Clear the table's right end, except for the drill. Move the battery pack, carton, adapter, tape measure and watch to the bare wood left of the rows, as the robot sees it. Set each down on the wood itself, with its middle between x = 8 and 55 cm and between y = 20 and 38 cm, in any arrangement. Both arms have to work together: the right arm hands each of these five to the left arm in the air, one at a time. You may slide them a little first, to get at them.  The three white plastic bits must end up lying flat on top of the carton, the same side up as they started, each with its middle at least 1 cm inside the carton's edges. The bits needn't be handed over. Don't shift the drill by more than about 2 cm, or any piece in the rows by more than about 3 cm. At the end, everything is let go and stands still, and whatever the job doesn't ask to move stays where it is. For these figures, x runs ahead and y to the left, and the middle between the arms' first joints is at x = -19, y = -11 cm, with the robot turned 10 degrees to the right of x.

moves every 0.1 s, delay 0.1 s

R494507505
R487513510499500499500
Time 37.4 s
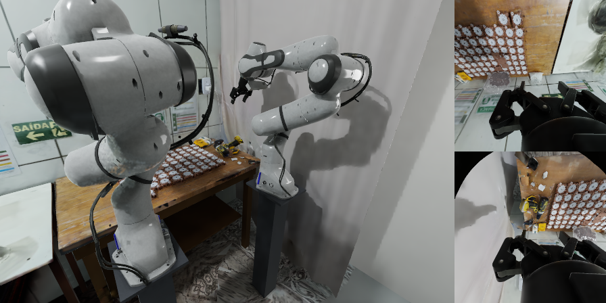C523 R516549552473589537420501439089e591501425 L360546437469588537419496442088e463502326

R474527521497500498500
R462538531496499497500
R451548540495500496500
R445555545494500495500
R442556549493500495500
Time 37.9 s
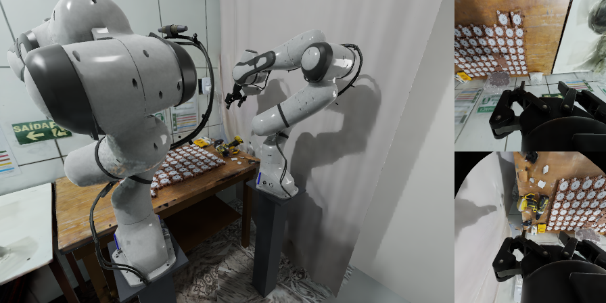C523 R507560559475590535421502438089e585491436 L360546437469588537419496442088e463502326

R440555551492500495500
R438555554492500496500
R437555555493500496500
R437555555493500496500
R437556555494500496500
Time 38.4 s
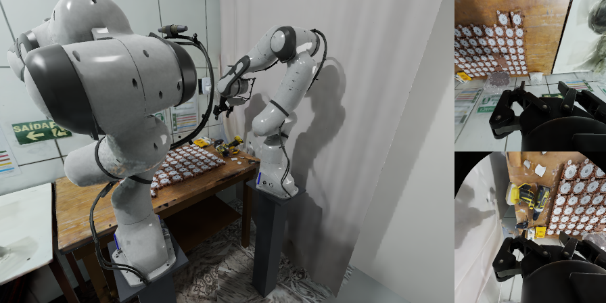C523 R488580573480594527422502437089e564476466 L360546437469588537419496442088e463502326

R437556554494501496500
R437556554494501497500
R437555554494501497500
R438553554495500497500
R444547549495501497500
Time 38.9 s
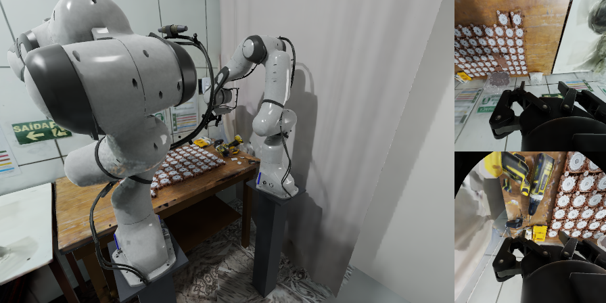C523 R469601588486597520423502436089e540480495 L360546437469588537419496442088e463502326

R450542543495501498500
R461531533496501498500
R470521525497501498500
R480509516497501499500
R487501510
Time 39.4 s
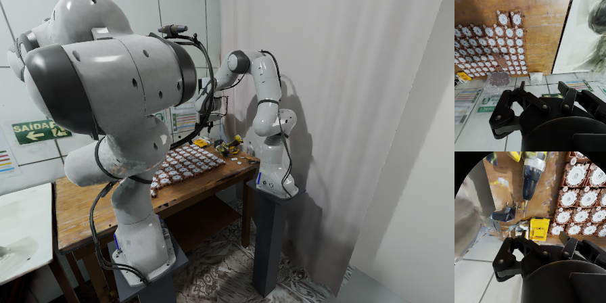C523 R455616600489598517424502435089e525491511 L360546437469588537419496442088e463502326

R493496505
R495494503
R497495501
R497496500
R497497500
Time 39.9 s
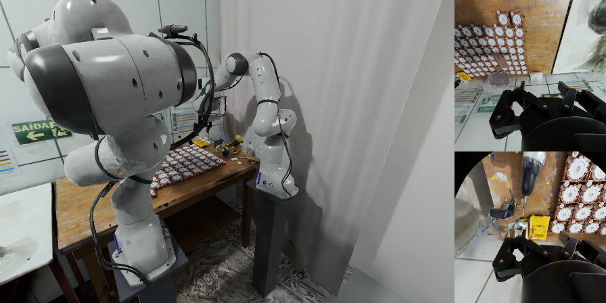C523 R453616602489598516424502435089e524493513 L360546437469588537419496442088e463502326

R498498500
hold
hold
hold
hold
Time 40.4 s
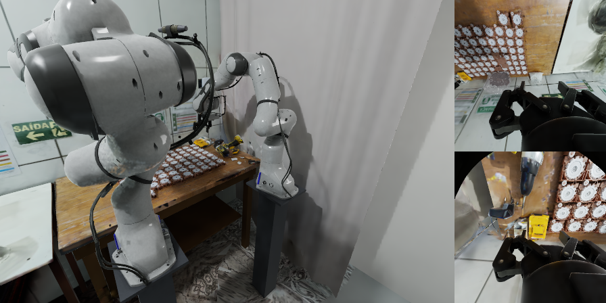C523 R452615602489598515423501436089e524493513 L360546437469588537419496442088e463502326

hold
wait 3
R499505503500501500500
R498510506499502499500
R497516507499503499500
R497520508499502499500
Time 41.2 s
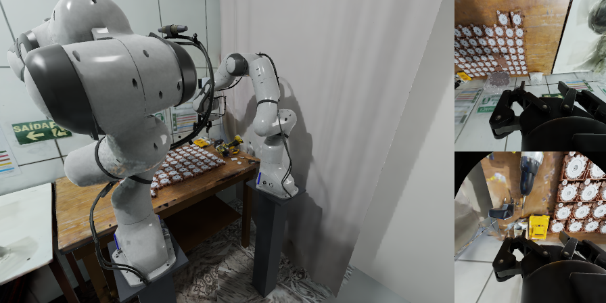C523 R452617603490598514422501437089e523494514 L360546437469588537419496442088e463502326

R498522507
R498522507
R498522506
R497521507
R496521507
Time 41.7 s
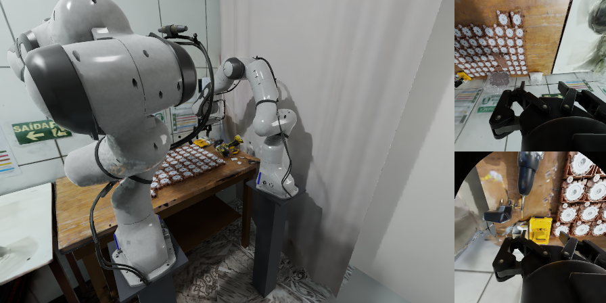C523 R452625603492599512422501438089e520499518 L360546437469588537419496442088e463502326

R496521507
R496520507
R496519507
R496512506
R497507506
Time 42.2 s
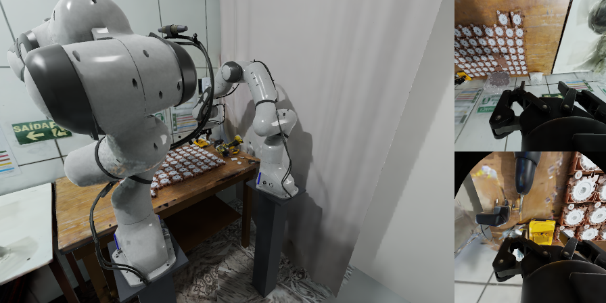C523 R451632604492599512422501438089e518502521 L360546437469588537419496442088e463502326

R497502505
R497500505
R498499504502500501460
R498499504502500501460
R499500503502500501460
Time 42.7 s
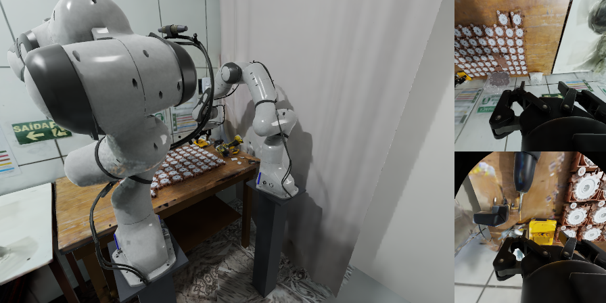C523 R451633605492599512422501438081e517503521 L360546437469588537419496442088e463502326

R499501502501500500460
R501501501501500500460
R501502500500500500460
R501501500500500500460
R501501500500500500460
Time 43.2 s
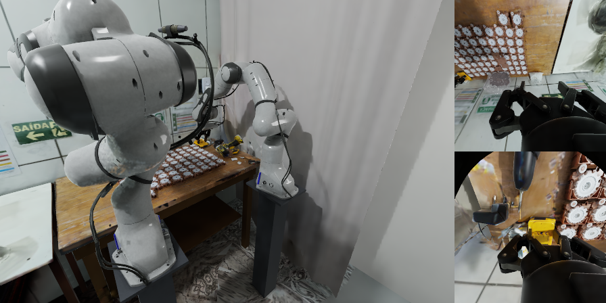C523 R450633606491599513422501438061e517504521 L360546437469588537419496442088e463502326

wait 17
R503491498 L504505507500506500495
R504481496 L509511515500511500495
R506464495 L517521530500522499495
R507448493 L524530543501531498500
R502430480500495499490 L530537553502539497500
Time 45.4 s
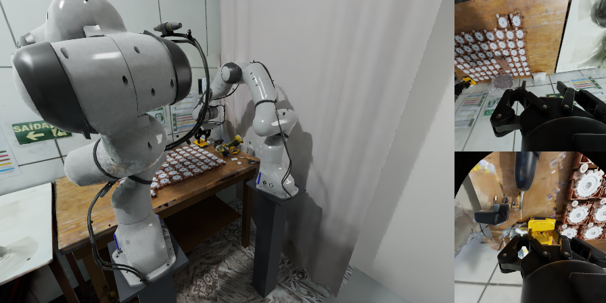C523 R451632606491599514421501438061e518502520 L363549440473588539413494452083e458501325

R497416466500491499490 L533541558502543497500
R486427441499481499490 L534542560501544497500
R478443420499474500490 L533542560501544497500
R474461406499468499490 L532541560501544498500
R473472402499466499490 L529539560500543498500
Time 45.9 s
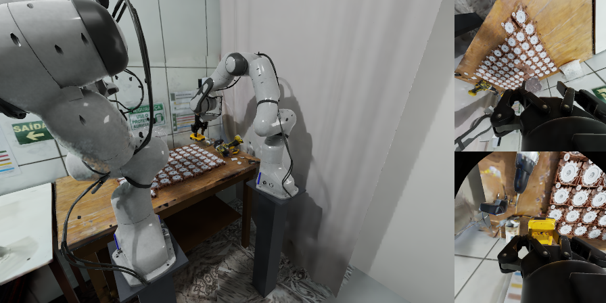C523 R446615594488599512433501425061e523493511 L376565460499588548400497503083e433492326

R474475404500465500490 L526536559500542499500
R473474409500465501490 L523535558500541499500
R473472413501465501490 L520533556500538500500
R472471415502466502490 L518532554500536500500
R471471415502466502490 L515530552500534501500
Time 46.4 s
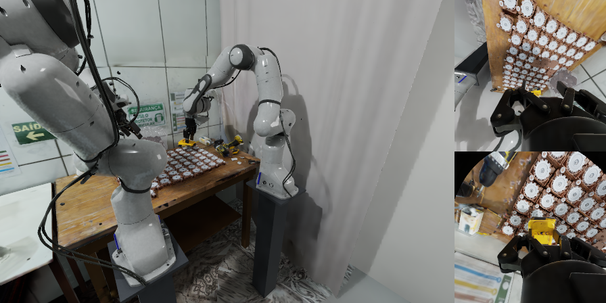C523 R434614559486599503471499404061e525487501 L388579479527587542415501553083e408482346

R471471415502466502490 L515528549500533501500
R471472416502466502490 L514526544499531501500
R472473418502466502490 L513523541499530502500
R476474428502469502490 L510520538499527502500
R479474437502473501490 L509517535500524503500
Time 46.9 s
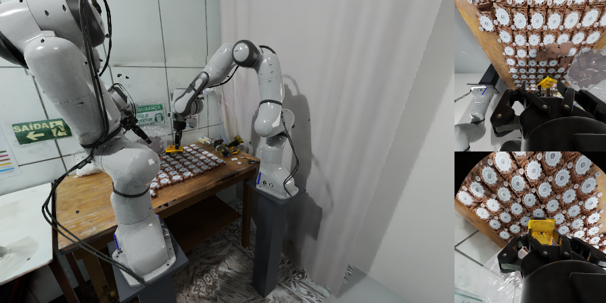C523 R422612526485599496514498401061e524484494 L396590493542586530441501581083e405478375

R486475454502479501490 L505514531500520503500
R490476467501484500490 L503512527499518504500e572512575
R496477482501490500490 L499509519499512504500
R499477492501494500490 L496505512499508504500
R500477497501497500490 L496501506499504502500
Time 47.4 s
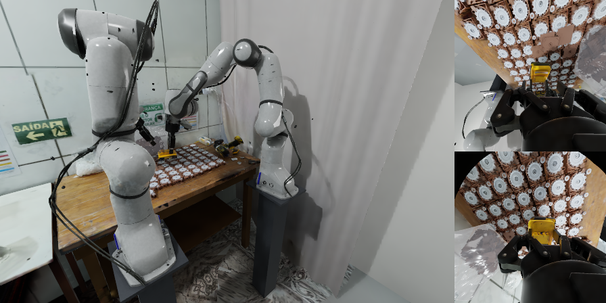C523 R416611511484599493535499406061e523484491 L400596502546587520460500592083e423479399

R500477498 L499496503
R500477498 L501494502501502497500
R500477498 L501493502501502497500
R500479498 L501495502
R500483499 L501497502
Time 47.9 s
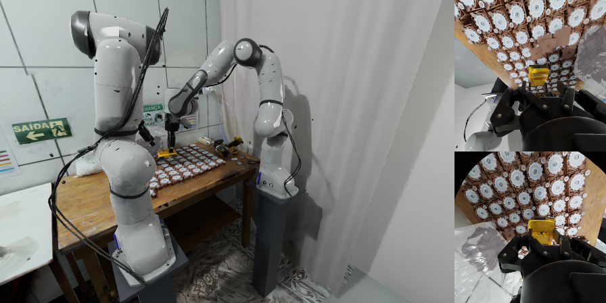C523 R416608510485599493537499407061e524483490 L398596503545587518462500593083e426480403

R501491500 L503499501
R501498501 L503501501
R500504501 L502501500
R500506501
R499506500
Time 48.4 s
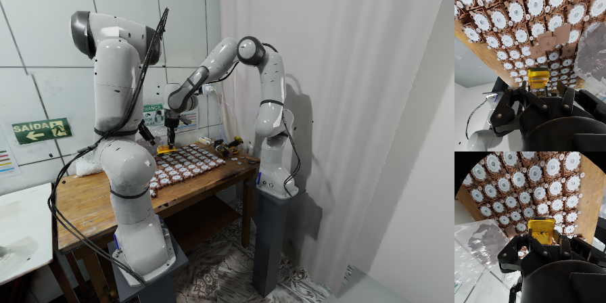C523 R417604510485599494537500407061e527482488 L399595504546587518463500593083e426480403

R499506499
R499505499
R498504500
R498502500
R497500501
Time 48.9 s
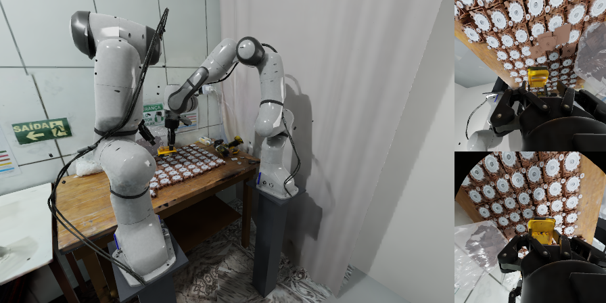C523 R417605510486599493537499407061e526482488 L399595504546587518463500593083e426480403

R497499501
R497498501
R497498501
R498499501
hold
hold
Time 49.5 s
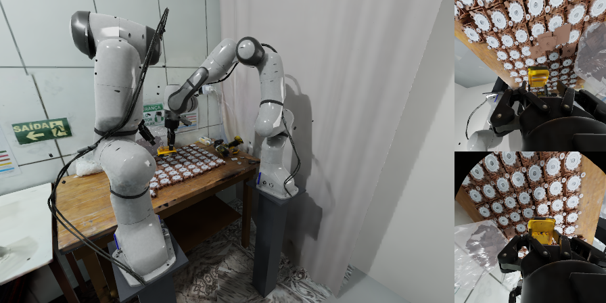C523 R417605510485599493537499407061e526482489 L399595504546587518463500593083e426480403

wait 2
L501509501500498500500
L503516502500497500500
L507527503499497500500
L511535505499498500500
L513539506
L514540507
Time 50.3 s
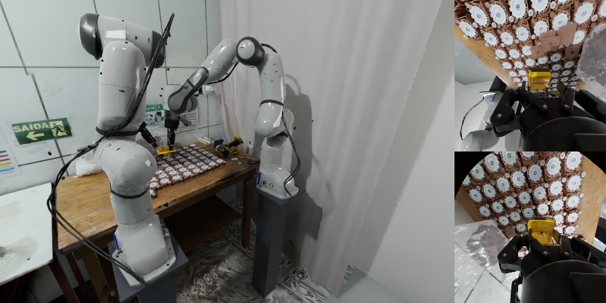C523 R417605510485599493537499407061e526482489 L402600504547586519459502591083e429482407

L511534506
L508528506
L504518504
L501509504e497502504
L499503504503501501500e494499500
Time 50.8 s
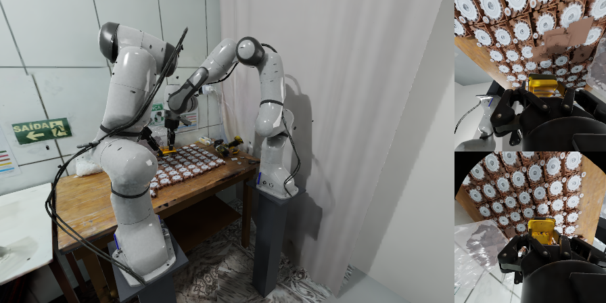C523 R417605510485599493537499407061e526482489 L406611505546587517459504591083e435486415

L499500504503501500500
L500498504503501500500
L502498503503501500500
L503497503503501499460
L503497502503501499460
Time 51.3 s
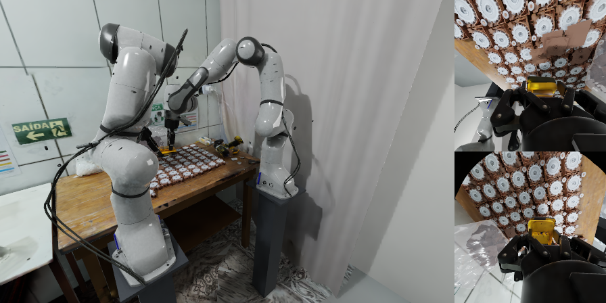C523 R417605510485599493537499407061e526482489 L405612506545587518459502591082e434487415

L502497501502500499460
L501498500501500499460
L501498499500500499460
L501499499500500499460
L501499499500500499460
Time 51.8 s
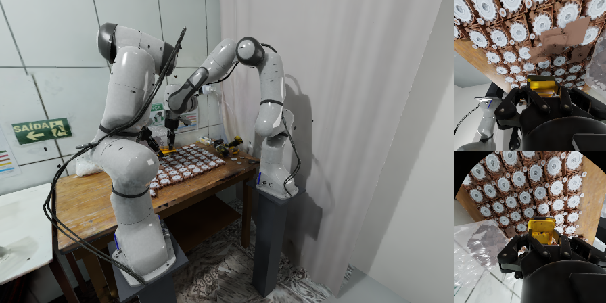C523 R416605511484599493537500407061e526482489 L405612507546587519460501592062e434486415

L501499499
L501499499
L501499499
L502499499
R500500499500500499520 L502499499
R501500499500500499520 L502499499
R501500499500500499520 L502499500
R501501500500500499513
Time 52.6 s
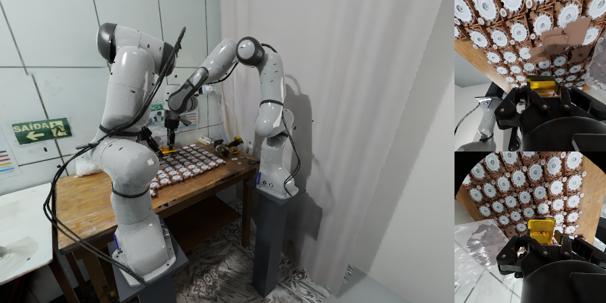C523 R416605510484599493537500407073e526482489 L405612506546587519460501592062e433486415

hold
hold
R501501501
hold
hold
hold
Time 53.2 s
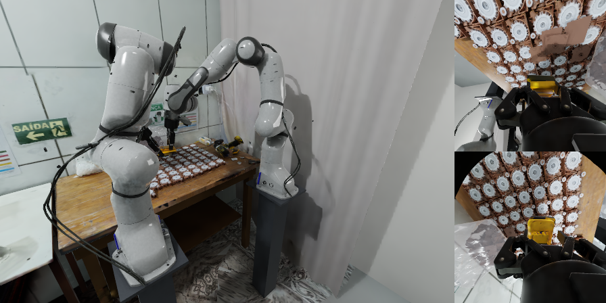C523 R416605510485599493538499407081e526482488 L405611506546586519460501592062e433486415

hold
hold
R507491504
R513482506
R527466517500503501500 L490500497500499501490
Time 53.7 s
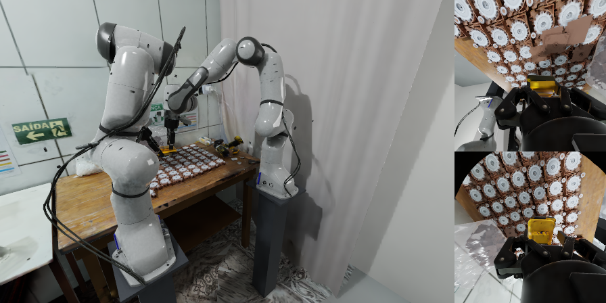C523 R417605510485599493538499407081e527482488 L406611506547586519460501592062e433486415

R539453525500505501500 L480500493500498501490
R545466546501512503500 L460500485500495501490
R548485561502519505500 L443501478500494501490
R547508571501524505500 L430502470500493500490
R543522576501528506500 L423503466499493500490
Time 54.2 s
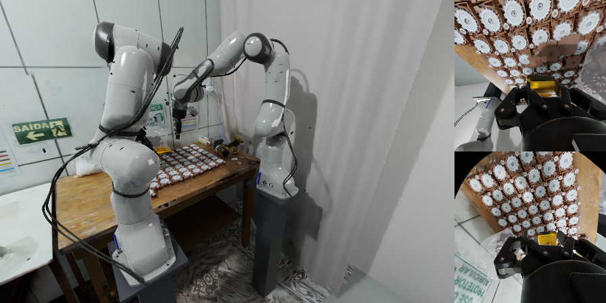C523 R427594526484599497524501403081e535479485 L396611503545586522455500589062e431486415

R537527578501530507491 L421504465499493501490e473503507
R532528577501531508491 L420506465498493502490e473506510
R528529577502531508493 L420507466497493502490
R526529578502531507500 L421506469497494502490
R526529579502530507500 L420507471496494502490
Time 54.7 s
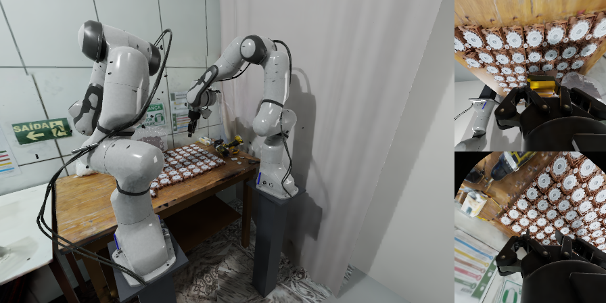C523 R441602558479598505486503401072e535480492 L367610490543585531444499583062e420486415

R525528582502530507500 L420509471495494502490
R524527585502530507500 L419511471495494502490e467524527
R523527587503530506500 L419513472495494502490e462526526
R522527586503530506500 L418513472495494501490
R521527586503529506500 L419512471495494501490
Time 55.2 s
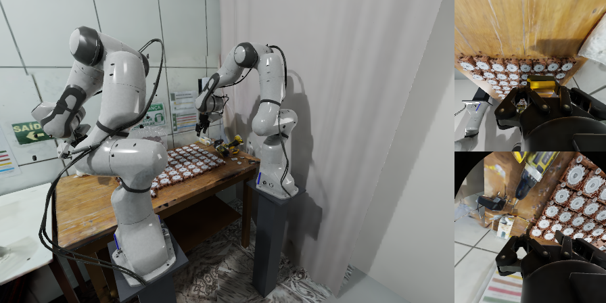C523 R453611588477596515450502414072e532485504 L339610479539585536435497576062e409491419

R517525578503526506500 L421515472495495501490
R515523571503523505500 L425518474495495500490
R509519555502518505500 L435526479495496500490e454538518
R504515542502514504500 L444533483495496500490e456539516
R499509527502509504500 L459542489496498499490
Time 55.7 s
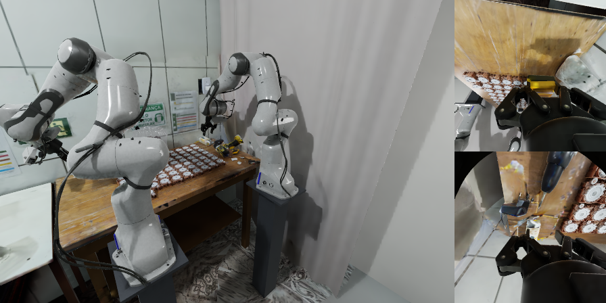C523 R462619612480595523426501432072e527494516 L312611467534586539428497569062e395499423

R496505516502505503500 L471547493496499499490
R496503509502503503500 L482551497497500498490
R497502506502502503500 L489554498497501498490
R497502504502502503500 L493552499497501499490
R498502504502501502500 L495550498497501499490
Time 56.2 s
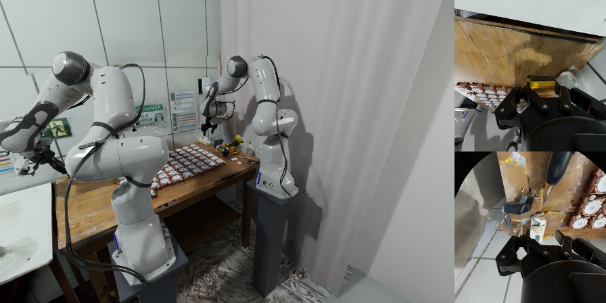C523 R462620617480595525423500436072e526496519 L303623465534586539426498568062e386507426

R498503502 L495545498497501500490
R499502501 L494541497497501501490
L493533496497500501490e487517504
L493527496497500501490e489513502
L494523496
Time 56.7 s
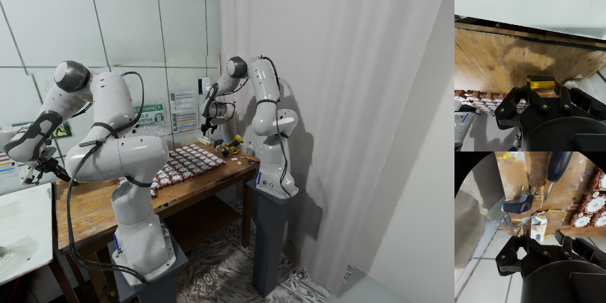C523 R461621618478594526422500438072e525497520 L303633465535586539427499568062e383513429

L495520495497500501490
L496519494497500501490
L496519494496501501490
L497518494496501500490
L497518494496501500490
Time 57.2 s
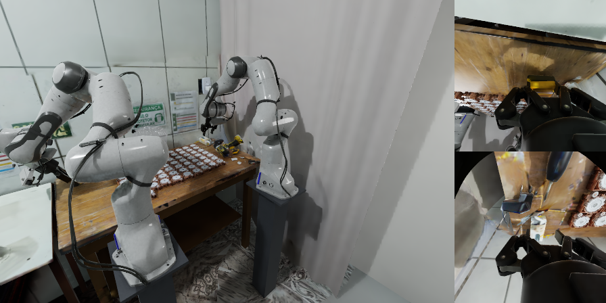C523 R461621618478594526422500437072e525497519 L303634466534585539427498568062e382514429

L497518493496501500490
L497517493497500500490
L498512494
L499506497
hold
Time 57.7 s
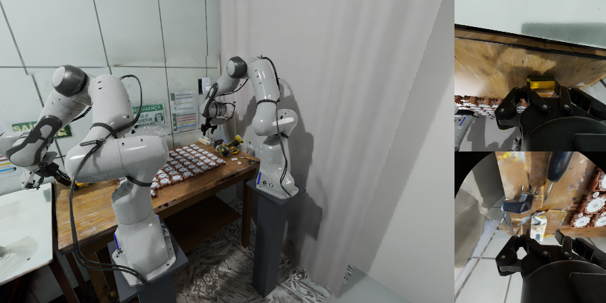C523 R461621618478594527422500437072e525497519 L302638465534586537426500568062e380516429

hold
hold
hold
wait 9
R501508501 L501500499499500500518
R502515504 L501500499499500500518
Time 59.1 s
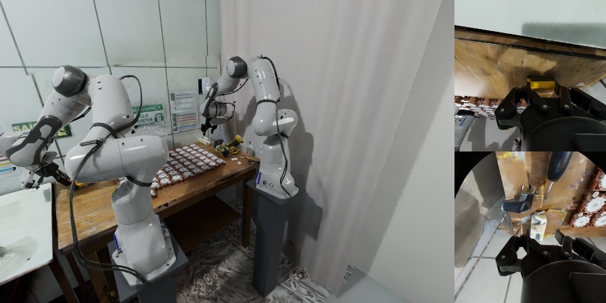C523 R461620618478594527422500437072e525497520 L302638464534586537427500568062e380516429

R500523507 L501499499500500500518
R498531510 L500499500500500500513
R495534513 L497491497
R492535516 L494482494
R490533518 L489470489
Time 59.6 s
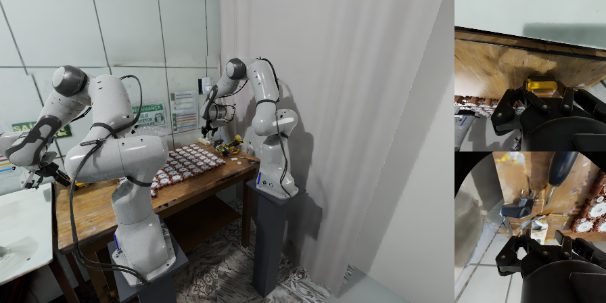C523 R462626617480595525422500437072e524499521 L302638464534587536427501568080e380516429

R489530519 L486461486
R489527518 L488461487
R488524518 L492466490
R489518516 L497478495
R490513514 L502488499e498495493
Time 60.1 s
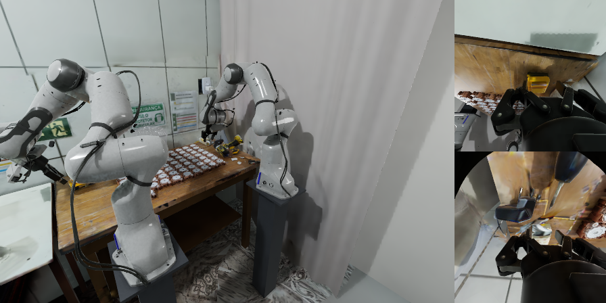C523 R461634619480595525422501437072e521505525 L296627459532588536426499568080e380512426

R491510512 L504495501e498498496
R492508511 L505497502
R494507508 L504497503
R496506506 L504497503
R498504503500499501460 L503497503
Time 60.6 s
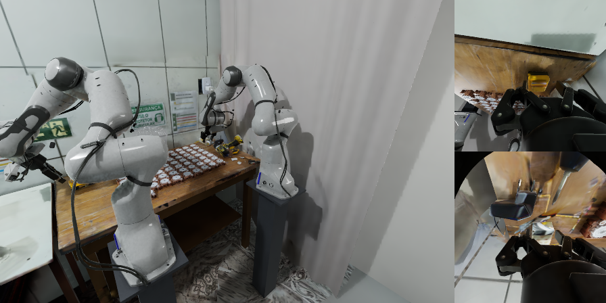C523 R459637622479594526422500437072e520508527 L296626458533588535427500568080e380511425

R500501501500499501460 L502497502
R500499500500500501460 L501498501
R501498499500500500460
R501498498500500500460
R501498498500500500460
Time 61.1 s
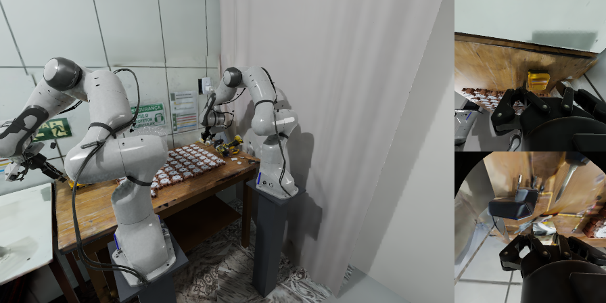C523 R459638623478594526423499437051e521509529 L297625459534587536427501568080e379511424

R501498498500500500460
R501498498
R501498498
R501498498
R501498498
R501498498
R501498498
R501498497
R501498497
R501498497
R501498498
R501499498
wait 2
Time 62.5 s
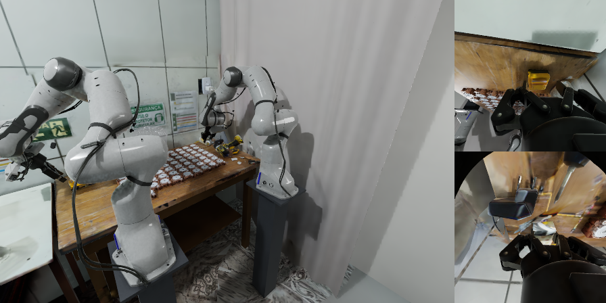C523 R459637623478594526423499437051e521508529 L297625459535587536427501568080e379511424

hold
hold
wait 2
R501490499 L509498504500501501495
R503479498 L519495507500502501495
R504463496 L539489515500505501500
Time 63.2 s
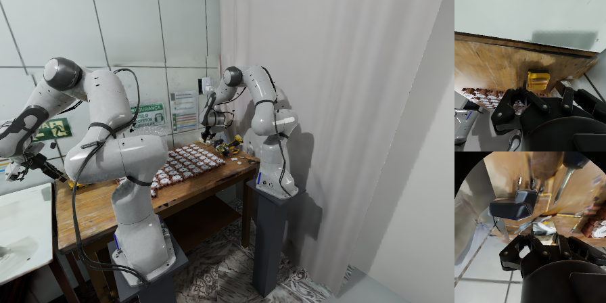C523 R459636623477594527423499437051e521507528 L298625459535587536427501569077e381510424

R506450494 L555482521499506502500
R503442478498496499490 L569477526499507503500
R500439463498491498490 L577473528500507503500
R490455439497483497490 L582472527500507503500e552447470
R481472420497477497490 L583472524501507503500e547449462
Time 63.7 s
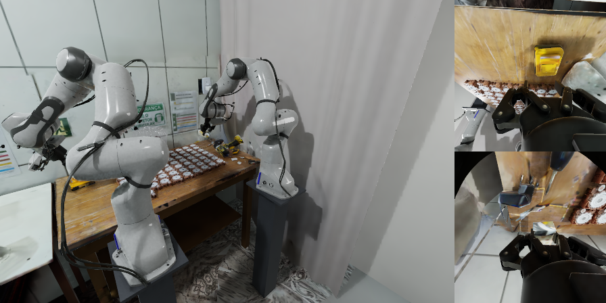C523 R457619619475593527426500433051e525498521 L317620470538588530435502576075e393502425

R475487409498473497490 L582471523502507503500
R474495406498472498490 L583470523502507502500
R475496410499472498490 L583471524502507502500
R475495415500472499490 L582472525502507502500
R475493418501472500490 L581473525502507502500
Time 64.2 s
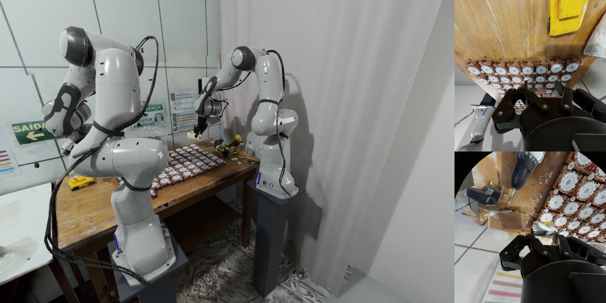C523 R445614585469594515453499412051e530488508 L346611482539589524444502583075e408488415

R474492420501472500490 L579474524502507502500
R473491421501472500490 L578474524502507502500
R472491421501472500490 L577474524502507502500
R472490421501472500490 L575475524501507502500
R471491421501471500490 L573476524501507502500
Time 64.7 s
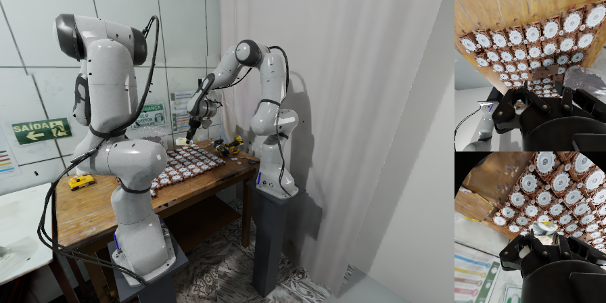C523 R434613552466594503489499401051e531483499 L376602494539590519455501589075e416481403

R470491421500472500490 L563479521501506501500
R469490421500472500490 L554482518501504501500
R471490429500475500490 L538488512501503501500
R474490438499478499490 L527491509
R480491454499483499490 L513495505
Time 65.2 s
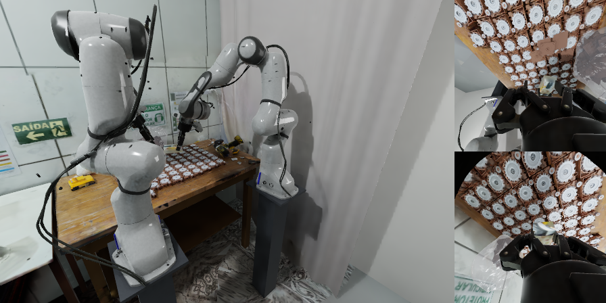C523 R423612521466594492524501403051e530482493 L399595503540591515463501593075e419479398

R484492468499487499490 L505497502
R488492485499492499490
R491492495499496499490
R492492501
R492492503
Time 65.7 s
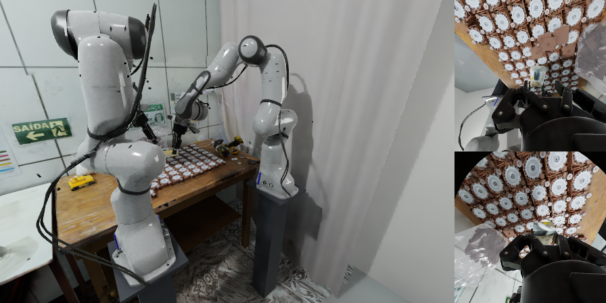C523 R421611510468594488536501407051e529482490 L401594504539591515463501593075e419478397

R492492503
R492492503
R493493503
R495495503
R498499503
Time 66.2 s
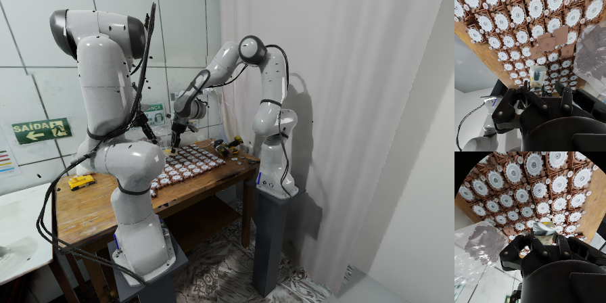C523 R419609510468594487537500407051e529482491 L401594504539591516462500593075e419478397

R500501502
R501502501
R500502500
R500502499
R500502499
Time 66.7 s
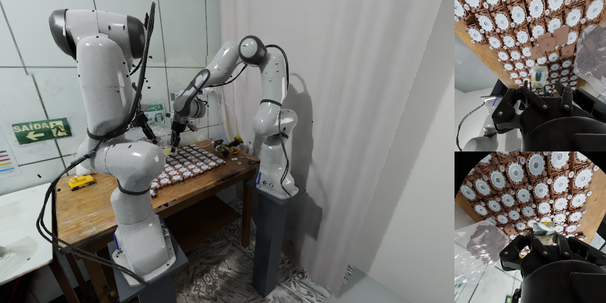C523 R419609511468594487538500407051e529482491 L401594504539591516462500593075e419478397

R500502499
R500502499
R500502499
hold
hold
hold
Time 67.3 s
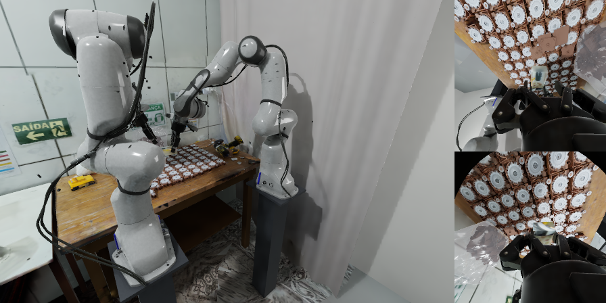C523 R419609511469594487537499407051e529482491 L401594504539591516462500593075e419478397

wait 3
L502508502500501500500
L504515503500502500500
L508525504
L511534506
L513539508
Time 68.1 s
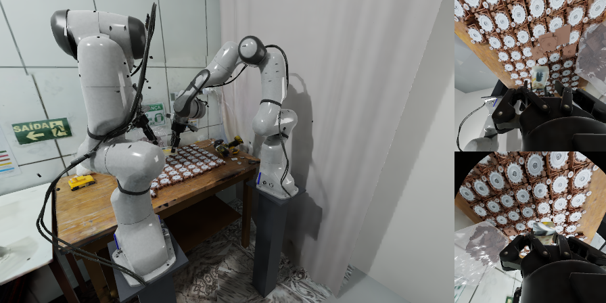C523 R419610511469594487537499407051e529482491 L402596503539591515463501593075e420479398

L514541510
L512536510
L510530509
L506520507
L503512506
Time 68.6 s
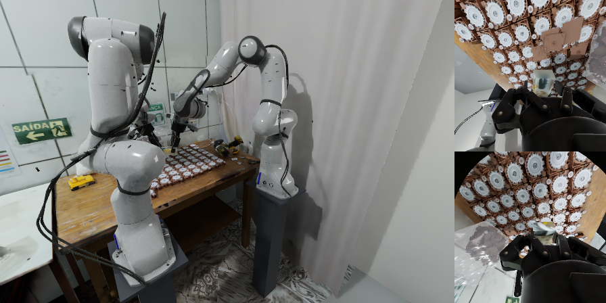C523 R419609511469594487537499407051e529482491 L407607505539591514463501593075e423481405

L501507506
L500505506
L501504506
L500505505
L499504504500501499460
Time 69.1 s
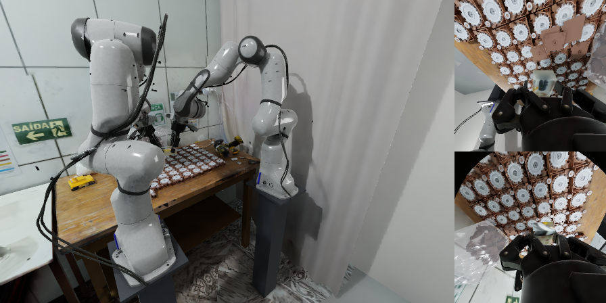C523 R418609511468594487537499407051e529482491 L407609505539591515464500593075e423481407

L498503503500501499460
L498501503500501500460
L499499502500500499460
L501499500499500499460
L501499499499500499460
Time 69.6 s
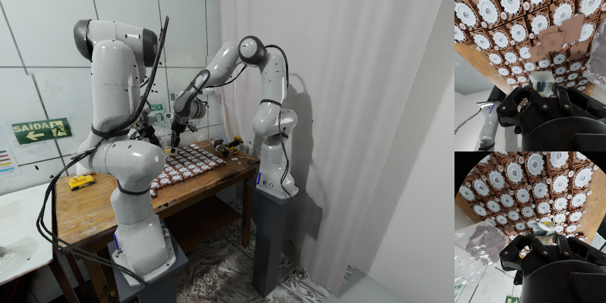C523 R419610511468594487537499407051e529482491 L407610506539591516464500593052e423482408

L501499499499500499460
L501499499499500499460
hold
hold
hold
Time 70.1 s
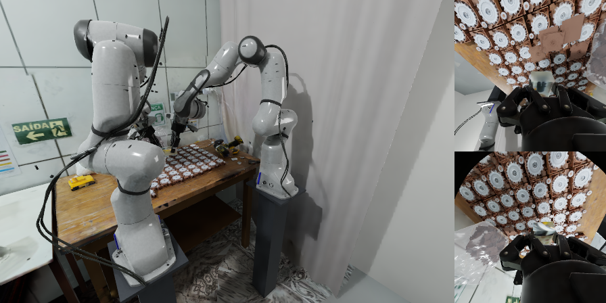C523 R419610511468594487537499407051e529482491 L407610506540591515464500593052e423482408

hold
R500499501500499500520
R500499501500499500520
R500499501500499500520
R500499501500499500513
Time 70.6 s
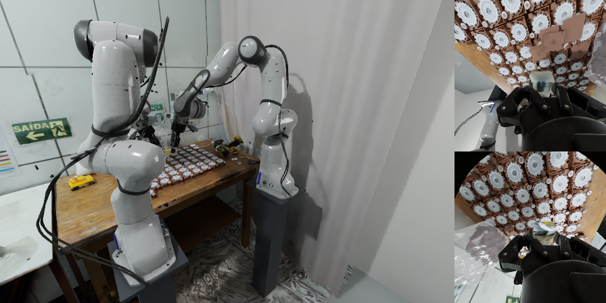C523 R419610511468594487537499407062e529482491 L407610506540590514465501594052e423482408

hold
hold
hold
hold
hold
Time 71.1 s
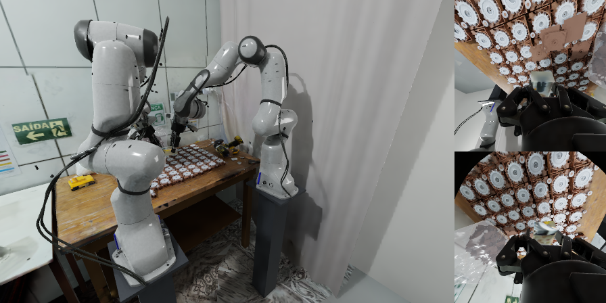C523 R418609511468594487538500407070e529482491 L407610506541590514464501593052e423482408

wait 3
R507491501
R513481503
R528465512499504500500 L495501491
R540452519500508500500 L491501482501498501490
R545464532500520498500 L483503462500496501490
R547481540501530497500 L479504443500495501490
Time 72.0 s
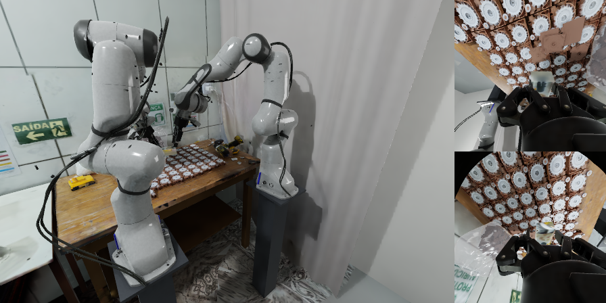C523 R423601516467593487533498406070e534479486 L405610505540591515463501593052e423482407

R545501544500538496500 L475502426501495500490
R542513546499542496500 L475500417502494499490
R537517550500543496495 L476498413502494498490
R534517552500544496495 L478497413503495498490
R532516552500544497500 L480497414504495498490
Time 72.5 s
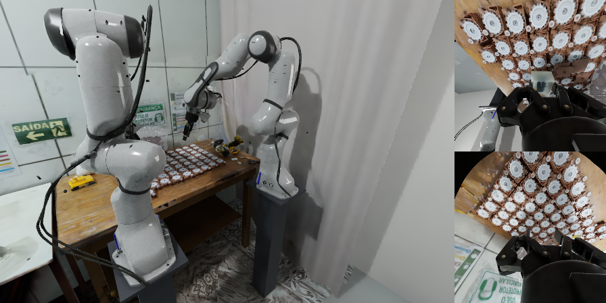C523 R437599534469595501489497401067e540477480 L392614481536592516454502589052e417478393

R529517551499544498500 L481497417504494498490
R527518551499544499500 L481497419504493498490
R525520551499544500500 L481497421504493498490
R523520551498544500500 L480498423504493499490
R521519551498544501500 L480499424504493499490
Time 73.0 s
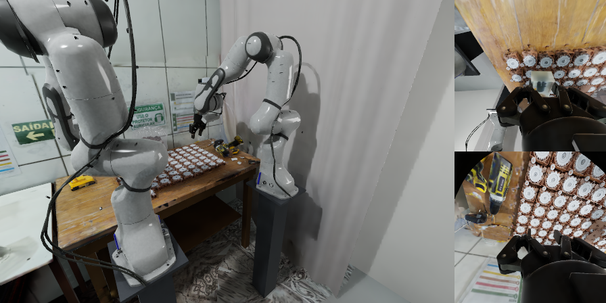C523 R450603555479596516438500421065e541477486 L380616450535592519447503585052e412476369

R518519552497544501500 L480499426504493499490
R518519552497544501500 L480499426504494499490
R519520552496543501500 L483504432504495499490
R519521552496543500500 L485509439504496499490
R519521551495543500500 L491518453503498499490
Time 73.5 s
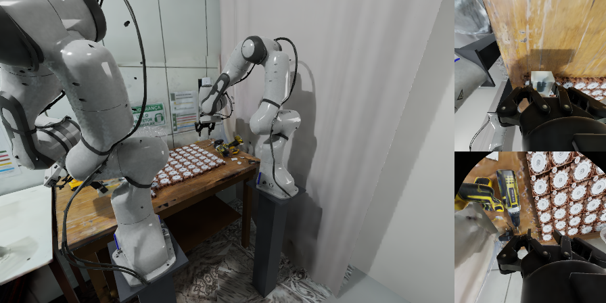C523 R461608575490597524406498465065e539480496 L368617422532592524437501577052e417478352

R518522551495543500500 L495525464
R517522551496543500500 L498527477
R518523551496543500500 L498529485
R518524551496543500500 L499526492
R518524552496543500500 L500524496
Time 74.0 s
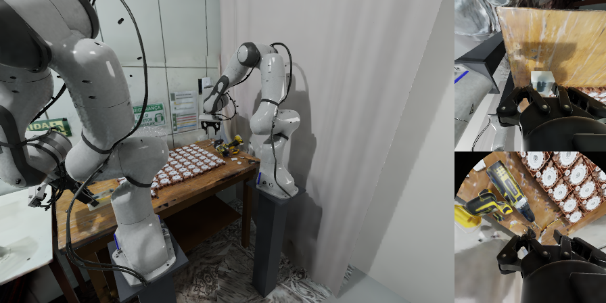C523 R472612595501598521402497519065e537485508 L366624411532590529434499575052e416479352

R517524551496543500500 L499522496
R516525551495543500500 L498520496
R512524545495538500500 L497517496
R509523540496534500500 L496514496
R503521530497527500500 L495511497
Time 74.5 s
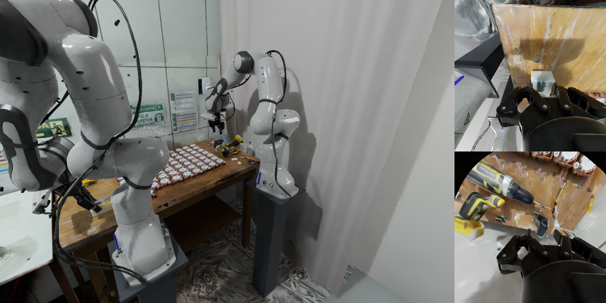C523 R482616614510598515424498564065e534493519 L367631410533590528435500576052e409478360

R499519522497521500500 L495510497
R495516511497513500500 L495509497
R492513504498508500500 L495508497
R492511500498505500500 L495508497
R492510497498504499500 L495508497
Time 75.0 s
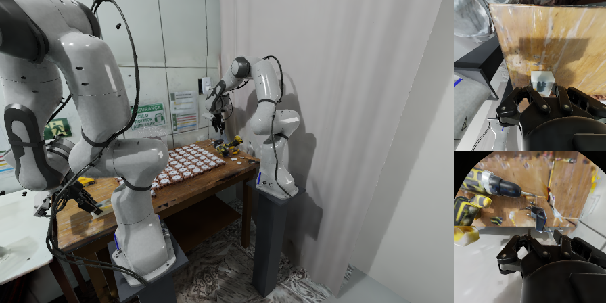C523 R484619621512599512437498578065e532498524 L367633410533590528435501576052e407477367

R493510497498503499500 L495508497
R494510497498503499500 L495508497
R494510498 L495508497
R496507499 L495507496
R499504500 L495505496
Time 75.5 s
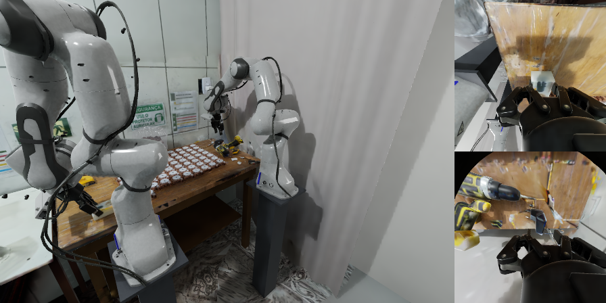C523 R483621620513599510440500580065e530499525 L367636411532590528434500576052e406477374

L496503496
R502498501 L497501497
R501498500 L498500499
R500498499
R500499498
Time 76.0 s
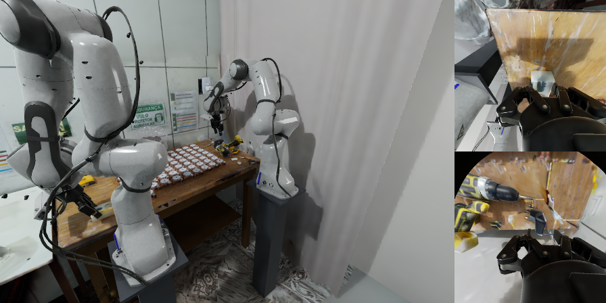C523 R483621621513599509440500580065e529500526 L366637410532591527435500576052e406477379

R500499498
R500499498
R500499498
R500499498
R500499498
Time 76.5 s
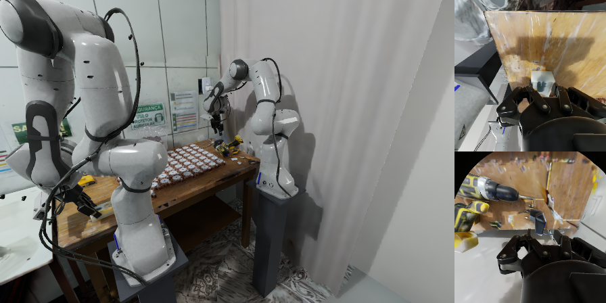C523 R483621621513599509440500580065e529500526 L366637410532591526436500577052e406477381

R500499498
R500499498
R501506500 L500500500501499500518
R502512501 L500500500501499500518
R503519502 L500500500500499500518
R504526502 L500500500500500500512
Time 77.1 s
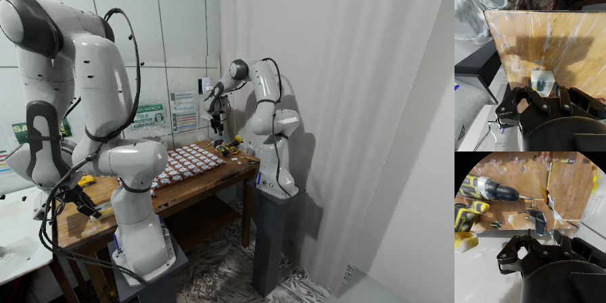C523 R483622621513599509440501580065e529501526 L366637410532591527436500577062e406477381

R504530504 L497491497
R504531506 L494483494
R504531508 L489470493e514501412
R504531509503500502500 L485458498505496501500
R504529509503500501500 L486457504507495501500
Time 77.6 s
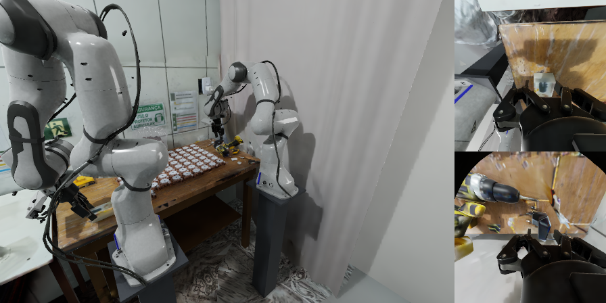C523 R484630620514599507440503580065e528504529 L365634405535592520439506579069e406477373

R504527509503500501500 L487460506507496502500
R502520508503499501500 L492472507504497502500
R501513508503499501500 L497483506
R500508508503499501500 L500491505
R500505508503499501500 L501495503
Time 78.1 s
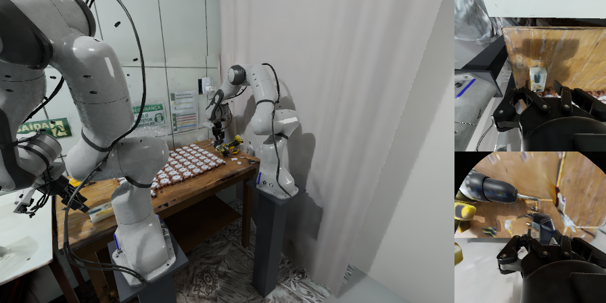C523 R485637620514599507440503580065e527507531 L361624405533590528435499576069e414478354

R500505508503499501460 L501496502
R500505508503499501460 L501496501
R501505507503499500460 L501496501
R502505505502500500460 L501497501
R502504502501500500460 L501498501
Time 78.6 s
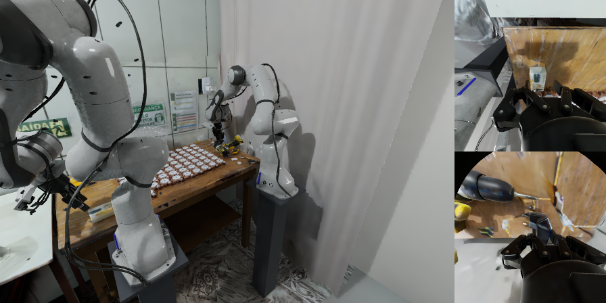C523 R485637621512599509440500580039e527507531 L360624405532591526436501577069e414478354

R501500500501500499464 L502499501
R501500500501500499464 L502500501
R501500499500500499464 L502501501
hold
hold
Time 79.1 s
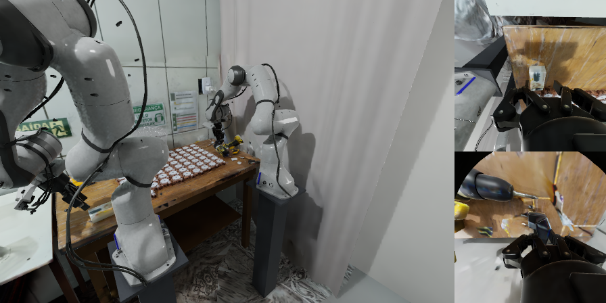C523 R485637622512599509440500580037e527507531 L361623406532591527435500576069e415478352

hold
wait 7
R501489499
R501479499
R501461499
R501445499
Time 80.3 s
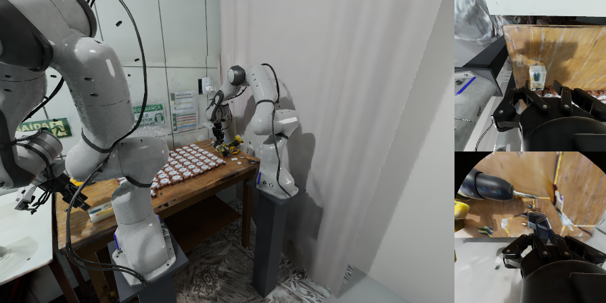C523 R485637622513599510440500580037e527506530 L361623406532591527435500576069e415478352

R494432488500493500490
R487427477499486501490
R477444458499474501490
R471463441498466501490
R469480431498460500490
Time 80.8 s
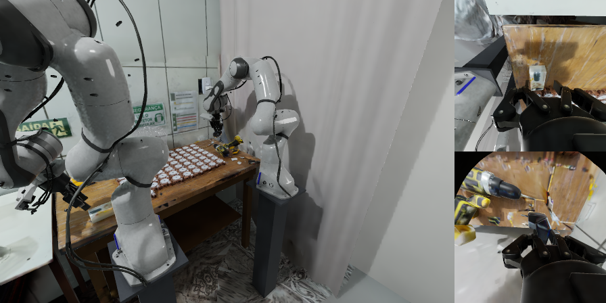C523 R480618619511599513429499571037e529498523 L361623406532591527436500576069e415478352

R469489430499457500490
R469491433500456501490
R470489435500456501490
R471487437501456501490 L503497509501501500485
R470485438501456502490 L507494518501502499485
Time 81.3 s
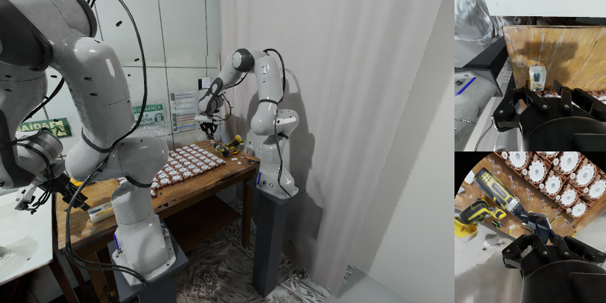C523 R466616595505599514404501527037e531490512 L361623406532591527436500577068e415478353

R470485439501456502490 L515488537501504498488
R470485439501456502490 L522482553502505498500
R469485440501456502490 L528477567502506497500
R468486440501456502490 L532473574503506497500
R468486440501456502490 L533471576503506496500
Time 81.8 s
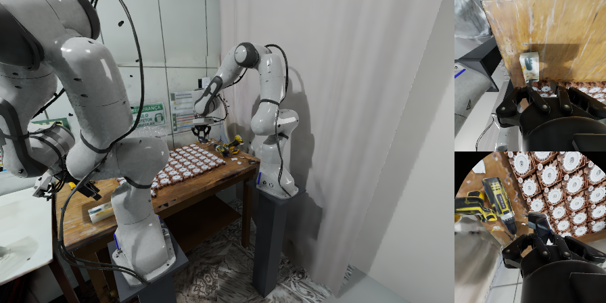C523 R453615572497599514404501472037e532485504 L367620421535590525440501580055e413478355

R467486440501457502490 L533470576503507496500
R467486440500457502490 L532470575503507495500
R467486441500457503490 L532471574502507495500
R466486442500457503490 L532472572501507495500
R466486443501457503490 L531474572499508495500
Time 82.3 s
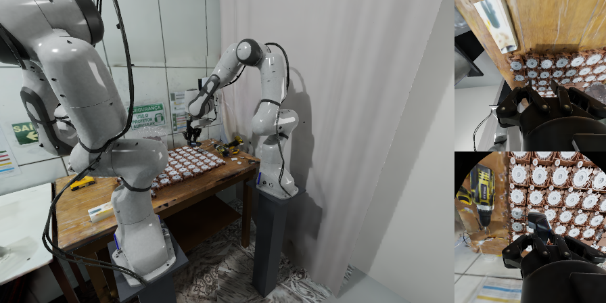C523 R440614549491599509432501426037e531483498 L378611450540588527448498585055e410477361

R466486443501457503490 L530475572499508496500
R465487443501457503490 L529477572498508496500
R465487444501457503490 L527478571498508496500
R464488444500457503490 L526479570498508496500
R462488445500457502490 L522482562498507497500
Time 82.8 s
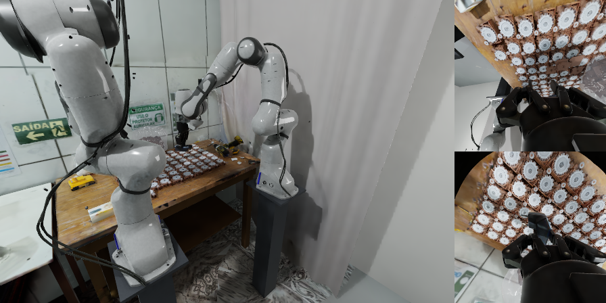C523 R428612526486599503480501402037e529483494 L391601477546585525455498589055e411476377

R460489445499458502490 L518485554499507498500
R462490451498462501490 L513490540499506498500
R464491457498466501490 L509492530499505498500
R470492470498473501490 L504494517499504497500
R475493479498479501490 L501495508499503497500
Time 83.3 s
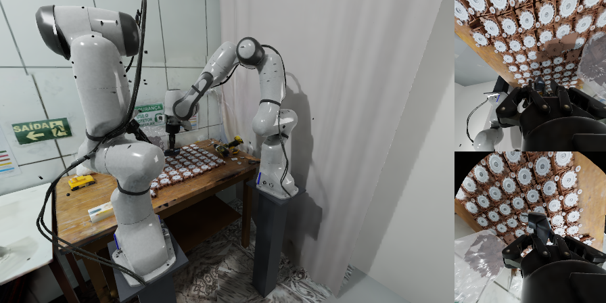C523 R418610506485599497527501404037e526484494 L397597495548585522461499592055e416477392

R482494490498487500490 L500496502500502498500
R487493497499492500490 L500496499500502498500
R490493500499495500490 L500495498501502497500
R491492501499496501490 L500495498501502497500
R492492501500497501490 L499496499
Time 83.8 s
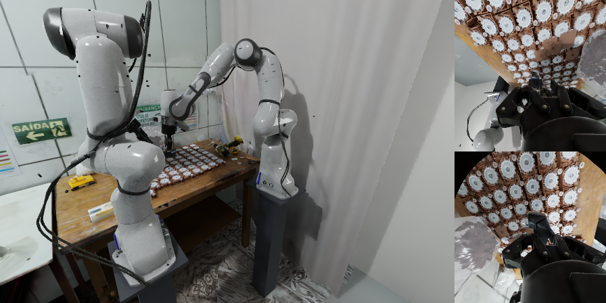C523 R415611502486599494539500408037e524485495 L397596497549585520462500592055e417478395

R492492501 L499497499
R494493501
R496495501
R498498501
hold
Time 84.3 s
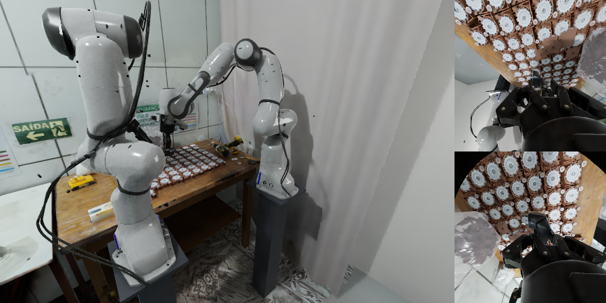C523 R413609502486599494541500409037e524485495 L397595497551584521463500593055e417478395

hold
hold
hold
hold
hold
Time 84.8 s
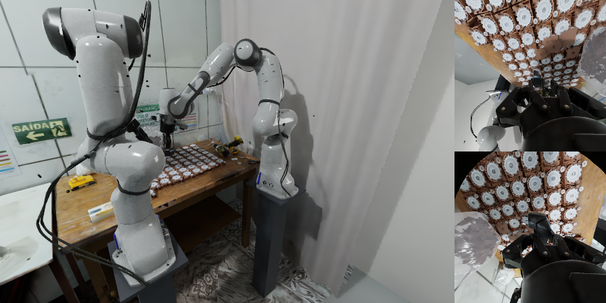C523 R413609502486599493541500409037e524485496 L397595497551584520463500593055e417478395

hold
L504506501500497501500
L509512503500495501500
L514521504500494501500
L517529504500494501500
L518534504500495502500
L517535505500497502500
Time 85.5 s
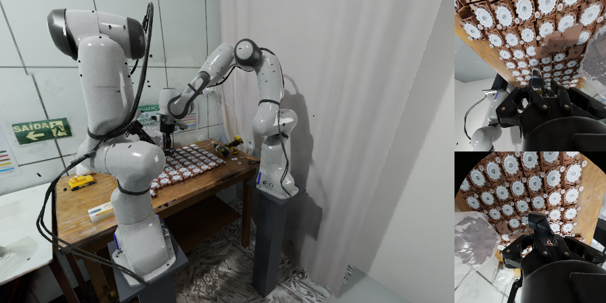C523 R413609502486599493541500409037e524485496 L401600499551583523459500591055e418479398

L514530504500499503500
L510525503500499503500
L504516501501499503500
L501509500501499503500
L499504500
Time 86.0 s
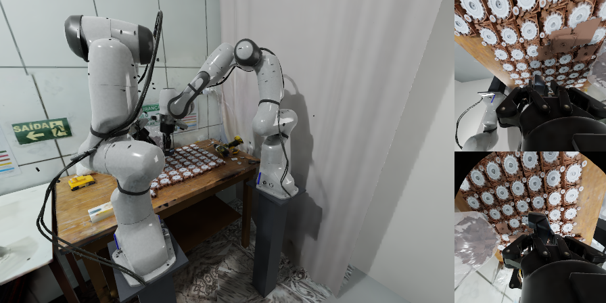C523 R413609502486599493541500409037e524485496 L406609500551583523458501591055e421481404

L498501499
hold
hold
L500501499501500502460
L501500497501500501460
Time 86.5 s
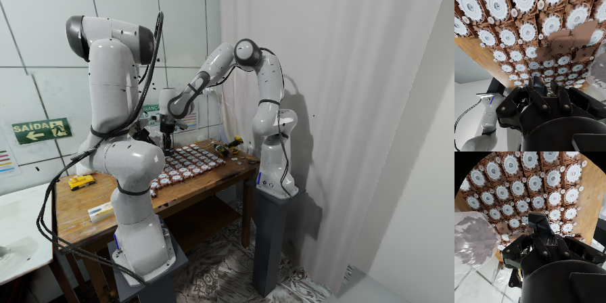C523 R413609502486599493541500409037e524485496 L406609501549584523457500590053e421481405

L501500497500500500460
L500499497500500500460
R500499497 L498497499501499500467
R500499496 L498497500501499500471
R500499497 L498497500501499500471
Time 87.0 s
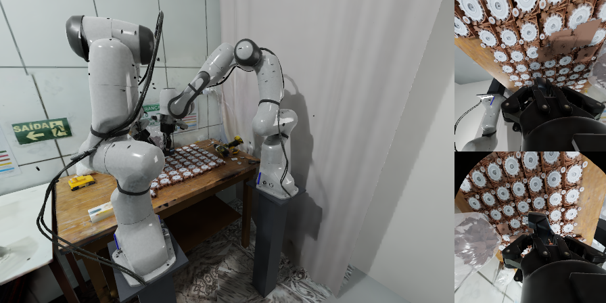C523 R413609503486599494541500409037e524485496 L406610500549584523458500591029e422481404

R500500497 L498497501501499500471
R501500498 L499498502
L499498502
R501501499 L499499502
R501501499 L499499502
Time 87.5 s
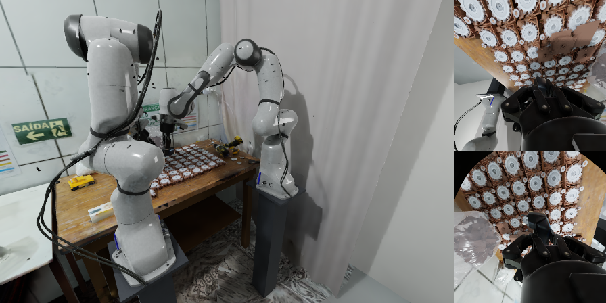C523 R412608502485599494541500409037e524485496 L406610500549584524457499590029e421480404

R501502498499500499520 L499499502
R501502498499500499520 L500499502
R501502498499500499520 L500499502
R502502499499501499513
R502501502 L503501499
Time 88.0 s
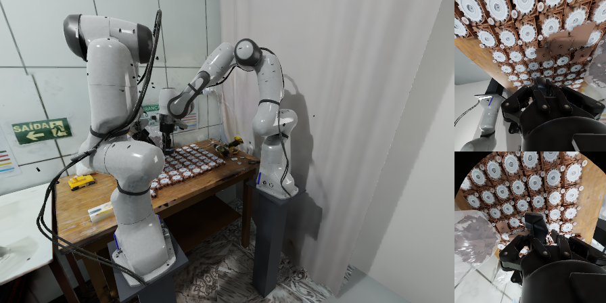C523 R412609501485599494542500409055e524485496 L405609501548584525456498590029e421480403

R501501503 L503501499
R501501503 L503501499
R501501503 L503501499
R501500503 L503501499
R500500502 L503501498
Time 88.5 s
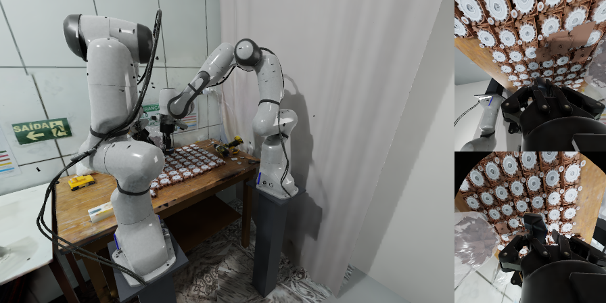C523 R413609501486599493541500409056e524485496 L405609501548584525456498590029e421480403

L502501499
hold
R501489502
R504478503
R518464507501500499500 L490501494
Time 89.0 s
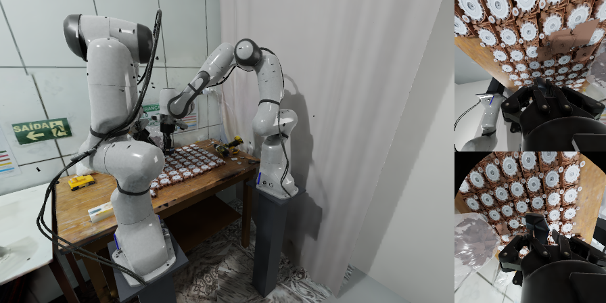C523 R413609502486599493540499408056e525485495 L406609500549584524457499590029e421480403

R532452510502499498500 L480502488499498500490
R555466515504501494500 L461503475499496500490
R575485518506502491500 L446504463499494500490
R590505519507503489500 L434504452500494500490
R595515520507504489500 L430503446500493500490
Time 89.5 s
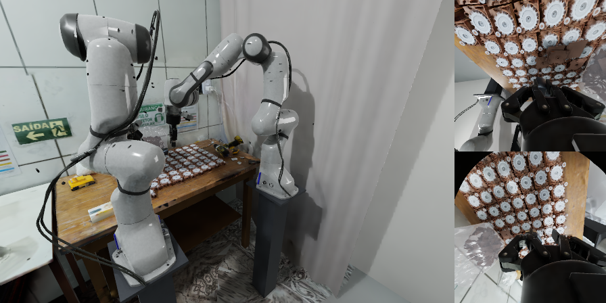C523 R426599506492599492537495407056e533479486 L395610495547584527451500587029e419480402

R597518521507504489500 L430500444501493500490
R596516523507505489500 L433498445501493500490
R594515523507505489500 L435497446501494500490
R593514523506504489500 L435498447501494500490
R592514522506504489500 L434499448501494500490
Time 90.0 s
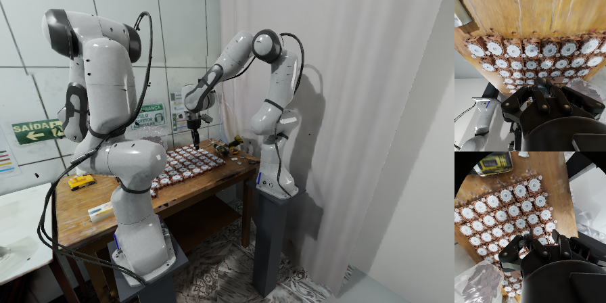C523 R458607514508600496528494404056e542476472 L367611476544584532441500580029e412480399

R591514522506504489500 L431501449500494500490
R591514522506504488500 L428503449499494501490e478510514
R591514524507503488500 L425506450498494501490e475514521
R591514525507503488500 L427510453497495501490
R591514525507503488500 L431513455497496501490
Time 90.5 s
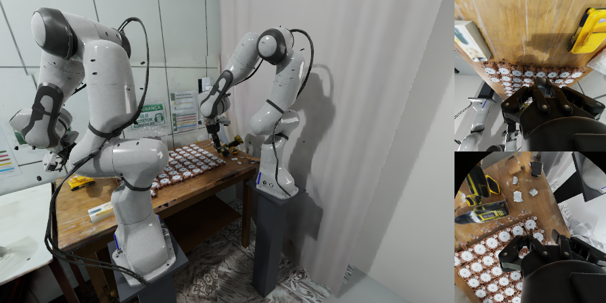C523 R490615521522597498519494402056e548476464 L342610456540583540431499572029e405482400

R588514525506502488500 L443523465497497501490
R586514525506502489500 L454532475498498501490
R575513523506502491500 L469542486
R564513521506501492500 L480549493
R547510517506500494500 L488548498e473527525
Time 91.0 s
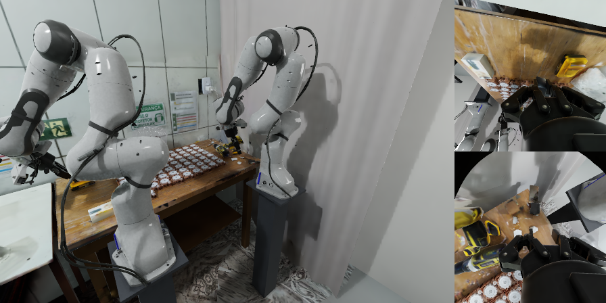C523 R519620528537593499512494401056e549476462 L325616443537583542426499567029e396488407

R534507514505500496500 L492544499e475524519
R518505510505499499500 L492537500
R508503508504498500500 L490532499
R502502507504498501500 L490528499
R501501507504497501500 L491526499
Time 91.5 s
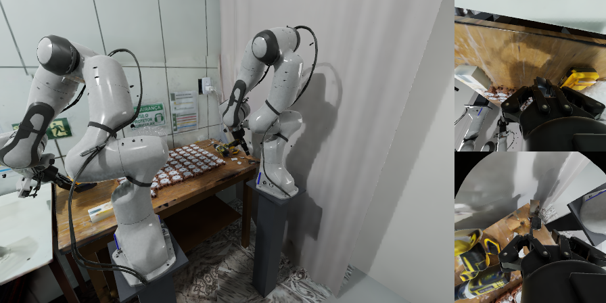C523 R533623531543590500508496400056e548476463 L324631443539583540427501568029e388496415

R500501507504497501500 L492522499e487508500
R500501507504497501500 L493517499e488505496
R501501505503498501500 L493513499
R501500503 L493510498
R501499502 L494508497
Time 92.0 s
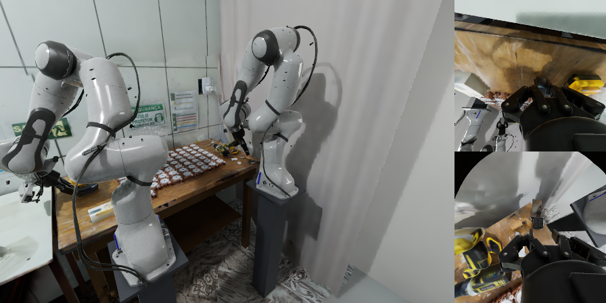C523 R533623532542591503511498401056e548476463 L324636443539583541427501568029e385499416

R501499501 L494507497
L495507497499501503490
L495506497499501503490
L495506497
L495506497
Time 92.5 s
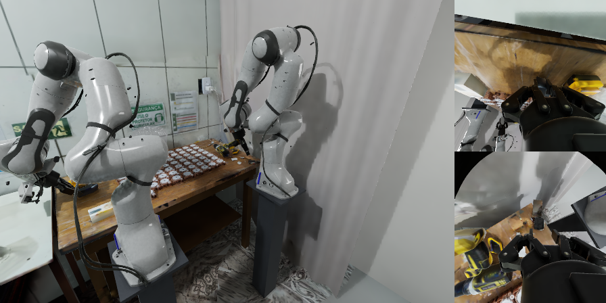C523 R533623533542591504511499401056e548476462 L323636443538583541427501568029e385499416

L496505498
L498504498
L499502498
hold
hold
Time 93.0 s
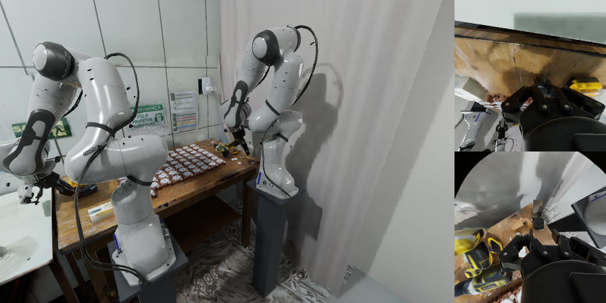C523 R533623533542591504511500401056e548476462 L322638443537584540427499568029e384499415

R503505502 L500501499499500500518
R507510505499501501500 L500501499499500500518
R510516505 L500501499499500500518
R510521503499502502500 L501500499499500499512
R508525499498502502500 L497492495
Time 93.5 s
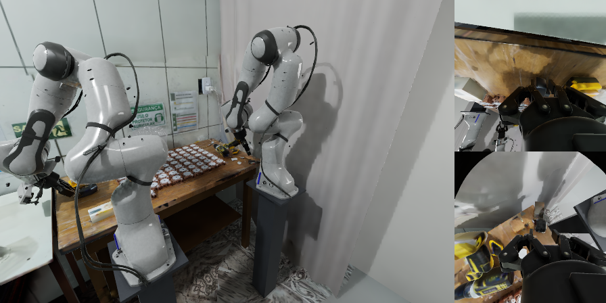C523 R536624535542591506511501401056e547476464 L322638443537584540427499568045e384499415

R506527497498502502500 L493483492e499490485
R506527496497501501500 L488471488e500485478
R505527496497501501500 L486460486
R505525496497501501500 L489458489502498498500
R504524496498502502500 L495460493503498498500
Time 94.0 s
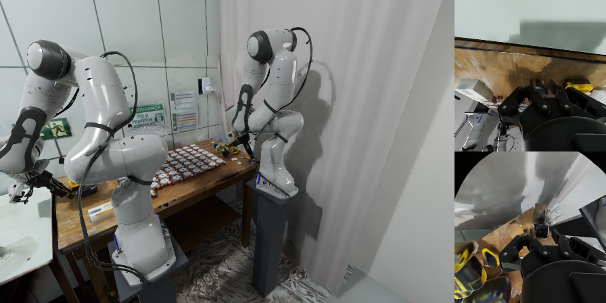C523 R541632535541591505511501401056e546476474 L317634438536586537428500570047e383498412

R500519497498502502500 L502471497502498497500
R496515498 L507480500502498497500
R494511500 L509487501501498496500
R493508502 L510490501501499496500
R492507503 L510491501501499496500e503493490
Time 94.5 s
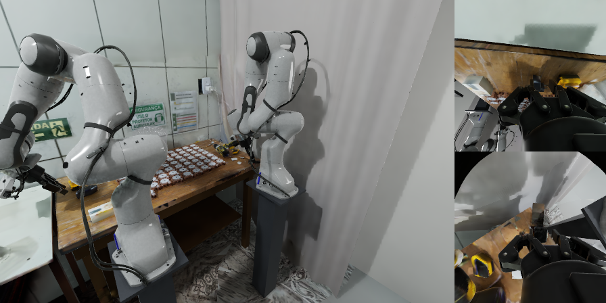C523 R543637533541591504510500401056e547476483 L314628436535585539428498569047e384495408

R493507503 L509491501501499497500e502493490
R493506503 L507491501501499497500
R493506503 L506492502
R493505504 L505495501
R493504504 L504499501
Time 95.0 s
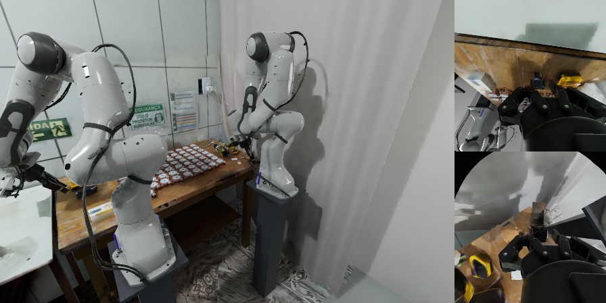C523 R543638533541591504510500401056e547476485 L316625436537584539427500569047e384494407

R494504504499500501460 L503501500
R494503504499500501460 L502502500
R495503503499501501460 L500502500
R496503501499501500460 L499502500
R497502500499501500461 L498501499
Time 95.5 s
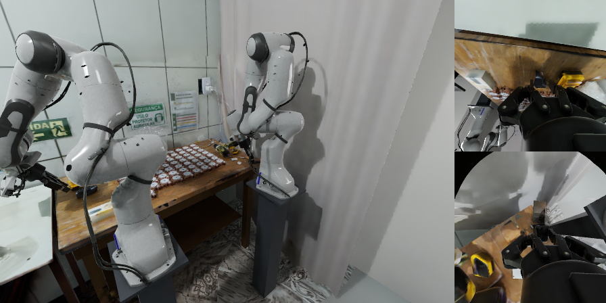C523 R542638534540591504510500401039e547476487 L317625437538583540427501569047e384493406

R498502499499500500461 L498501499
R498502499499500500461 L498501499
R498502499 L498501500
R498502498 L498501500
R498502498 L498501500
R498502498 L498501500
R498502498
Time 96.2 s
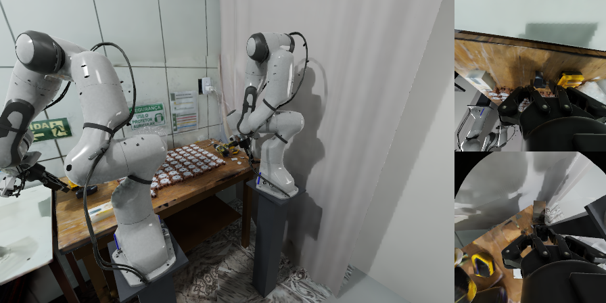C523 R542638535540592504510500400039e547476487 L317625437538584540427501568047e384493406

R498502498
R498502498
R498502498
R499502498
R499502498
R499502498
R499502498
R499502498
R499502498
R499502498
R499502498
R499502498
R495501502
R492500505
R488498508
R487497510
R486492510
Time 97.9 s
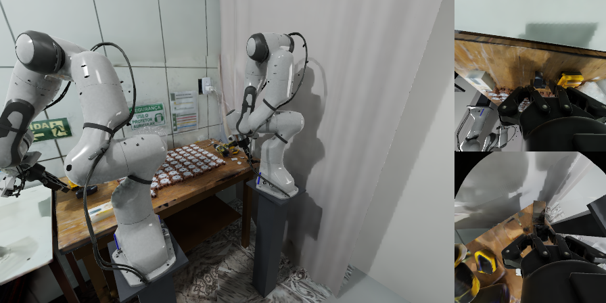C523 R539638536539592504510500401039e547477488 L317625437538584540427500568047e384493406

R487487510
R488483509
R490480509499499497490
R496483506500499497490
R501485503500498497490
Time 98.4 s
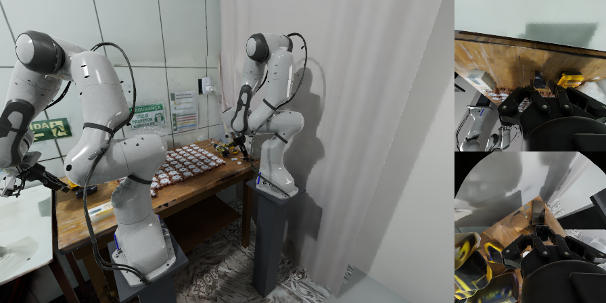C523 R533636540538593502508499400039e547477489 L317625437538584540427500568047e384493406

R505487501500498496490
R507489500500498496490
R507489500501499497490
R506489500501499497490
R506490500501499497490
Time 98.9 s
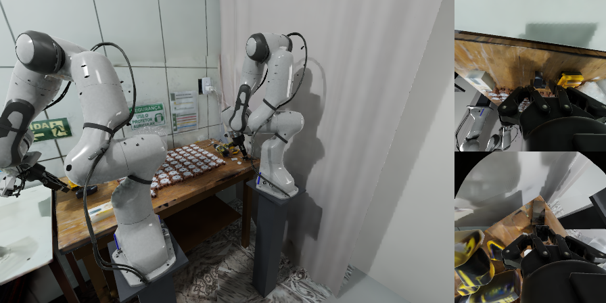C523 R532635541538592502509498400039e546477488 L317625437538584540427500568047e384493406

R505492500
R504495499
R504499498
R503501497
R502502498
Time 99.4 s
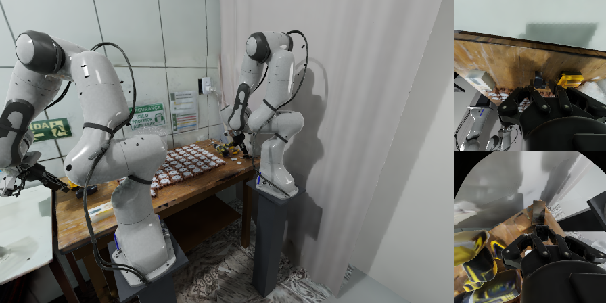C523 R533632541541591504510500400039e545476484 L317625437538584540427500568047e384493406

R500503499
R499502500
R498502500
R498502500
R498502500
R498502500
R498502500
R498502500
R498502500
R498491500
R498480500
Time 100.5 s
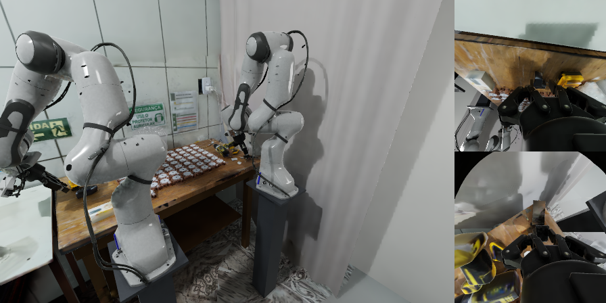C523 R534632540541591503509499400039e546476482 L316625437538584539427500569047e384493406

R491459499500504500490
R488440500502508499490
R473443497503519497490
R459454494504528497490
R448471489502535497490
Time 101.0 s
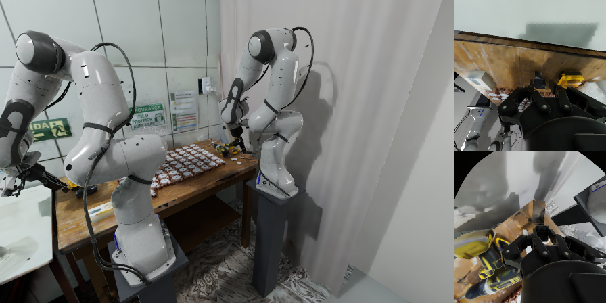C523 R527621539538592497497498400039e546476471 L316625437538584539427500569047e384493406

R442485486500539497490
R438493485498542497490 L509497506500500501515e506493492
R435497484497543497490 L519494513500500501515e512488490
R433498484496544498490 L539488526500501501513
R433498484496544498490 L558481536
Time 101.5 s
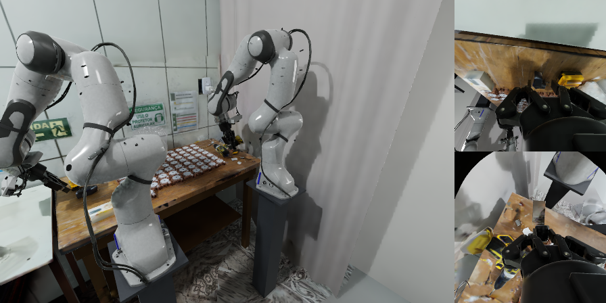C523 R507615534533593483452501412039e544476475 L317626439537584539428500569060e386492406

R433497484495544498490 L573474545500502501500
R433495483495543497490 L582469548
R433494483495543497490 L586467547500502501500
R433494483496543497490 L587466544
R433493483496543497490 L586467541500501501500
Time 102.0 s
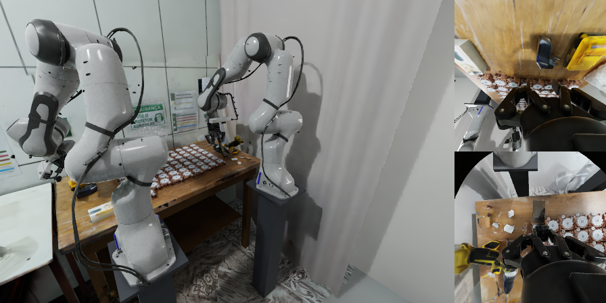C523 R483615529517593467414498449039e541478488 L340620458538585536430501572062e398485402

R433494483496543497490 L584468540500501501500
R432495485497543498490 L583469539500502501500
R432496485498543498490 L581470539
R432496485498543498490 L580471539500501502500
R432496484497543498490 L578472539500501502500
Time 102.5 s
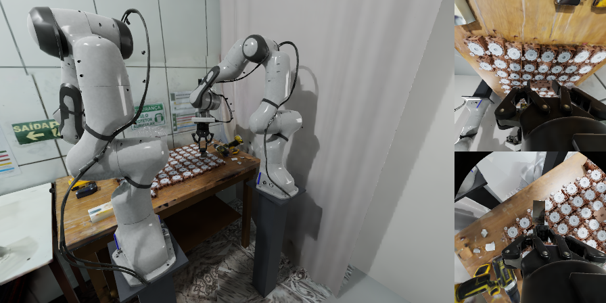C523 R460613524498592462400498500039e538480494 L368611478539585534433501574062e410479394

R432495484497543499490 L577472539500501502500
R432496484497543499490 L575473538499501502500
R433496485497542499490 L565476533
R434496484496541499490 L557479529499501501500
R440496485496537499490 L540483521
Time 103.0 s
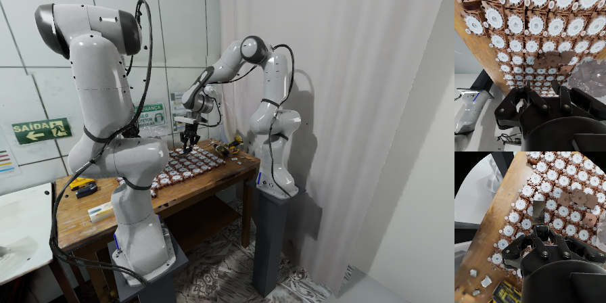C523 R437612519479592468413497550039e534481495 L396602495539586532436500576062e417477390

R446497486496533499490 L528486516
R458498490496526500490 L514490508
R468499493496521499490 L506493503
R480500497496513499490 L502496499
R488500499497508499490 L501496498
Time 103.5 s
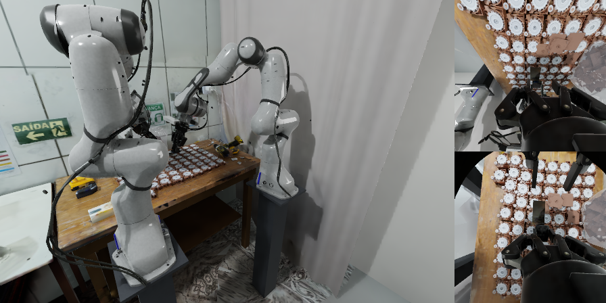C523 R421611515468592476435497576039e530483496 L405599501539586532436500577062e419477391

R492500500497505499490 L501497498
R494500500498503499490 L501497498
R494500498498503499490 L501496498
R494500497498502499490 L502496498
R494500497 L501497498
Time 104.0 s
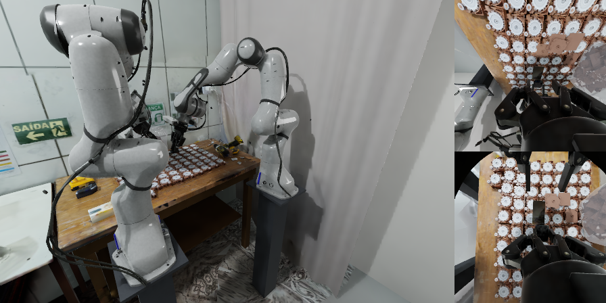C523 R420611515467592477439498579039e529483497 L405599501538587532436501577062e419477391

R496501498 L500498497
R498501499 L499500497
L500502496
L501502497
R502499500 L501501498
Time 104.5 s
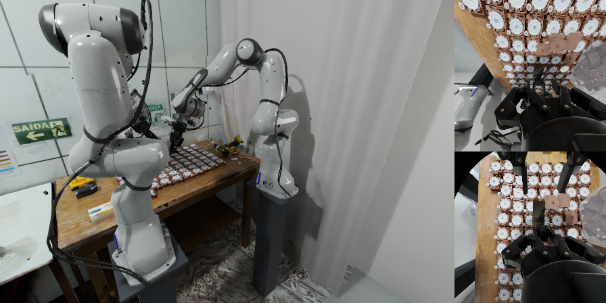C523 R418611514467591476440500580039e528484498 L405598501538587532436500576062e419476390

R502499500
R502499500
R502499500
R502499500
R502499500
R502499500
L503508503
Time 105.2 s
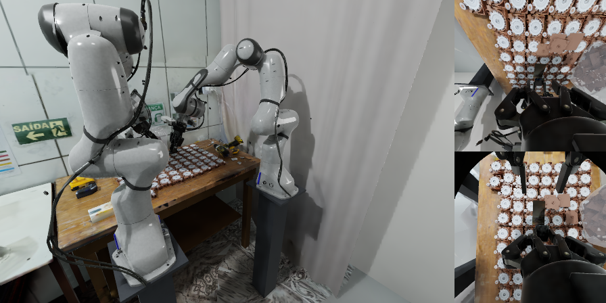C523 R418611514468592476439500580039e528484498 L405598501538587532436500576062e419476390

L506515505
L511525509
L514533513
L516539517
L516541519
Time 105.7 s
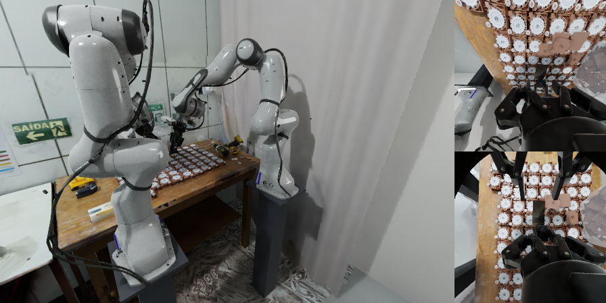C523 R419611514468592475439500580039e528484498 L408602501538587532435500576062e420477392

L513536518
L509529519
L505519518
L502512517
L501507515
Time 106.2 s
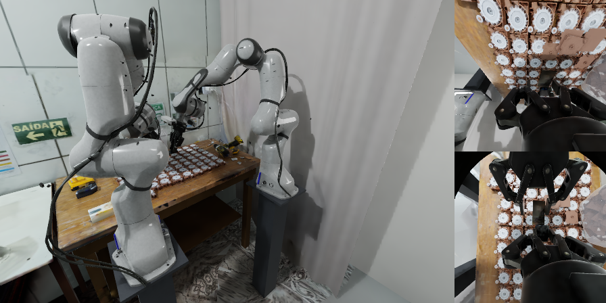C523 R419611514468592476439500579039e528484498 L412612503538587531436501577062e420479400

L501505513
L501505512
L501505512
L501505510502500500460
L500505507501500500460
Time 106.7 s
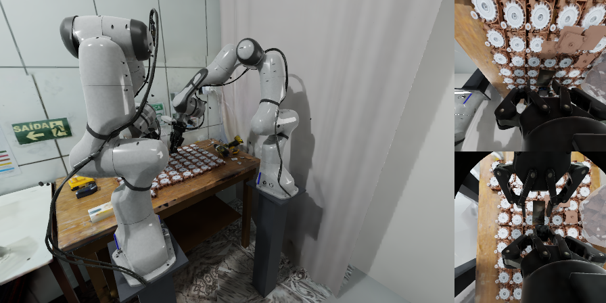C523 R419611515468592476439500580039e528484498 L412613505538587532436500576061e420480402

L499504504500500500460
L499501501500500500460
L498499500500500500460
R501501498 L498498499501500500469
R500501497 L497497499500500500471
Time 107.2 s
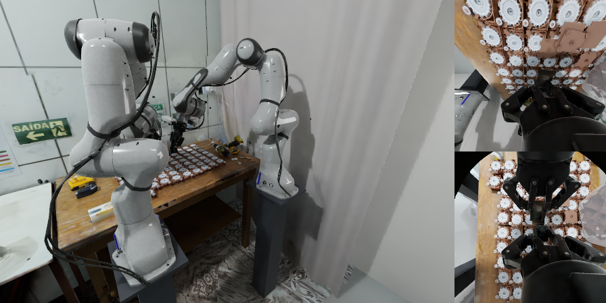C523 R419611515468592476440500580039e528484498 L413614507538587532436500577029e420481405

R500501497 L497498499500500500471
R500501497 L497498499500500500471
R500501497 L497498499
R500501497 L497498499
R500501497 L497498499
R500501497 L497498499
R500501497500500500520 L497498499
R501501498500500500520 L497498499
R501501498500500500520 L497498499
R500500499500500500513 L500498499
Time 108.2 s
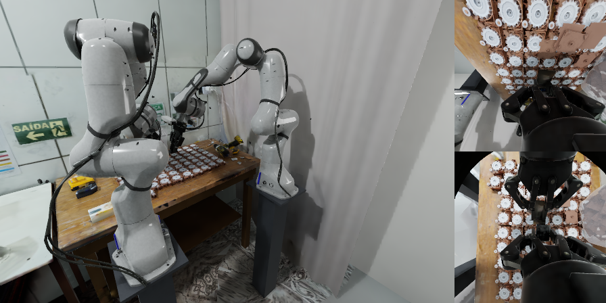C523 R419611514468592476439500579051e528484498 L412614507538587532436500577029e420481405

L504498499
R499499503 L505499499
R499499503 L505498499
R499499503 L505499499
R499499503 L505499499
R499499503 L505499499
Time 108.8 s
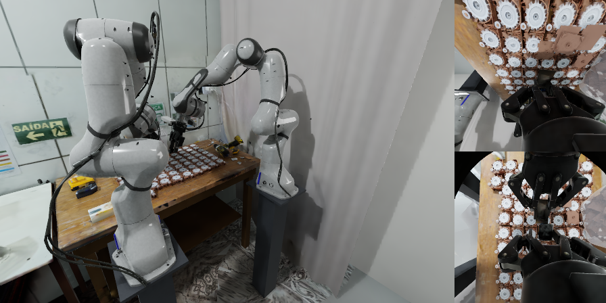C523 R419611514468592475439500579059e528484498 L411614507538587532436499577029e420481404

R499499503 L504500498
R499499502 L502501498
R504490506 L500501498
R510481509 L500501498
R525465517501498501500 L493502489500498500490
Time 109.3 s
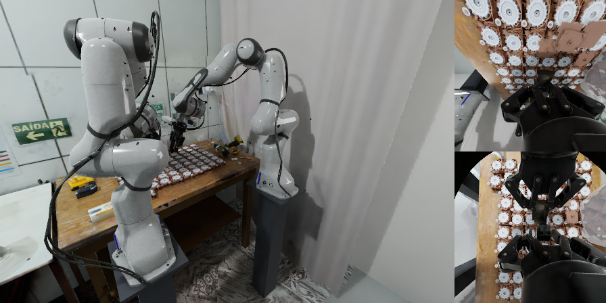C523 R419610515468592476439500579059e529483496 L412614507538587532436500577029e420481404

R539454523503495501500 L487503481
R554468526509485503500 L474505463500496500490
R565486524515476504500 L463505448501495500490
R571506520519470505500 L454505435501495500490
R573518518520467505500 L450504428502494500490
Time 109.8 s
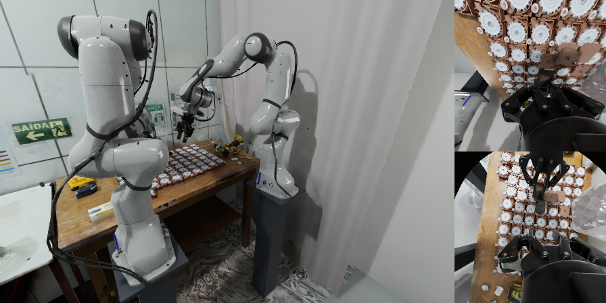C523 R432600525467592479428490569059e538478485 L404616498537587532432502574029e418480400

R572522519521466506500 L450502426503494500490
R569522522523465507500 L453502426503494500490
R567521523523465507500 L454501426503495499490
R566520523523466506500 L455502427503495499490
R558517520521469506500 L454502428503495499490
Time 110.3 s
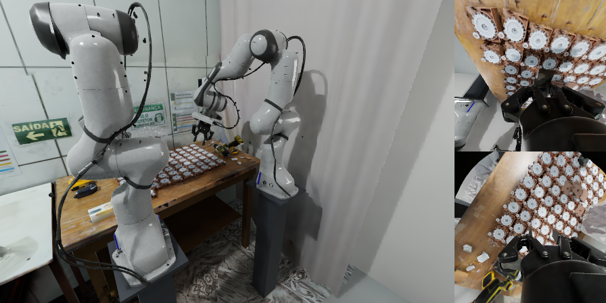C523 R457607533466593487408471527059e544476476 L384620471533588535425501566029e415477388

R550515517519473505500 L454502430503495500490
R537511512515479504500 L454502431503495500490
R527509509512484503500 L453502432503495500490
R515505505509490501500 L453503433503495500490
R507503503506494500500 L452504434503496500490
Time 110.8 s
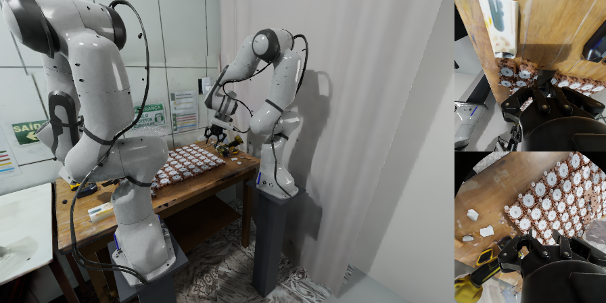C523 R474612539462592493408462495059e548475473 L366622443529588538419501559029e412476379

R502501501504497500500 L458511444502497500490
R500501501503498500500 L462519453502497500490
R501501502503499500500 L471526469
R502502502 L477532482
R501502501 L482533492
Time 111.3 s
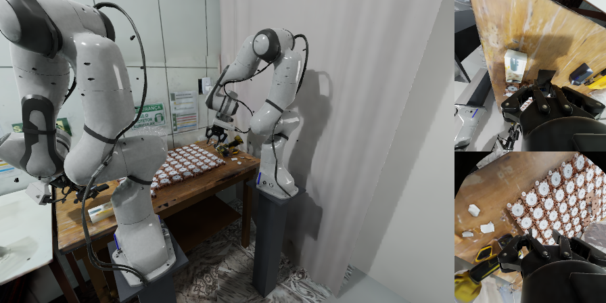C523 R475612539462592494408462490059e548475472 L354626423527586543416500554029e408477377

L485533496
L486529498
L487526501
L488520502
L488516503
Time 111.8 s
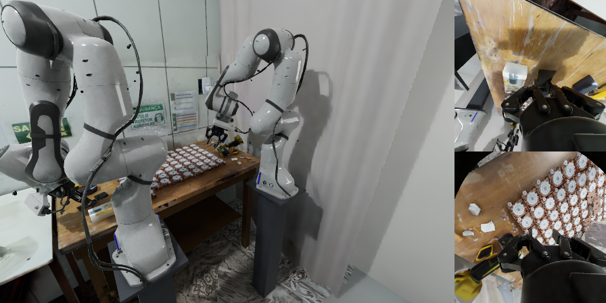C523 R475613539462593496408462489059e548475472 L353634421528586542416502554029e401480388

L489512503
L489510503
L489508503
L489507503
L490506502
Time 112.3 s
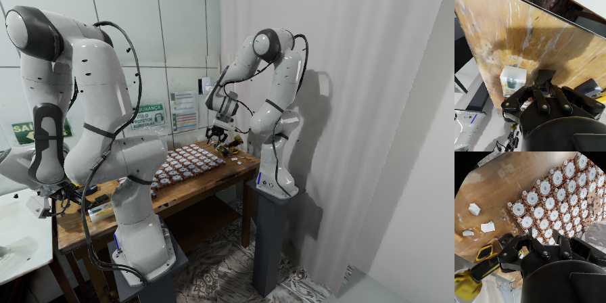C523 R475613539462593496408462489059e548475472 L353637421529587541416502554029e398481391

L490505502e492504505
L490505502
L490504502
L490504501
L494504501
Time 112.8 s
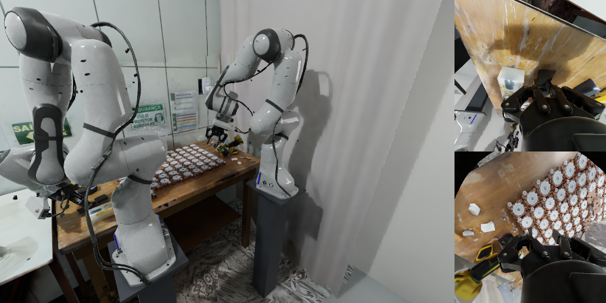C523 R475613539462593496408462489059e548475472 L351638421528586542416501555029e397482392

L497503500
hold
hold
hold
hold
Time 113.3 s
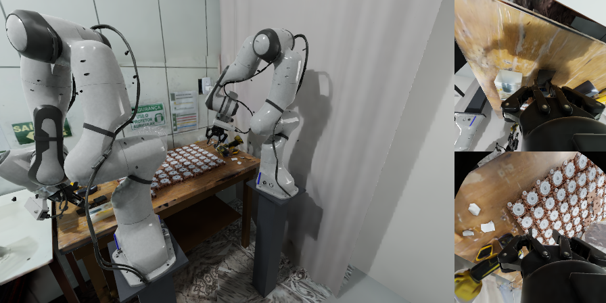C523 R475613539462593496408462489059e548475472 L350639421528587542416500555029e396483393

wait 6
R500499501e500500499
R502497504502500501500e499500494
R504493508505499502500e498501486
R508490513509499504500e495502477
R514487518512499504500e492503466
R523487522516499502500e486506457
R534491524519499499500e479509451
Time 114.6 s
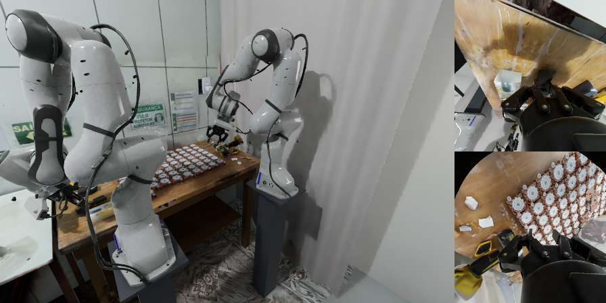C523 R476611543458591502410458486059e546476469 L350639421527587542416500555029e396483393

R544497525521499496500e469514447
R554505525521500492500e460519448 L502500499
R564512525521501488500e451523452
R571517524520501485500e445527459
R574521521518502483500e442530467
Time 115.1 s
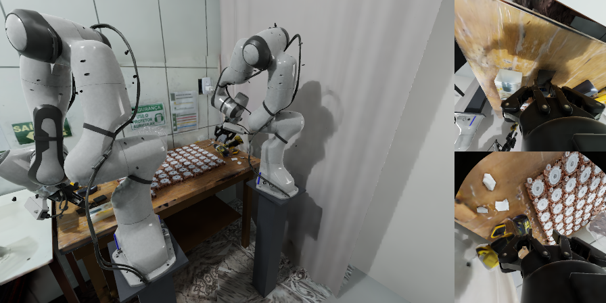C523 R490612553460589522409464478059e536480457 L350639421528586542416500555029e396482393

R574522518516502482500e442532475
R569521514513502482500e446531482
R558517510510501484500e454528487
R542511508507501488500e466523490
R526505506504500492500e477516492
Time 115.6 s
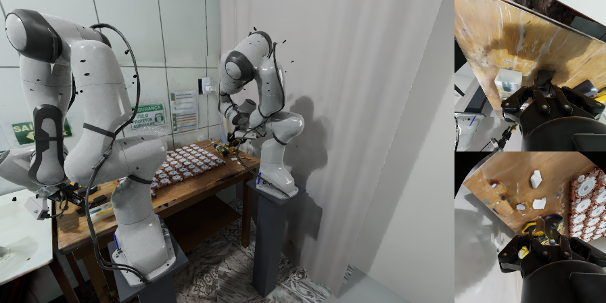C523 R513621558476590537404484476059e520487451 L350638421527586542416500555029e396482393

R513501505503500495500
R506500504502499497500
R504500502501499497500
R504500502
R504501502
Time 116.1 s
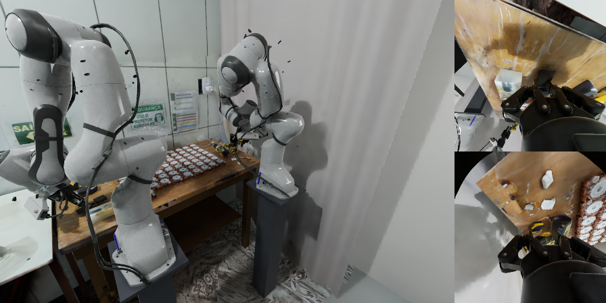C523 R517621558480590539404488476059e516490450 L350638421527586542416500555029e396482393

R503501502
R502500502
hold
hold
R498500500
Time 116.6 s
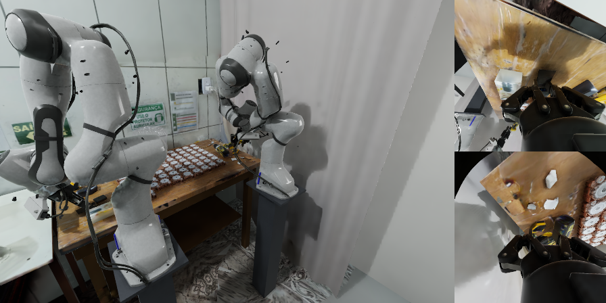C523 R518621559482590540403491476059e515491449 L350638421527586542416500555029e396482393

R498501499
hold
hold
hold
hold
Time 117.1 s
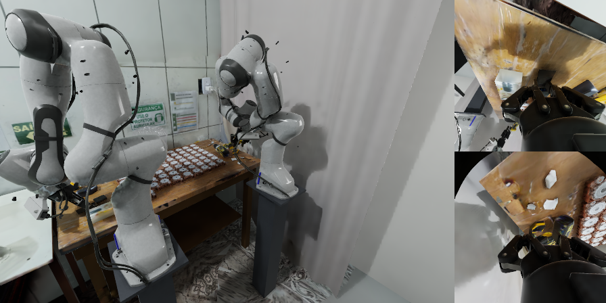C523 R518622559481590540404491475059e514491449 L350638421527587542416500555029e396482393

R500506503 L500500500500500500514
R500512505 L500500500500500500514
R499516508501500501500 L500500500500500500514
R497516510 L500500500500500500508
R496514512502498501500e483507522 L497492496
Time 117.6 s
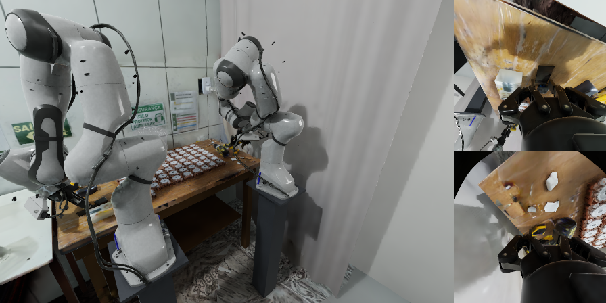C523 R518625559482591538403490476059e511492452 L350638421527587542416500555043e396482392

R495512512503498500500e485507520 L494484492
R494510512503498500500 L490472487
R493509511503499501500 L487462483
R494508511503499501500 L490462485
R494507511503499501500 L495466488503498499500
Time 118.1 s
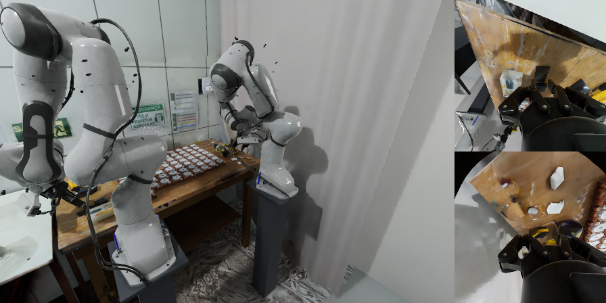C523 R518631561481591538403490476059e505495459 L347633417527588539417501556043e399480388

R495507511503499500500 L501477494504498498500
R495507512503499500500 L504487498503499498500
R495506512504499500500 L506494499502500497500
R495505512504499500500e490508508 L505498499502500497500
R495504512504499500500e492507508 L504499499501500497500
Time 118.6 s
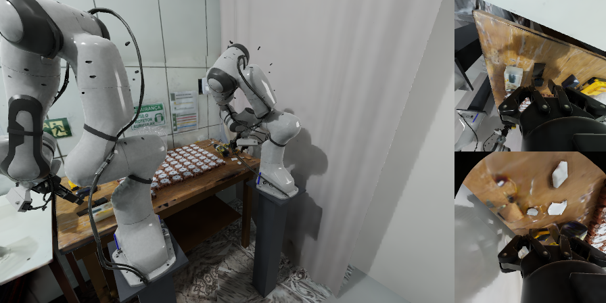C523 R517635562481591537403489476059e501498462 L345626415525588541416499554043e405478379

R494504511504499500500 L503498499502500497500
R494503510504499500500 L502499499
R495502509503499500500
R496501508503499500500
R496501508503499500500 L498499501
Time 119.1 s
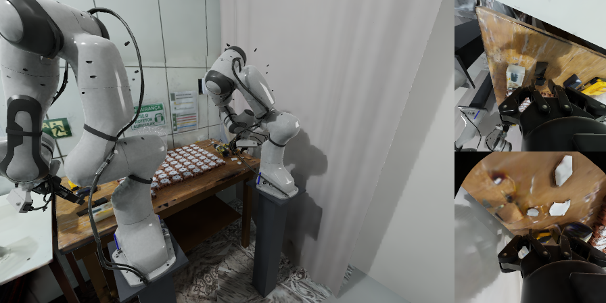C523 R517637563481591537403490476059e499500464 L347626415527587542416500554043e405478379

R496500508504499500500 L497500501
R496498507504499500500 L497500501
R496497507504499500500e499501501 L498500500
R495497507504498500500
R495497507504499500460
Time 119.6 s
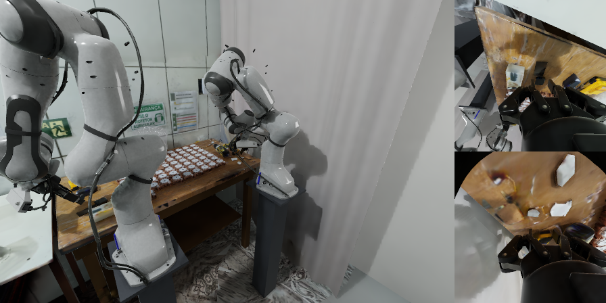C523 R517638564481591538403490476059e498501464 L346625415527586542416500554043e405478379

R496497506503499500460
R499498504502500500460
R501498503501500499460
R502499502500500499460
R501499501500500499460
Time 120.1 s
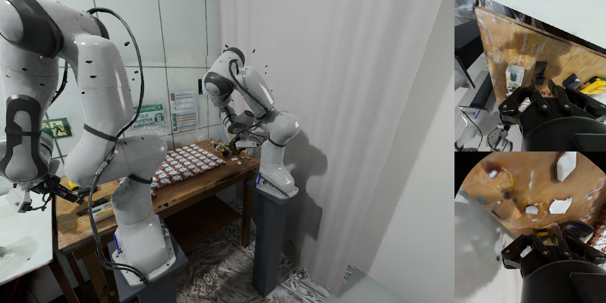C523 R515638565480590540404490475040e498501464 L346625415527586542416500554043e405478379

R501499501500500499460
hold
hold
hold
hold
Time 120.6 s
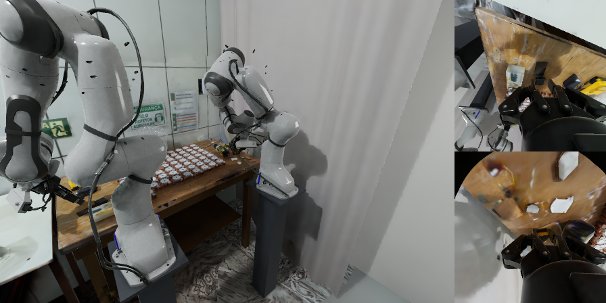C523 R516637566481590540404490475040e498501465 L346625415527586542416500554043e404478379

hold
hold
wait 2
R501497496
R502494493
R504493486497501500490
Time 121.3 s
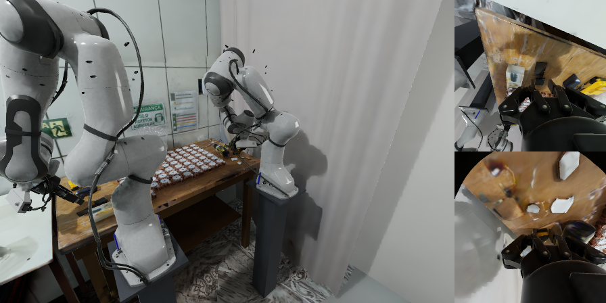C523 R516637566481590540404491474040e498501464 L346625415527586542416500554043e404478379

R504492480495501500490
R505492473492501500490
R506492469490501501490
R506492467488502501490e554456517
R505493466487502501490e563453523
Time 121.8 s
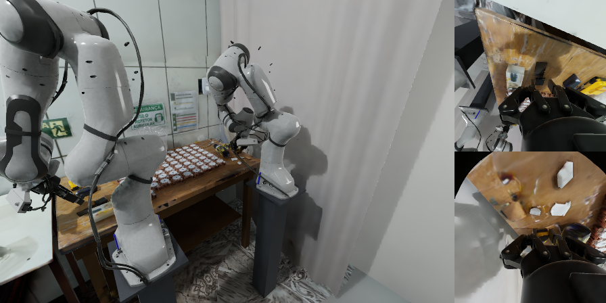C523 R518634562486592535404495474040e504495464 L346625415527586542416500554043e404478379

R499490467488502502490
R493488468490502503490
R489486469492502504490
R487487467493502504490
R485483467494501503490 L506497510500502500529
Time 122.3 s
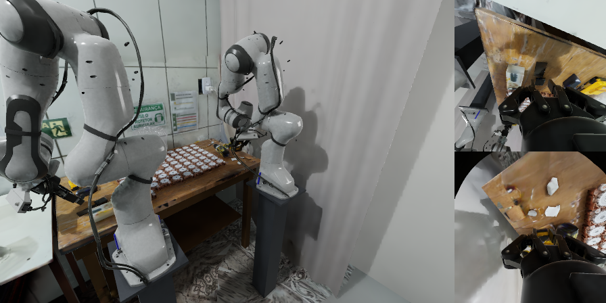C523 R517627557487595528403494475040e522483466 L346625415527586542416500554043e405478379

R485477469496501501490 L511494519500504500529
R477467469498498500490 L524488538500507500527
R471459469499496499490 L534481553500510500517
R460460466501488500490 L543475566500511500508
R452465463502482500490 L549471570500512501500
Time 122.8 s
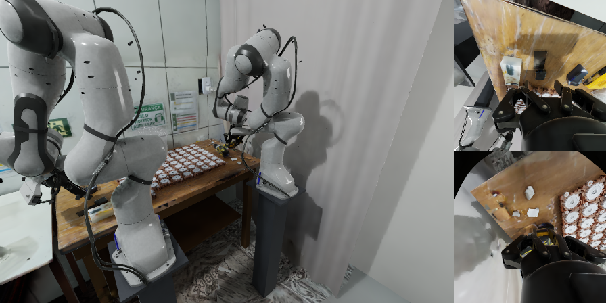C523 R505618549482596523405490470040e529484448 L351624426532586540421501562072e406477380

R445478460502474502490 L552469570499512501500
R439489459500468503490 L552469567499512502500
R432497460499463504490e510498497 L551470566499512502500
R427502462498461505490e502490516 L548470566500512502500
R423505462497460505490 L546471567500512502500
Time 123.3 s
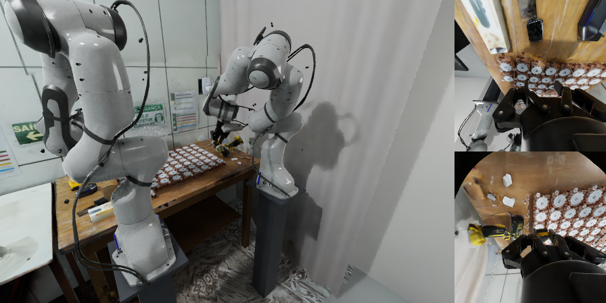C523 R481609537473594522423493437039e536490431 L370614454539586533434501575072e413476381

R420506461496459506490 L545471568499512502500
R418506461495459506490 L545471570499512501500
R418506463495459507490 L545473571499512500500
R420505466496461507490 L543476570498512500500
R423503468496463506490e481484563 L541479570498512500500
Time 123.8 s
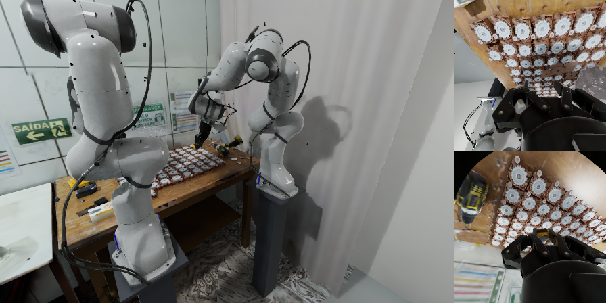C523 R453609524463593507465493407039e532486440 L387603480543586527449498586072e416476385

R429501471496465506490e480490555 L536484563497511500500
R434499473497468506490 L531487557497510501500
R440498475497470505490 L521492543497507501500
R445499474497471504490 L514494532497505501500
R457500477497476503490 L506497518497502501500
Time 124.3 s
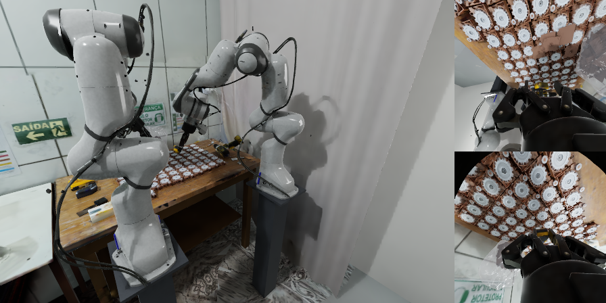C523 R428609514459591491506493400039e524484454 L401596502547586521461498592072e416478396

R468502482498481501490 L501499508497501501500
R482504489498488500490 L499499502
R492505493498492499490
R498506495498495498490
R500505496498497498490
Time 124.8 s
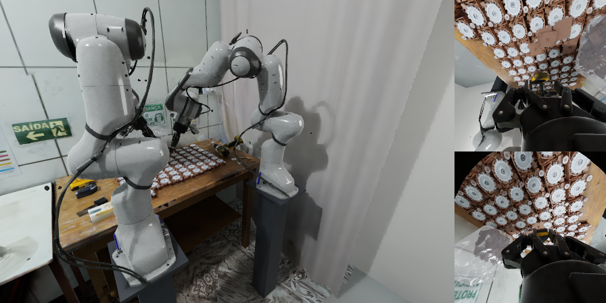C523 R417609510458589483524493403039e518487456 L402596505547586519464499593072e416479399

R500504495498498499490
R500503495498498499490
R500502496
R500501498
hold
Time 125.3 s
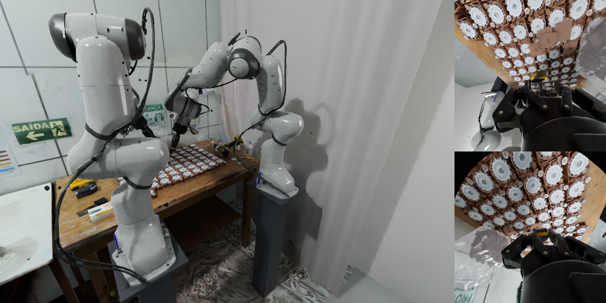C523 R418610509460590481526491404039e517488455 L402596505546587518463500593072e416479399

hold
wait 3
L502507503501503500500
L504514506501505500500
L508524509501507500500
L511532512501507500500
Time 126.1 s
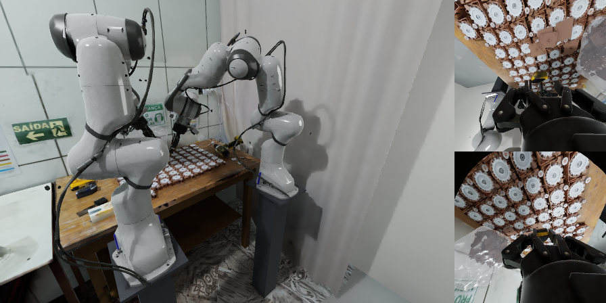C523 R418610509460590481526491404039e517488455 L403597505547587517464501593072e416480400

L514536513501506500500
L515537514502503500500
L513532515503501500500
L511526514504500500500
L506517512504500500500
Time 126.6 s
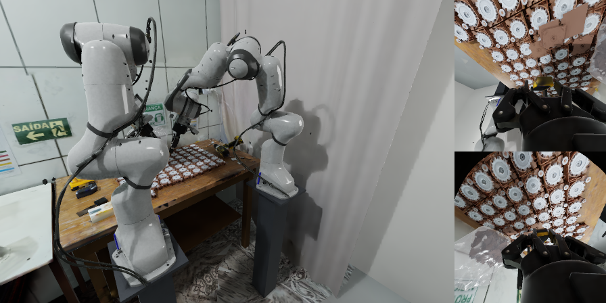C523 R417610509460590481526491404039e517488455 L408608507548587512470503595072e415483408

L502509510504500500500
L500505509504500501500
L500503508504499501500
L500503508504499501500
L500504507504499501500
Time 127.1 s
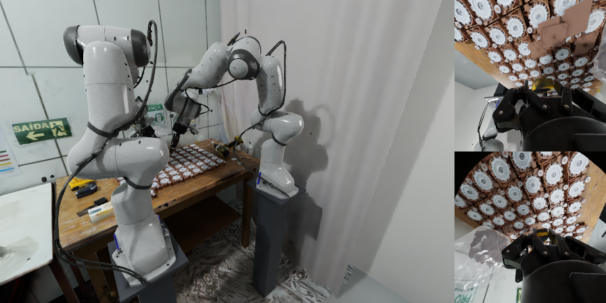C523 R417610508460590481526491404039e517488454 L409610508548587512470503595072e415484410

L500504505503499500460
L500504502502500500460
L499503500501500500460
L499502498500500500460
L498500498500500500460
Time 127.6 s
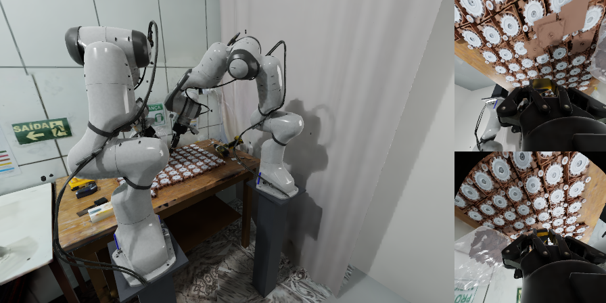C523 R417610509460590481526491404039e517488454 L409611510548586515470500595052e415484411

L498500498500500501460
L498500498500500501460
L498500498
L498500498
L498500498
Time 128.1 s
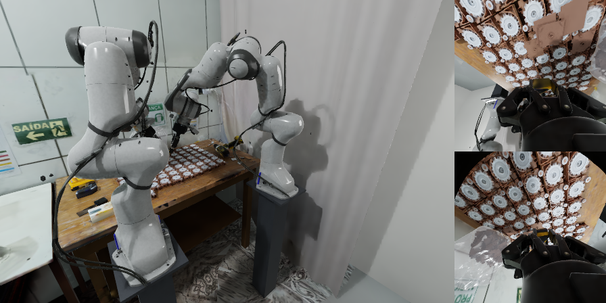C523 R417610509460590481526491404039e517488454 L409611510548586515470500595052e415484411

L498500498
R500501499499500500521 L498500498
R500501499499500500521 L498500498
R500501500499500500521 L499500498
R500501500500500500514 L501499498
L504496500
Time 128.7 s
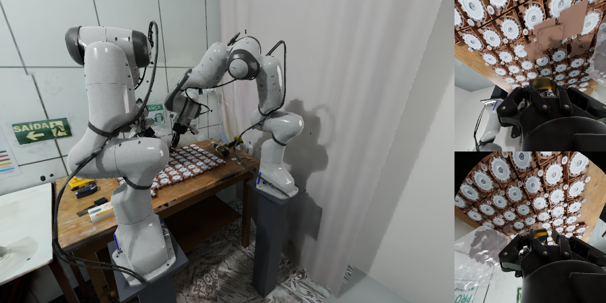C523 R417610509460590481526491404058e517488454 L408612509547587516469499595051e415484411

L504495501
L504495501
L503495501
L502496501
L502497500
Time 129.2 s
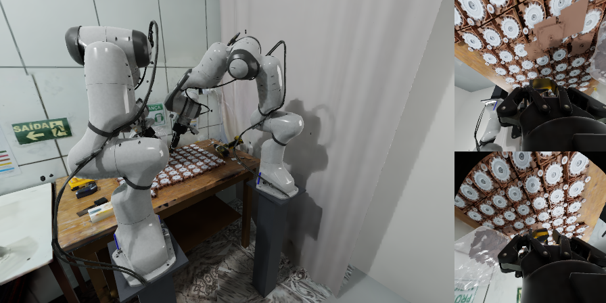C523 R417610509460590481526491404060e517488454 L408612510547587516470499595051e415484411

L502498500
hold
R507491502
R513482504
R521475505 L493501493499498499490
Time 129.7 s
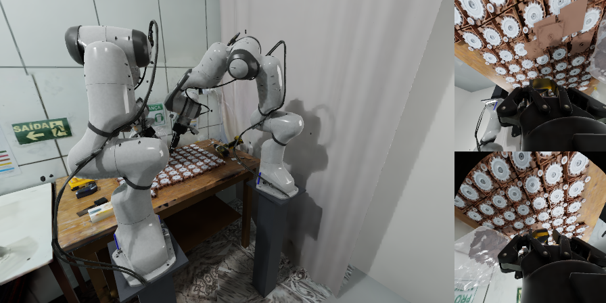C523 R418609509460590481526491404060e518487455 L409611509547587516470499595051e415484410

R527472504 L485502486499497499490
R530472502499501499500 L470504471500494499490
R531475500 L459506458500492499490
R546488506500501495500 L449507445500491500490
R561501512503500491500 L445507439501491500490
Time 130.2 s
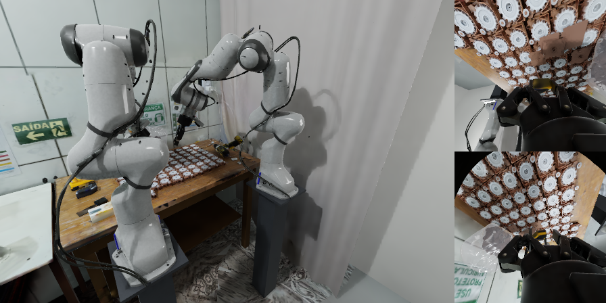C523 R425598512459589481527492404060e528482458 L401613503547587517464501593051e413483408

R577514519505500486493 L445506436502491500490
R586519524508499484493 L445506435502491500490
R591521527510498483495 L446506436502490500490
R593520528511498483500 L446506437502490501490
R594520528511497483500 L447507437502491501490
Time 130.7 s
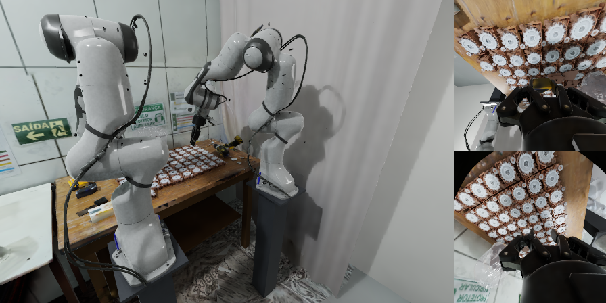C523 R447603520469594483527491404053e534480454 L381616483545587522453502588051e410481400

R594519528510497483500 L447507438502491501490
R593518528510497483500 L447507439502491501490
R591517528509498484500 L446507440502491500490
R583515527509498485500 L446507440502491500490
R574513525508498487500e487512483 L445508440502491500490
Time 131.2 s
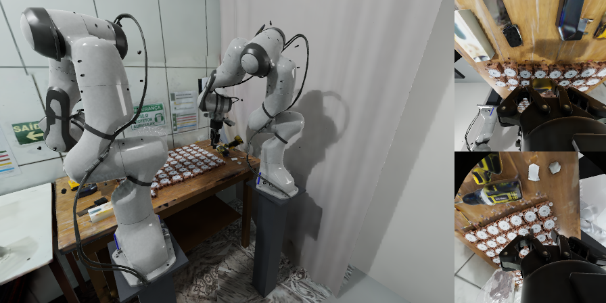C523 R481613531488599492528496404053e532483447 L358619458540587529439501579051e405480393

R558509521508498489500 L444511441501492501490
R545506517507498491500 L443513443501492501490
R529502512506498493500 L447519450500493501490
R519500508505499494500 L450524457500494501490
R512498507505499495500 L460530469500497501490
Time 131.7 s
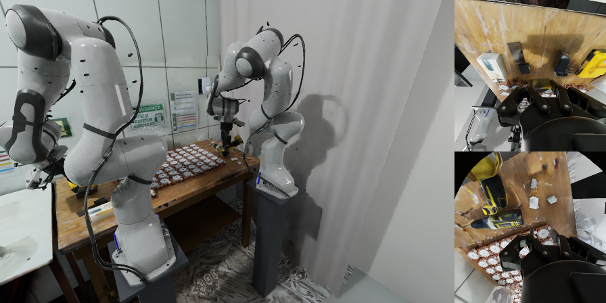C523 R497617537496600496529497404053e529485445 L340621435536586536429500571051e399481391

R510498506505499496500 L468534479500498500490
R510498506504499496500 L477536490e466521521
R510498505504499496500 L481537495e468521519
R508499504503500497500 L485534499
R506499503502500498500 L486531501
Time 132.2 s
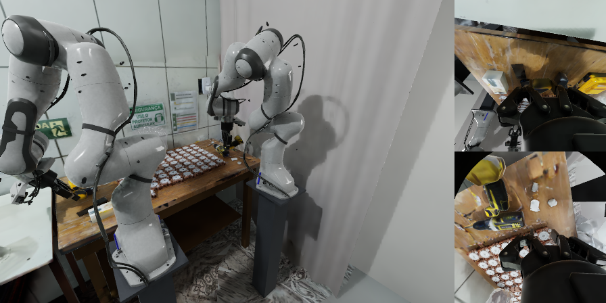C523 R499616538498600498530499405053e529486444 L333630427536586535427503569051e391485395

R503499501e495505492 L488525502501500503490
Re495505494 L488520502501500504490
L488516502501499504490
R498500499 L488514501501499504490
R497500498 L488512501501499504490
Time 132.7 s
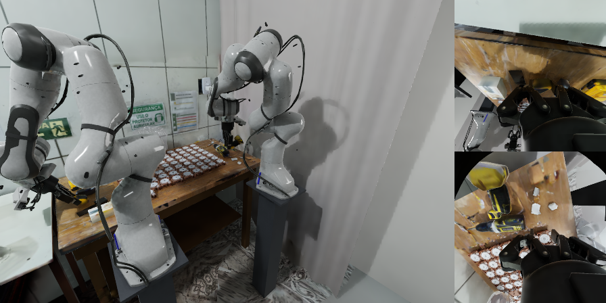C523 R501616539501600501531501405053e528487442 L333636428537586535427503569051e386489398

R497501497 L489511500501500504490e490506501
R497500497 L489511500501500504490e491506500
R497500498 L489510499501500503490
R498499499 L490509498501500503490
R498499500 L490509498501500503490
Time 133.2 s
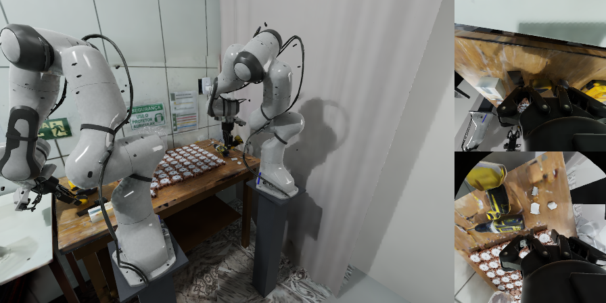C523 R500616538500600500529500404053e528487442 L332636428537586536427502568051e385489397

R498499501 L492508499
R498499501 L494507501
R498499501 L497504501
L498502502
hold
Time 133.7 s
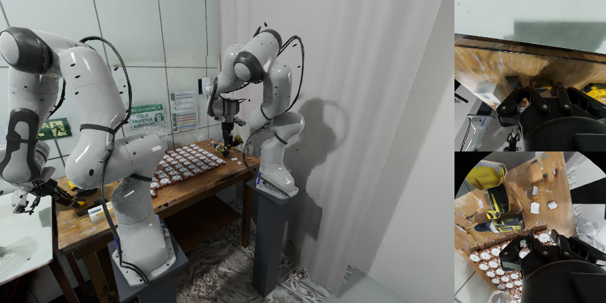C523 R500616538500600499530500405053e527487442 L330639427535586536427500568051e384490398

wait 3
R500499501e502499500
R500496502501500500500e507496502
R500492505502500501500e515492505
R502488508502500502500e524486511
R503485511503500502500e535481518
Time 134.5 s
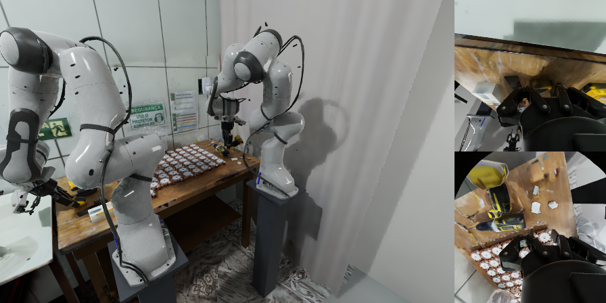C523 R500615539499600500530500405053e529487442 L329639428534586537427500568051e384490398

R504488511502501503500e543476527
R505496510502502503500e547473538
R508506509500502503500e548473548
R512516507499502502500e546474556
R514525504498502501500e541478561
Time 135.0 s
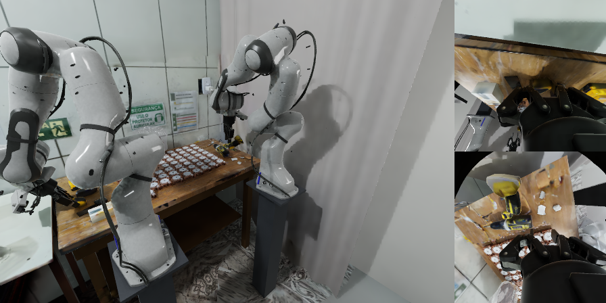C523 R502607545496600504530505405053e541481448 L329639428534586537427500568051e384490398

R515533502497502500500e535482564
R515539499497501499500e527487565
R516543497497501498500e519491563
R516545494497500497500e512494559
R515544492497500497500e506497554
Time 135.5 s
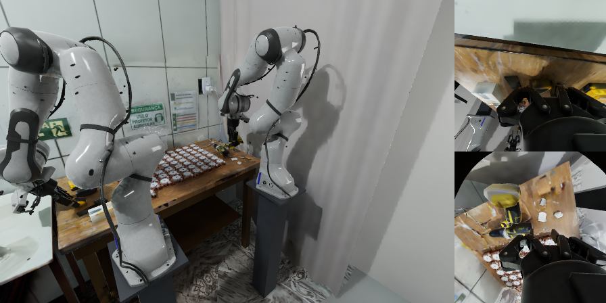C523 R508614548496600502530503405053e552475464 L329639428534586537427500568051e384490398

R513541491498500496500e502499547
R511535491499500497500e498501539
R508529491e497501529
R505522492e496501521
R503517492
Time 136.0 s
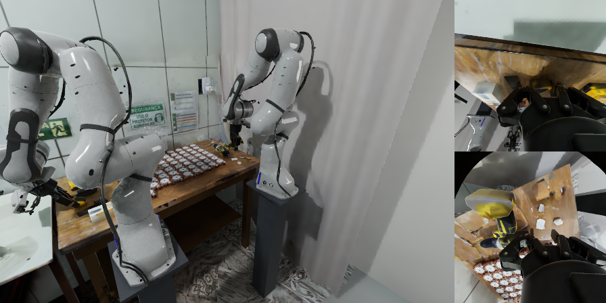C523 R512622548498600500530500405053e554475476 L329639428534586537427500568051e384490398

R502514492
R501513492
R501513492
R501512493
R501508495
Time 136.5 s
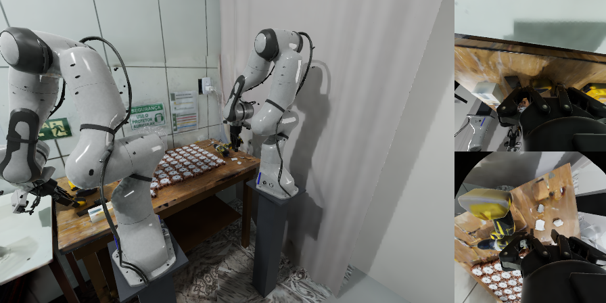C523 R513625547499600500530500405053e554475478 L329639428534586537427500568051e384490398

R501504498
hold
hold
R500498501
R500498501
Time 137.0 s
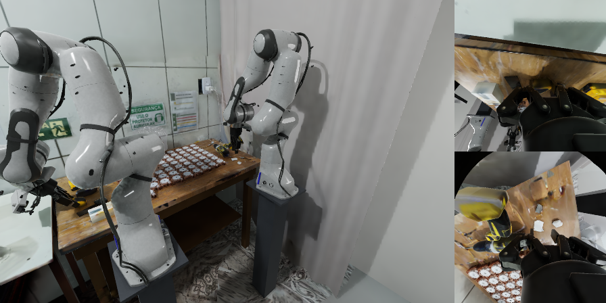C523 R513627546499600500530500404053e553475480 L329639428534586537427500568051e384490398

R500498501
R500498501
R500498501
R500498501
R500498501
R500498501
R498506503 L501500499500500500518
R497514505 L501500499500500500518
R498523504 L501500499500500500518
R499532501 L500499500500500500512
R500536499 L496490497
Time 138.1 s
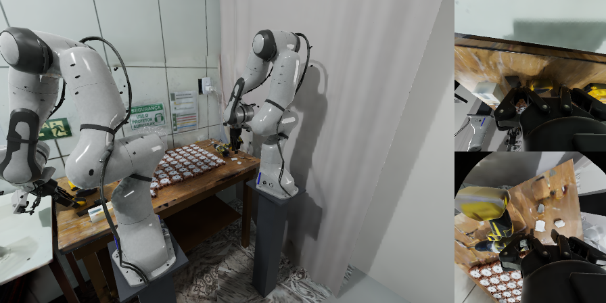C523 R513628547498600502530502404053e552475482 L330639428535586537427500568068e384490398

R501536498 L492481493
R500528498 L484462485
R500521500 L479445479
R499515501 L477426478500497499500
R498511502 L478414481499494499500e537472457
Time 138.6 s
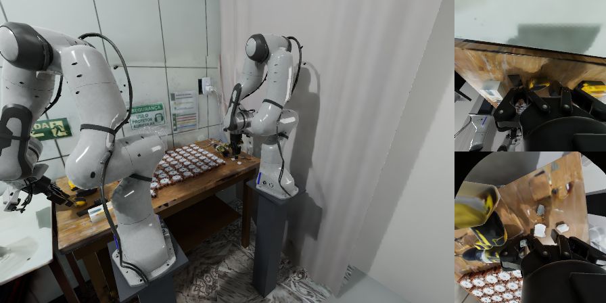C523 R513637546499600501530501404053e546478491 L326631424534587537427499568069e387487394

R498510502 L484408486499491499500
R498510502 L488406490499488499500
R498509501 L492409493499487499500
R499508501 L494413494498487499500
R499508501 L496424494498489499500
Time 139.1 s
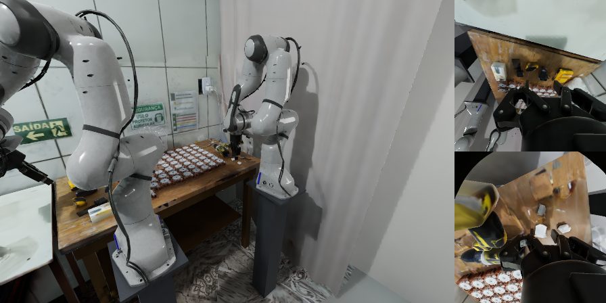C523 R513638546499600501530501404053e545478493 L318600419528586542418498558069e400479380

R499507501 L496434493498490498500
R499507501 L497450493497492498500
R499506500 L497463493497494498500
R499505500499500499460 L499479494497497498500
R499503500499500499460 L500489494497498498500
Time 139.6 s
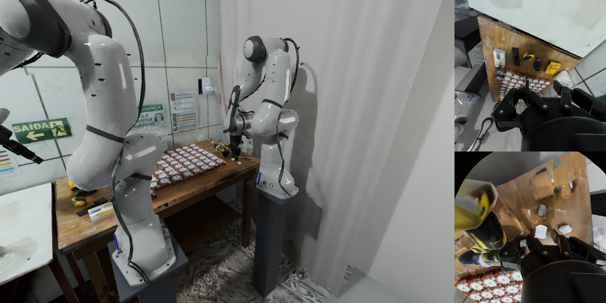C523 R513639546499600500530500404052e544479495 L317580419522586546412497548069e412476373

R499501500499500500460 L500495494496499497500
R499499500500500500460 L500496494496500497500
R500499499500500500465 L500496495496500498500
R500499498500500500465 L499496495497500498500
R500499498500500500465 L498496496
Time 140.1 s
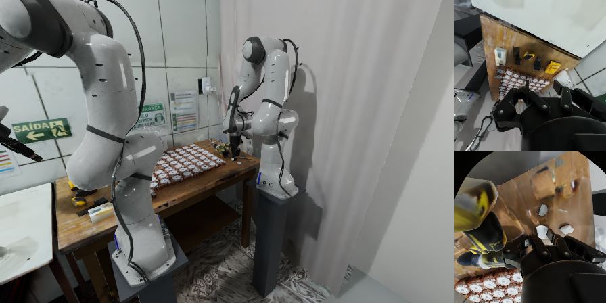C523 R513640547500600500530500404036e543479496 L317578418523586546412498547069e413476372

L499497498
hold
hold
L499502501
L499502501
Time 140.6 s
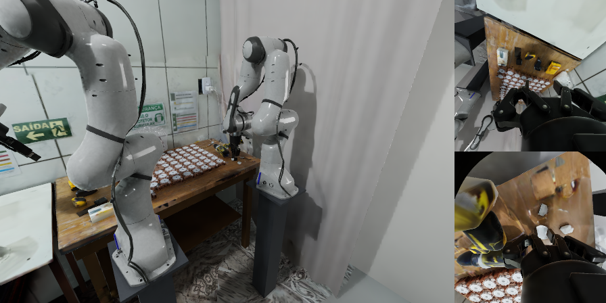C523 R513640547500600500530500405036e543479496 L317577417523586544411500547069e412476372

L499502501
L499502501
hold
hold
hold
hold
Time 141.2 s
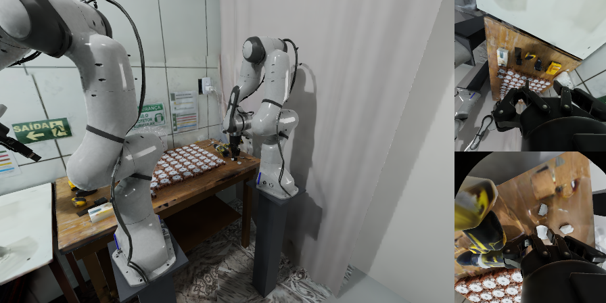C523 R513640546500600500530500405036e543479496 L317578417524587544412501547069e412476372

hold
hold
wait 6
R499499502
R499489502
R499479502
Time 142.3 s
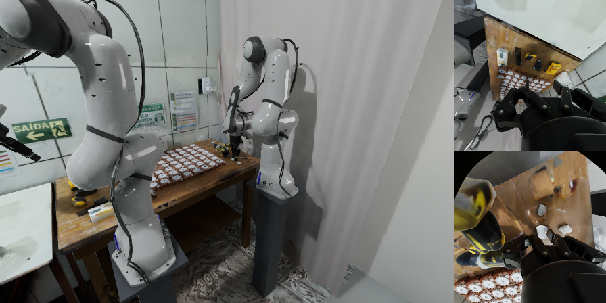C523 R513640546500600500530500404036e544479494 L317578417524587544412501547069e412476372

R500462501
R500447500
R494437494500502500490
R488432487500503500490
R472446471501507500490
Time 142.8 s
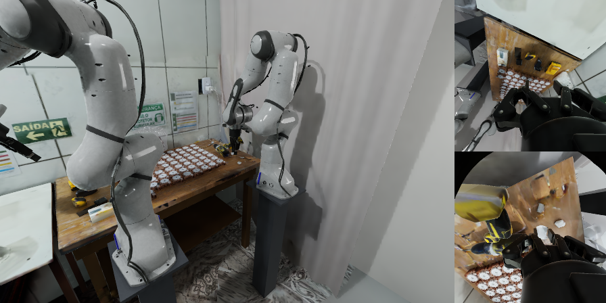C523 R512627546500600499529499404036e551476482 L317578417524587544412501547069e412476372

R457462457501510500490
R446480445500512500490
R441492439499514500490
R440499440499515500490
R439501441499516499490
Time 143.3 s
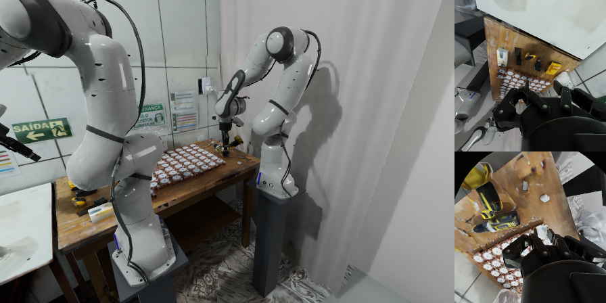C523 R495615530499600501516501401036e560475465 L317578417524587544412500547069e412476372

R437501443499516499490
R433501444498516500490
R429502444497515500490
R427504443496516500490
R426506441496516499490
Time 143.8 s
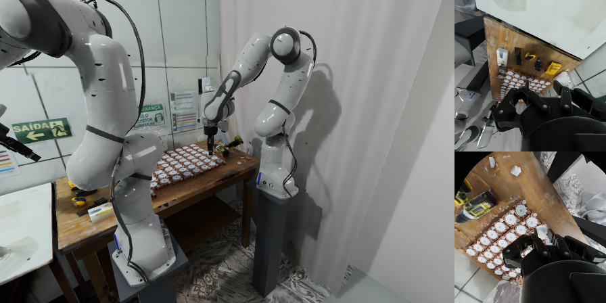C523 R474613508499600504496504400036e556476462 L317578417524586544412500547069e412476372

R425507440495516499490
R424507440495515499490
R424507440495515498490
R424508440495515498490
R423508439495516498490
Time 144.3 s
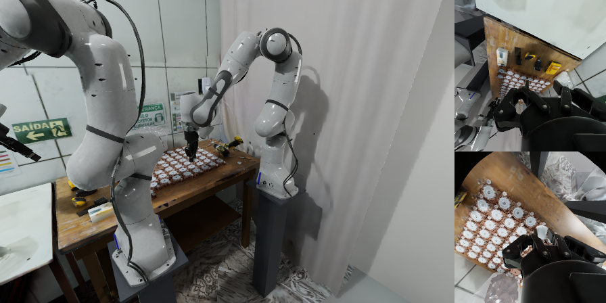C523 R451613486498600505477504403036e544476468 L317578417524586544412500547069e412476372

R423509438494516498490
R422509438494516498490
R422510438494516498490
R422511439495516497490
R422512441496516497490
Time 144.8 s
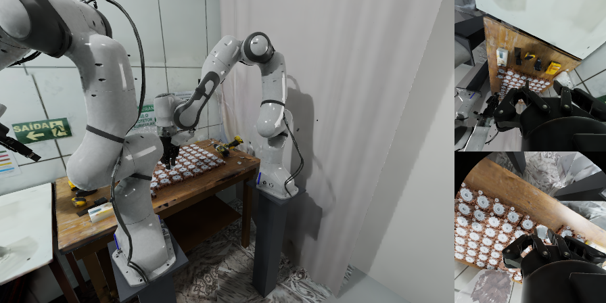C523 R427612462496600503458501409036e526481478 L316578417524586544412500547069e412476372

R422514443496516496490
R424515446497516496490
R425516448498516496490
R428517452498515497490
R430518454499514497490
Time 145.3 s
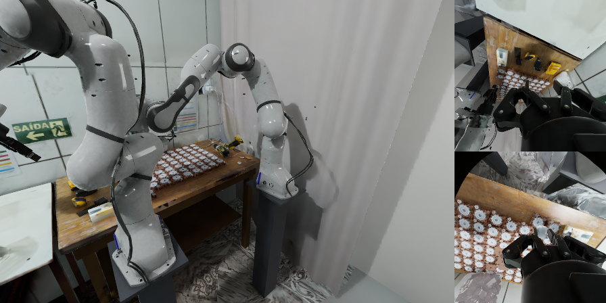C523 R404611439497600501442499419036e506493478 L316578417524586544412500547069e412476372

R434520458499514497490
R437521461500513497490
R442527466500512497490
R447532470500511497490
R460539483500508497490
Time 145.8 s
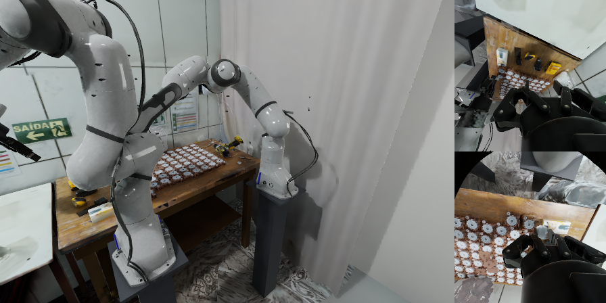C523 R385611421497600500430498428036e491508469 L316578417524586544412500547069e412476372

R471543494500505497490
R481538503501503497490
R487529507501502497490
R491521508501502498490
R494517507
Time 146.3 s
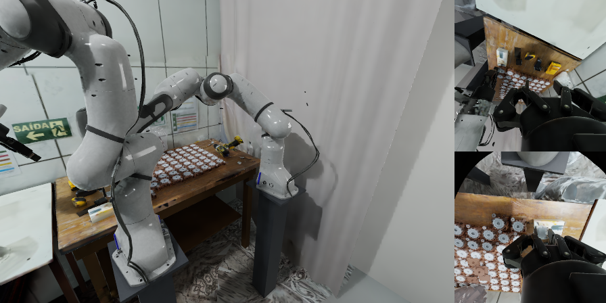C523 R378618416498600499427498432036e485520465 L317578417524586544412500547069e412476372

R496516507
R497517507502501498490
R496516506
R496512504
R497507501
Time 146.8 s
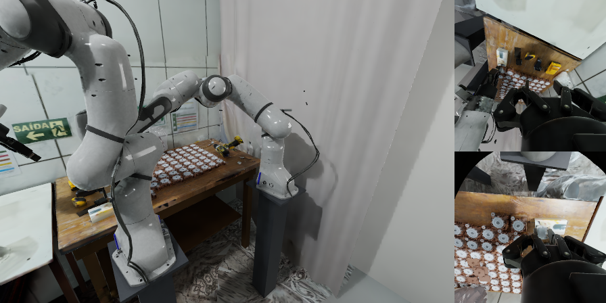C523 R378621418500600500426500432036e484522464 L317578417524586544412500547069e412476372

R498501500
R499498500
R500496500
R501497500
R502499501
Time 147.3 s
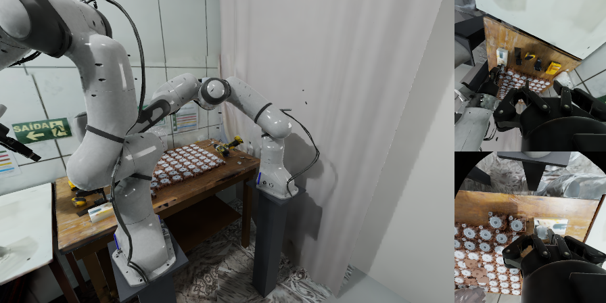C523 R376622418500600500426500433036e483524464 L317578417524586544412500547069e412476372

R503499501
R503499501
R503500501
R503500501
R503500501
R504504502
R505509502
R504514502
R503516501
R500517500
R497518498
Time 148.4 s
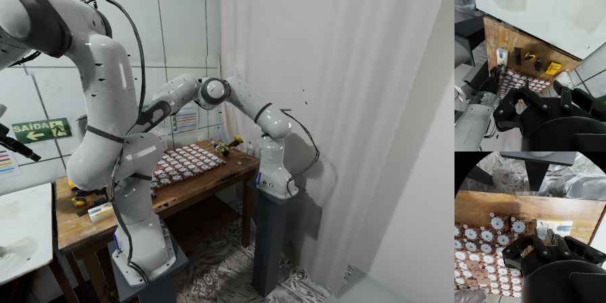C523 R378625419502600502426502433036e482524464 L317578417524586544412500547069e412476372

R496515497
R495513496
R494510496
R494508496498500502490
R494508496498500502490
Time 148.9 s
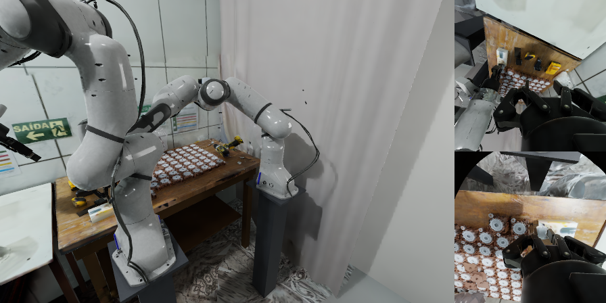C523 R379629420502600502426503433036e482525464 L317578417524586544412500547069e412476372

R494508495498500503490
R493508495498500503490
R493507495498500503490
R494506496499500502514
R494505496499500502510
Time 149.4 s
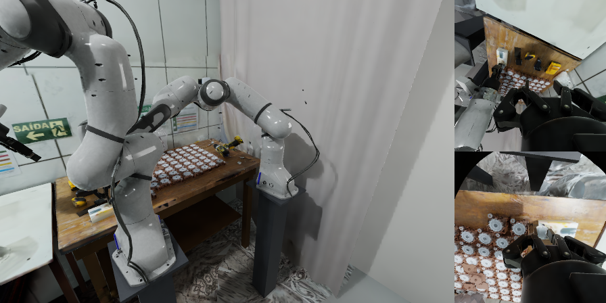C523 R379629419502600502426503432036e482526464 L317578417524586544412500547069e412476372

R494505496499500502510
R494505496
R495504498
R496502499
R497500500
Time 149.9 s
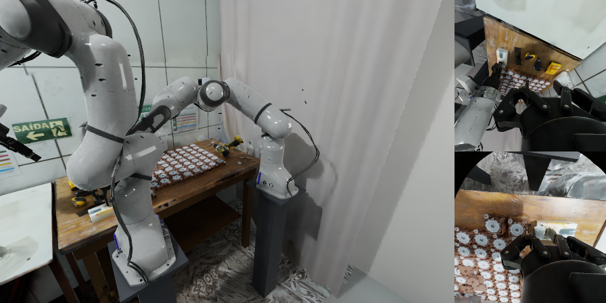C523 R378631419501600501426501432045e482526464 L317578417524586544412500547069e412476372

R498498500
R498498499
hold
hold
R501490500
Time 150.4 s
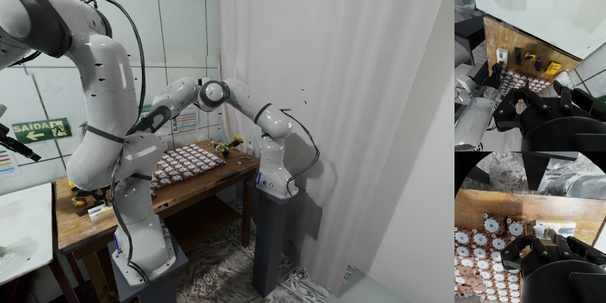C523 R377630418500600501426500432045e482526464 L317578417524586544412500547069e412476372

R501481501
R503463502
R506447503
R523450512500503498500
R538458520499505497500
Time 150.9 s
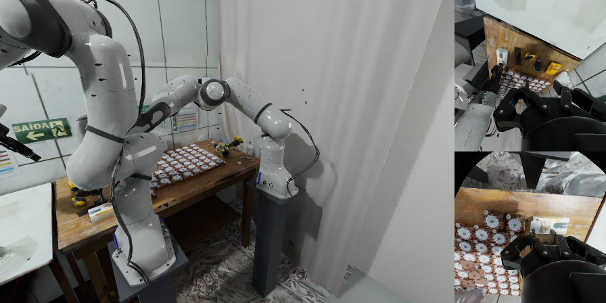C523 R375623419497600501426498433045e483524464 L317578417524586544412500547069e412476372

R555474531498508495500
R567486539498509495500
R574494544497511496500
R580498546497512497500
R586499548497513497500
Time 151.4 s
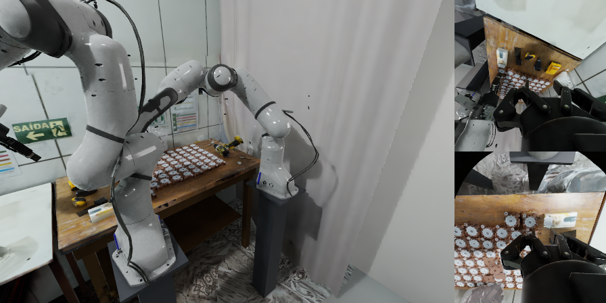C523 R385616429499600500419499441045e491509470 L317578417524586544412500547069e412476372

R591499550498514497500
R595499552498514498500
R597498554498515498500
R598498556498516498500
R598498557499516499500
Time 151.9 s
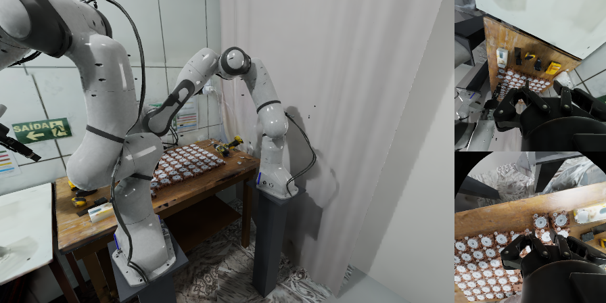C523 R408618447502600496410500456045e506493477 L317578417524586544412500547069e412476372

R597499557499515499500
R596499556499514499500
R595499556499514500500
R593499557500514500500
R592500557500514500500
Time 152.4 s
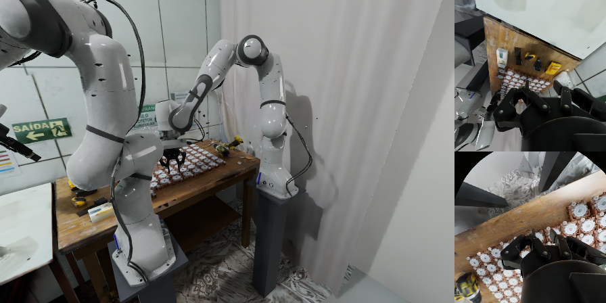C523 R435620467504600492403502475045e525482478 L317578417524586544412500547069e412476372

R592500557500514500500
R591500556500514500500
R590500556500515501500
R588501554500515501500
R588501553500515501500
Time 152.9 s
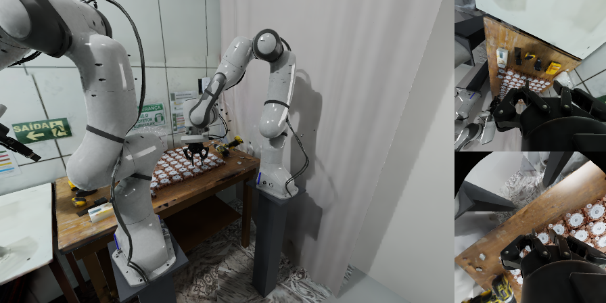C523 R462622489505599490400504494045e541476475 L317578417524586544412500547069e412476372

R587502552500514501500
R586502551500514501500
R585503549499514501500
R584503548499514500500
R582504547499514500500
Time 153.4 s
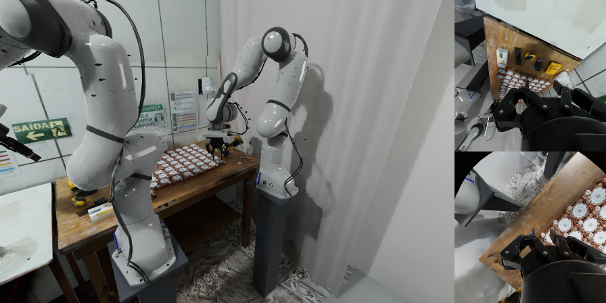C523 R489623510503599487401505514045e553475472 L317578417524586544412500547069e412476372

R581504545500513499500
R573504537499511499500
R565503530499510499500
R550502519499507500500
R539502511499505499500
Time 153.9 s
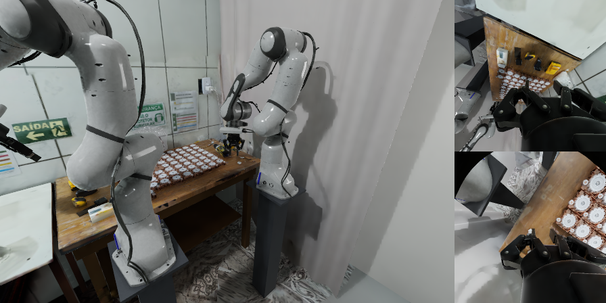C523 R512625530502599486405506531045e558475473 L317578417524586544412500547069e412476372

R526502502
R518502496
R513502493
R511502492
R511502492
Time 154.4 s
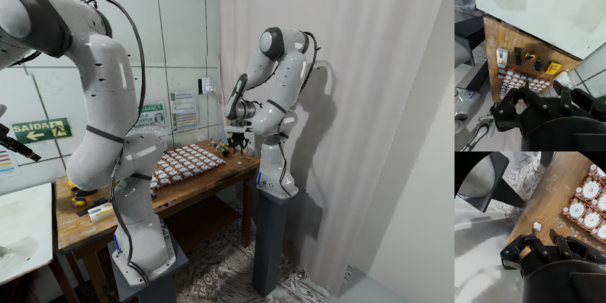C523 R518625533501599486406506535045e558475473 L317578417524586544412500547069e412476372

R511502492
R510502492
R508501493
R504499495
R501497497
R499496499
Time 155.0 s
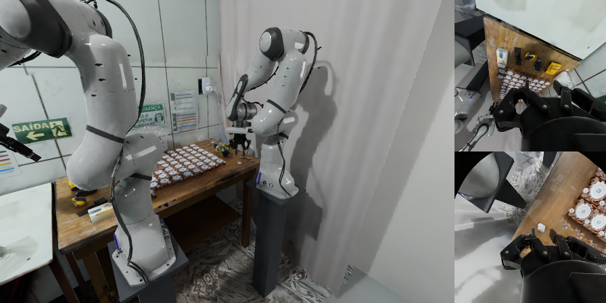C523 R521626532502599484406507534045e558475473 L317578417524586544412500547069e412476372

R499497499
R499498500
hold
hold
hold
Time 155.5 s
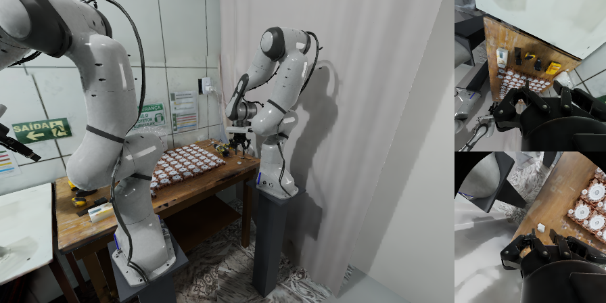C523 R520625531502599485406507533045e559475472 L317578417524586544412500547069e412476372

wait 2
R498509503500501501500
R496516506501503502500
R496526505501503502500
R497534504500503502500
R498537502
R498537501
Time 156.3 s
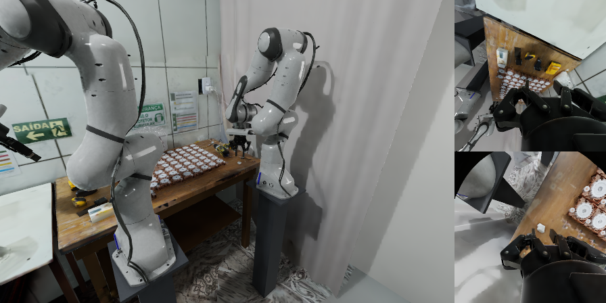C523 R520629532500599486407506536045e556475476 L317578417524586544412500547069e412476372

R498529502
R497522503
R496515505
R495511507
R495510507
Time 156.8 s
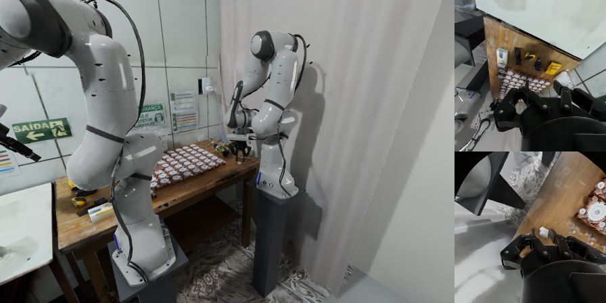C523 R521636530501599484407506536045e551476485 L317578417524586544412500547069e412476372

R495510507
R495509507
R495509507
R495508508
R495507508
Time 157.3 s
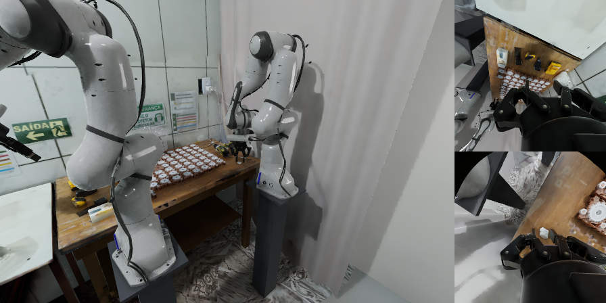C523 R521637530501599484407506536045e550476486 L317578417524586544412500547069e412476372

R495507508502500501460
R495506508502500501460
R497506506501500500460
R498505504500500500468
R500503502500500500478
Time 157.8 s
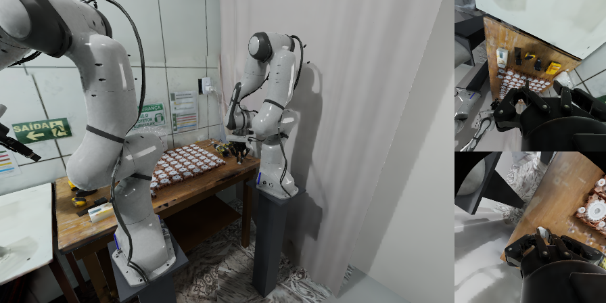C523 R520638532500599486407505536017e548476488 L317578417524586544412500547069e412476372

R503503500499500500488
R504503498
R504502497
R504502497
R504502497
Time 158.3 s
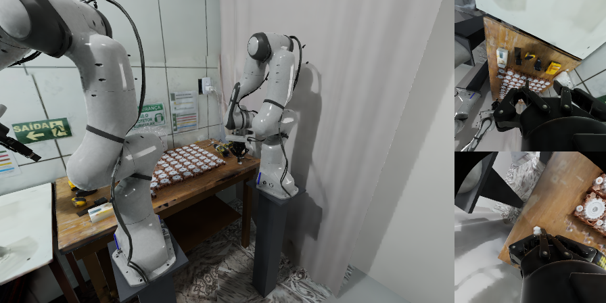C523 R519639533499599486407504536000e548477488 L317578417524586544412500547069e412476372

R504502497
R504502497
R504502497
R504502497
R504502497
R504502497
R504502497
R504502497
R504502497
R504502497
R504502497
R504502497
R504502497
R504502497
R504502497
R504502497
R504502497
R504496497
R504490497
R504483497499500499540
R504476497499500499540
R503467497500501499540
R503460497500501499530
R503460497501501500520
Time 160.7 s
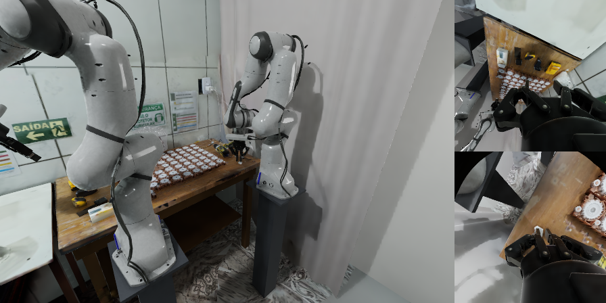C523 R519636533500599485406505535027e550476486 L317578417524586544412500547069e412476372

R504463497501501500511
R505471497
R507480495
R507486494
R508490494501502497500
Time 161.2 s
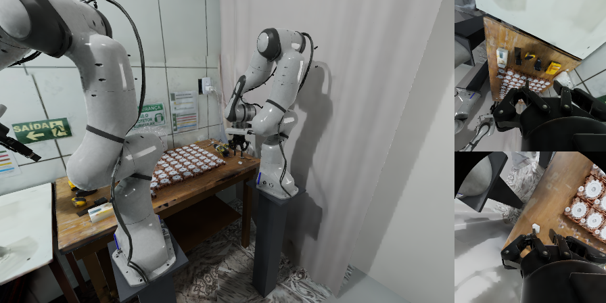C523 R518628534498599485406503534043e556475477 L317578417524586544412500547069e412476372

R508491493501502497500
R508491493501501497500
R506491495
R503491498
R501493500
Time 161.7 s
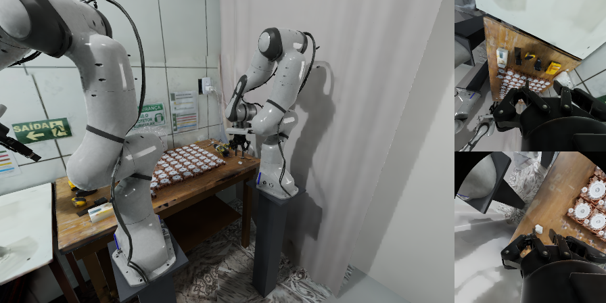C523 R520627532500599484407506535043e558475475 L317578417524586544412500547069e412476372

R499495501
R499498501
hold
R499502501
R499502501
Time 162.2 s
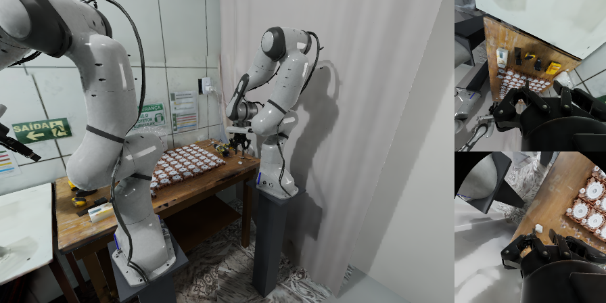C523 R520625532500599486407505536043e560475471 L317578417524586544412500547069e412476372

R499502501
R499502501
R499502501
R499502501
R499502501
R499502501
R499501502
R499501502
R498500503
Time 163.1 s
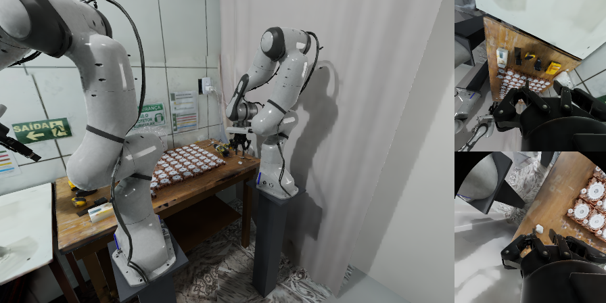C523 R520626531500599486407505536043e559475471 L317578417524586544412500547069e412476372

R498500503
R499500502
hold
hold
hold
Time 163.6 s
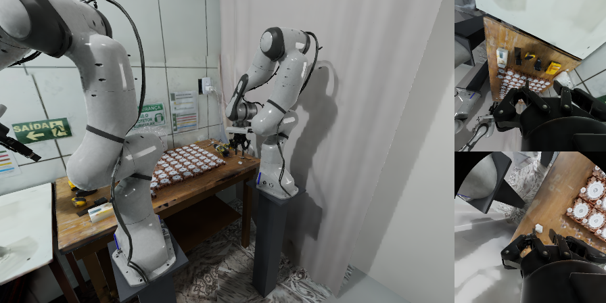C523 R520626532500599486407506536043e559475472 L317578417524586544412500547069e412476372

hold
R500504501499501504500
R501509502498501506500
R501517501498501507500
R502523500498501506500
R501528498498501504500
R501530497
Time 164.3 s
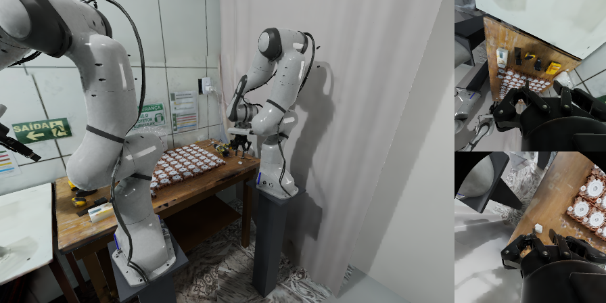C523 R520629533495599484407501536043e557475477 L317578417524586544412500547069e412476372

R501528497
R501525498
R501518500
R500512501
R500507502
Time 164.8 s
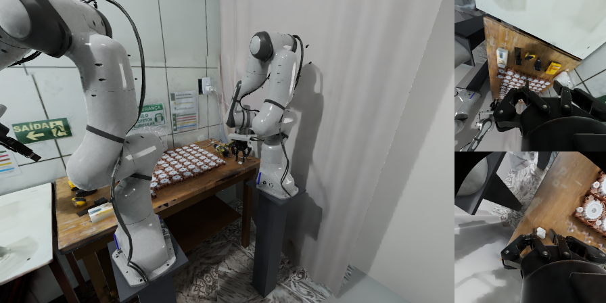C523 R521638531494598483407501536043e550476487 L317578417524586544412500547069e412476372

R500504503
R500503502
R500503502
R500503502
R500504501
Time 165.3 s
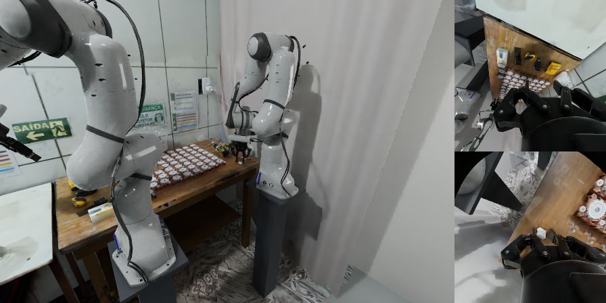C523 R521639531494598482407501536043e548477489 L317578417524586544412500547069e412476372

R500504501
R500504501
R500503502
R500502502
R500501502
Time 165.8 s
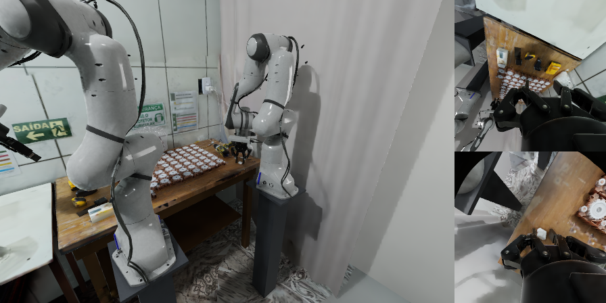C523 R521640531494598482407501536043e547477490 L317578417524586544412500547069e412476372

hold
hold
hold
hold
hold
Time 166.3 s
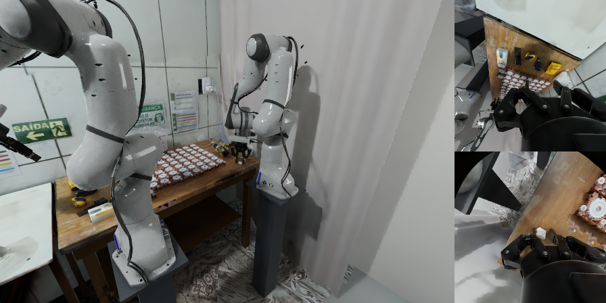C523 R521640532493598483407500537043e547477491 L317578417524586544412500547069e412476372

hold
hold
hold
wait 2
R501500499500500500460
R501500499500500500460
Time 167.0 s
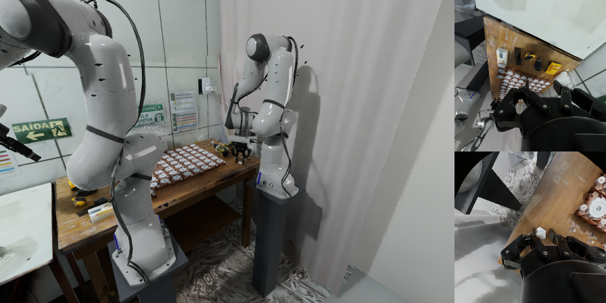C523 R521640532493598483407500537041e547477491 L317578417524586544412500547069e412476372

R501500499500500500460
R501500499500500500471
R502500498500500500474
R502500498500500500474
R502500498500500500474
R502500498
R502500498
R502500498
R502500498
R501500498
R501500498
R501500498
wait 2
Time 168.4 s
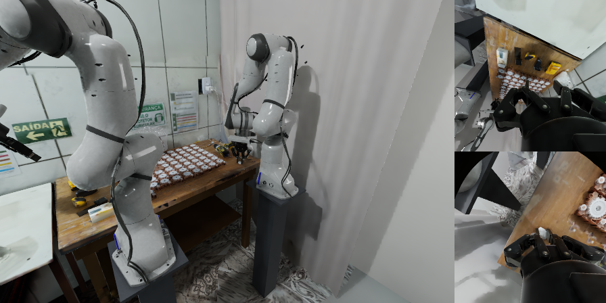C523 R521640532493598483407500537026e547477490 L317578417524586544412500547069e412476372

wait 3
R500489500
R500479500
R500459500
R497440501
R489427498501500502490
R483420492502499502490
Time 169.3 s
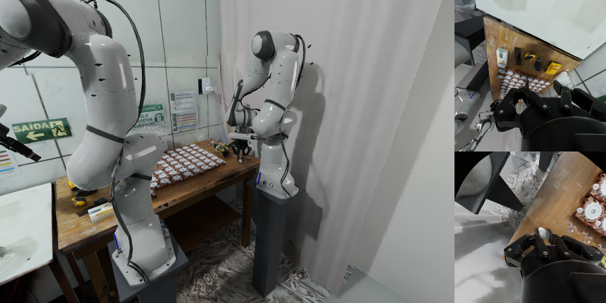C523 R521633531494598481406501535026e554476483 L317578417524586544412500547069e412476372

R464436475503495501490
R450454461504492501490
R439473449503489500490
R431485443502488500490
R428491442501487500490
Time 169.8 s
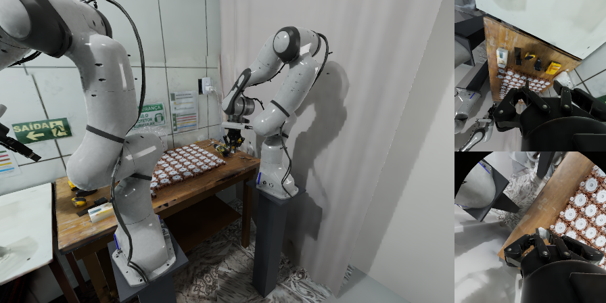C523 R506616520492598483403497525026e568476461 L317578417524586544412500547069e412476372

R426493444501487500490
R423493448501487501490
R419494449500488501490
R416496449500488501490
R413498447499488501490
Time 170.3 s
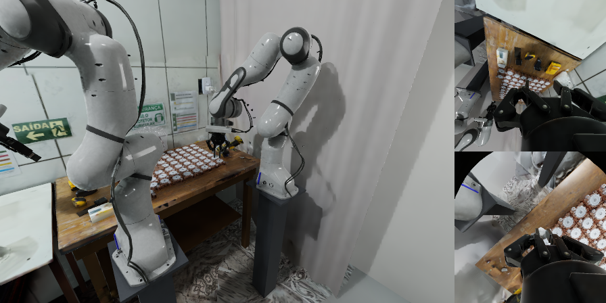C523 R483615498494598484400495506026e565476463 L317578417524586544412500547069e412476372

R412500445499487501490
R411501443498487501490
R410501441498487501490
R410502441498487501490
R410502441499487500490
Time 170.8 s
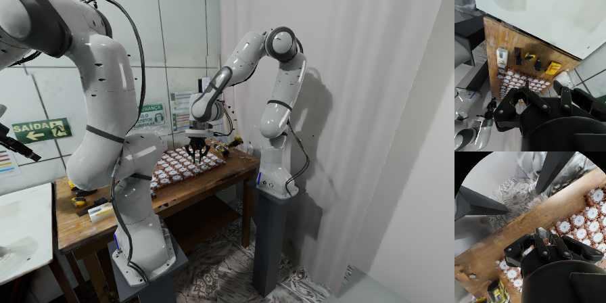C523 R457614478494598483401492487026e549476469 L317578417524586544412500547069e412476372

R410502441499487500490
R410502440499487501490
R410503440499487501490
R410503439499487501490
R410503439499488500490
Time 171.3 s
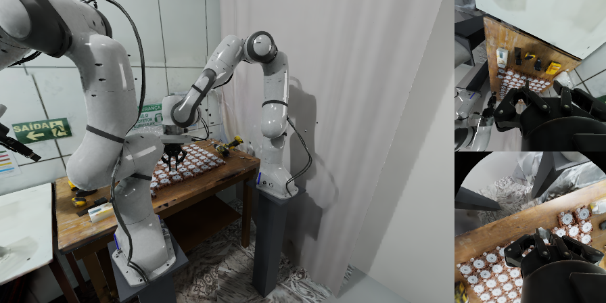C523 R430614457494598483406489468026e528480475 L317578417524586544412500547069e412476372

R412502439499488499490
R413502440499488499490
R415502444500488499490
R418503448500489499490
R423503453501490498490
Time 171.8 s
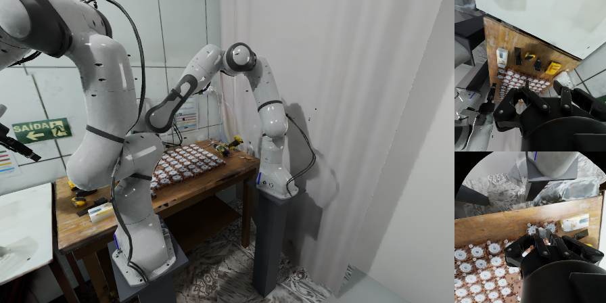C523 R404614435495598481414486451026e507492475 L317578417524586544412500547069e412476372

R427503457501491498490
R432503461502491499490
R435503464502492499490
R440503468502492500490
R443503470502493500490
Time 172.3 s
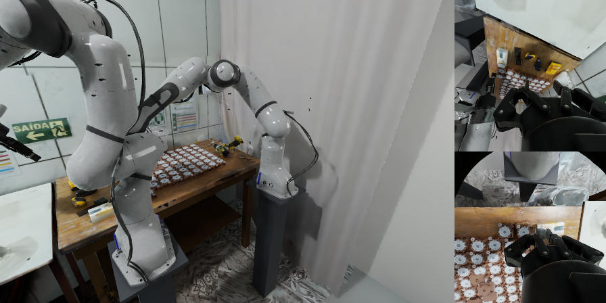C523 R384614418497598480422485440026e491508470 L317578417524586544412500547069e412476372

R449505475502493500490
R453507478502494500490
R458510482502495500490
R461512485503496500490
R469517491503498500490
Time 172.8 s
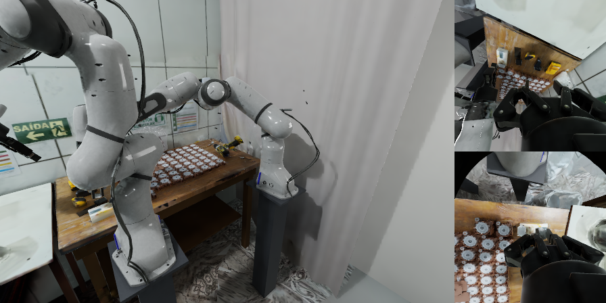C523 R371615407498598480428485432026e482526462 L317578417524586544412500547069e412476372

R476521496
R483517501
R488511505
R492503507
R494498507503501500490
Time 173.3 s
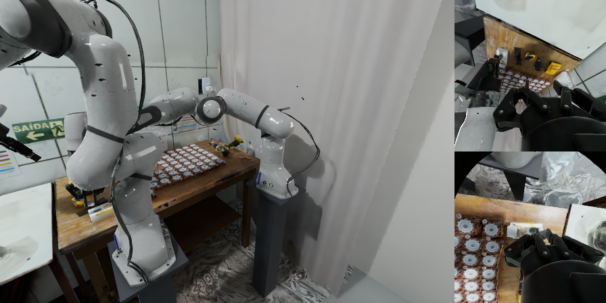C523 R365622404499598479429484431026e479541456 L317578417524586544412500547069e412476372

R496496507503501500490
R497497506503501500490
R496497505
R495496504
R495495503
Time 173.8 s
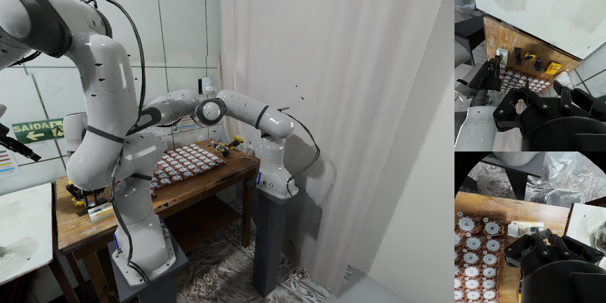C523 R365622405499598481430486430026e478543455 L317578417524586544412500547069e412476372

R496495502
R498497501
hold
hold
hold
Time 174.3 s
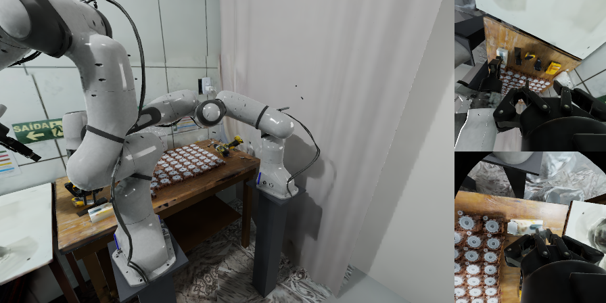C523 R364621405498598482429486431026e478544455 L317578417524586544412500547069e412476372

hold
R501505499
R502510497
R502515497
R502518497
R500518498
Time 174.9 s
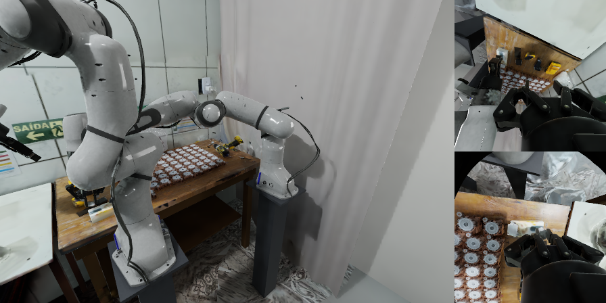C523 R365623405499598482429487431026e478545455 L317578417524586544412500547069e412476372

R498518499
R498513499
R497509499
R497506499
R497504499
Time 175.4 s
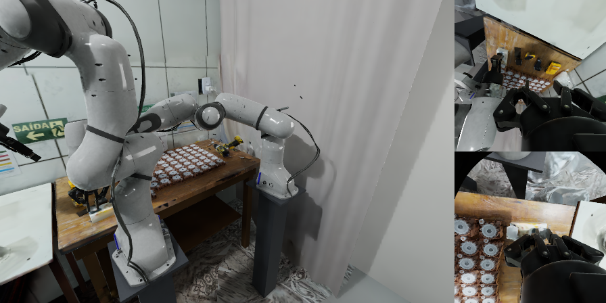C523 R365628405500598482429488431026e478547455 L317578417524586544412500547069e412476372

R497503499
R497502498
R497502498
R497502498
R497501499
R498502499
hold
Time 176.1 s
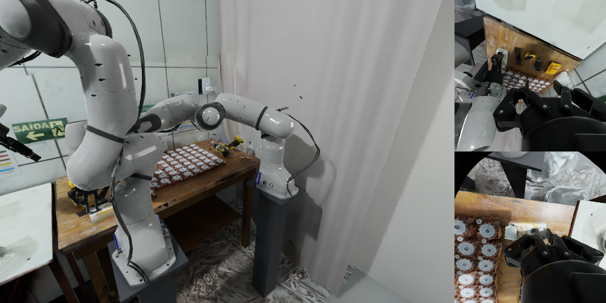C523 R364629405498598482429486431026e478547455 L317578417524586544412500547069e412476372

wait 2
R501498501
R501497501
R501497502
R501497502
R503497503
R504497504
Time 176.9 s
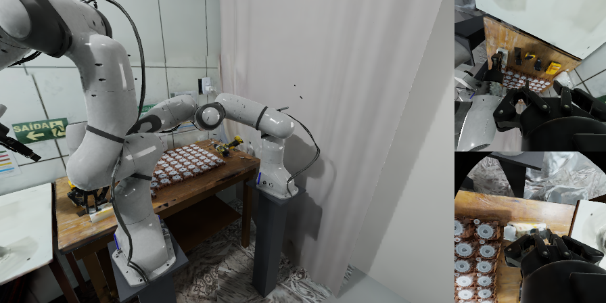C523 R364630404498598482429486431026e478547455 L317578417524586544412500547069e412476372

R505498504
R505498503
R504499501
R504500500
R503501499
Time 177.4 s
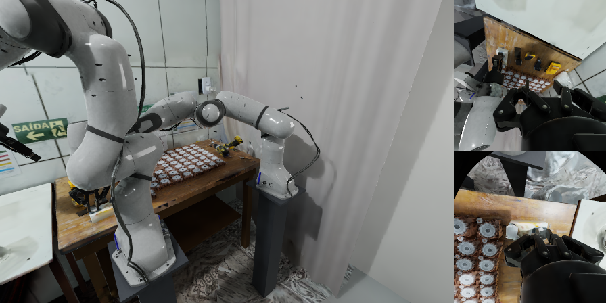C523 R365629406498598482429486431026e478544456 L317578417524586544412500547069e412476372

R502502499
R501501499
R501501499
hold
hold
hold
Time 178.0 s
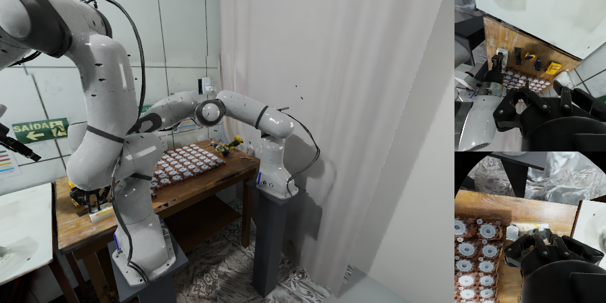C523 R365630405498598482429486431026e478544456 L317578417524586544412500547069e412476372

hold
hold
R500499500500500500514
R500499500500500500513
R500500500500500499513
R500500500500500499506
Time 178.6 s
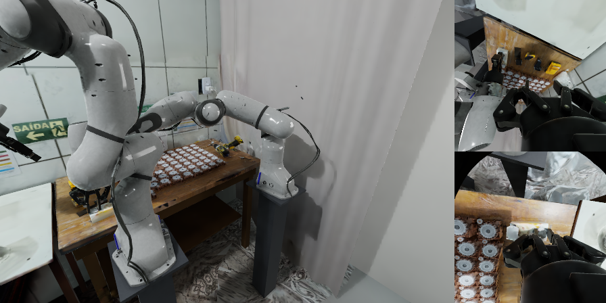C523 R365630406498598482429486431036e478544456 L317578417524586544412500547069e412476372

hold
hold
hold
hold
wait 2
R499501498
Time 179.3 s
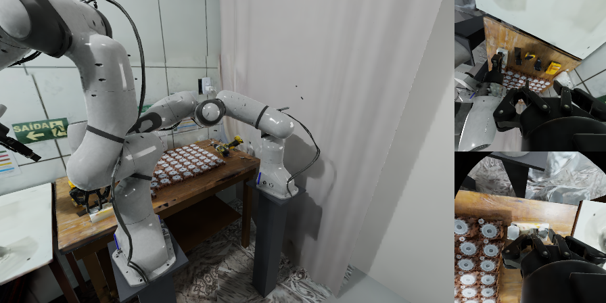C523 R366630406499598483429487431039e478544456 L317578417524586544412500547069e412476372

R499499498
R499495497
R499485497
R499475497
R502458499
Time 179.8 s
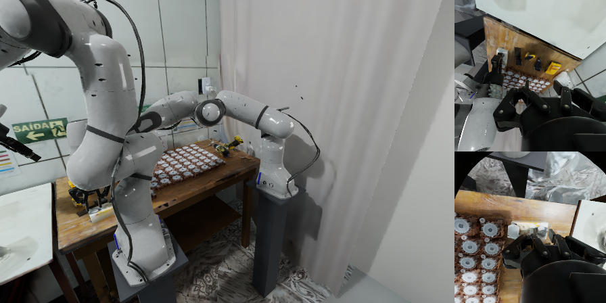C523 R365628406499598483429487431039e478543456 L317578417524586544412500547069e412476372

R505444500
R515451508500502500500
R524465516
R534482524501504498500
R540493529501505498500
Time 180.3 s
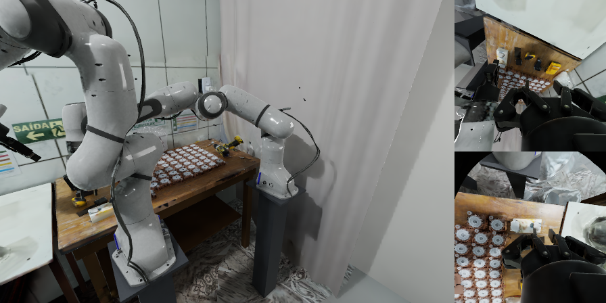C523 R365613407497598482429485431039e480534458 L317578417524586544412500547069e412476372

R547499534501506498500
R554500536501506499500
R561500540502507499500
R566500542502507499500
R573500547502508499500
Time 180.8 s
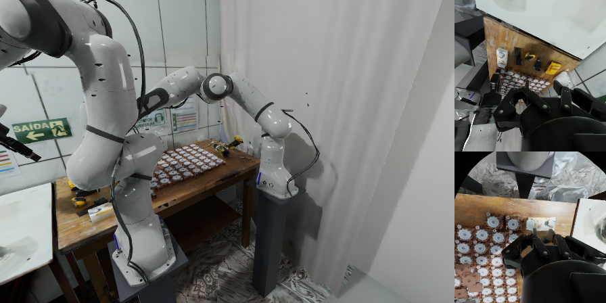C523 R375613419498598483425487435039e486517466 L317578417524586544412500547069e412476372

R577501550503508500500
R583501555503509500500
R587501559503509501500
R591501562503509501500
R593501564504509501500
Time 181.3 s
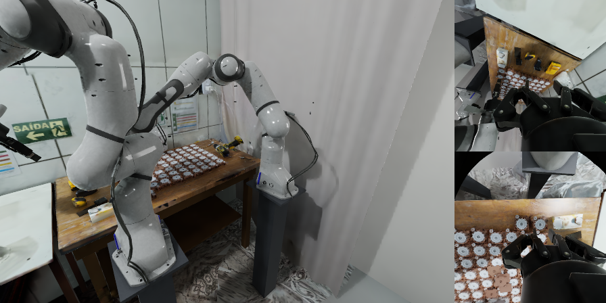C523 R395615437500599485419491442039e499499474 L317578417524586544412500547069e412476372

R594501565504509501500
R593501565504509502500
R592501565504508502500
R591501564504508503500
R590501564504508503500
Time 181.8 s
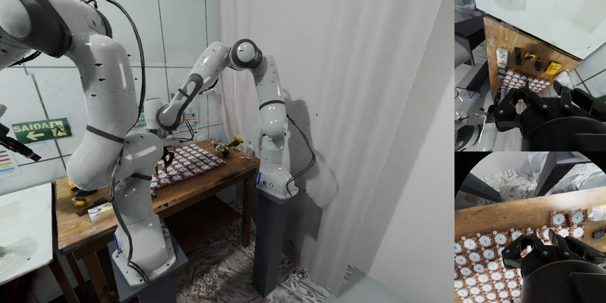C523 R422617460501599487412494452039e518485477 L317578417524586544412500547069e412476372

R589501563505508503500
R589501563505508502500
R588502562505508502500
R586502562505508503500
R585502561505508503500
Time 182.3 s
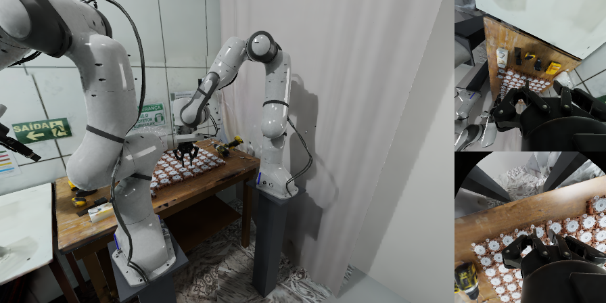C523 R448619484501599489408497462039e535478477 L317578417524586544412500547069e412476372

R585502561505508503500
R584502560505508503500
R584502559506508502500
R583503558506508502500
R582504558506507502500
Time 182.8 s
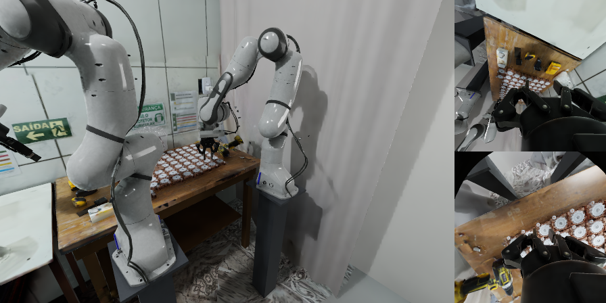C523 R472621506500600491404498472039e548475475 L317578417524586544412500547069e412476372

R582504558506506501500
R581505557506506501500
R580505556507506501500
R577506554506506501500
R576506552506506500500
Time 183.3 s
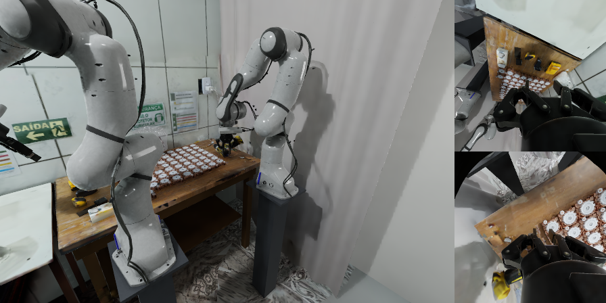C523 R502623532500600494401499484039e556475475 L317578417524586544412500547069e412476372

R567506546505505500500
R559507540505505500500
R544507529504503499500
R532507523504501499500
R518506513503499499500
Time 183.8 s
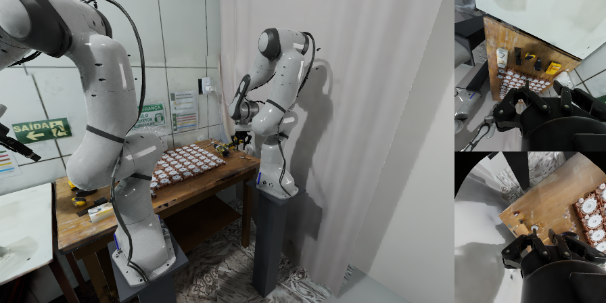C523 R524624549499600498400499493039e559475478 L317578417524586544412500547069e412476372

R510506507503498499500
R505505502502498499500
R504504501503498500500
R504503500503498500500
R504503500503498500500
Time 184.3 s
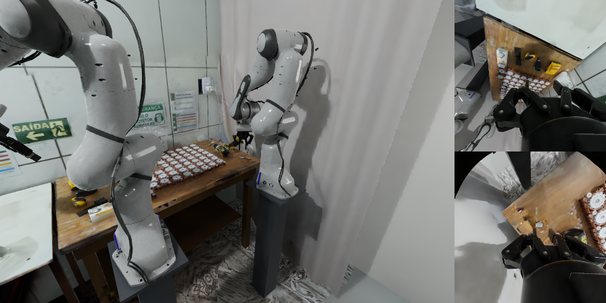C523 R526624552500600498400500493039e558475480 L317578417524586544412500547069e412476372

R504503498
R503503496
R502502496
R501501496
R500499498
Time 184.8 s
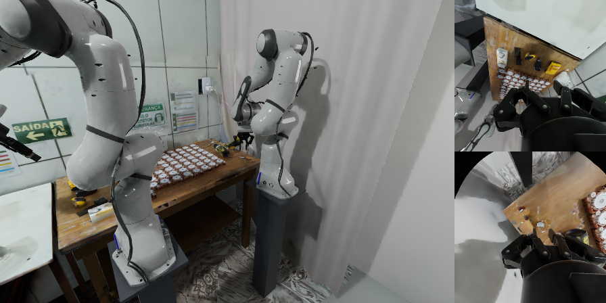C523 R527625552500600500400500492039e558475480 L317578417524586544412500547069e412476372

R499498499
R499498500
R499498500
R499498500
R499498500
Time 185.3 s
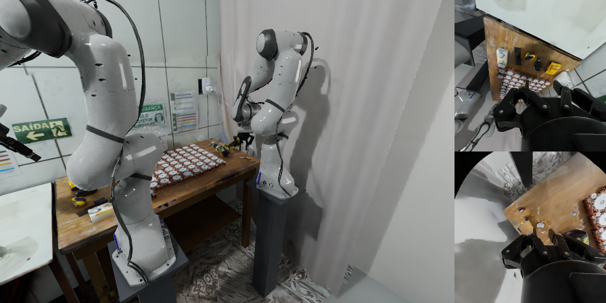C523 R527626552500600501400500491039e557475480 L317578417524586544412500547069e412476372

R499498500
R500498500
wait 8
R499505500499504500500
R498510500499507500500
R497518500499508500500
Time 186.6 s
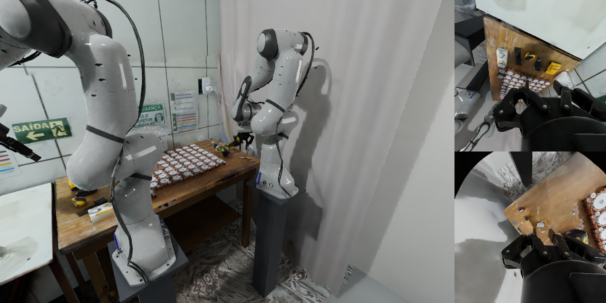C523 R527625552500600501400500492039e557475480 L317578417524586544412500547069e412476372

R497526501499508500500
R497533502500506500500
R497537502500504499500
R496536502
R496533502
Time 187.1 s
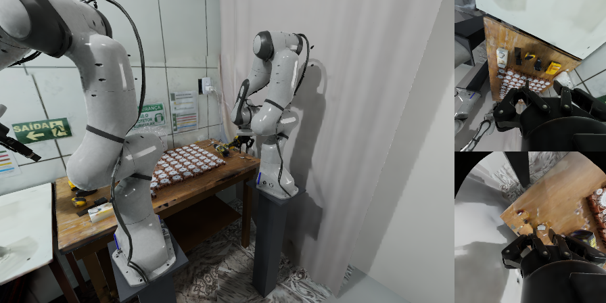C523 R527632551499600501400499499039e554476486 L317578417524586544412500547069e412476372

R495526503
R495519504
R495514506
R495511507
R495510508
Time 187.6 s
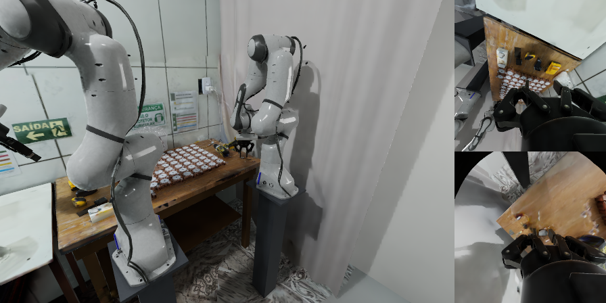C523 R528638550500600500400500500039e549478493 L317578417524586544412500547069e412476372

R495510507
R495511507
R495511507
R495511507
R495510507
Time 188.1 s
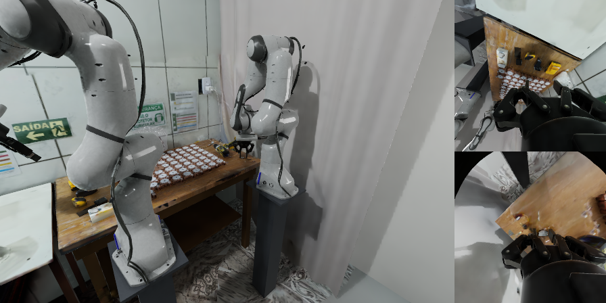C523 R528639550500600500400500501039e549478494 L317578417524586544412500547069e412476372

R496509507
R496508508
R496507508
R496507506
R497506504
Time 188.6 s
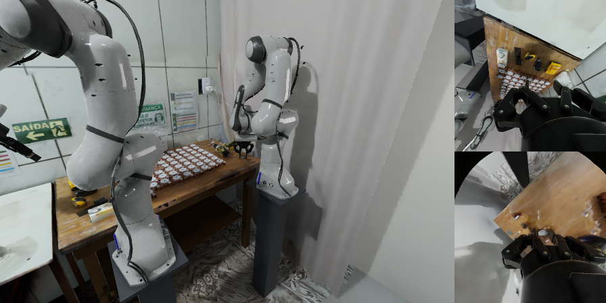C523 R527640551500600501400500500039e547479496 L317578417524586544412500547069e412476372

R499504502
hold
hold
hold
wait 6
R501500499500500500461
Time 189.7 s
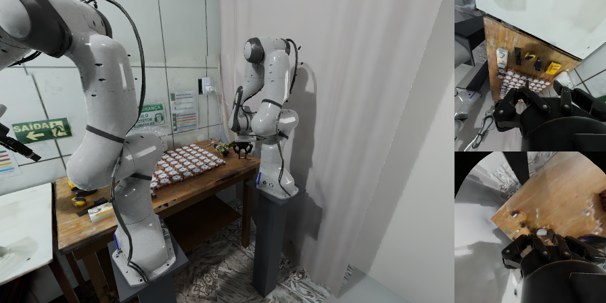C523 R526641552500600501400500500039e546479498 L317578417524586544412500547069e412476372

R501500499500500500461
R502500499499500500464
R503500498499500500474
R503500498499500500475
R502500497499500500475
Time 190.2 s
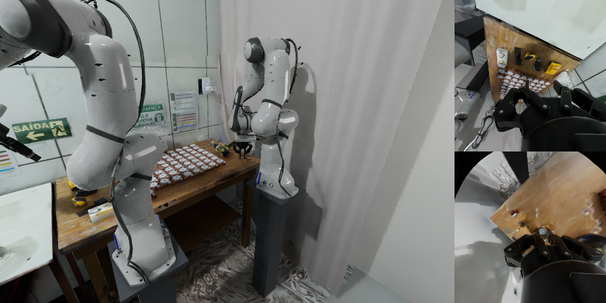C523 R526641552500600501400500500025e546479498 L317578417524586544412500547069e412476372

R502500497
R502500497
R502500497
R502500497
R502500497
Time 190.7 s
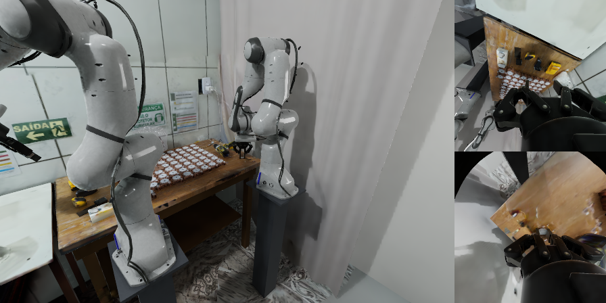C523 R526641552500600501400500500025e546479497 L317578417524586544412500547069e412476372

R502500497
R502500497
R502500497
R502500497
R502500497
R502500497
R502500497
R502500497
R502500497
R502500497
R502500497
R502500497
R502490497
R502480497
R501462498
R499444500
R491430498502499501490
R486422494503497501490
R469434479504490501490
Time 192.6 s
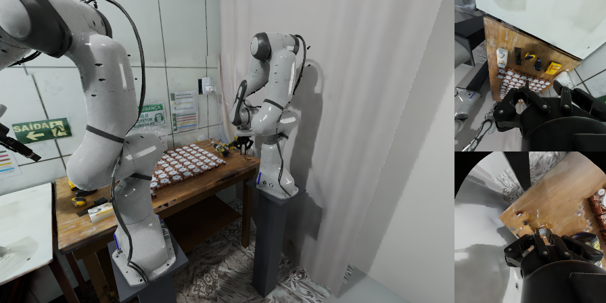C523 R527630551501600497400501498025e553476487 L317578417524586544412500547069e412476372

R455449464504484501490
R442469450504478501490
R436483443504476501490
R433491440503475501490
R432495441502475501490
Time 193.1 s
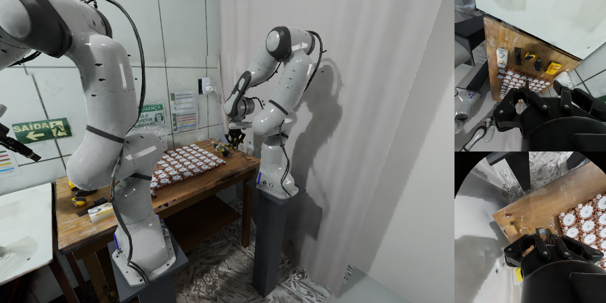C523 R510617537500600498404500474025e563475468 L317578417524586544412500547069e412476372

R431495443502474501490
R430496444502474501490
R429496445502474501490
R426497447501473502490
R423499447501473502490
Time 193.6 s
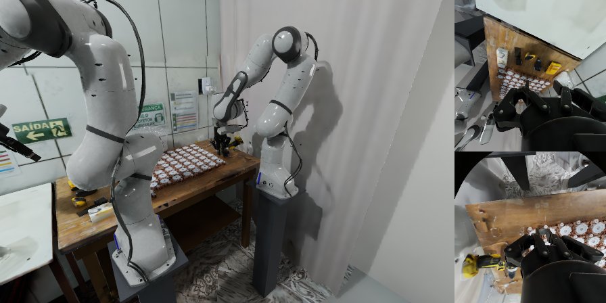C523 R488617514501600500418501443025e562475467 L317578417524586544412500547069e412476372

R421500447500473502490
R420501446500473502490
R418502445500472502490
R418502444499472502490
R417502443500472502490
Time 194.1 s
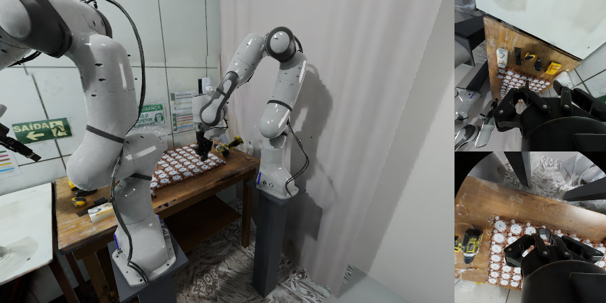C523 R465617493501600500443501418025e551475470 L317578417524586544412500547069e412476372

R418502443500472501490
R418502443500472501490
R419501442500472500490
R420501441500471500490
R420500441500471500490
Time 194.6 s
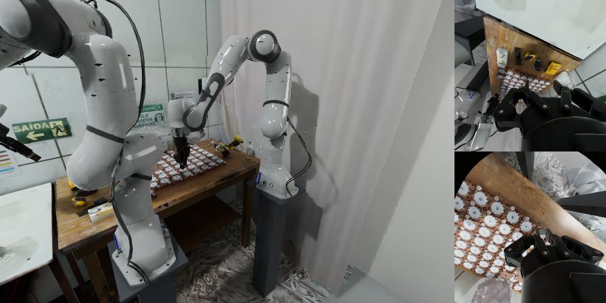C523 R440617472499600500475500403025e533479475 L317578417524586544412500547069e412476372

R420499440500472500490
R421499440500472500490
R420499439500472500490
R421499439500472500490
R421499440501473500490
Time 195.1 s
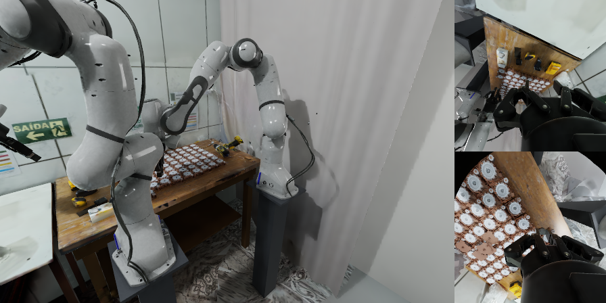C523 R417617451499600499511499401025e514487476 L317578417524586544412500547069e412476372

R423499442501474500490
R425499443501475500490
R428499446501477501490
R431499448501478501490
R436499453501480501490
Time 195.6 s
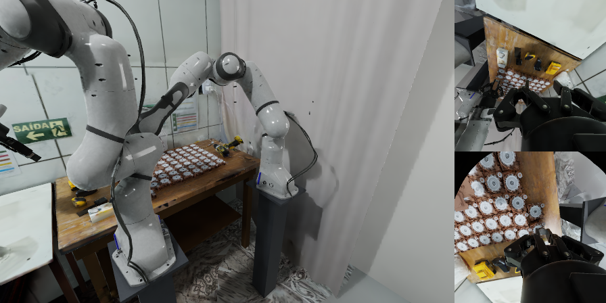C523 R395616432500600499542499409025e497502473 L317578417524586544412500547069e412476372

R441498456501482501490
R445500459501484501490
R448501461501485502490
R451505464501486502490
R455509467501488502490
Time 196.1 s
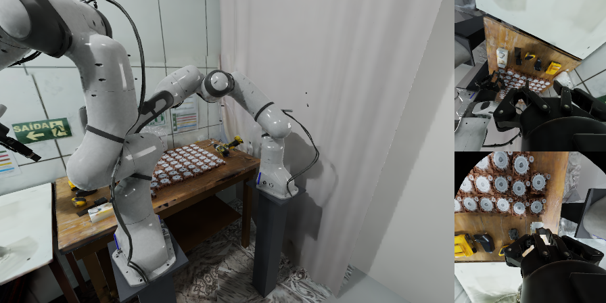C523 R379616418502600498562498422026e485519465 L317578417524586544412500547069e412476372

R464515476501492502490
R473519484502496503490
R480514491502498503490
R485506494503500503490
R488498495503500503490
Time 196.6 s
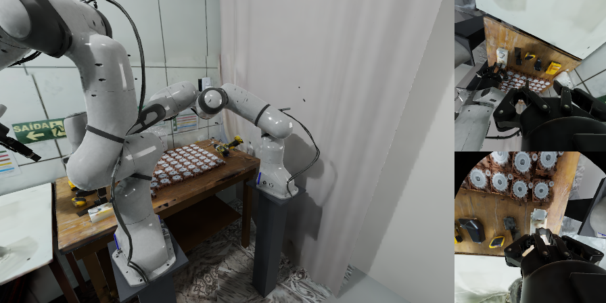C523 R372623412503600497569496428026e480534459 L317578417524586544412500547069e412476372

R490493495503500503490
R492492495503500503490
R493494495503500503490
R494496495503501503490
R496498496502501502490
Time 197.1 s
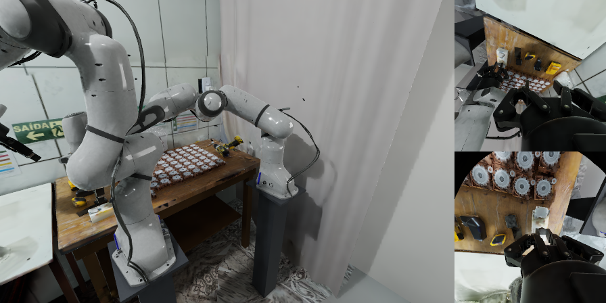C523 R370622412501600498570498429026e479536458 L317578417524586544412500547069e412476372

R498500499
hold
R500501503
R500500502
hold
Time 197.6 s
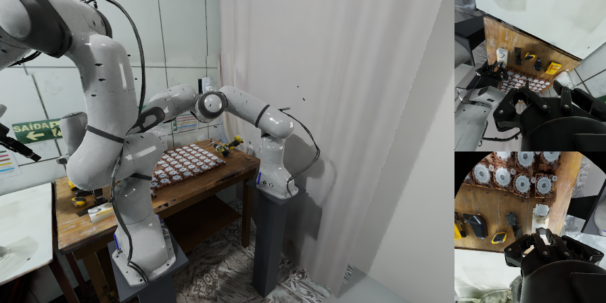C523 R369622411500600500569500428026e480537456 L317578417524586544412500547069e412476372

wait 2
R501505500
R502510500
R502515500
R501519500
R500519499
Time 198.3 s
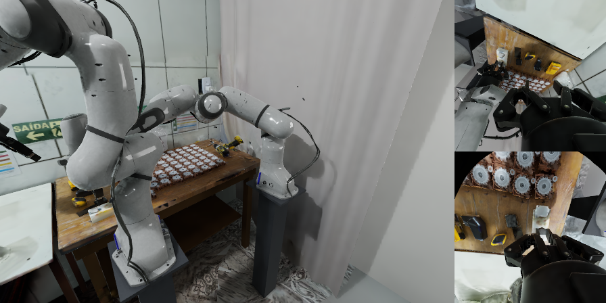C523 R370624411501600500569499428026e479538456 L317578417524586544412500547069e412476372

R499519499
R497514499
R497510499
R497506499
R497505499
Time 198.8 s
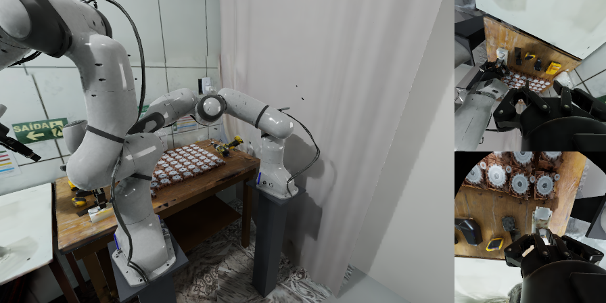C523 R370629412502600499569498428026e479540456 L317578417524586544412500547069e412476372

R497504499
R497505499
R497505499
R497504499
R497504498
R497503498
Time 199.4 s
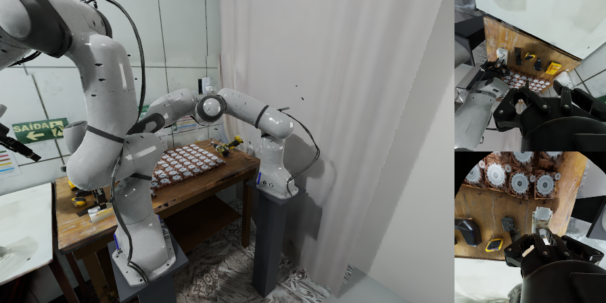C523 R370630412502600499569498428026e479541456 L317578417524586544412500547069e412476372

R497503498
R498502499
hold
hold
hold
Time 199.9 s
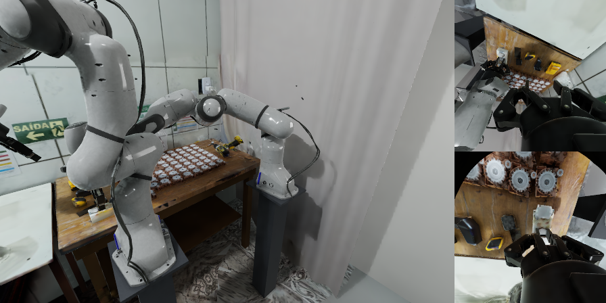C523 R369631411500600499569499428026e479541456 L317578417524586544412500547069e412476372

R502499501
R501498501
R501498501
R501498501
R501498501
R501498501
R501498501501500500514
R501498501500500500512
R501499500500500500512
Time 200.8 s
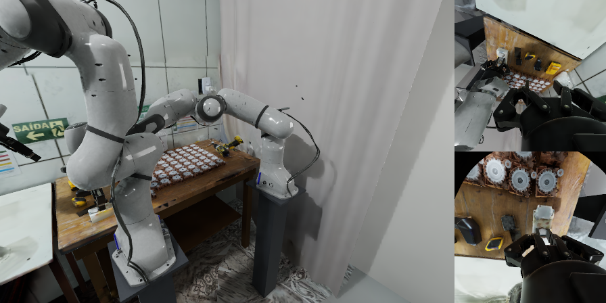C523 R369631411500600499569500428029e479541457 L317578417524586544412500547069e412476372

R501499500500500500505
hold
hold
hold
hold
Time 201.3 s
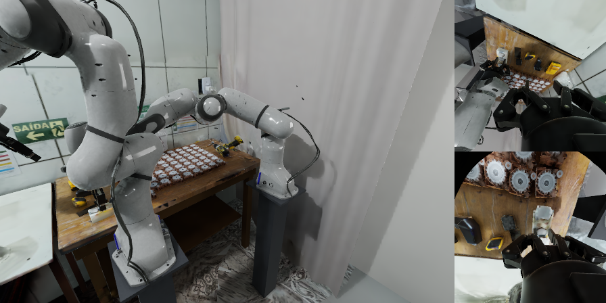C523 R370631411500600499569500428038e479540457 L317578417524586544412500547069e412476372

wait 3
R500496499
R500492499
R502483501
R505476503
R517480513
R528486523
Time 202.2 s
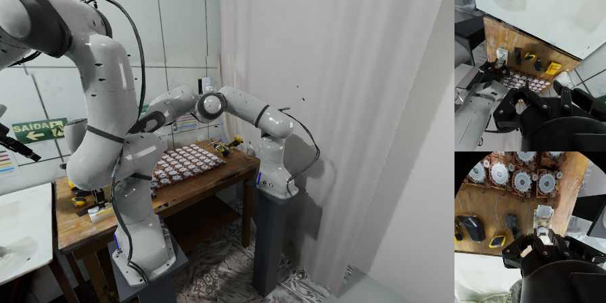C523 R369627412498600500569501428038e480536458 L317578417524586544412500547069e412476372

R538493531500500498477
R545498535499500497477
R547499532499500497480
R546499527499500498490
R536504515
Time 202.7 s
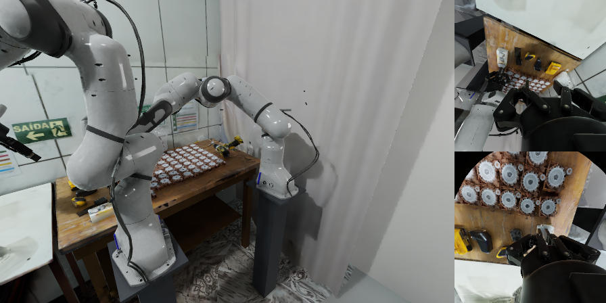C523 R378626425499600501569502428015e483522467 L317578417524586544412500547069e412476372

R526508505
R515510496
R507511492
R501509491
R497508492
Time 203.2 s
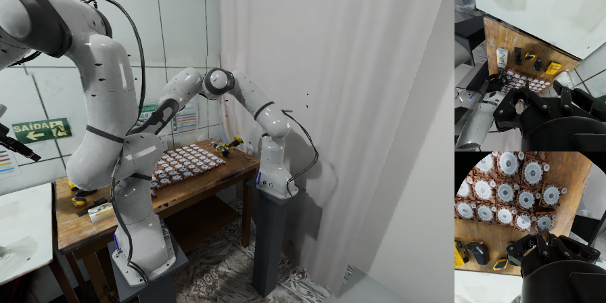C523 R386630429500600501569501428014e487515471 L317578417524586544412500547069e412476372

R494505493
R493503493
R493502493
R493501492
R493501492
R494502492
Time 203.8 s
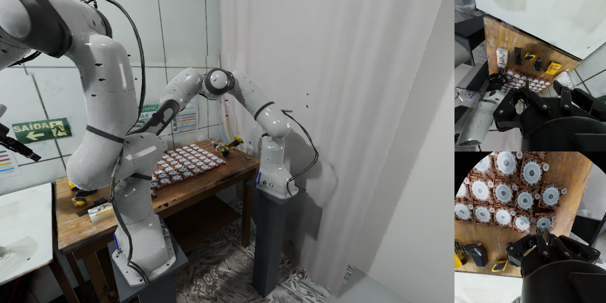C523 R387631429500600501569501428014e487515471 L317578417524586544412500547069e412476372

R494502493
R495502494
R495501496
R496500498
R497500500
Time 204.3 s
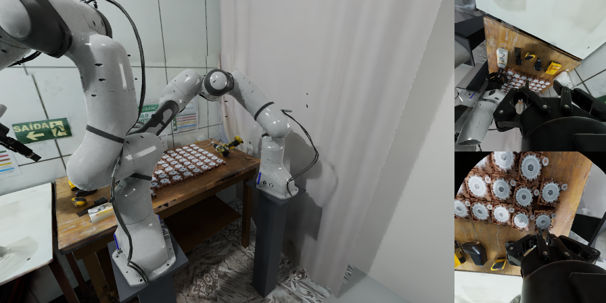C523 R386632427500600500569500428014e486516470 L317578417524586544412500547069e412476372

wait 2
R502499501
R503499501
R503499501
R503499501
R503499501
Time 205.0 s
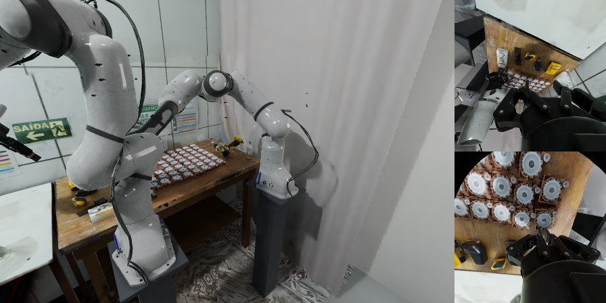C523 R385632427499600499569500427014e486517470 L317578417524586544412500547069e412476372

R502499501
R502499501
R501498501
R501498501
hold
R499498499
R497498497
R495498496
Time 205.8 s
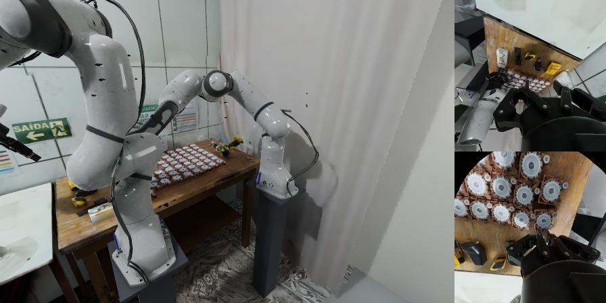C523 R385632427500600500569500428014e486517470 L317578417524586544412500547069e412476372

R494499495
R494501495
R493503495
R493504496
R492505496
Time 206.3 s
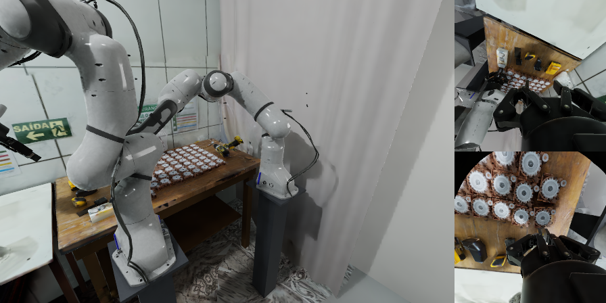C523 R384630425500600500569500428014e486517469 L317578417524586544412500547069e412476372

R492506496
R492506496
R493506497
R494506498
R495506499
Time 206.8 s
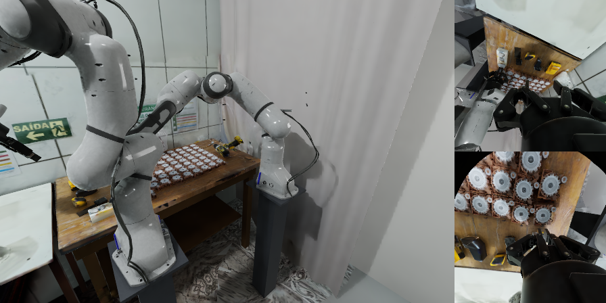C523 R383630424500600500569500428014e485518468 L317578417524586544412500547069e412476372

R496505499
R497505499
R498503499
R499502500
hold
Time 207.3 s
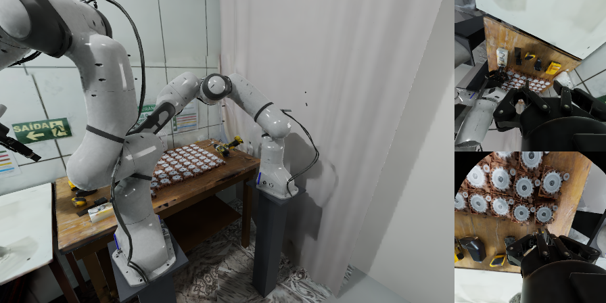C523 R382632424500600500569500428014e484520468 L317578417524586544412500547069e412476372

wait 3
R500498500
R500498500
R500497500
R500497500
R501496500
R501496500
R501496500
R502495500
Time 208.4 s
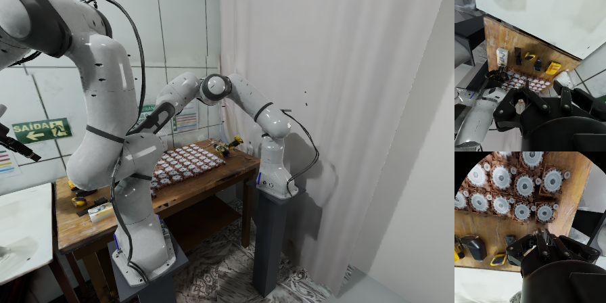C523 R381631424500600500569500428014e484520468 L317578417524586544412500547069e412476372

R502495500
R502495500
R502493501
R503492501
R503493501
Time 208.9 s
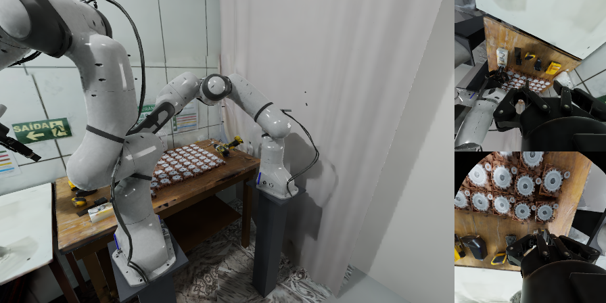C523 R381630424499600500569500428014e484520467 L317578417524586544412500547069e412476372

R504494500
R504495500
R504495500
R504495500
R504495501
R504495501
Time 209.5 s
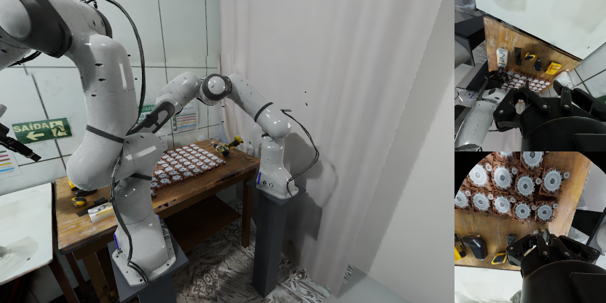C523 R381630424500600500569500427014e484520467 L317578417524586544412500547069e412476372

R503497501
R503499500
R504500500
R504501500
R503501500
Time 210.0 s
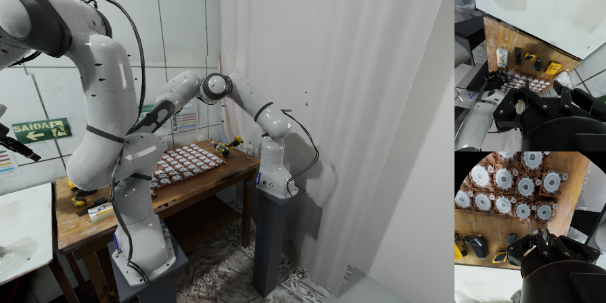C523 R381628424500600500569500428014e484519467 L317578417524586544412500547069e412476372

hold
hold
hold
hold
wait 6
R502501504
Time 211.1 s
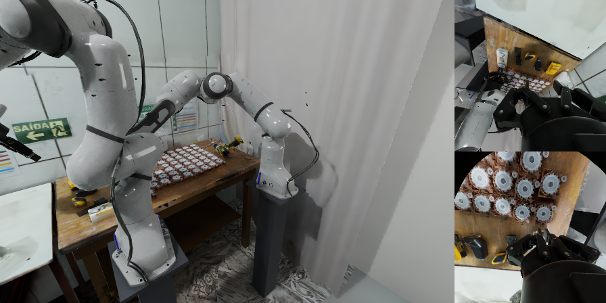C523 R382628424500600500569500428014e485519468 L317578417524586544412500547069e412476372

R505500509
R508500512
R509500513
R508500509
R506501505
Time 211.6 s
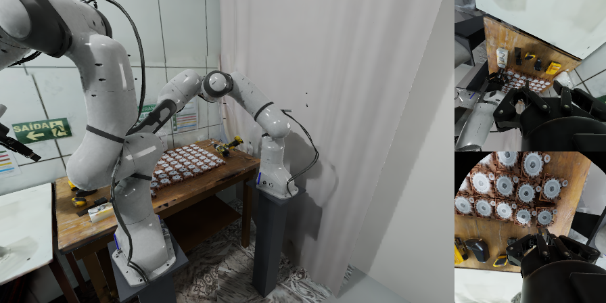C523 R384629427500600500569500427014e486517469 L317578417524586544412500547069e412476372

R503503501
R501506499
R499508499
R498509499
R497509499
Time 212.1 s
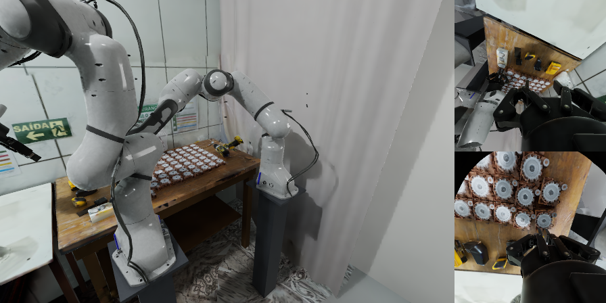C523 R385630428500600500569500427014e486516470 L317578417524586544412500547069e412476372

R496510500
R495509500
R494508500
R494507501
R493507501
R493507501
R493507501
R494507500
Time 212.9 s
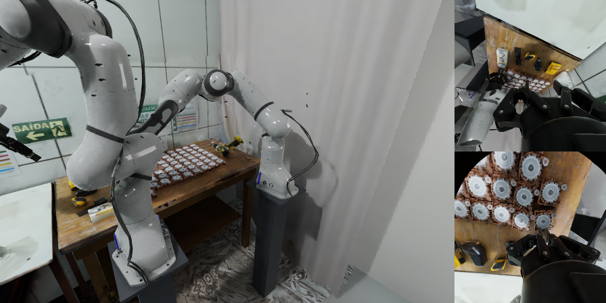C523 R386631428500600499569499427014e486516470 L317578417524586544412500547069e412476372

R494505500
R494502499
R495500499
R496499499
hold
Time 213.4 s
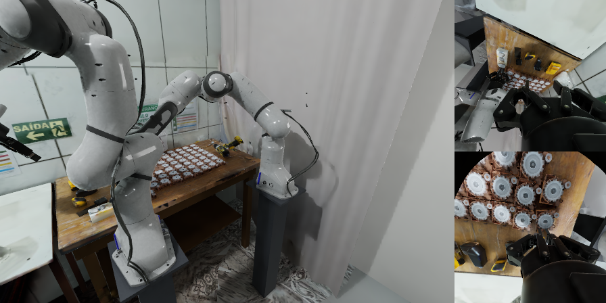C523 R385633428500600499569499428014e485518470 L317578417524586544412500547069e412476372

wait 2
R502499502
R502499502
R502500502
R502499501
R502499501
R502499501
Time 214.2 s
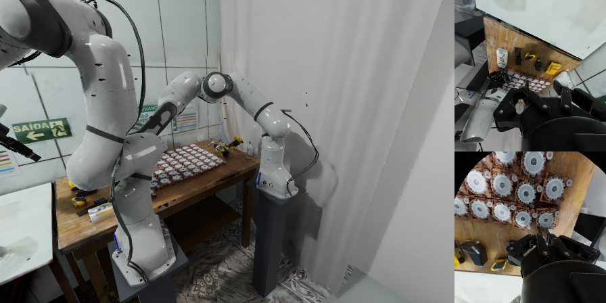C523 R384633427499600499569500428014e485518469 L317578417524586544412500547069e412476372

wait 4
R500500498
R498501497
R497501496
R496501495
R495502494
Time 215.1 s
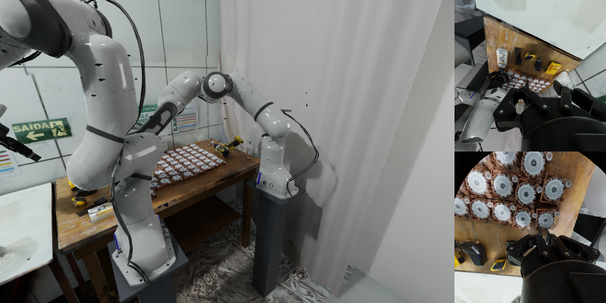C523 R384633427500600500569500428014e485518469 L317578417524586544412500547069e412476372

R494503494
R494504494
R493504495
R493504495
R493504495
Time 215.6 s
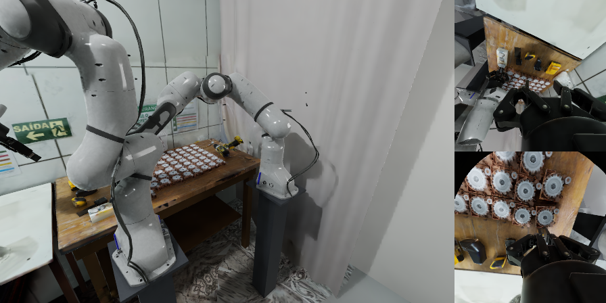C523 R383632426500600500570500428014e485519468 L317578417524586544412500547069e412476372

R494504496
R495504497
R496504498
R497504499
R498503499
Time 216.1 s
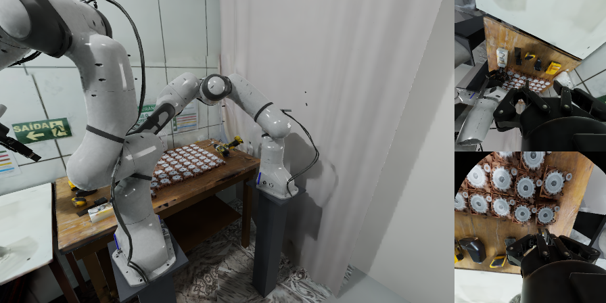C523 R382632425500600500569500428014e484520468 L317578417524586544412500547069e412476372

R498503499
R498503499
R498503499
R499502500
hold
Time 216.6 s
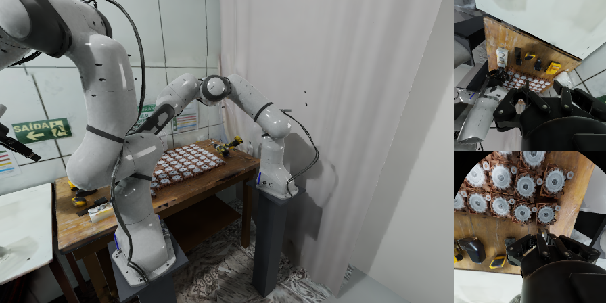C523 R382633425500600500569500428014e484521467 L317578417524586544412500547069e412476372

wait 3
R503498502
R506498505
R508490507
R510482508
R514468511
R518456513
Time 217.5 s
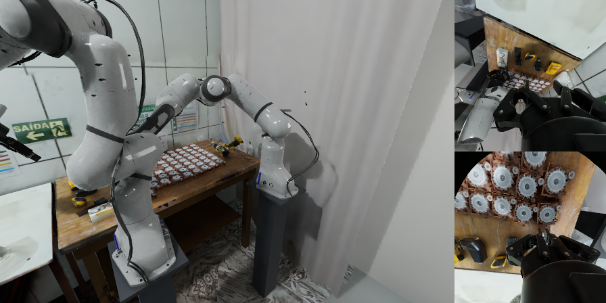C523 R381632425499600500569500428014e484520468 L317578417524586544412500547069e412476372

R528444522500500499540
R536436529499500498540
R541439535498499497540
R544446540498498497540
R541461534498498498540
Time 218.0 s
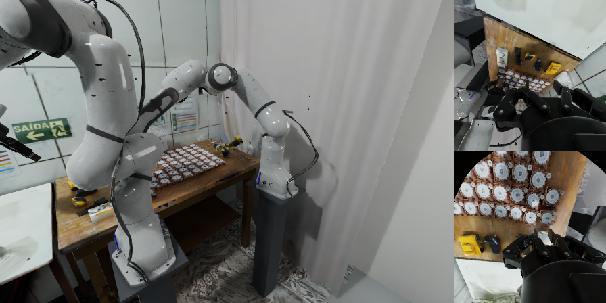C523 R383614434498600501568502427041e491509471 L317578417524586544412500547069e412476372

R538473526499498498535
R532486514499498498525
R526493504498498498515
R521497499498498498506
R517498498498498499500
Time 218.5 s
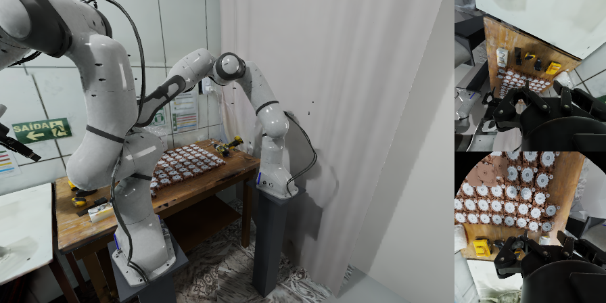C523 R389605442499600502568502427080e498500475 L317578417524586544412500547069e412476372

R515498499498498499500
R514497499
R513497500
R510498500
R506500500
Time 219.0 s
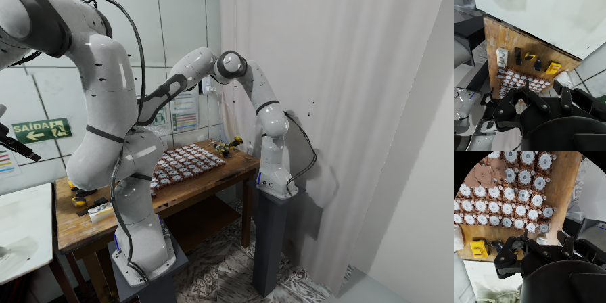C523 R392604442501600501569500428080e500498475 L317578417524586544412500547069e412476372

R501502499
R498503498
R497502498
R497502499
R497501499
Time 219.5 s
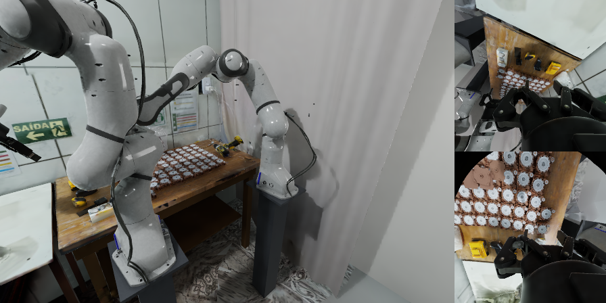C523 R394604442500600500569500428080e501497476 L317578417524586544412500547069e412476372

R497501499
R497501499
R497501500
R497501500
R497501500
R497501500
R497501500
R497501500
R497501500
R498501500
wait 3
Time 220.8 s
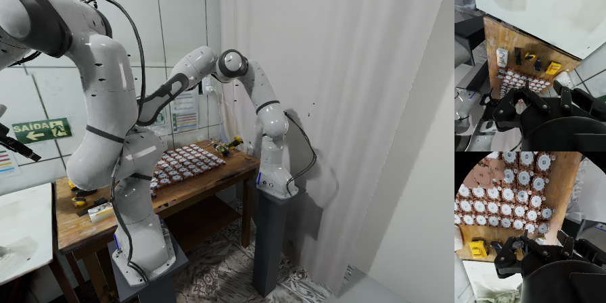C523 R393605442500600500569500428080e501497476 L317578417524586544412500547069e412476372

hold
hold
hold
hold
hold
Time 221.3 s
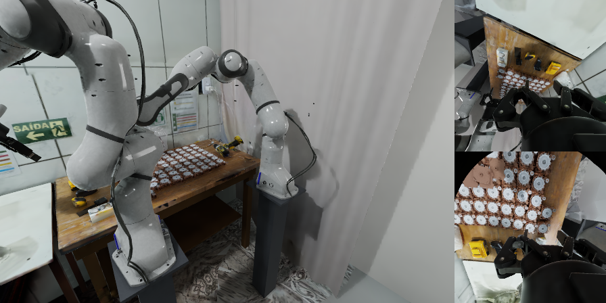C523 R393605442500600500569500428080e501497476 L317578417524586544412500547069e412476372

done
